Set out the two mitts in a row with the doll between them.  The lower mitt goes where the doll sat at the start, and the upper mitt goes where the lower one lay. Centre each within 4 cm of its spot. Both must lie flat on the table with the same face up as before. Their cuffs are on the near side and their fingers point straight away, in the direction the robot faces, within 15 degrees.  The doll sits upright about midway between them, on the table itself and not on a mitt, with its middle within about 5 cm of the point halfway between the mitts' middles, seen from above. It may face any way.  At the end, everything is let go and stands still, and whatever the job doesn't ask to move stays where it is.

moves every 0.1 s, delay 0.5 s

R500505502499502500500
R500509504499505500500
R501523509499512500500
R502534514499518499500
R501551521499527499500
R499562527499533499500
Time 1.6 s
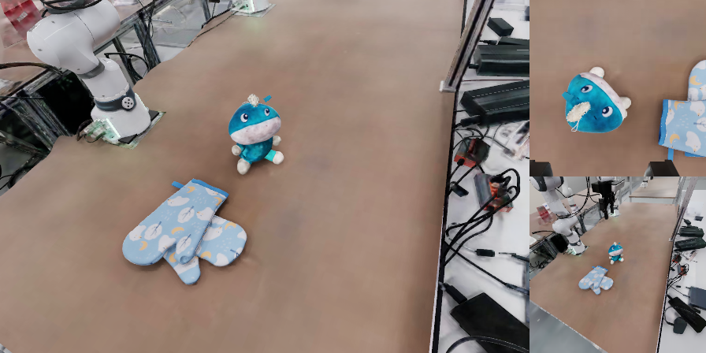C549 R480547399499600501459501409058e376496453

R496571532499537499500
R495575534499540499500
R493572533499539499500
R493568530499537499500
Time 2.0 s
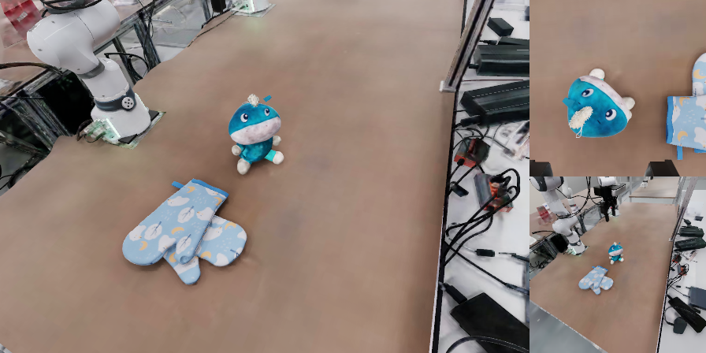C549 R481553400499600501449500414058e376496453

R493561524499530498500
R493555519499525498500
R493545513499517498500
R495538508500511498500
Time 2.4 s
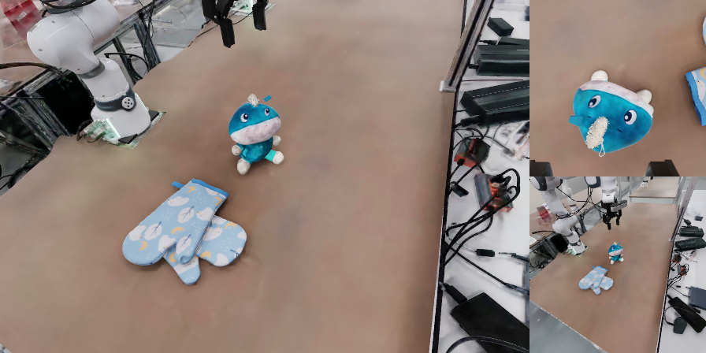C549 R483575408498600501422499438058e375496455

R497527505500506498500
R498519503500504498500
R499510503500503499500
R500505503
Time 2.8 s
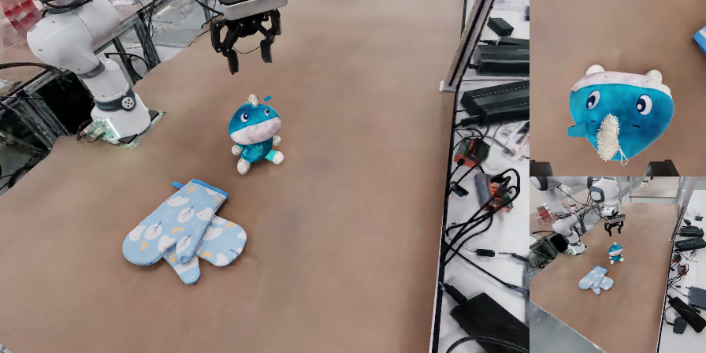C549 R482594414498600500407498463058e375496456

R500502502
R501501502
R501501502
R501501502
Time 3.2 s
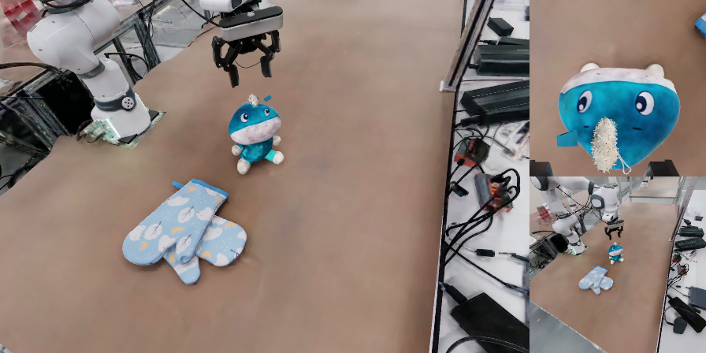C549 R481602415499600500405499468058e375496456

R501501502
R501501502
R500501502
R500501502
R499501502
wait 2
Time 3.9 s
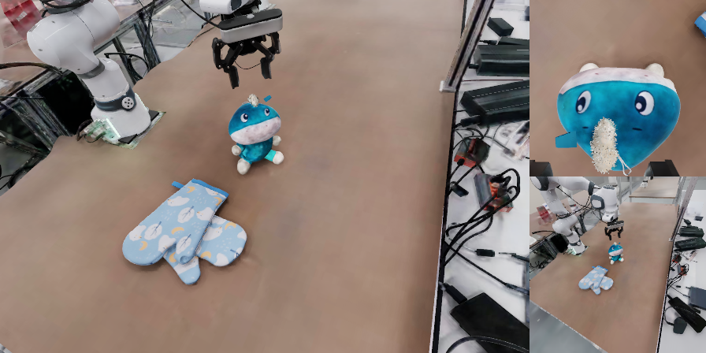C549 R481603415499600500405499469058e375496456

hold
hold
R499504501
R498508501
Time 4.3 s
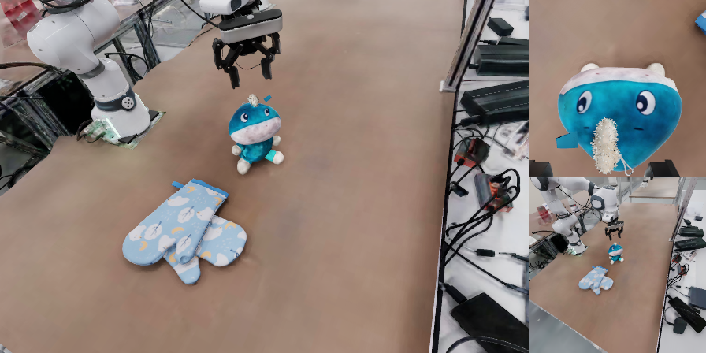C549 R481603415499600500405499469058e375496456

R498515501
R498520501
R499523501
R500524500
R501521500
R501518500
R501514499
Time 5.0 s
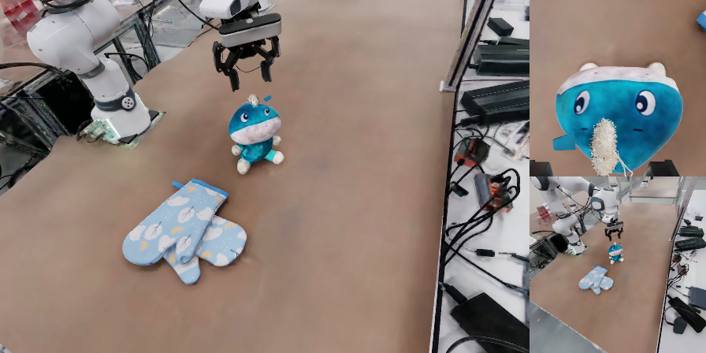C549 R481606416500600500405499470058e375496456

R501512499
R501509499
R501506499
R501504499500500500460
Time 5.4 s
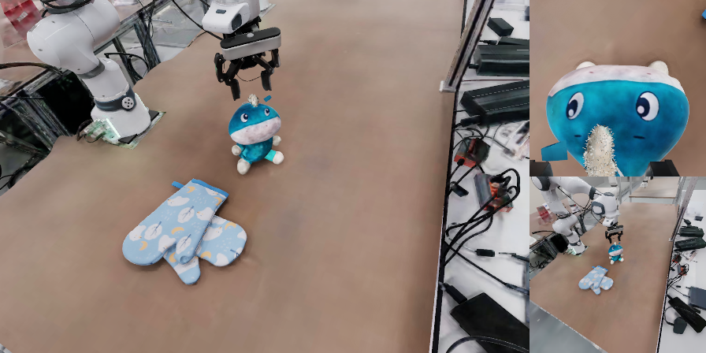C549 R480613416500600500405500470058e377496455

R501502499500500500460
R501501499500500500460
R501501499500500500460
R501501499500500500460
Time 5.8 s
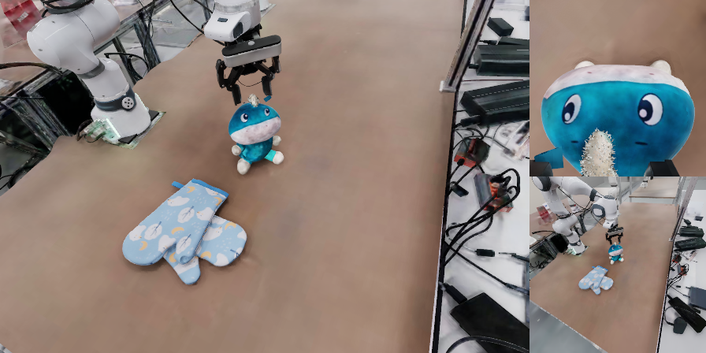C549 R480616416500600500405500470058e378496455

R501501499500500500462
R501501499500500500469
R501501499500500500475
R500501499500500500479
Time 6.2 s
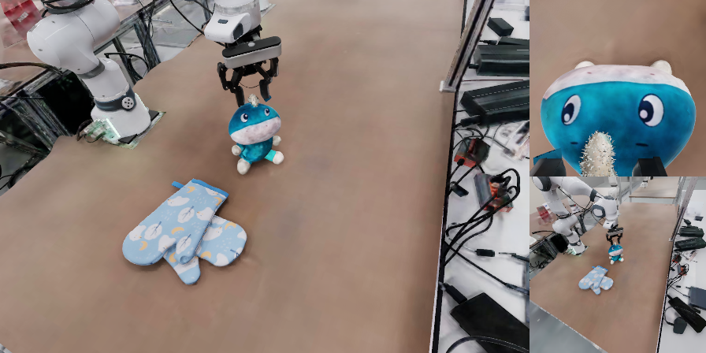C549 R481616416500600500405500470041e379496454

R500501499500500501481
R500501499500500501482
R500501499500500501482
hold
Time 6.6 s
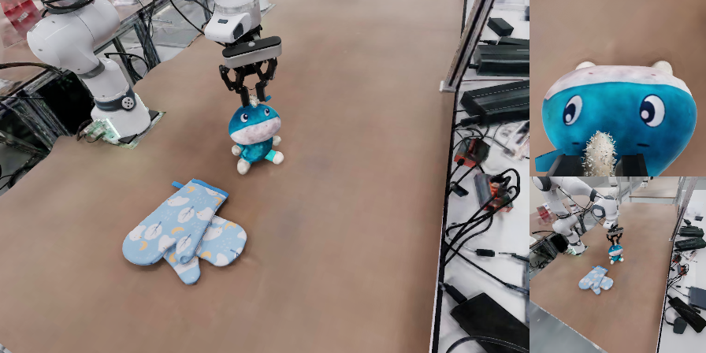C549 R481616416500600500405500470020e379496454

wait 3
R500499499
R500496499
R500487499
R500479499
R500471499
R499465499
R498468500
R496472500
R495479501
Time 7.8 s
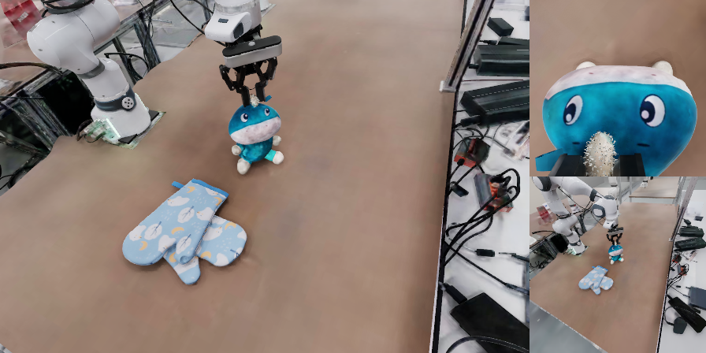C549 R481616416500600500405500470018e379496454

R495485501
R495488501
R495489501
R495489501
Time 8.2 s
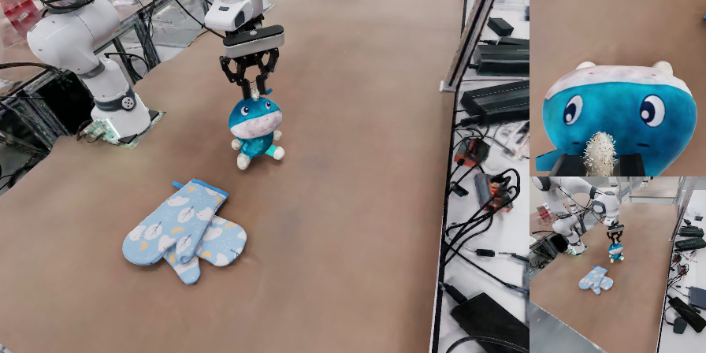C549 R482610416499600500405499470018e378496455

R495489501
R496489501
R497492501
R498496500
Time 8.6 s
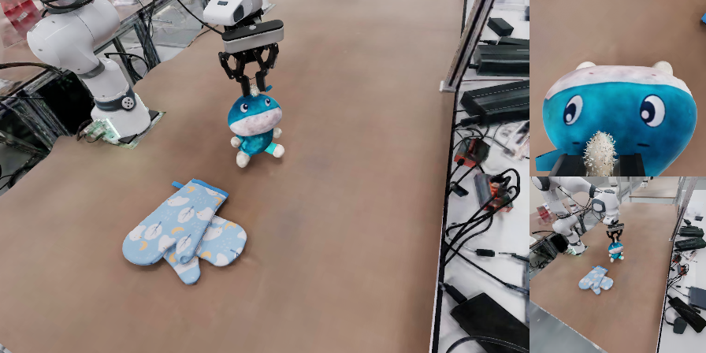C549 R482608416499600500405499470018e377496455

hold
hold
hold
R500500505
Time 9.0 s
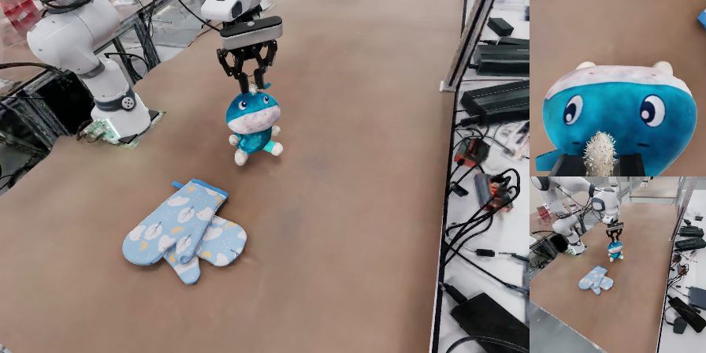C549 R481606416499600500405499470018e376496456

R502499510
R506497524
R510494537
R515491555
R518488567
R519487572
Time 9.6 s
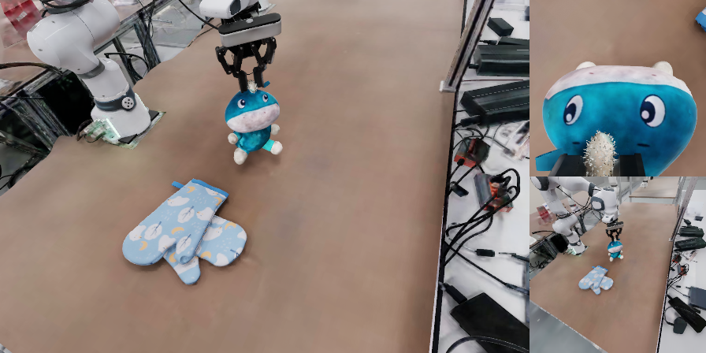C549 R481605416499600500405499470018e375496456

R520488572
R519492566
R518495561
R517504555
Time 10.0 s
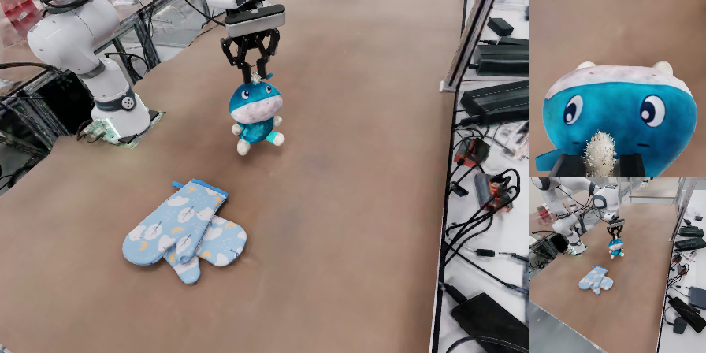C549 R484604426499600500405499469018e375496458

R518511552
R517522545
R518529539
R517534527
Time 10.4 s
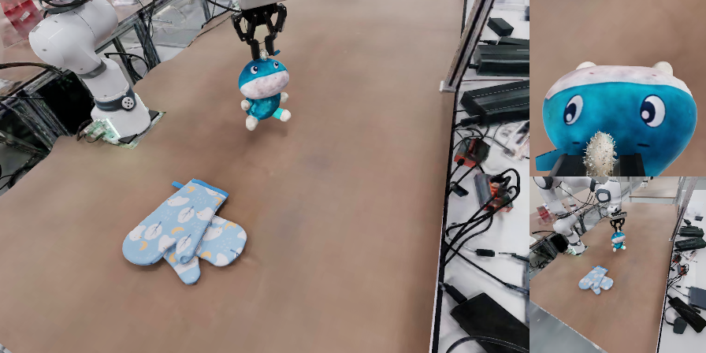C549 R489600448500600499405499469018e375496461

R516535518
R513532509
R511529503
R508523501
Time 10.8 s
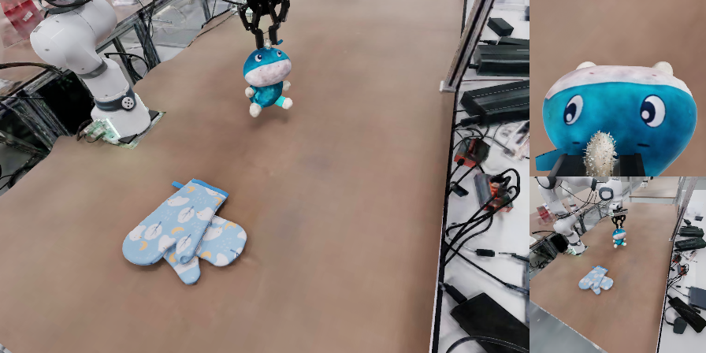C549 R491602463499600499405498469018e378496462

R506518501498500497490
R505512501498500497490
R505508501498500497490
R505506501498499498490
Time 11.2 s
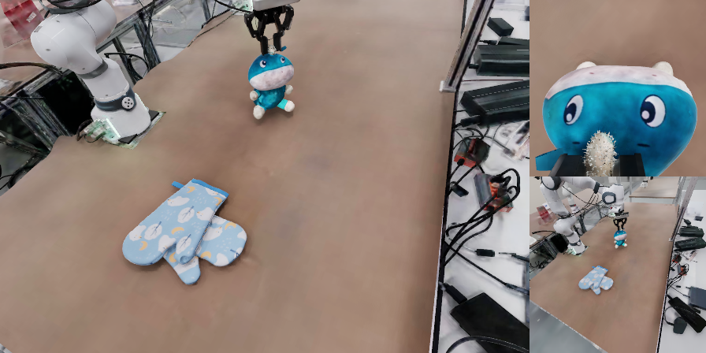C549 R493611469497600501405498470018e383497461

R505506500498499498490
R504506500498499498490
R504506501498499498490
R504506501498499498490
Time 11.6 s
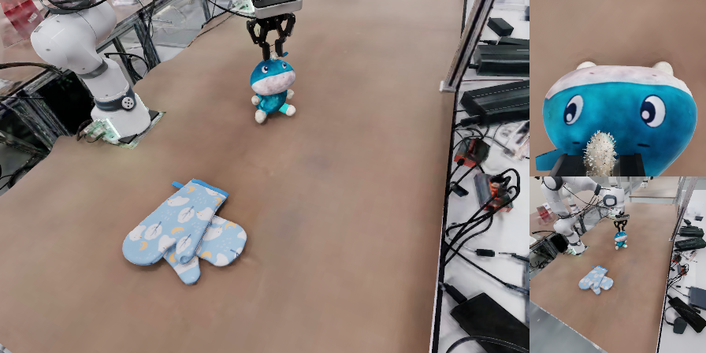C549 R494615469497600502404498471018e386498460

R504506501498499498490
R504506500
R504506500
R504506501
R504505501
R503505500
R503505500
R503505500
R503505500
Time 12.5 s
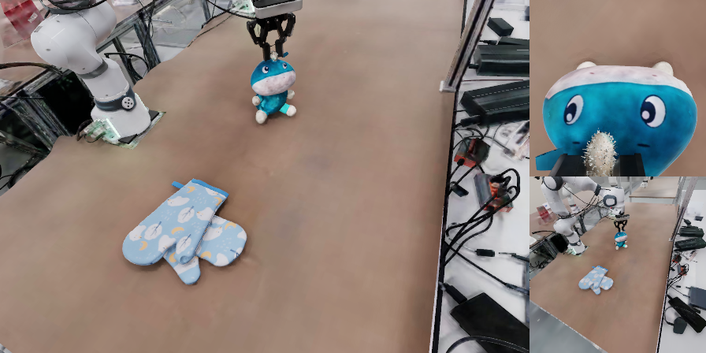C549 R494615469498600501405498470018e386498460

R503505500
R502504500
R502503500
R501501500
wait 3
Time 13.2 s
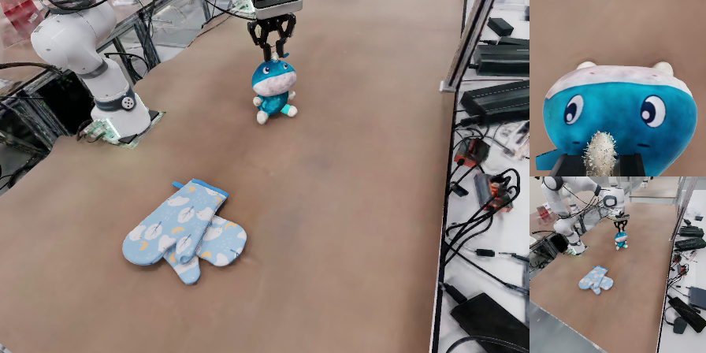C549 R495616469499600500405499470018e386498460

R501501499500500499540
R501501499500500499540
R501501499500500499540
R500500499500500500535
R499500499500500500529
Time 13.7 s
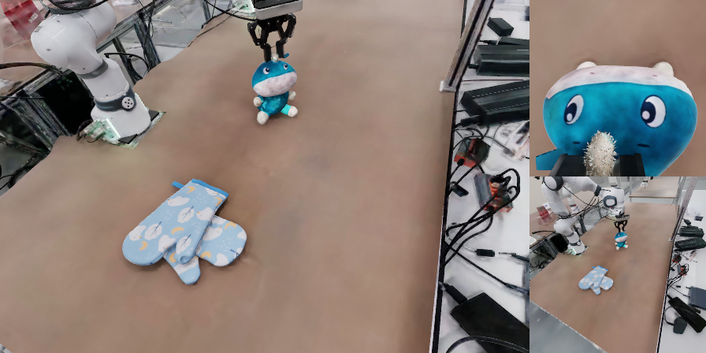C549 R495616469499600500405499470018e386498460

R499500499500500501523
R499500499500500501517
R499500499500500501511
R499499499500500501505
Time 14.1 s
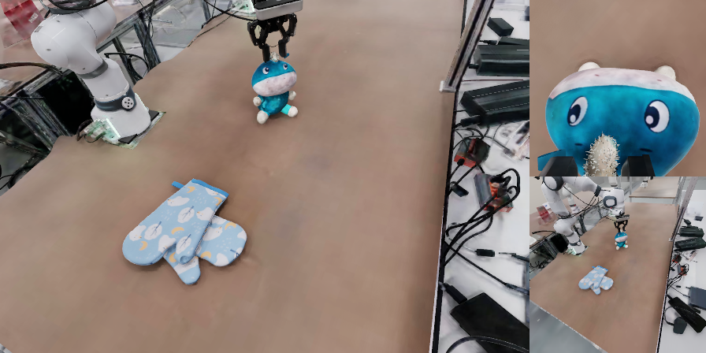C549 R496616469500600500405500470032e386498460

hold
hold
hold
hold
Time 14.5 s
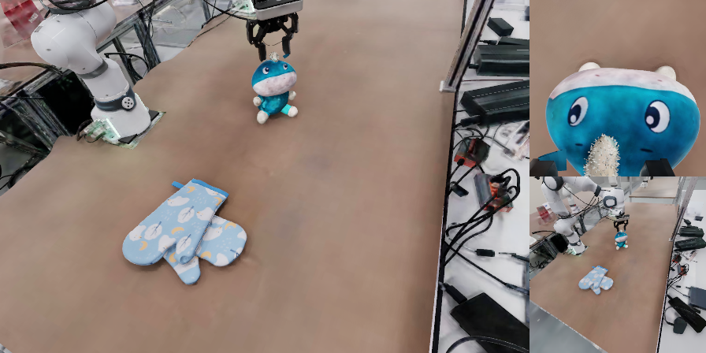C549 R496616469500600500405500470056e386498460

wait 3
R499494500
R499489500
R499478500
R499469499
R495461491
R490456483501501499500
R486460476
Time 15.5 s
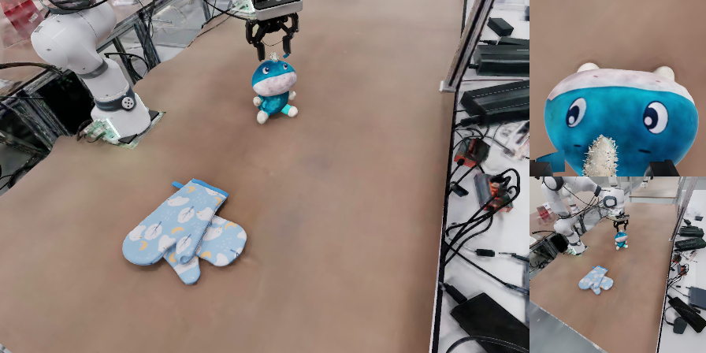C549 R495616469500600500405500470058e386498460

R483465473
R478476463503501500500
R474485454503502500500
R467495441503504500500
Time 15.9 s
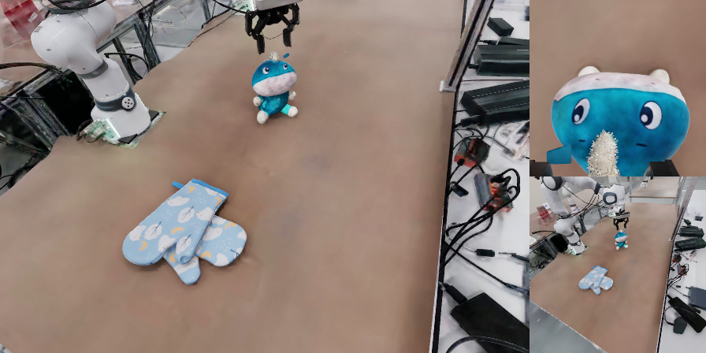C549 R496609467499600498404499471058e384497461

R462502432503505500500
R458507428503505499500
R458510428503505498500
R460512429503505498500
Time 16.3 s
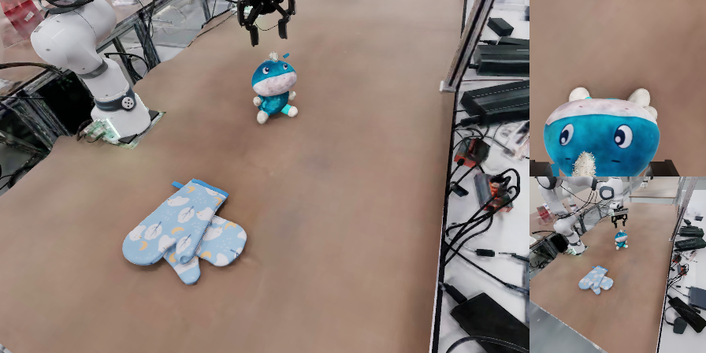C549 R492599457499600497404499473058e377496461

R463513429503505497500
R465515429502504496500
R467516427501504496500
R467517426500504496500
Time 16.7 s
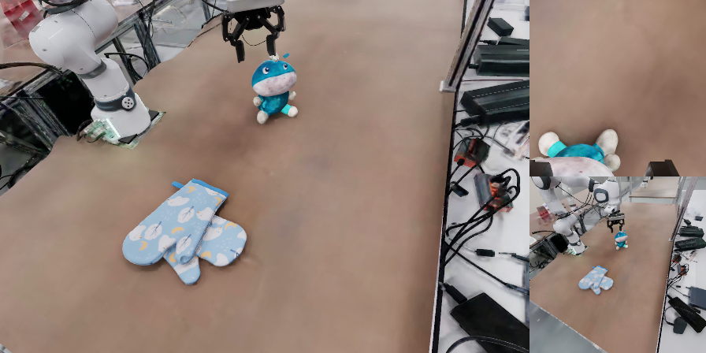C549 R483600434497600497402497480058e372495460

R468518425500505497500
R469520423499504498500
R470522422499504498500
R472523421499504498500
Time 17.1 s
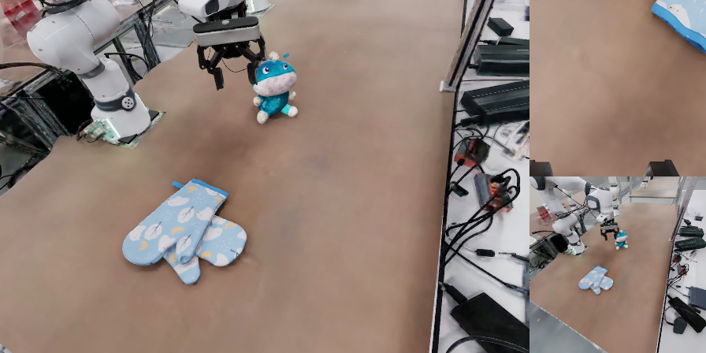C549 R471604410497600500401497488058e370495458

R474523419499504498500
R475523418499504499500
R476525417500504499500
R478526419500504499500
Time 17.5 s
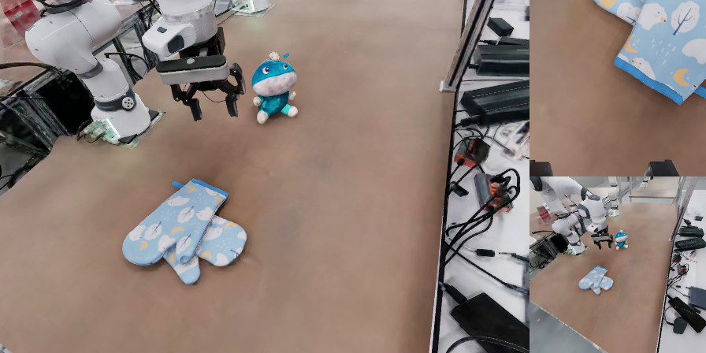C549 R460608387498600501400498496058e371496453

R481528422500504498500
R486530432500503497500
R490530440500503497500
R495533453500501497500
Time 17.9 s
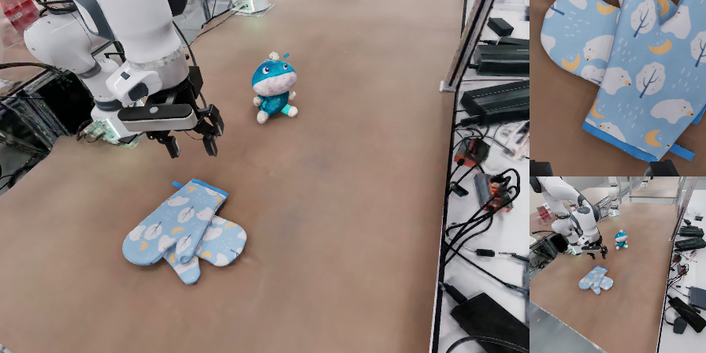C549 R449615364498600500400498504058e376497445

R499534463500500497500
R502538471500500496500
R503541476500499496500
R503538481500499496500
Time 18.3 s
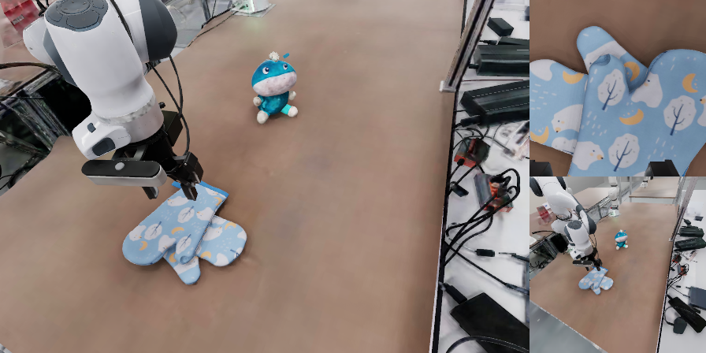C549 R439622343497600500401497510058e383501435

R504534486500499496500
R505525489500499496500
R506518492500499496500
R507510493500499496500
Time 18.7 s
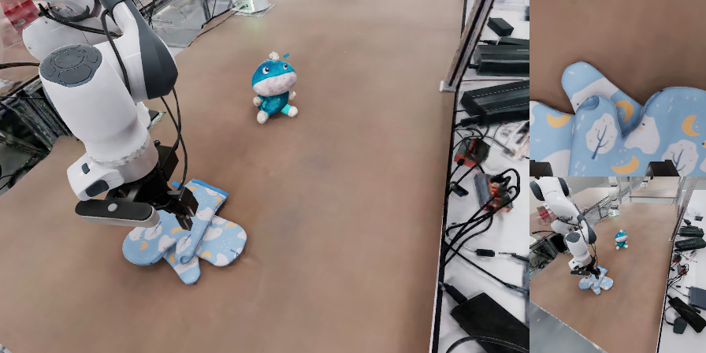C549 R436633333496600500401496512058e388507426

R507504494500499496500
R507501495500499496500
R506501495500499496500
R506501496500499496500
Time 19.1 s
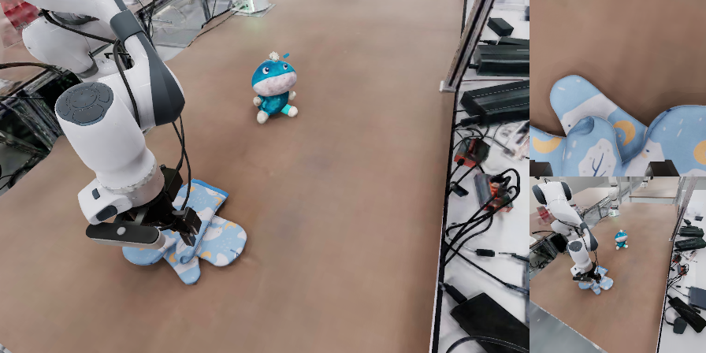C549 R436643331496600500401496512058e392511421

R506501497500499496500
R506501497500499496500
R506501497500499496500
R506501497500499496500
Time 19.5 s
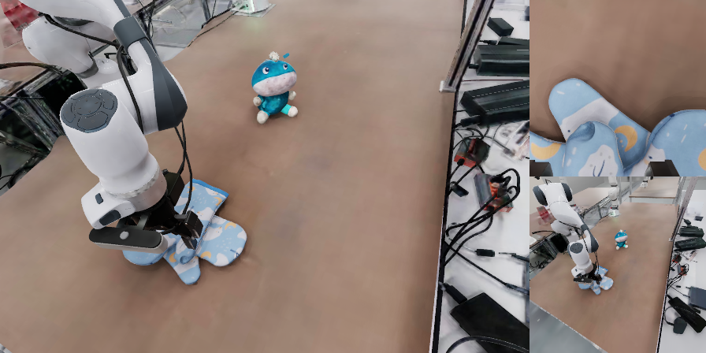C549 R436644330496600500401496512058e393512420

R506501497500499496500
R504502497500499496500
R503502497
R501502498
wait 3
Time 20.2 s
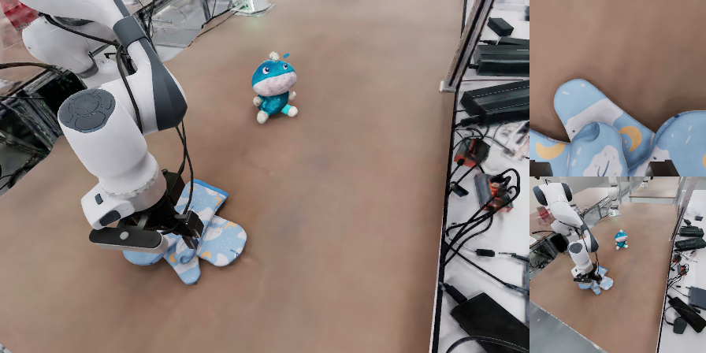C549 R437644330498600500401498512058e393512420

hold
hold
hold
hold
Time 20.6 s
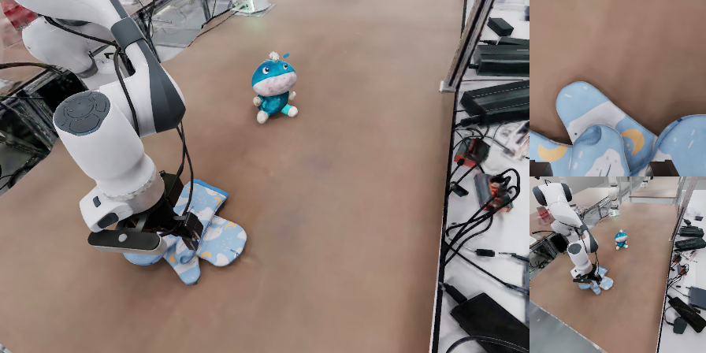C549 R437644329499600500401499512058e393512420

R501504498500499500500
R502507496
R502514495
R502518495500498500500
R501522496
R501523497
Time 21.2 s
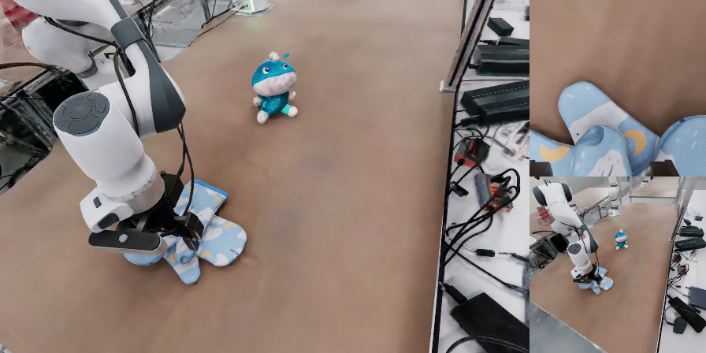C549 R437645329500600500401500511058e393512419

R501521498
R501520499
R501516499
R501513499
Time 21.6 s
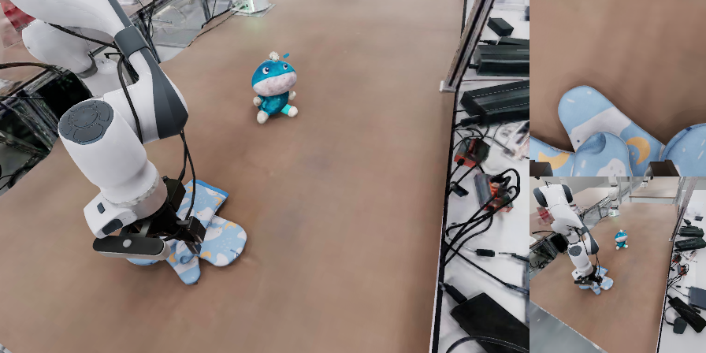C549 R438648328500600500400500510058e394514418

R500512500
R499511501
R498508502
R499504501
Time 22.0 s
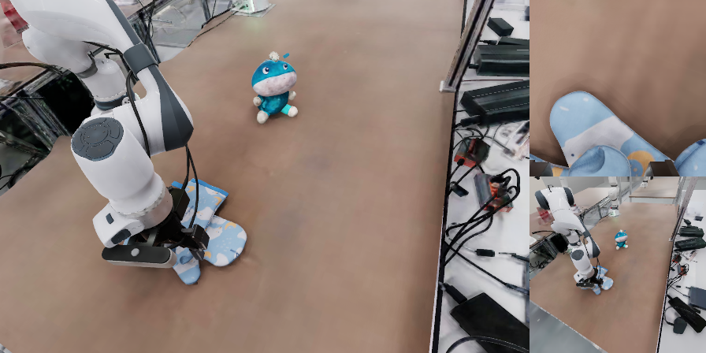C549 R438655328500600500400500509058e396517415

hold
hold
hold
hold
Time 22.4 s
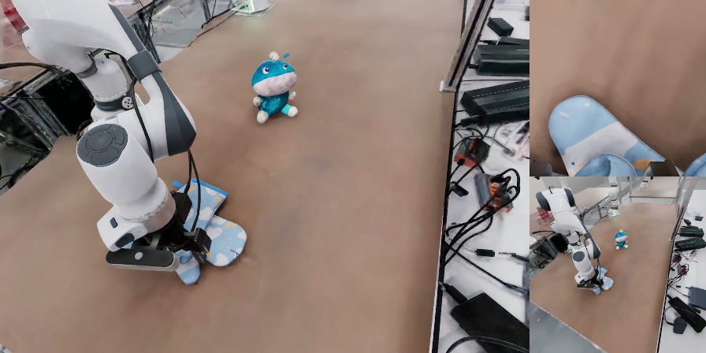C549 R438657327500600500400500509058e397518414

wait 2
R500499500500500500460
R500499500500500500460
R500500501500500500460
R499500501500500501460
R499500501500500501460
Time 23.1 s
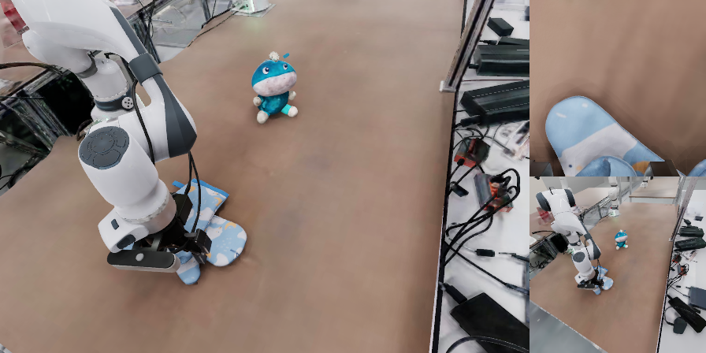C549 R438658327500600500400500509058e397518413

R500500501500501501460
R500500501500501501460
R500500501500501501460
hold
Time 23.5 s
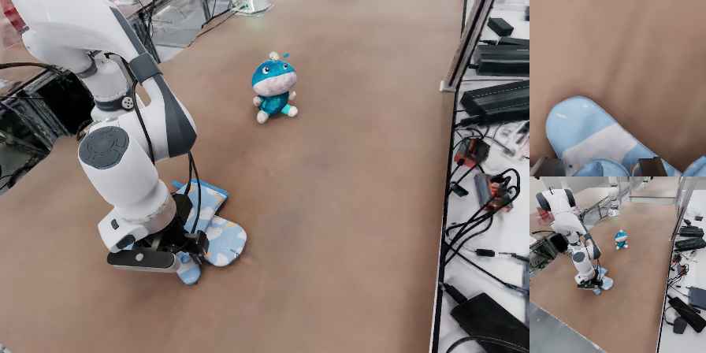C549 R438658327500600500400500509043e397518413

hold
hold
hold
R500497501
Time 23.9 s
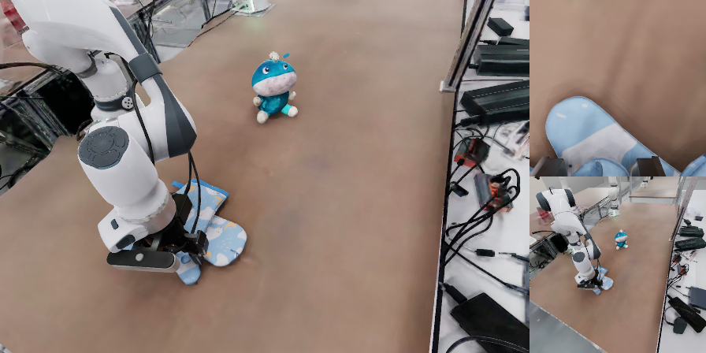C549 R438658327500600500400500509042e397518413

R500494501
R500486501
R499478501
R497471502
R495466503
R493469504
R492475504
R492484505
R492490505
R492494505
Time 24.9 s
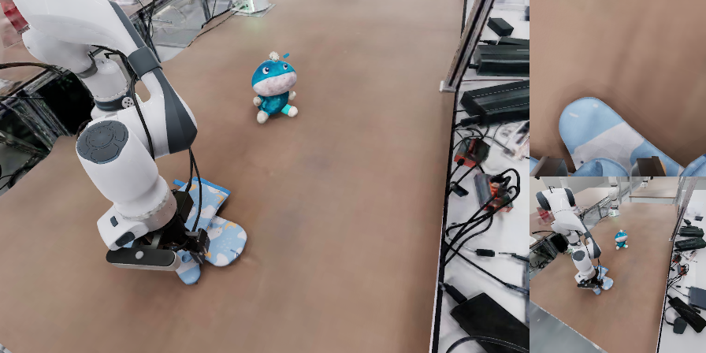C549 R440654327501600500400501509042e397517415

R491495505
R491495504
R491495504
R491495504
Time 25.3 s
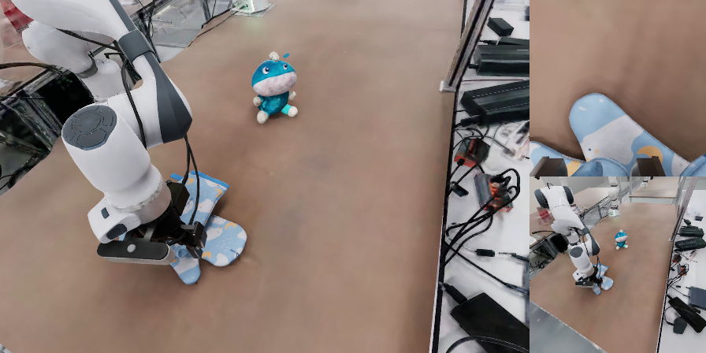C549 R440648326502600500400502510042e395515417

R491495504
R491495504
R493495504
R495495504
R497497504
R498498504
R499500503
R499501503
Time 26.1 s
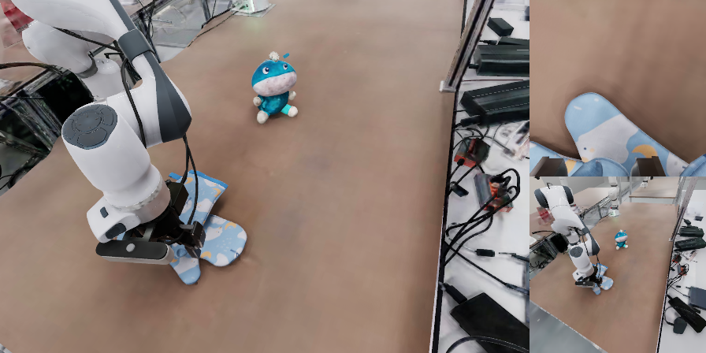C549 R439648326500600500400500510042e395515417

R499501502
R499501502
hold
hold
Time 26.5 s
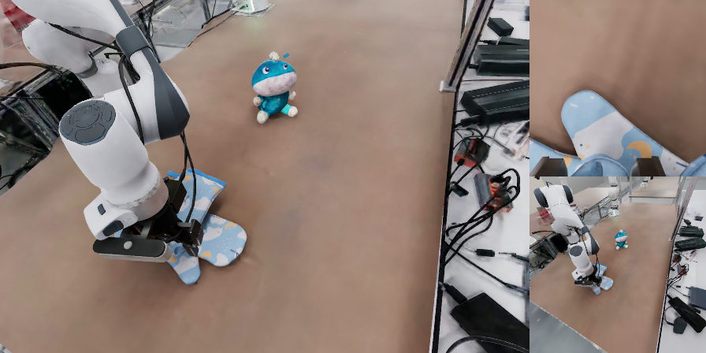C549 R438647327499600500400499510042e394514418

hold
R496498500500497499490
R494496498500495499490
R485490494500488499490
R477485491500482499490
R466481487500475499490
R458478485501470499490
R457482485501467499490
R458486486501467499490
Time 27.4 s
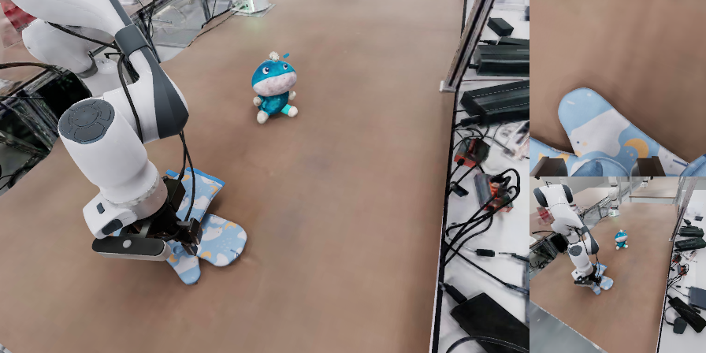C549 R437646327499600500400499508042e393513418

R465498488501469499490
R471507490501470499490
R475521491501471499490
R476531489500471498490
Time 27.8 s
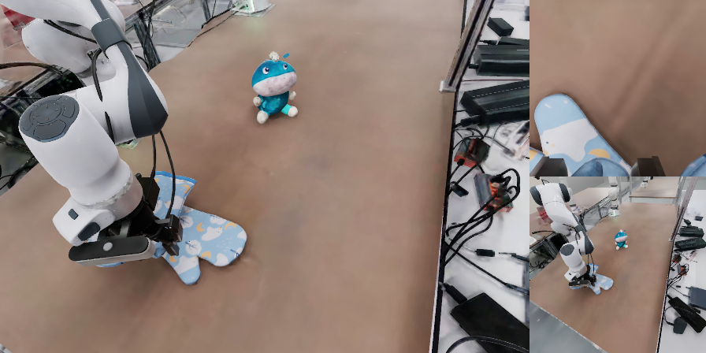C549 R427641323499600500401499486042e389511418

R480540487499474498490
R484546485499478498490
R491546486499484498490
R497543487498488498490
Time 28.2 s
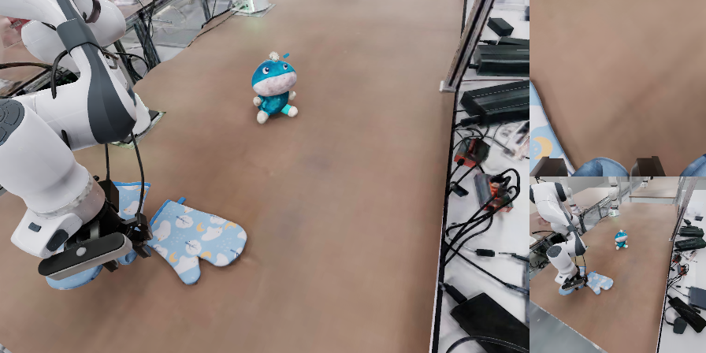C549 R415639319498600500409499458042e384510417

R502537487498492497490
R505531488498495497490
R506523488498496497490
R506517488498497497490
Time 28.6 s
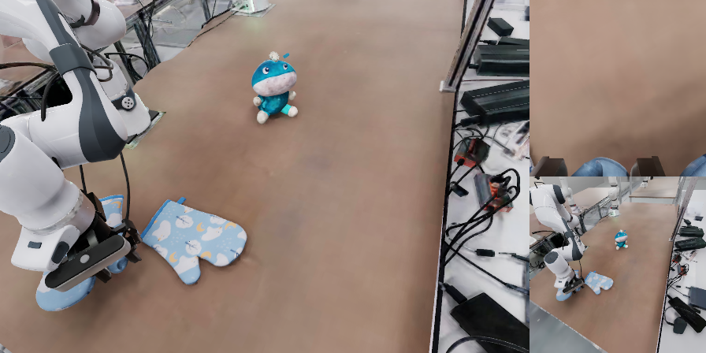C549 R407648319498600502421499439042e383512413

R506511487498497497490
R505508487498498497490
R505507487498498497490
R505507487498498497490
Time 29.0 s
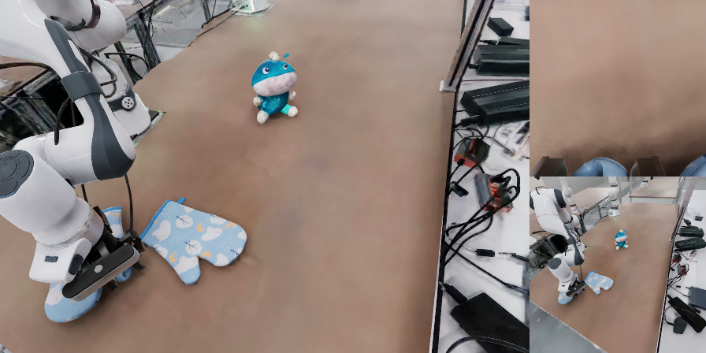C549 R406658319497600502425499434042e384516409

R505507487498498497490
R505507487498498497490
R505507489499498497490
R505506491499499497490
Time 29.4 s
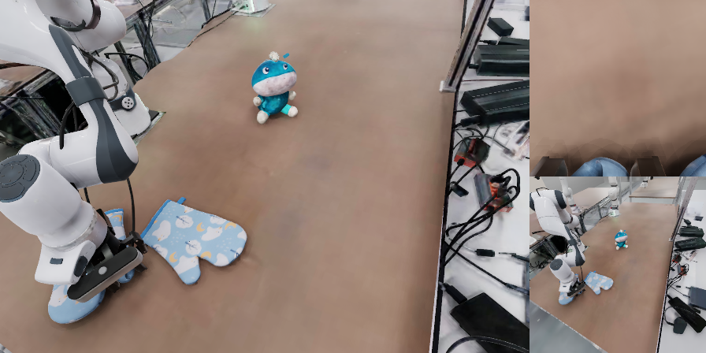C549 R406660319497600502425499434042e385517408

R504505491
R504505491
R505505491
R505505491
R505504492
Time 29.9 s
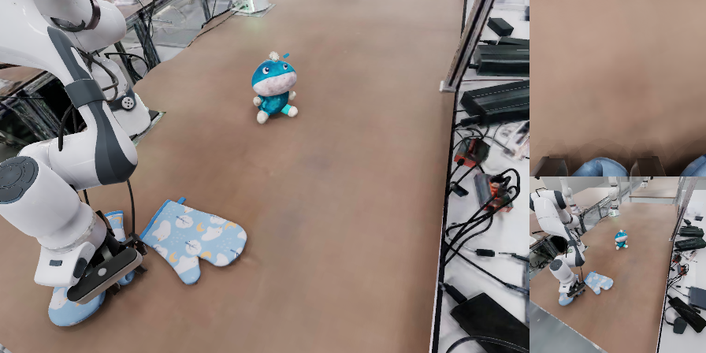C549 R406660318498600501426499433042e384518407

R505504492
R505504492
R505504492
R505504492
R504504492
R504503494
R503503495
R503502497
R502502498
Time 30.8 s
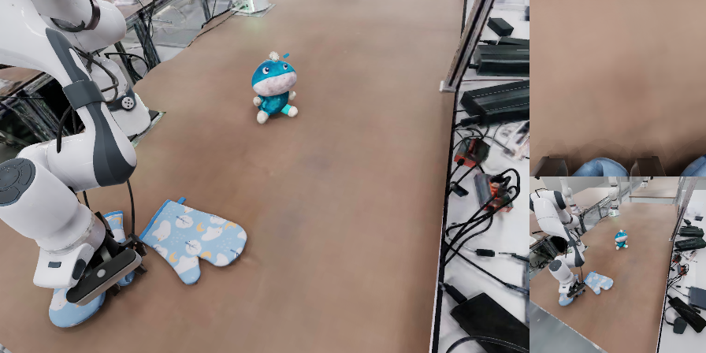C549 R406660317499600501426500433042e384518407

R502502499
R502502499
R502502499
R502502499
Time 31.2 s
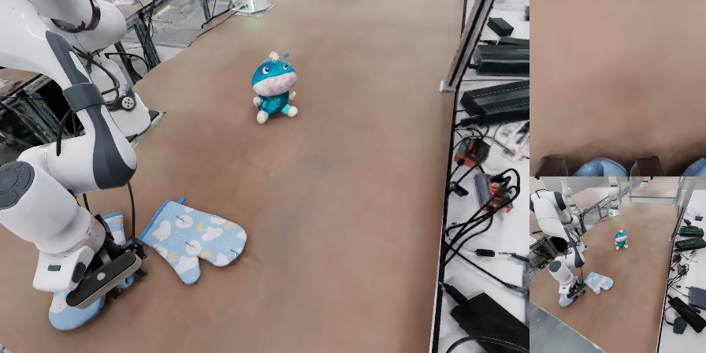C549 R407661316500600501426500432042e384519406

R502502499
R502502499
R502502499
R502502499
R502502499
R502502499499500500517
R502502499499500500517
R502502499499500500517
R501502502500500500513
R498499506502500500507
R497496506
R497495506
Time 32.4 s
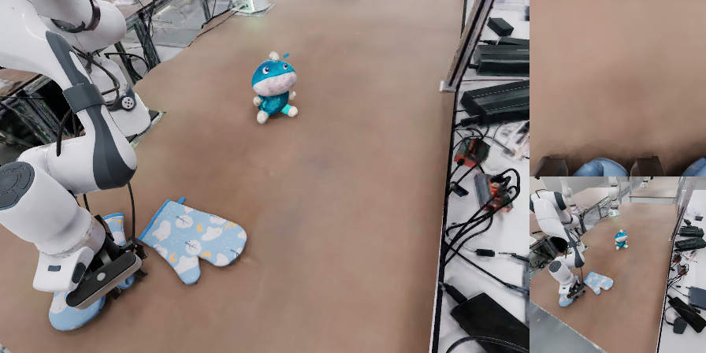C549 R407661315500600500426500432043e384519406

R497495507
R497496508
R497496508
R497496508
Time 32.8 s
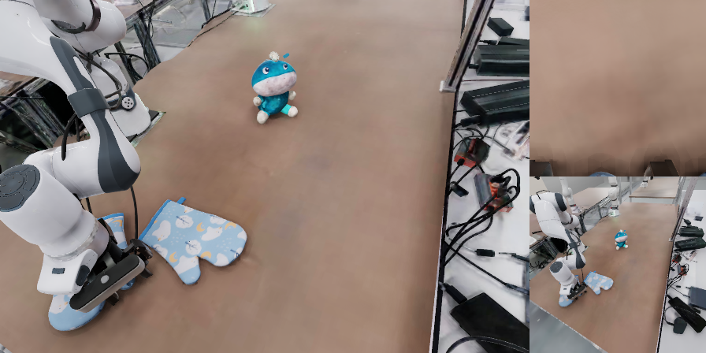C549 R408663314500600498427499432058e385520405

R497496508
R497496508
R497491508
R497485508
R497474508
R498463508
R506450510502504501500
R514441511502507501500
R527437514502511502500
R537436515502514502500
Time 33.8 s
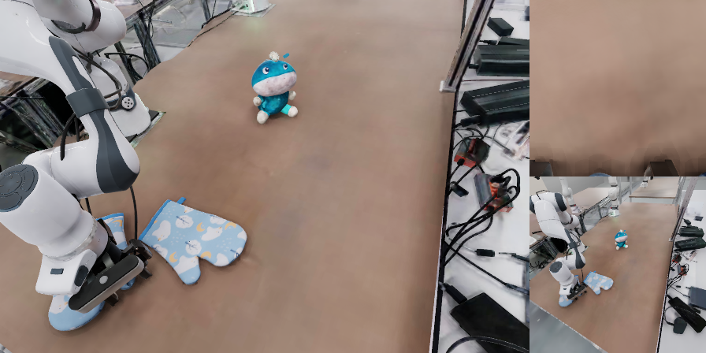C549 R408662313501600498427499432058e384520405

R545450515502516503500
R549465514502518504500
R548487512502518505500
R546502510502518505500
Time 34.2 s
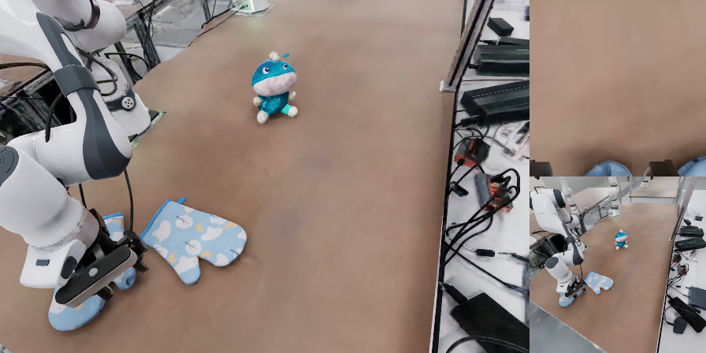C549 R412650313502600499425501434058e384516410

R534518506501515505500
R525529502501512505500
R512533499501509505500
R504533496500506504500
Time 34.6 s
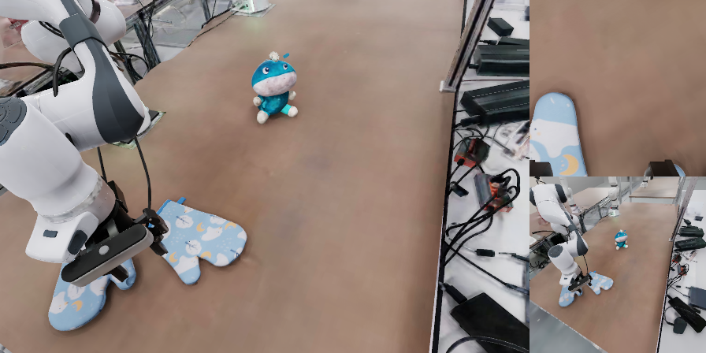C549 R429636316504600499417503444058e386512415

R500525495499505503500
R498518496499504503500
R498508497499504502500
R498501498499504502500
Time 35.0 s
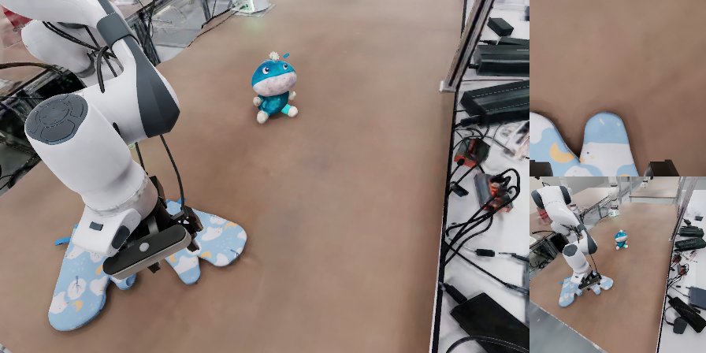C549 R441640319503600501411503454058e392515414

R498498499499503502500
R498497499499503502500
R498498500499503502500
R498498500499503502500
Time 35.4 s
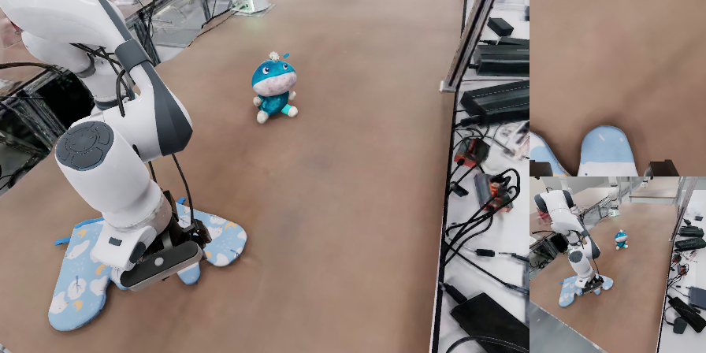C549 R442649319502600501410502456058e395519411

R497498501499503502500
R497498501499503502500
R497498501499503502500
R497498501499503502500
R497498501499503502500
R497498501499503502500
R497498501
R497499501
R497499501
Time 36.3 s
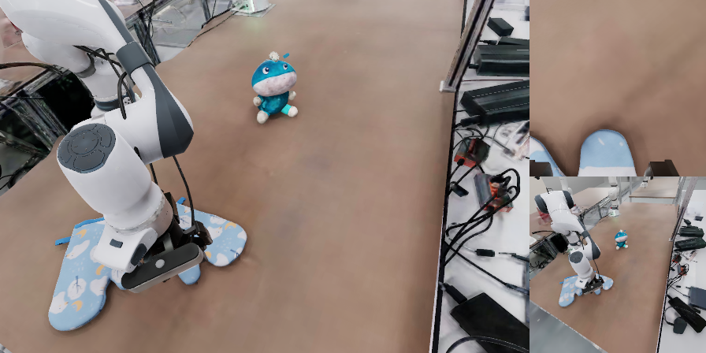C549 R443649318502600501410502456058e395520410

R496499500
R496499500
R497503499
R497507497
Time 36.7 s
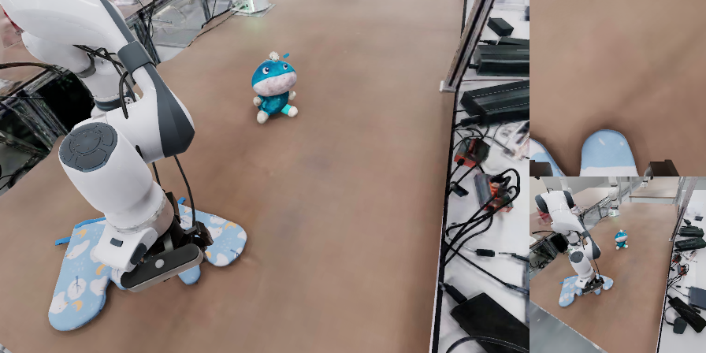C549 R443649318501600500409501459058e395520411

R497515496
R498522496
R498526496
R498527496
R499523497
R500520497
R501515497
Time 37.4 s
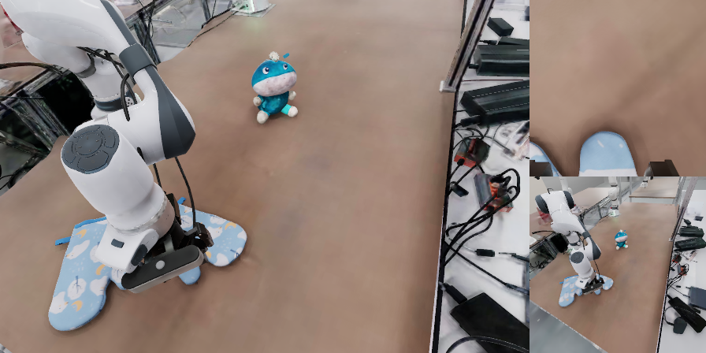C549 R443651318501600500409501459058e396521410

R501512497
R502508497
R502506497
R502504498
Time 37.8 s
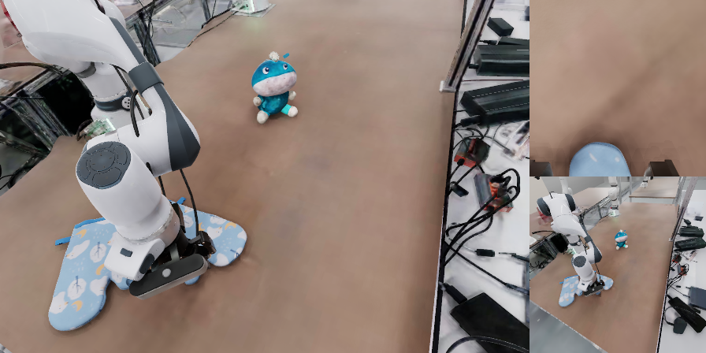C549 R442658318500600500409500459058e398524408

R502503498
R502502499
R502502499
R502502499
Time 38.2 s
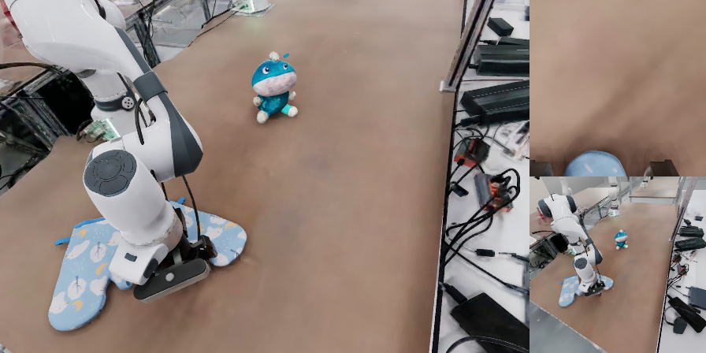C549 R442661317500600500409499459058e398526407

R501502499
R502502499
R501502499
R501501499501500500460
R501501499501500500460
R501501499501500500460
R501501500501500500460
R500502501501500500460
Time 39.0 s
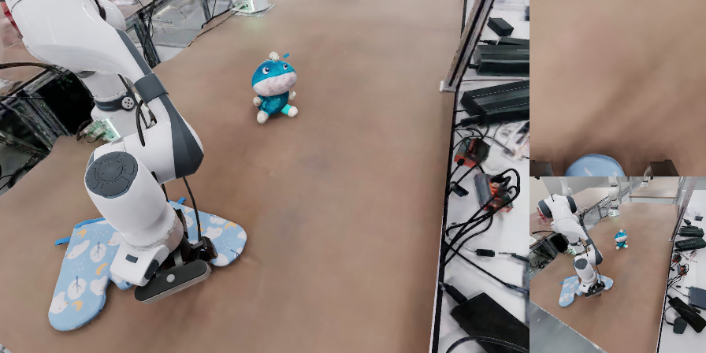C549 R442662317500600500409499459058e399526406

R500502501501500500460
R500502501501500500460
R500502501501500500460
R500502501
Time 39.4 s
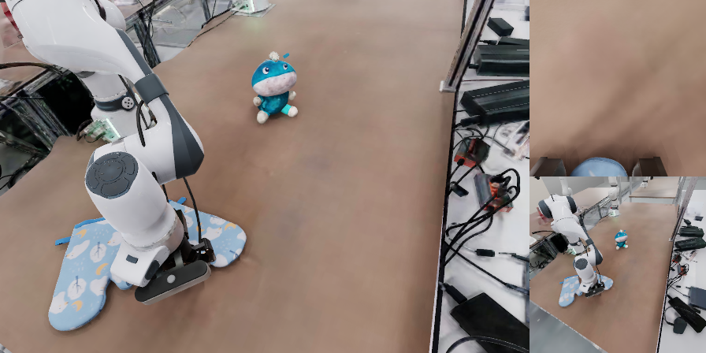C549 R442662317500600499409499459043e399526406

R500502501
R500502501
R500502501
R500499501
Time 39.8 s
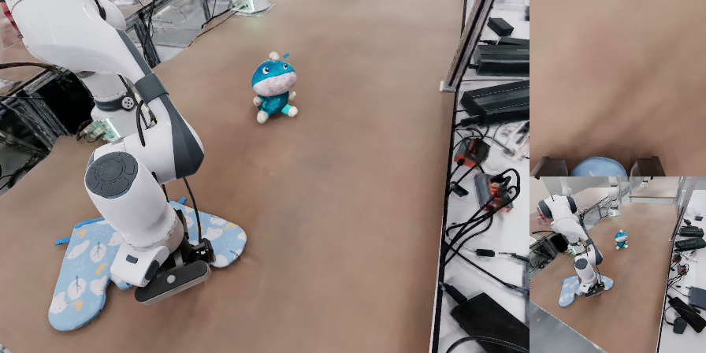C549 R442662317500600499409499459042e399526406

R500497501
R500488501
R500480502
R499472502
R498465503
R497466504
R496470505
R495478505
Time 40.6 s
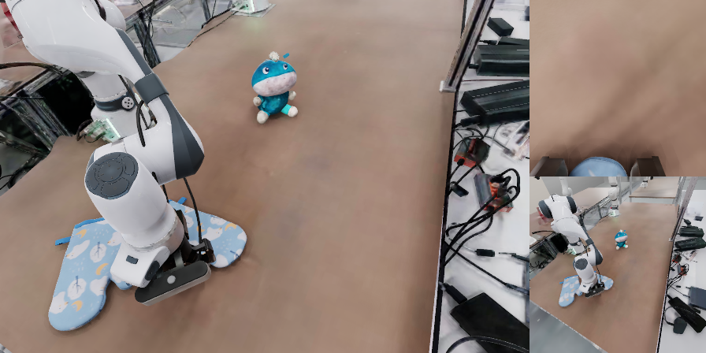C549 R442661316500600500409499459042e399526406

R494485506
R493489506
R493490506
R493490505
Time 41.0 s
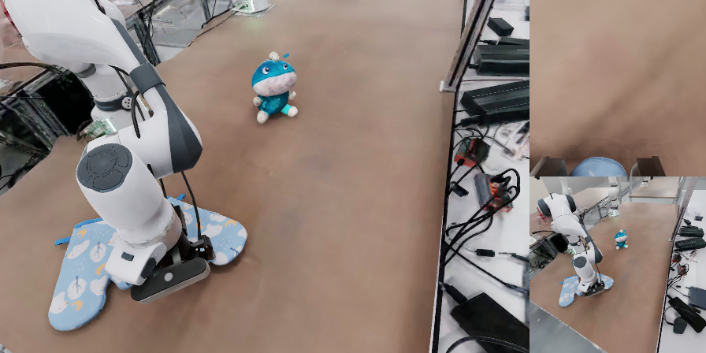C549 R444656316500600500409500459042e398525407

R493490505
R494490505
R494490505
R494490506
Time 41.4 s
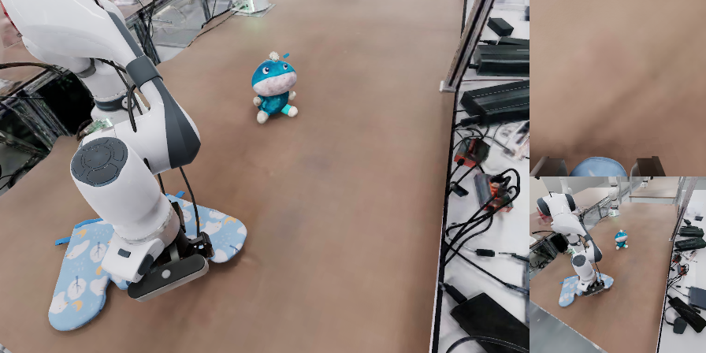C549 R444653316501600500409500459042e397523408

R494490506
R494490506
R494490506
R494490506
R494490505
R494492505
R495495504
R496498504
R496500503
R496501503
R497500502
R497500502
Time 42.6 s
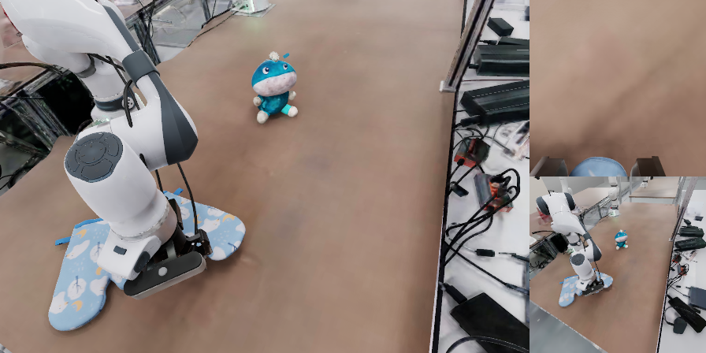C549 R443651316501600500409501459042e397522409

R497499501
R497499501
R500499505
R502498509
R509497520
R516495530499498501490
R526492545499497501490
R532490556498496500490
R538489566498496500490
R541488571497496500490
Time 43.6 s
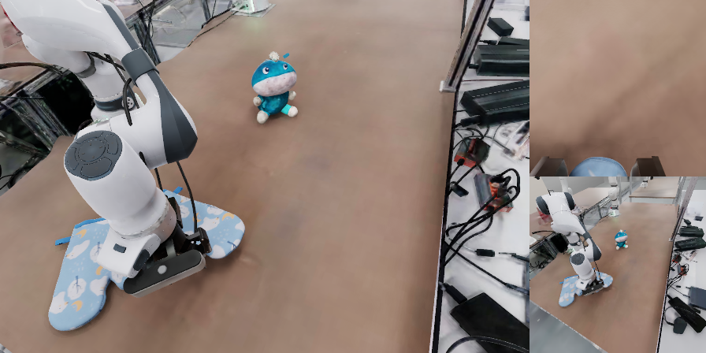C549 R443651317500600501409501459042e397521410

R540488572497496500490
R540489571497496499490
R536490566497496499490
R534492561497496499490
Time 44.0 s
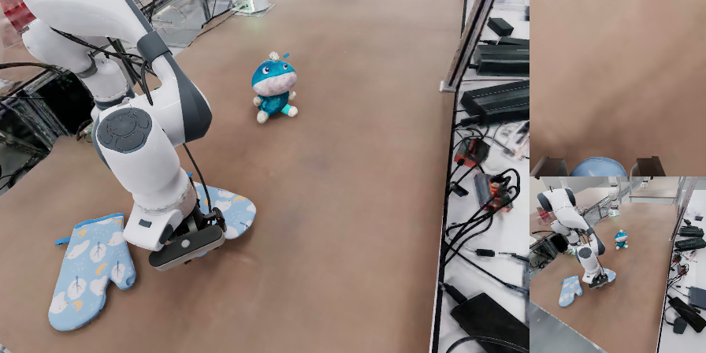C549 R451649330500600502410501457042e398518415

R530494554497497499490
R529496549497497499490
R527499543497498499490
R525502538497498498490
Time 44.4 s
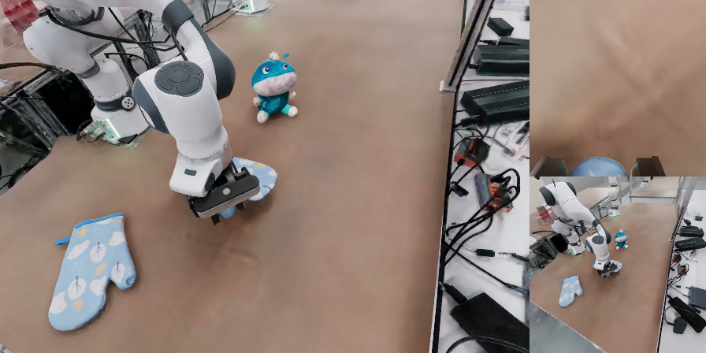C549 R465646352499600503412500453042e399512425

R525509536497498498490
R524515535497498498490
R521523530497499499490
R520529524497499499490
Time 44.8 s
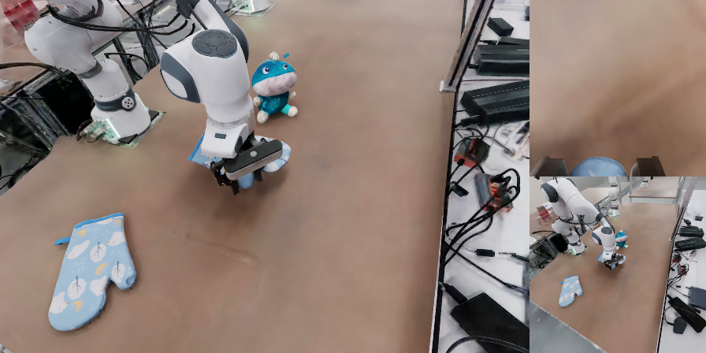C549 R475645371498600503414500450042e400509432

R516534514
R513536506
R509533500
R507528497
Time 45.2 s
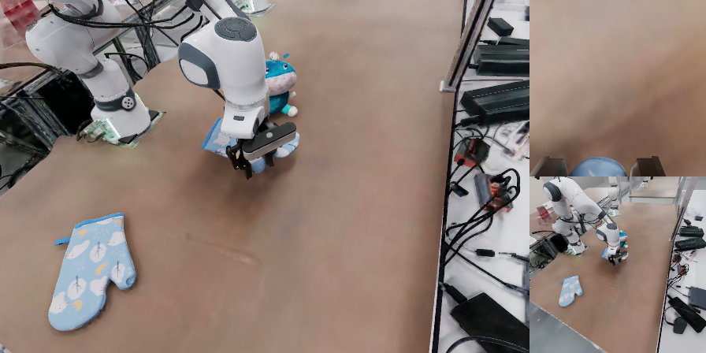C549 R482646383499600502415500448042e402509435

R507521496
R508515495
R508510495
R508507495
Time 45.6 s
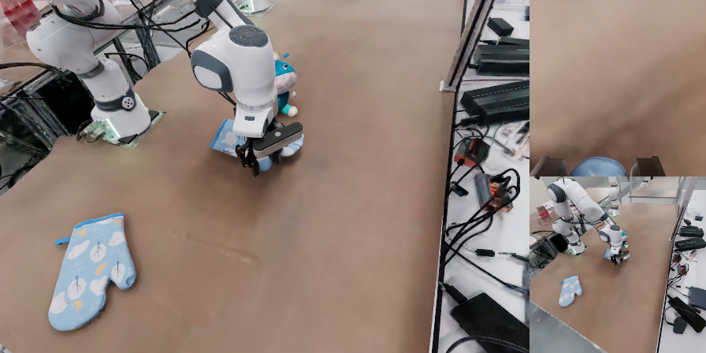C549 R485654390498600502415499448042e406511435

R508505495
R508505495
R508505495
R507505496
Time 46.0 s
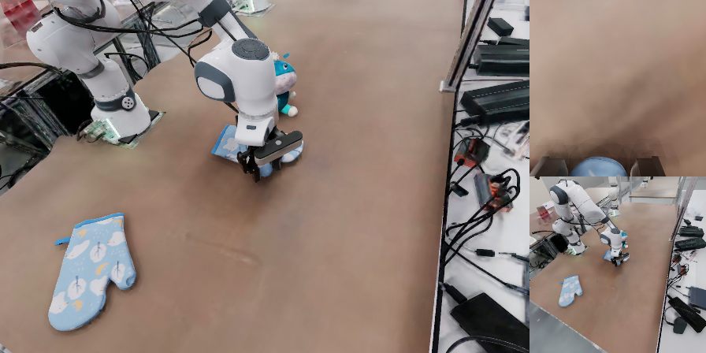C549 R485660390498600502415499448042e409514434

R506504498
R504502499
R503500500
R502499500
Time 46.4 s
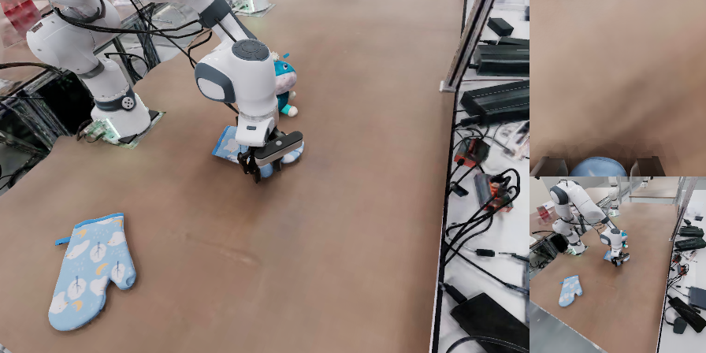C549 R485660389499600501415499448042e409514434

R502499500
hold
hold
hold
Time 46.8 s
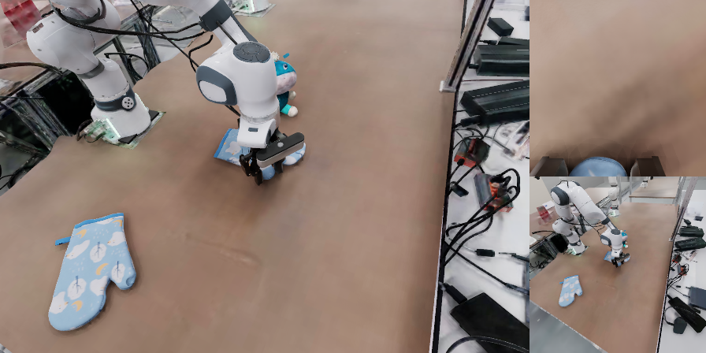C549 R486661389499600500415499448042e410515433

hold
R500500500500500500517
R500500500500500500517
R500500500500500500517
R500500500500500500513
R499500500500500500507
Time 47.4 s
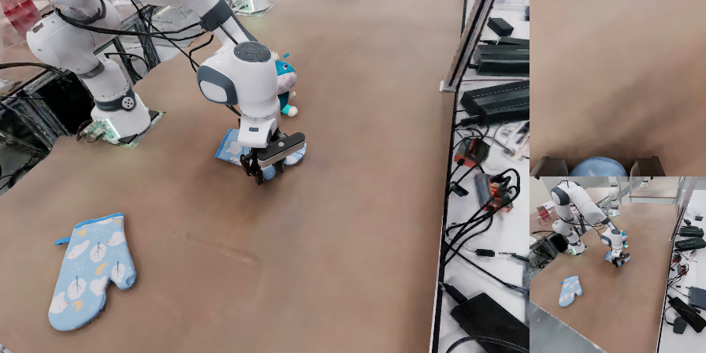C549 R487661389500600500415499448042e410515433

hold
hold
hold
hold
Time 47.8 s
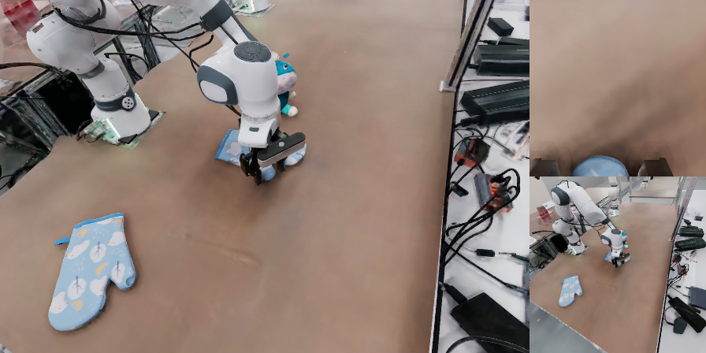C549 R487661389500600500415500448054e410515433

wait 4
R499495500
R499489500
R498477500
R497466499
R489454494
R481447489
R470448482
R462452478501498501500
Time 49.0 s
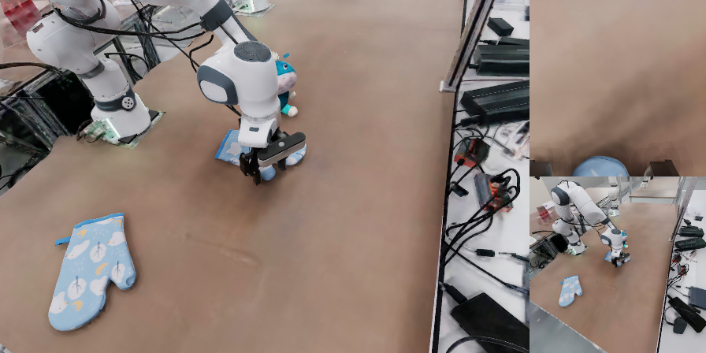C549 R487661389500600500415500448058e410515434

R448460470502496501500
R437466463502494501500
R428472457502494501500
R425475455502493501500
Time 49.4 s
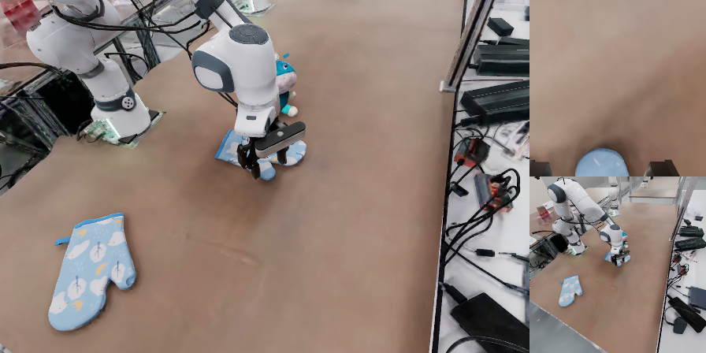C549 R487650386501600499414500449058e405511435

R425479455503493501500
R426481456503493500500
R428483456503493500500
R430484456503493499500
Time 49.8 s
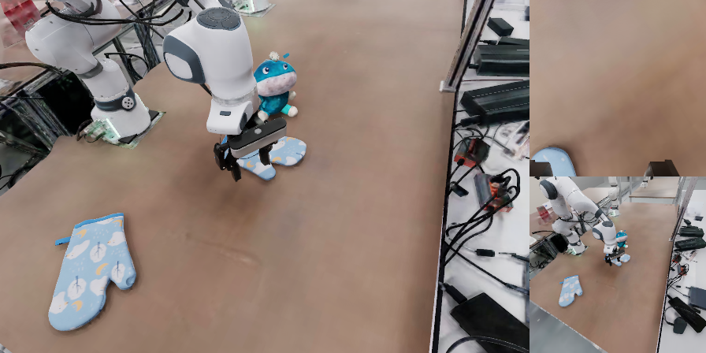C549 R475639374500600498415499448058e396506436

R432486456503493499500
R434487455503493498500
R438490455503493498500
R441493454503493498500
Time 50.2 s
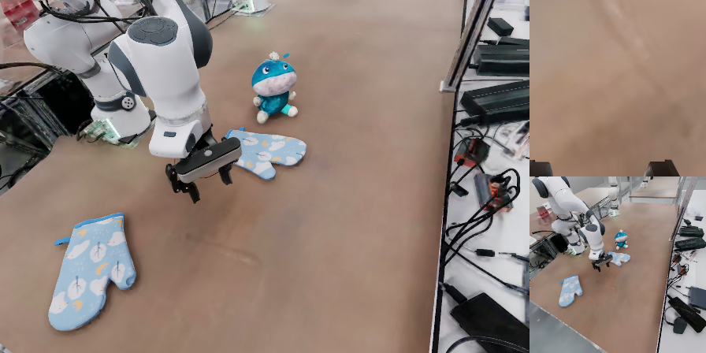C549 R453634355499600498417498445058e388503434

R450499457504494498500
R457506460504494498500
R469515467504495498500
R478522473503496498500
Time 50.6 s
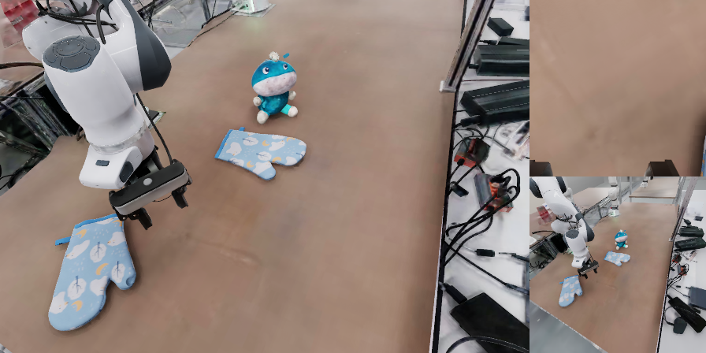C549 R431632339498600497419496441058e383503431

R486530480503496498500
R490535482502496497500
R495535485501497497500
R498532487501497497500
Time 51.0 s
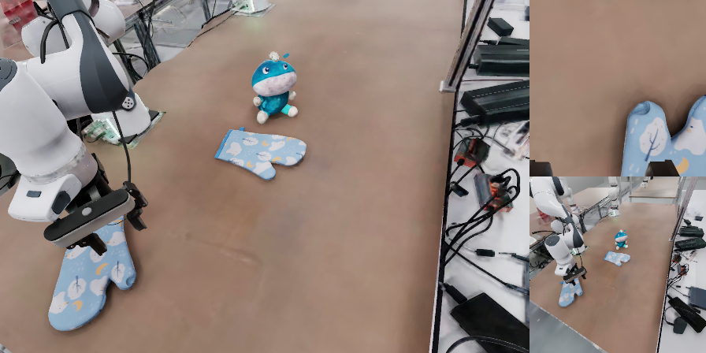C549 R412631325498600497421497438058e380504427

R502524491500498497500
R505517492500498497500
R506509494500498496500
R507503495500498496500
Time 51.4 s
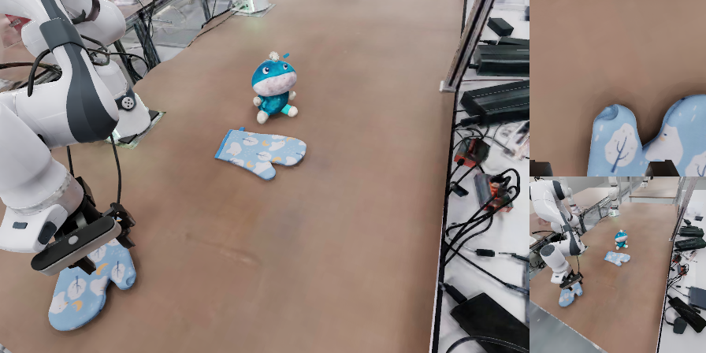C549 R406640320497600500422498437058e382508420

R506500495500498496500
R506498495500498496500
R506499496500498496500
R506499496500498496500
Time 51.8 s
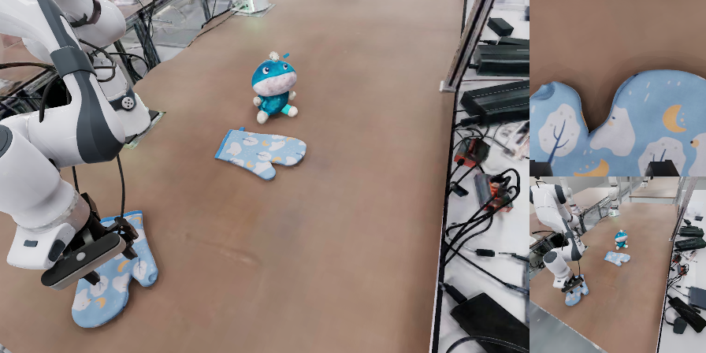C549 R404648319496600500422497437058e384511415

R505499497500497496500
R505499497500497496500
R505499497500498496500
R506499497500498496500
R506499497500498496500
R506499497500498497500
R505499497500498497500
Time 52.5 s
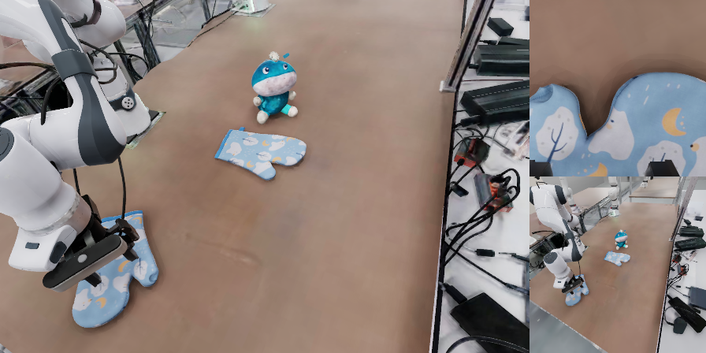C549 R404648319497600500423497437058e385512415

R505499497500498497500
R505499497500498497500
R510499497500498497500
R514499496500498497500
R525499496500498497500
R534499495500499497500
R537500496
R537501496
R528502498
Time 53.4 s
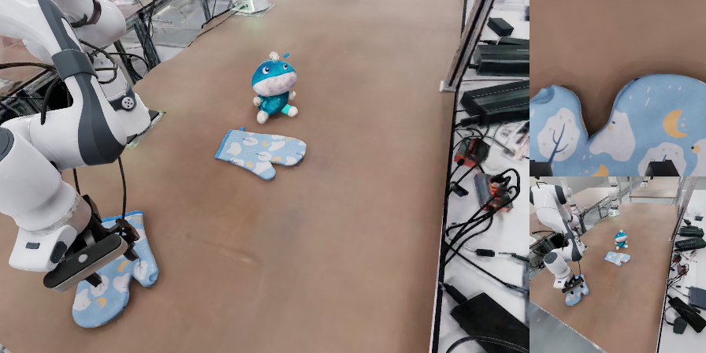C549 R405648318497600500423498436058e385512415

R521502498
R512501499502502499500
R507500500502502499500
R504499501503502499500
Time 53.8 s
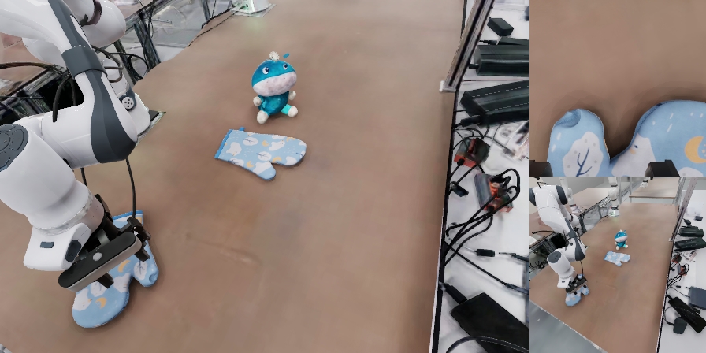C549 R413647317499600498425498434058e387513414

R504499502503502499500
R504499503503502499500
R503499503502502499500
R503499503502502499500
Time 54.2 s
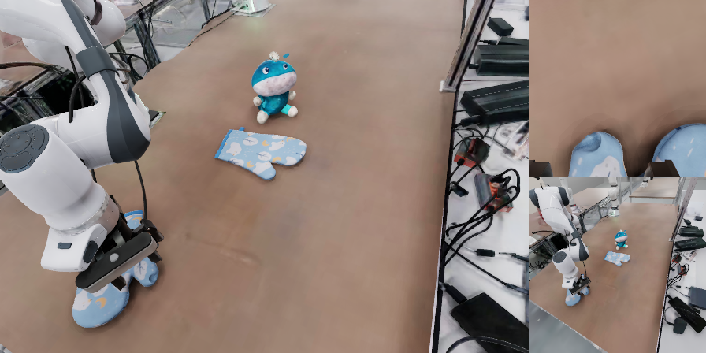C549 R419648316499600498425498434058e389514414

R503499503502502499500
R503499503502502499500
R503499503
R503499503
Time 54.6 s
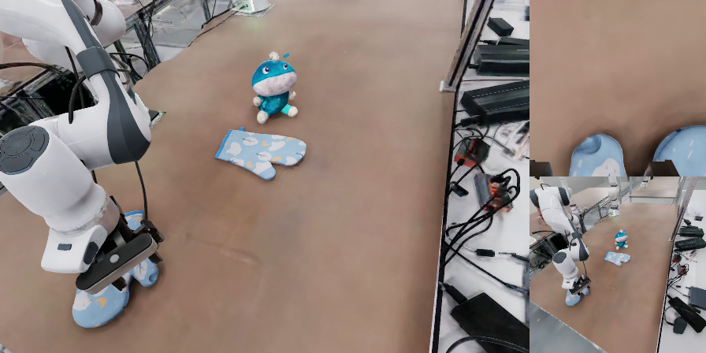C549 R419648316499600498425498434058e389515413

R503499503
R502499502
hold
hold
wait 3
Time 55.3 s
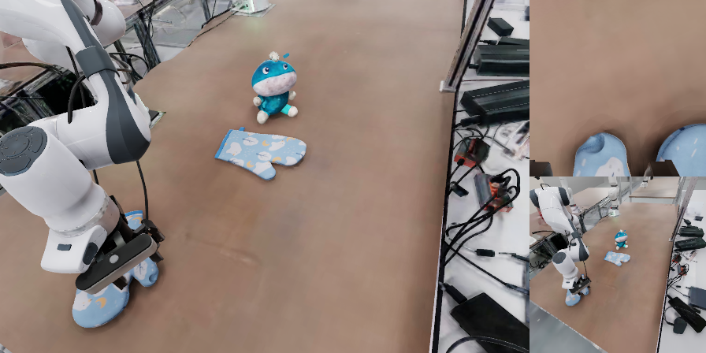C549 R419648317500600499424499435058e389515413

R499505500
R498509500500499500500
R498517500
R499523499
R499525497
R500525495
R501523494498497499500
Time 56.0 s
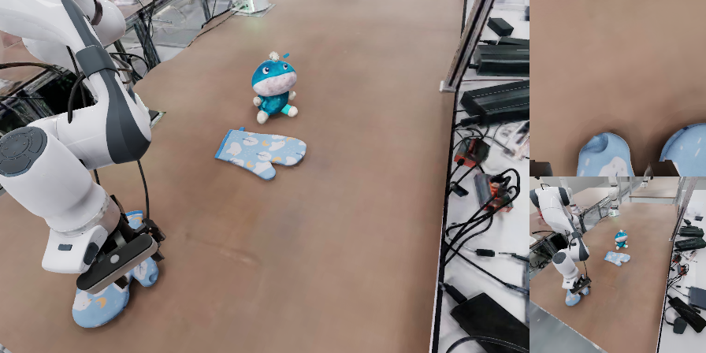C549 R420648317500600500424500436058e389515413

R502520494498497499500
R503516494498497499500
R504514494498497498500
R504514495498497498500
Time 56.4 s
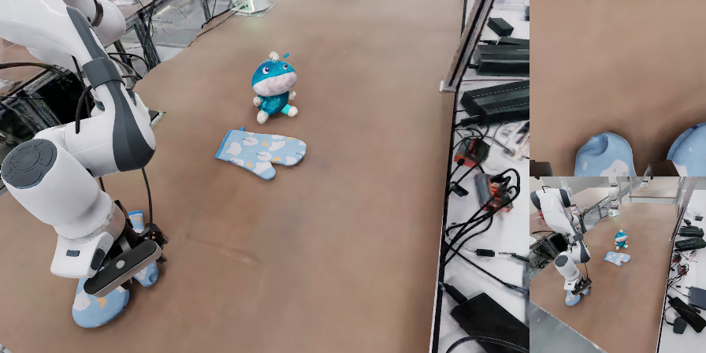C549 R419654319499600502423500436058e391517411

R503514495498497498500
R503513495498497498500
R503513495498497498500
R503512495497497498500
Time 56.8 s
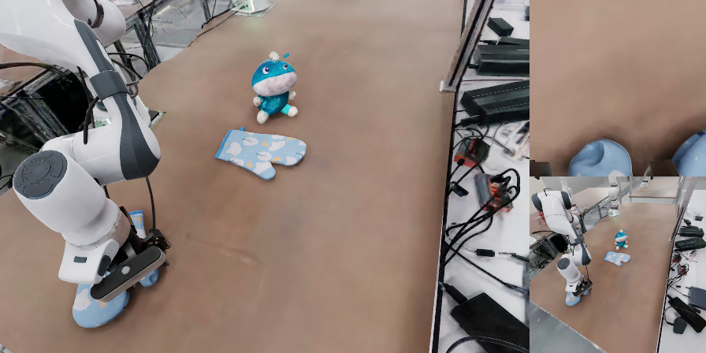C549 R418658318498600502423500436058e392519409

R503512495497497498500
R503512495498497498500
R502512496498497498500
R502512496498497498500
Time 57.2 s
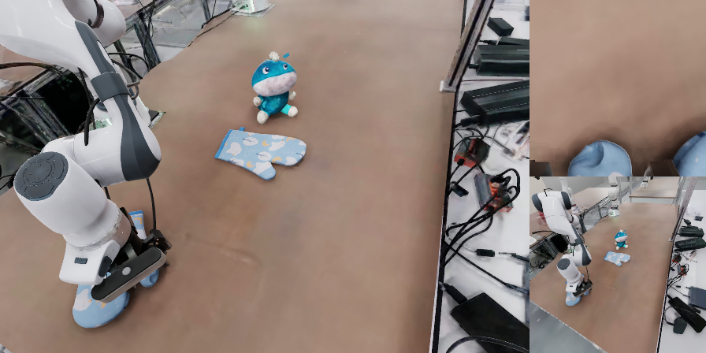C549 R418659318498600502423500437058e392519409

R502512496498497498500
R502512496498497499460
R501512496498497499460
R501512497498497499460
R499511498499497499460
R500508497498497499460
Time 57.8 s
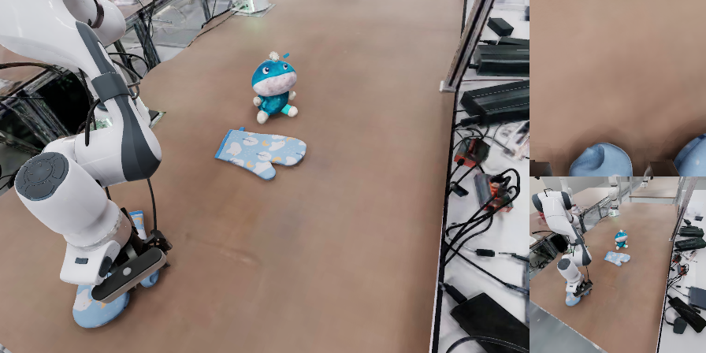C549 R419659318499600502423500437058e392520409

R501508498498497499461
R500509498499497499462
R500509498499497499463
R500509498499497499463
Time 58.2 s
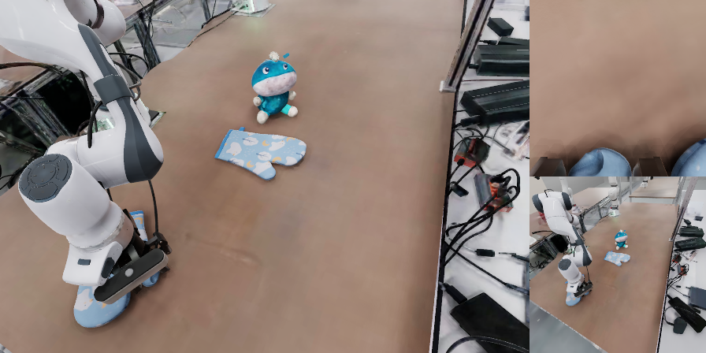C549 R419660318499600501423500437042e392520409

R500509498499497499490
R500509498499497499490
R500509498499497499490
R500509498499497499490
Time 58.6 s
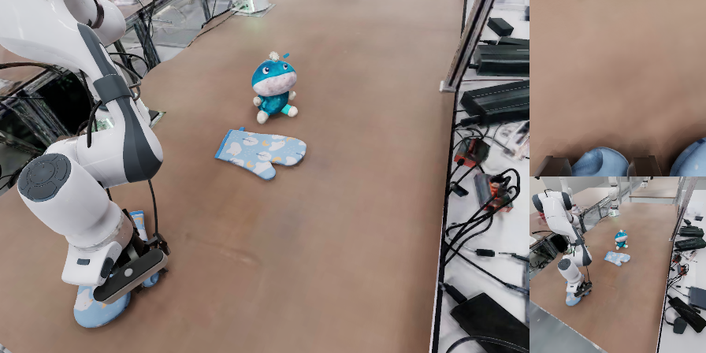C549 R419659318499600501423500437037e392520409

R500506498499497499490
R500504498499497499490
R500495498499497499490
R500487498499497499490
R499479498499497499490
R499472500499497499490
R497472502499497499490
R496474503499497500490
R495482504500497500490
R494489505500497501490
R494493505500497501490
R494494505500497501490
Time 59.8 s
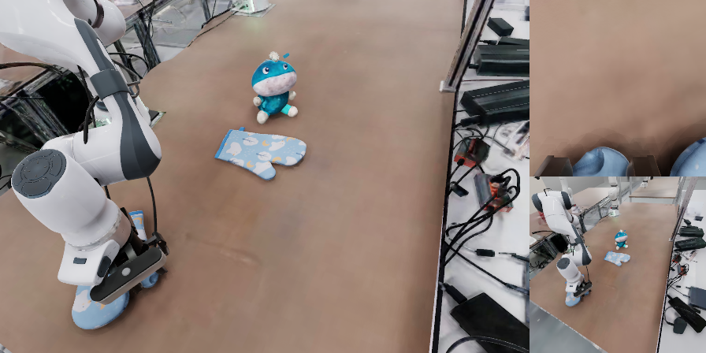C549 R420656316500600500423500437036e392519409

R494494505500497501490
R494494504500497501490
R494494504499497501490
R495494504499497501490
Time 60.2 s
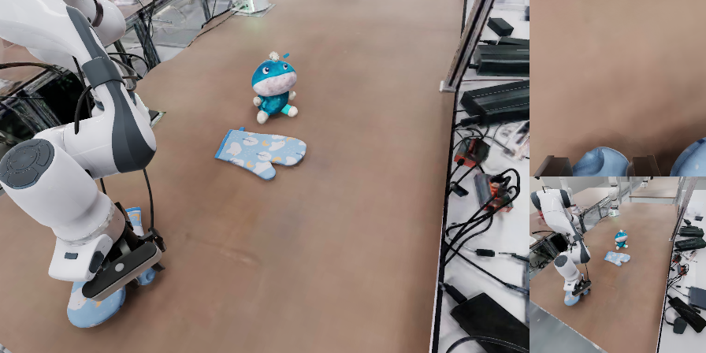C549 R421652316501600500423501437036e391517411

R495494504499497501490
R495494504499497501490
R494494504499497501490
R494494504499497501490
R494494504499497501490
R494495504499497501490
R494496504499497501490
R495496504
R496497504
R496497503
R496498503
R500497506500495500490
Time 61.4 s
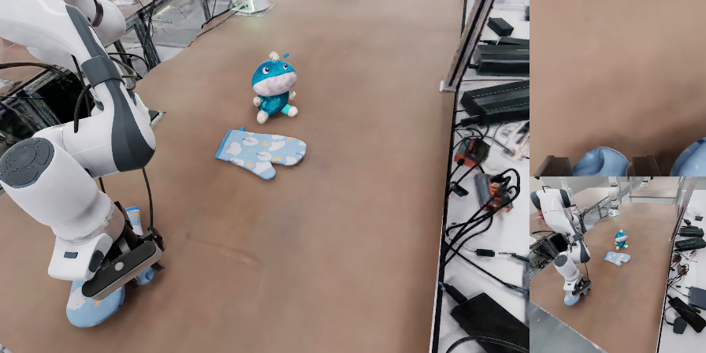C549 R420651316500600500423500436036e391517411

R504496509500493500490
R516492518500487500490
R526489526500481500490
R540486537500474500490
R549483545500468500490
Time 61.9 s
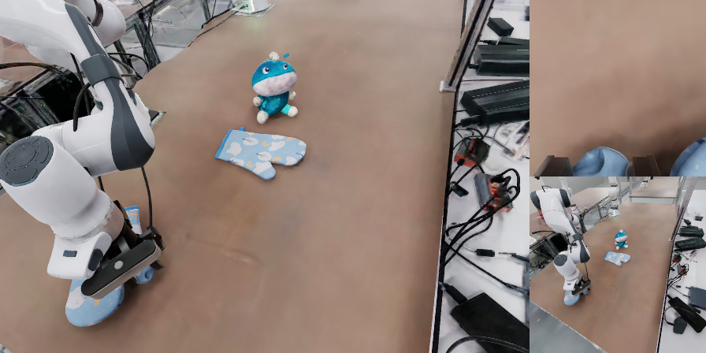C549 R420651316500600500423500436036e390516412

R552483549500466500490
R552484549500466500490
R546488545500468500490
R541492541500470500490
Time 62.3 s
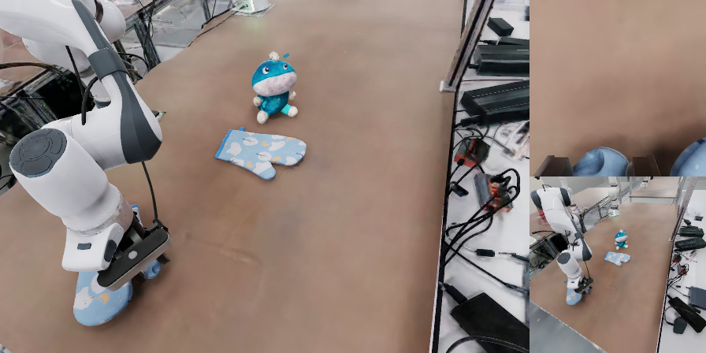C549 R426650320500600500432500427036e391515414

R535501536499474500490
R533509533499477500490
R528519527499481500490
R526526521499484500490
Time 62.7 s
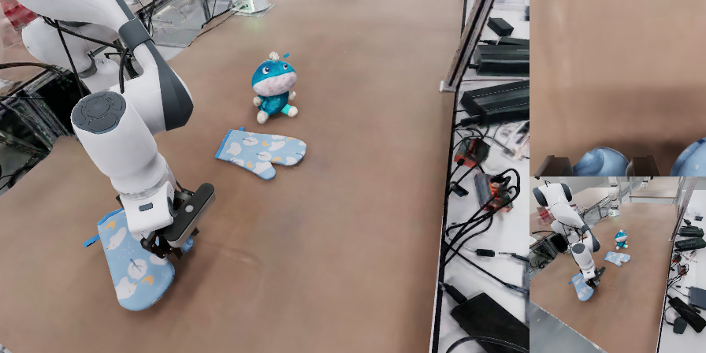C549 R444646333500600500458500409036e393512419

R519532512498489499490
R514536505498492499490
R508534499498495499490
R504530496498496499490
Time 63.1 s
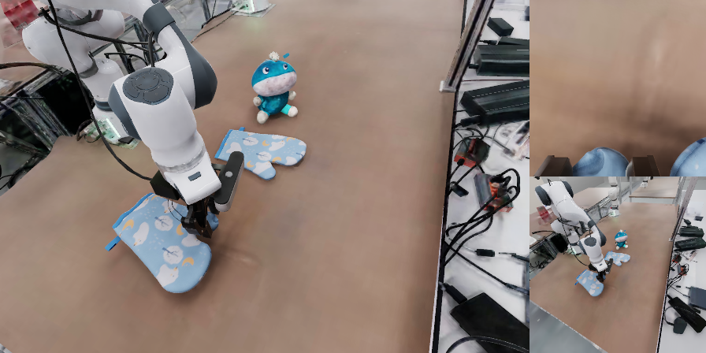C549 R456646345499600501482501402036e395511423

R504522494498497498490
R504515494498497498490
R505509494498498498490
R504509494498498498490
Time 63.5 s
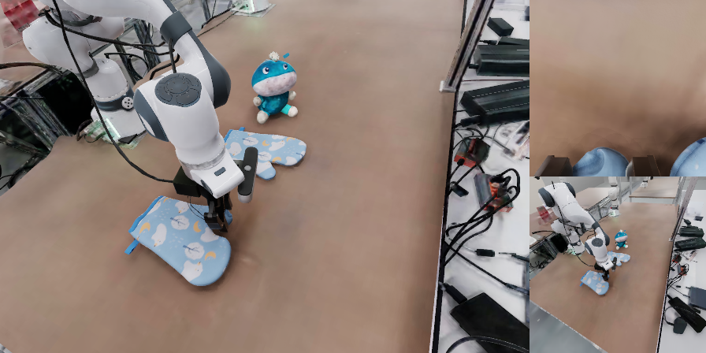C549 R461654351499600502492502400036e399514422

R504508495498498498490
R504508495498498498490
R504508495498498498490
R504508495498498498490
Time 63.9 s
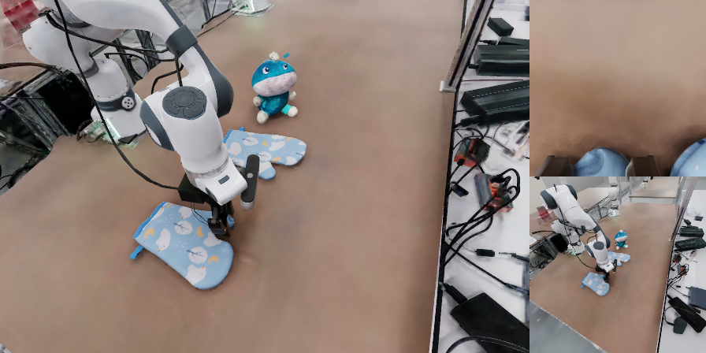C549 R461659351498600502493501400035e401516420

R504508495498498498490
R504508495498498498490
R504508495499498498490
R504508495
R504508495
R504508495
R504507495
R504507495499499498523
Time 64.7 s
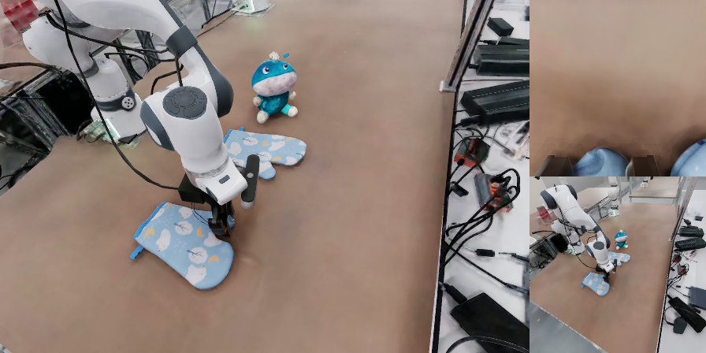C549 R461659351498600501493501400035e401516420

R504507495499499498523
R504507495499499498523
R503507496499499499519
R501504497500499499513
R501500498500499500507
R501497498
R501496498
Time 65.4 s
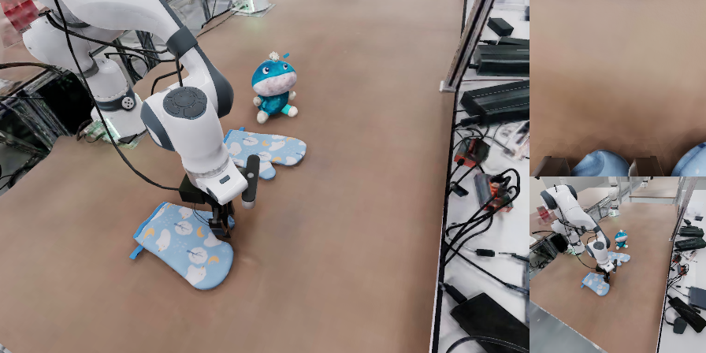C549 R462660351499600500494500400042e401516420

R501496498
R501496498
R501497498
R500497499
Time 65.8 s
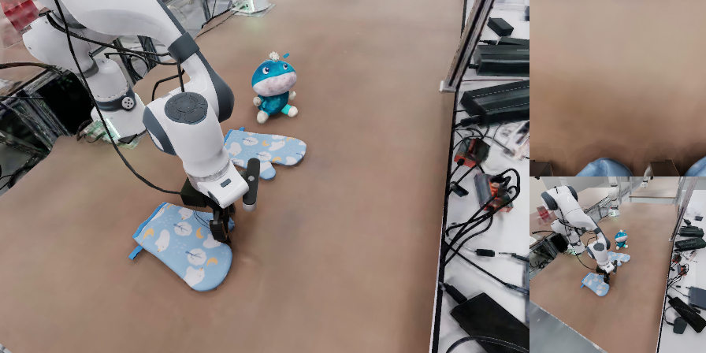C549 R462662351500600500495500400058e402517419

hold
hold
R499493501
R499488501
R499477502
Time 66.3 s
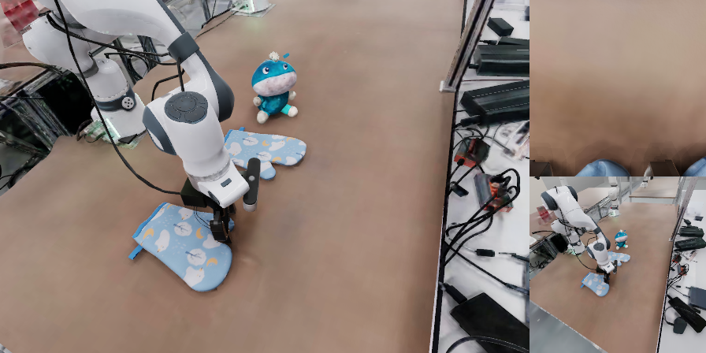C549 R462662350500600500495500400058e401517419

R498468504
R499455512501502501500
R500445520501503501500
R502433531501506501500
R503425541501508501500
R505424556501513501500
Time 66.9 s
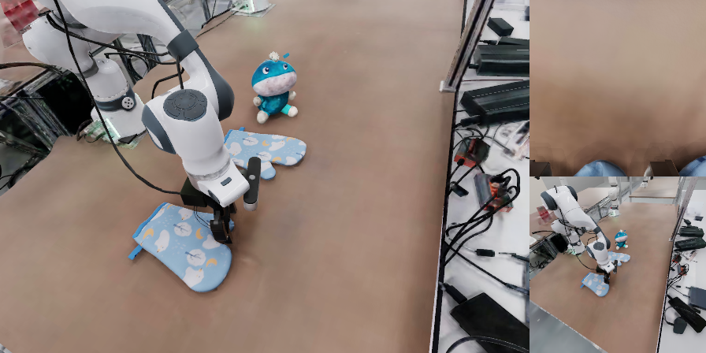C549 R463659349501600499495499400058e401516419

R505427566501516502500
R506435575501521502500
R506442580501524502500
R507449583501526501500
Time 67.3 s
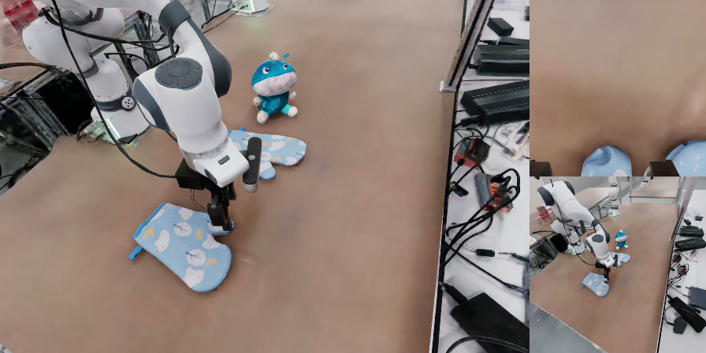C549 R466644351501600499494499400058e396511425

R507454584501528501500
R507458585500529501500
R507460585500530501500
R508463586501531501500
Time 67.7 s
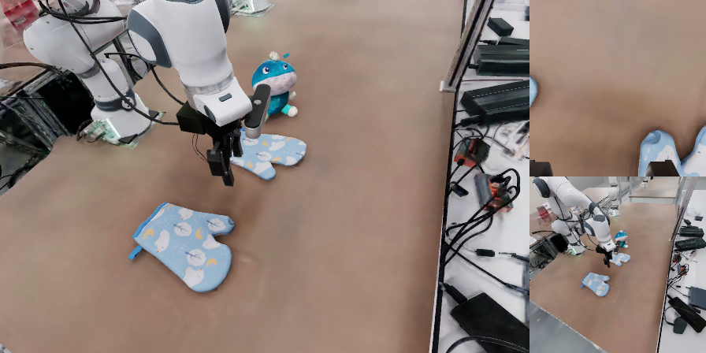C549 R471623367501600500480500402058e388502438

R508465586501532501500
R509467586501533501500
R511468586502533501500
R512470587503533501500
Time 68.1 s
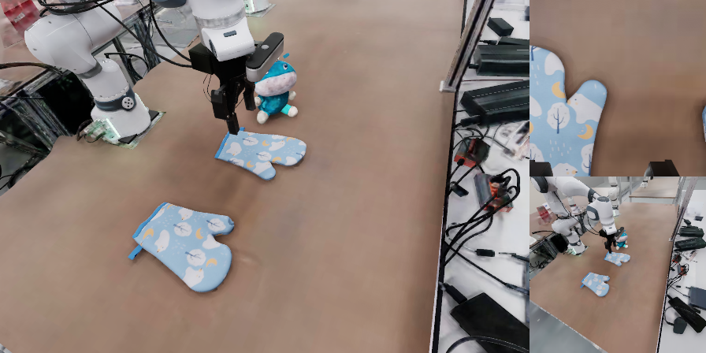C549 R478608391501600499456500410058e380497449

R515470588503533500500
R516474585503531500500
R516478582504530501500
R513487573504526501500
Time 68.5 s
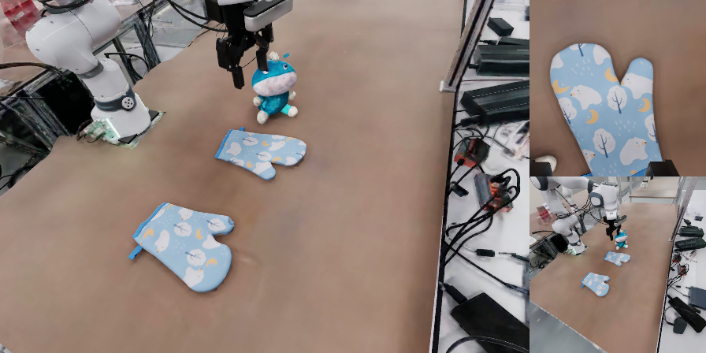C549 R483597415501600498432499427058e374496457

R512494565504523502500
R510508553504518502500
R508520544505514503500
R507529535504510502500
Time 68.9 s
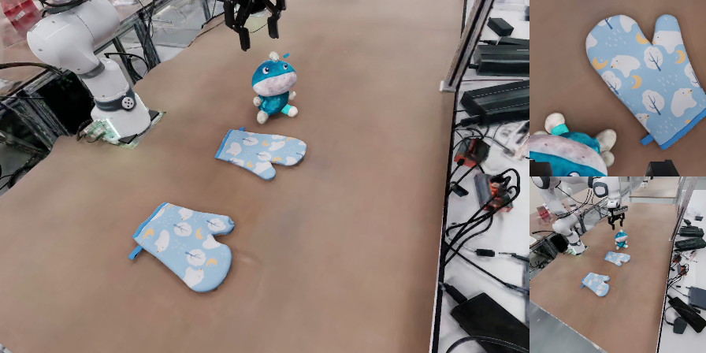C549 R489589440501600496413499450058e372495462

R508535530504508501500
R507535523503506501500
R503534517502505501500
R501527511502504501500
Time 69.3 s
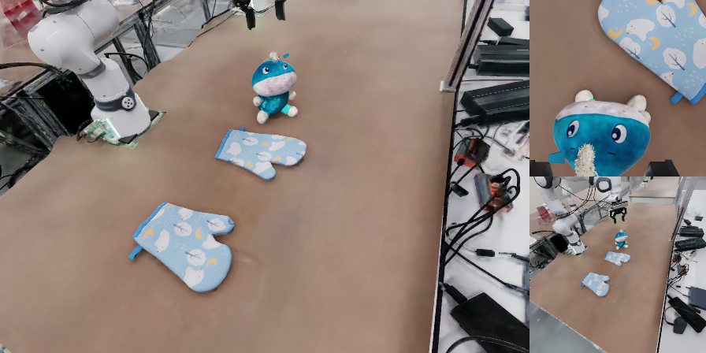C549 R492587457502600496406500467058e373496464

R499521507501504500500
R498513505500504500500
R498507504500503500500
R497504504500503500500
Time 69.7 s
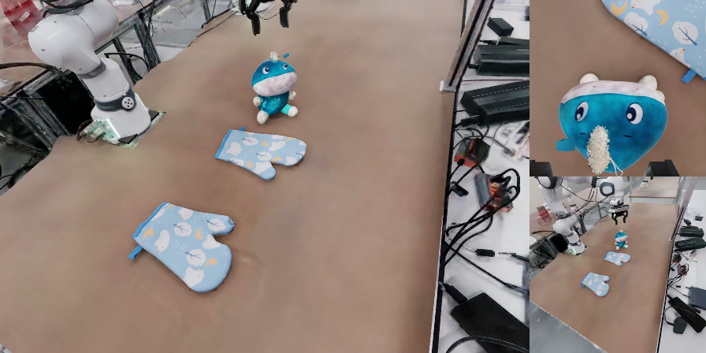C549 R495596465500600499404500472058e378496463

R498503504
R498503504
R498503504
R498503504
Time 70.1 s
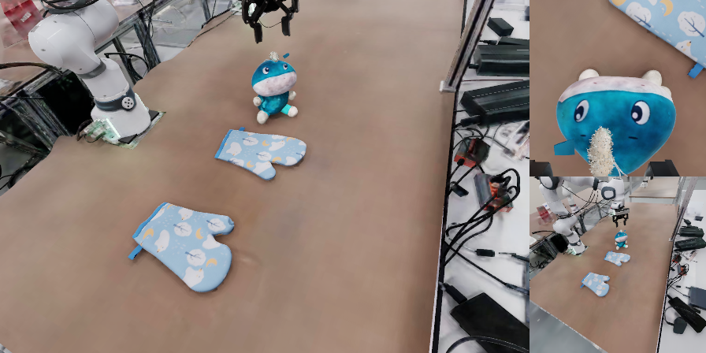C549 R495601466499600500404499473058e381497462

R498503504
R498503504
R498503503
R498502501
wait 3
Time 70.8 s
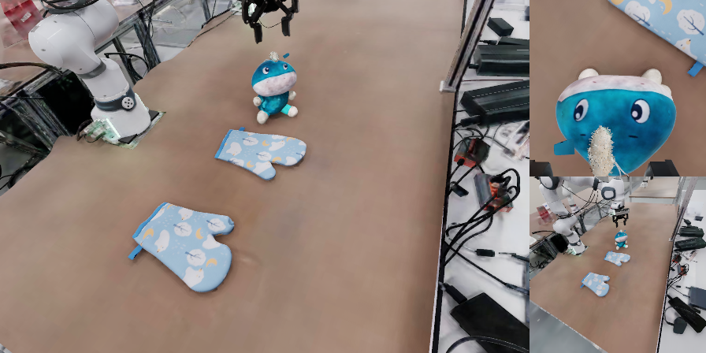C549 R495602466499600500403499474058e381497462

hold
hold
hold
hold
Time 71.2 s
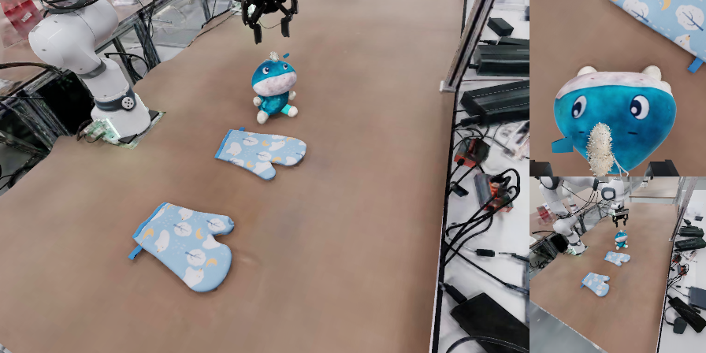C549 R495603467499600500403499475058e381497462

R500503502
R501507505
R501513506
R502519506
R502523504
R502525502
R502525500
R503523500
R503519500
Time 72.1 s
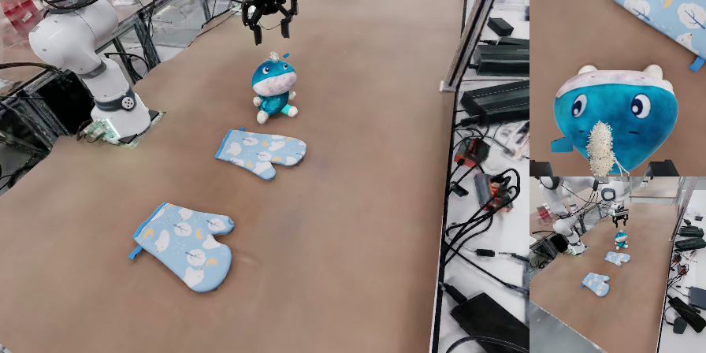C549 R495604468500600500403500475058e381497462

R503516501
R503512501
R502509501
R502507501499499500460
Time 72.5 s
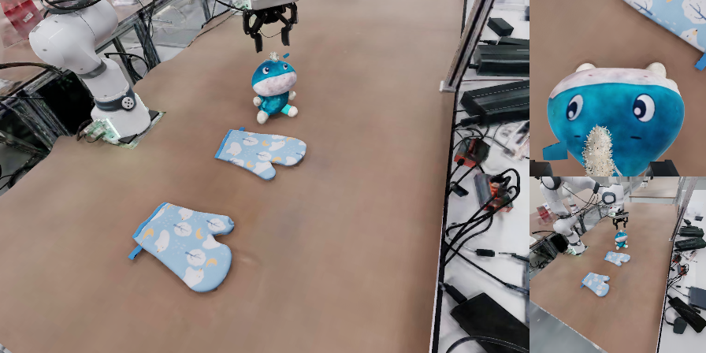C549 R494611468500600500403500475058e383497461

R502505501499499500460
R502504501500499500460
R502503501500500500460
R502503500500500500460
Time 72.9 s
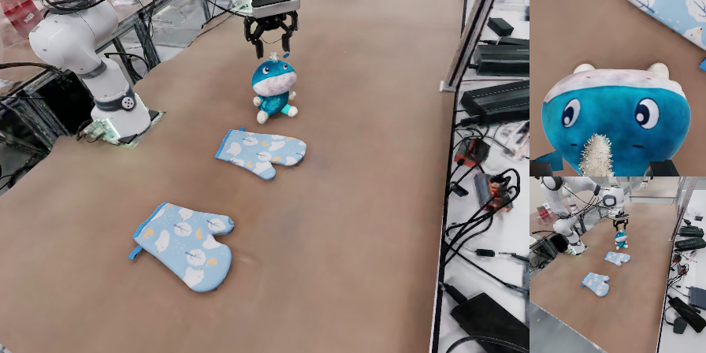C549 R495615468500600500403500475058e385498461

R502503500500500500462
R502503500500500500469
R501502500500500501475
R501503500500500501480
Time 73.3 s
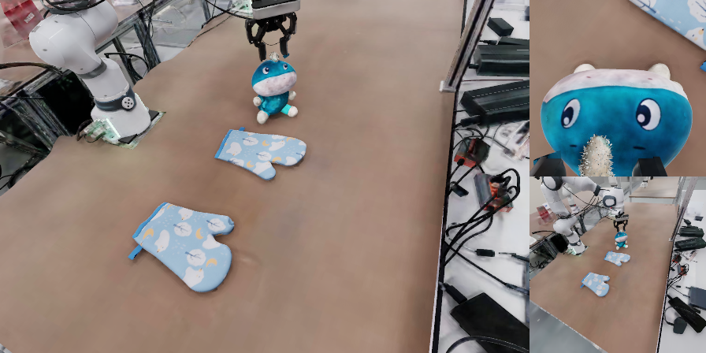C549 R495615469500600500403500475041e385498460

R501503500500500501481
R501503500500500501482
R501503500500500501482
R501503500
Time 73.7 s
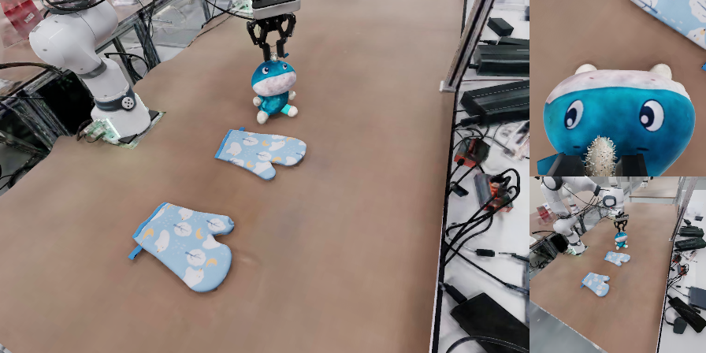C549 R495615469500600500403500475020e385498460

R501503500
R501503500
R501503500
R501500500
R500497500
R500488500
R500480500
R500472500
R500465500
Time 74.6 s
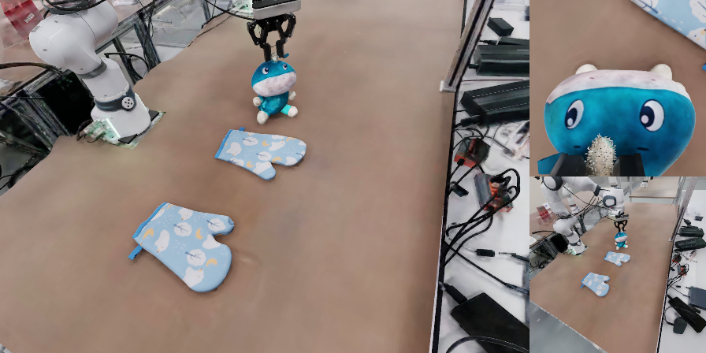C549 R495615469500600500403500475017e385498460

R498467500
R497470500
R495477501
R495483501
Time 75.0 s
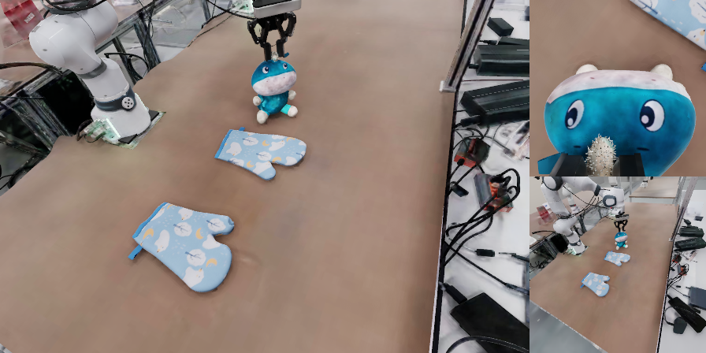C549 R495614469500600500403500475017e385498460

R495486501
R495487502
R495487502
R495487502
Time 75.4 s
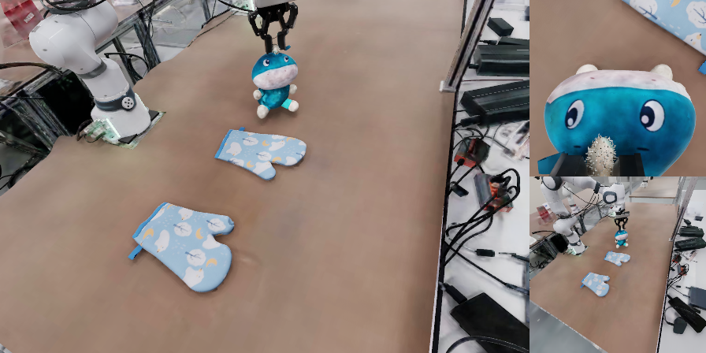C549 R496609468500600499403499475017e384498461

R495487502
R495487502
R496488502
R497491502
R498495501
hold
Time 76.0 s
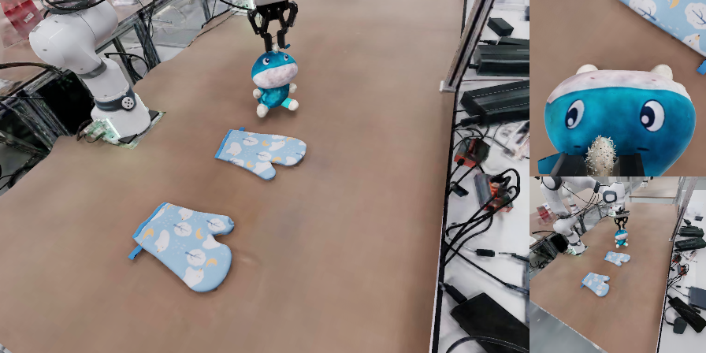C549 R496608468500600499403499475017e384497461

R500502500
R500503500
R500503501
R500503501
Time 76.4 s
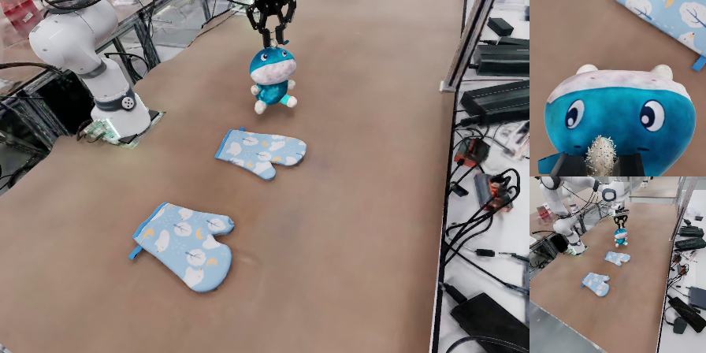C549 R495605468500600499403500476017e382497462

R500503501
R500503501
R500503500
R500503500
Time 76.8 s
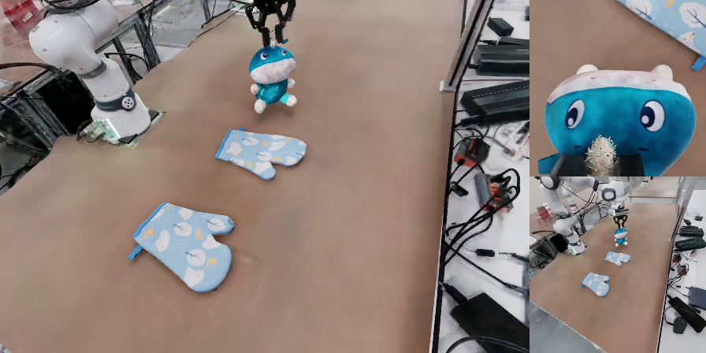C549 R495604468500600500403500475017e381497462

R500503500
R501502500
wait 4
R500499496
R498499492500502499490
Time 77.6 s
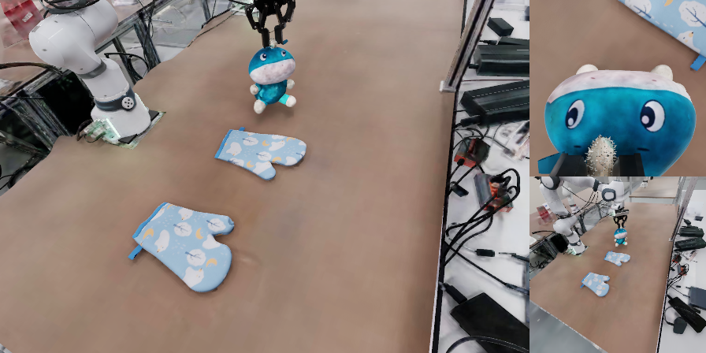C549 R495605469499600500403499475017e381497462

R494497480500504499490
R489496470500506499490
R482493454499508499490
R476490442499510499490
R470488432499513499490
R465486426499514499490
R462486424499515500490
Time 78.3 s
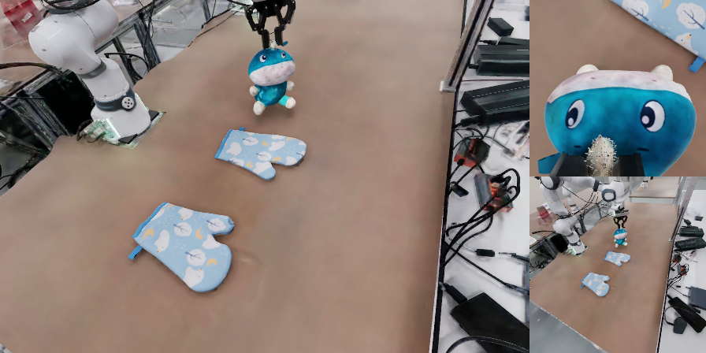C549 R495605466499600501403499477017e381497461

R461487424500515500490
R462488427500514500490
R464489430500514500490
R467491436500513500490
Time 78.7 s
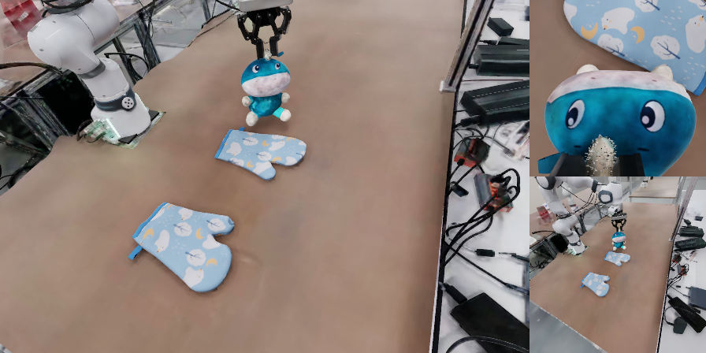C549 R490604448499600500401499487017e377496461

R469492440500512500490
R472494445499510500490
R474495448499509501490
R477498453499508501490
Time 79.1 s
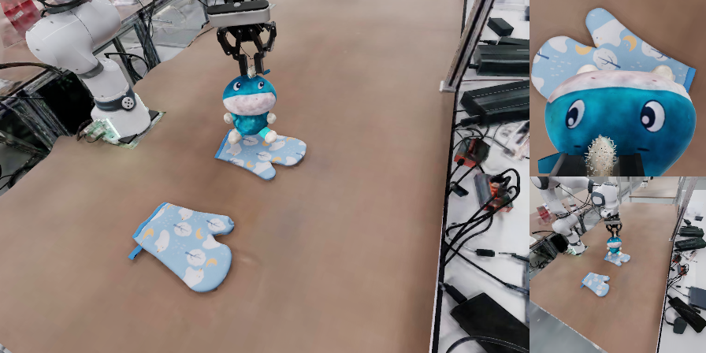C549 R480601423499600500400499503017e372495460

R480501454498507501490
R483508455498505501490
R485515453498504501490
R489523457498503501490
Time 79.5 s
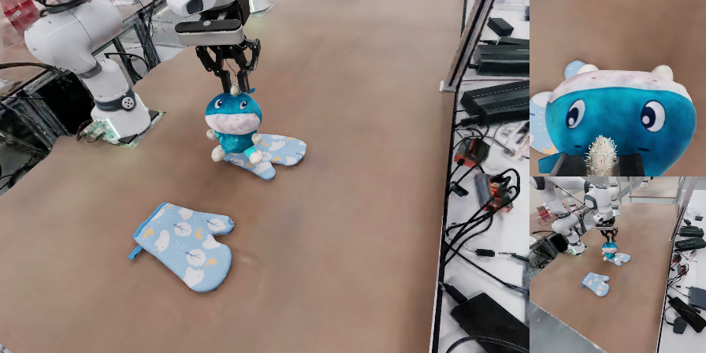C549 R472599404500600501401500516017e370495458

R492528462497502502490
R496530471497501502490
R499530480497500501490
R500526486497500501490
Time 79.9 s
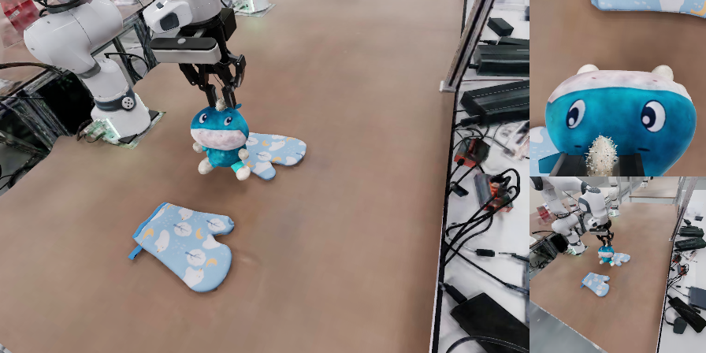C549 R465600392501600502403500524017e370495456

R499522490497499501490
R499516492497499501490
R498511492496499501490
R498506493496499501490
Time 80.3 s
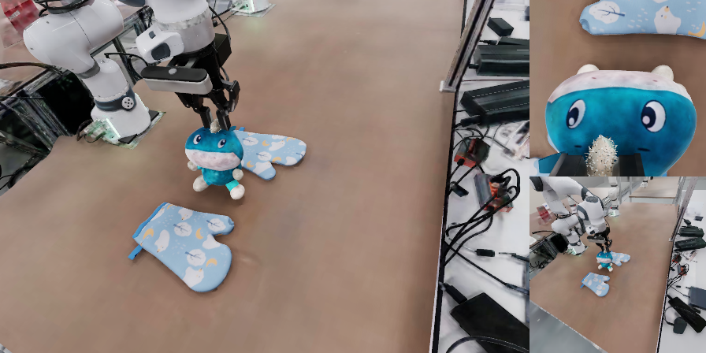C549 R462608383500600503404500527017e374496452

R498504493496499501490
R498504493496499501490
R498504493496499501490
R498504493496499501490
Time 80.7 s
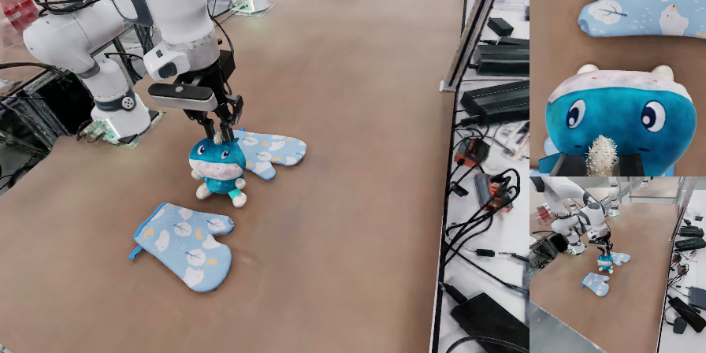C549 R463614382500600503404499527017e377497449

R498504493496499501490
R498504494497500500490
R498503496
R499503497
R499503497
R499503497
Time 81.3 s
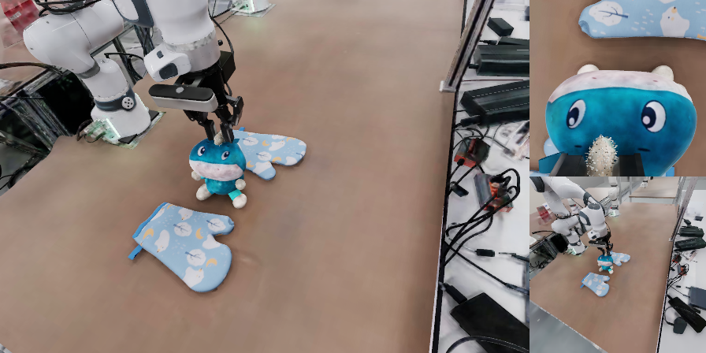C549 R463615381500600502404499526017e377497449

R499502497
R499502497
R499502497
R499502497
R499502497
R499502497
R499502497
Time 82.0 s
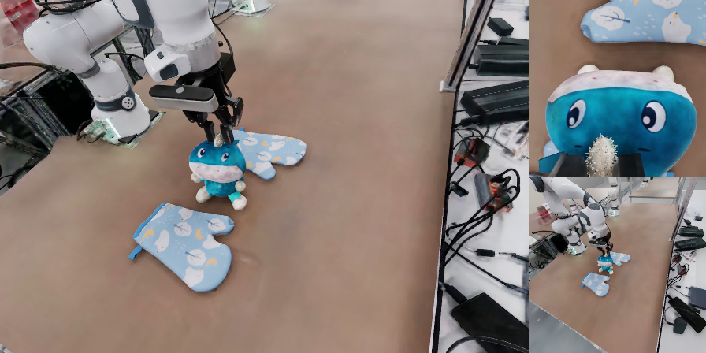C549 R463615381500600501403500526017e377497449

R499502498
R499502498
R499502498
R499502498499501500540
R499502498499501500540
R499502498499501500540
R499501501500501501536
R501499503501501501530
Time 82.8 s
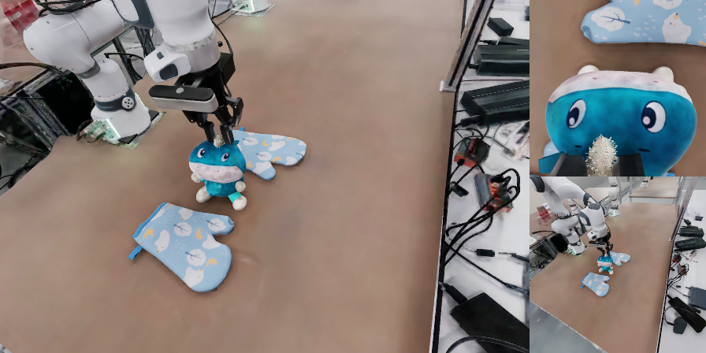C549 R463615381500600501403500526017e377497449

R502498503501501500524
R502497503501501500518
R502497503501501500512
R502497503501501500506
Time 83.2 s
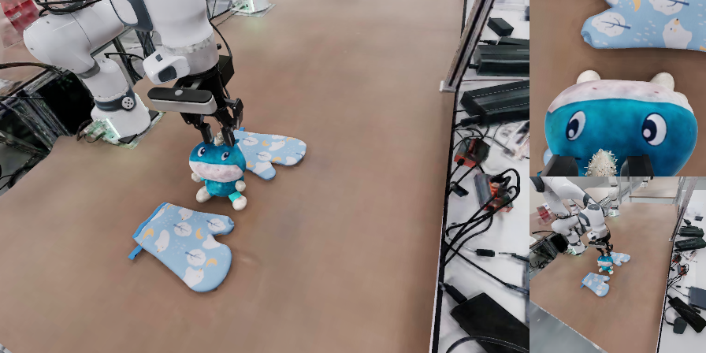C549 R462616379500600499403500526032e377497449

R502497503
R502497503
R502497503
R502497503
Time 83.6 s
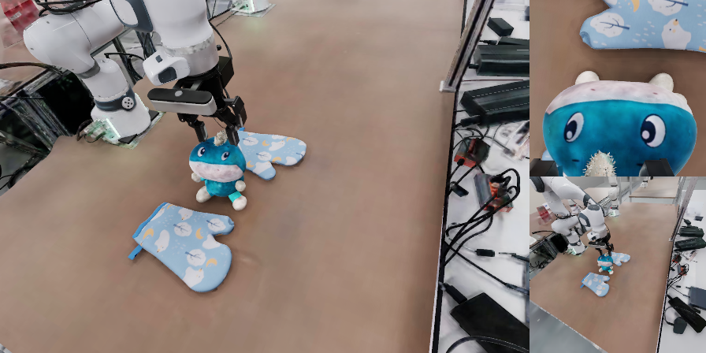C549 R462616379500600499403500525055e377497448

R502497503
R501497502
R501497502
R500492501
R500487502
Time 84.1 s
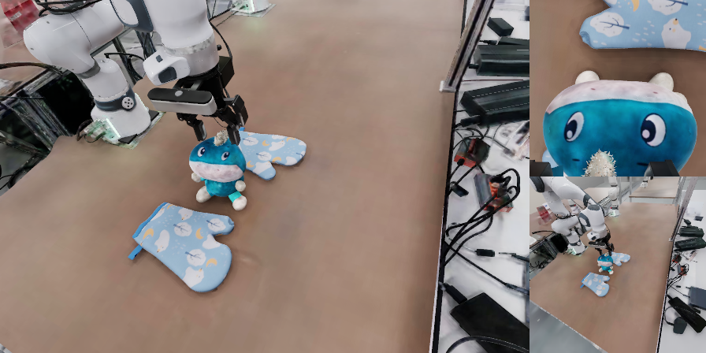C549 R462616380500600499403500526058e377497448

R499472502
R498459503
R489448510
R481443517
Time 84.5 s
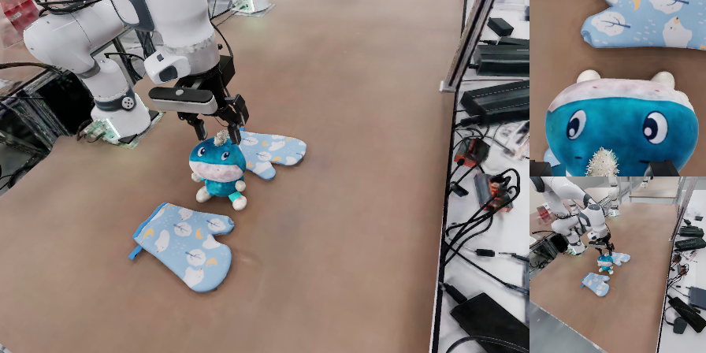C549 R462616380500600499403500526058e377497449

R466448530
R454454540
R449466544
R446477546
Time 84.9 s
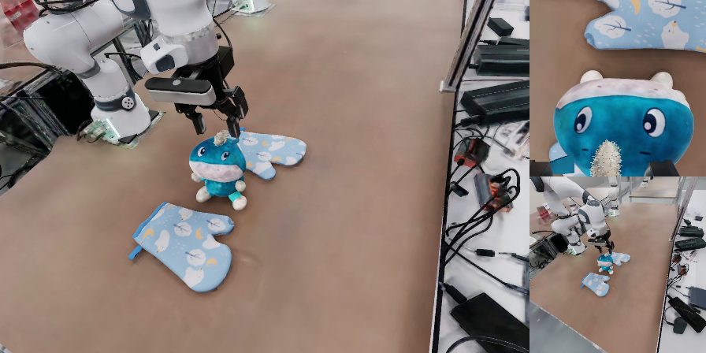C549 R463609379500600499404500526058e375496450

R452487542
R459493537
R470498528
R478500522
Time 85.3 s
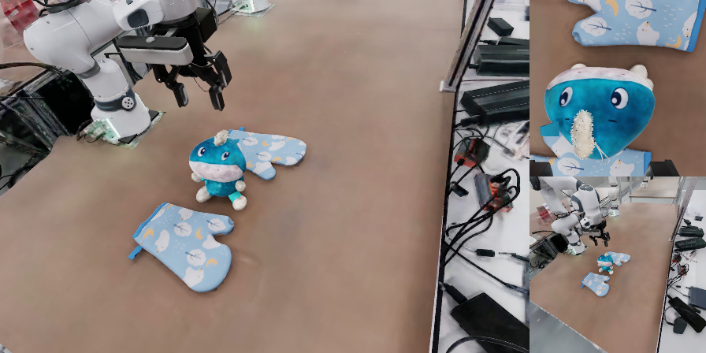C549 R455594385499600499404499527058e365495459

R487502515
R492502511
R496502508
R497502507
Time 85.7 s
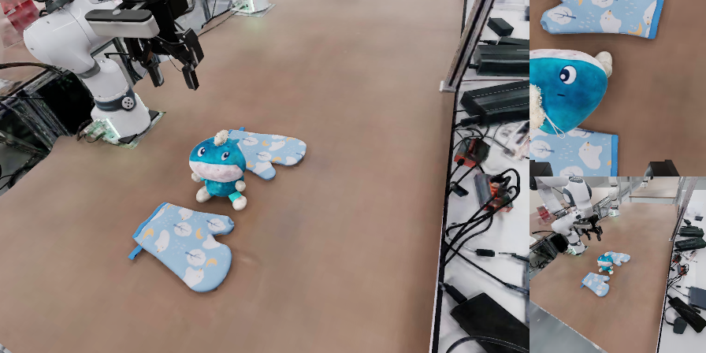C549 R442588395499600499404499527058e352496470

R498502506
R498502506
R498502506
R498502506
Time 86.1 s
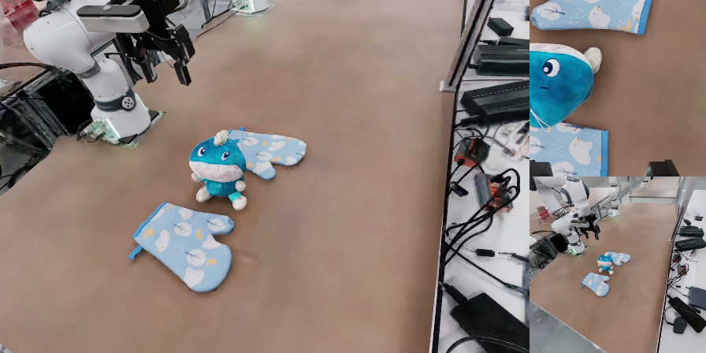C549 R439587398499600498404500527058e348498474

R498502506
R497501505
R497500504
R498500502
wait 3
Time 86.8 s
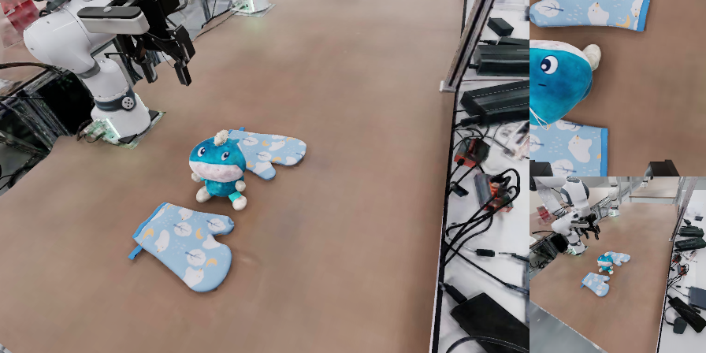C549 R439588399500600499404500528058e347498474

hold
hold
hold
hold
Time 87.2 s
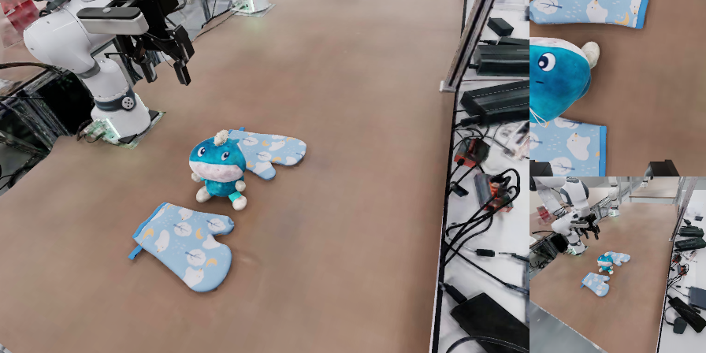C549 R438588399500600500404500527058e347498475

hold
hold
hold
hold
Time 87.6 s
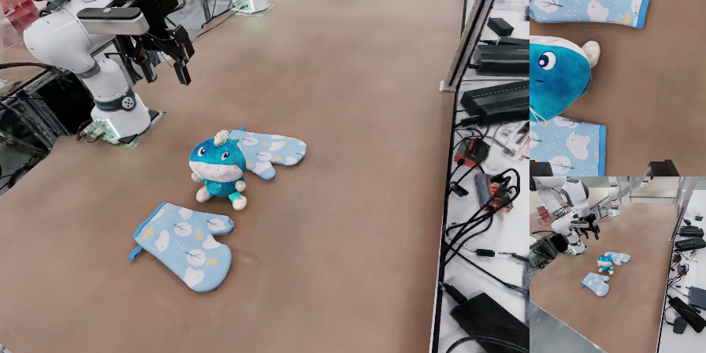C549 R438588399500600500404500527058e347498475

hold
hold
hold
hold
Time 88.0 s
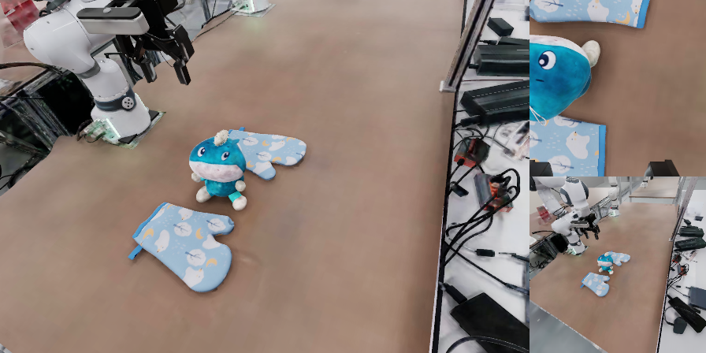C549 R438588399500600500403500526058e347498475

done
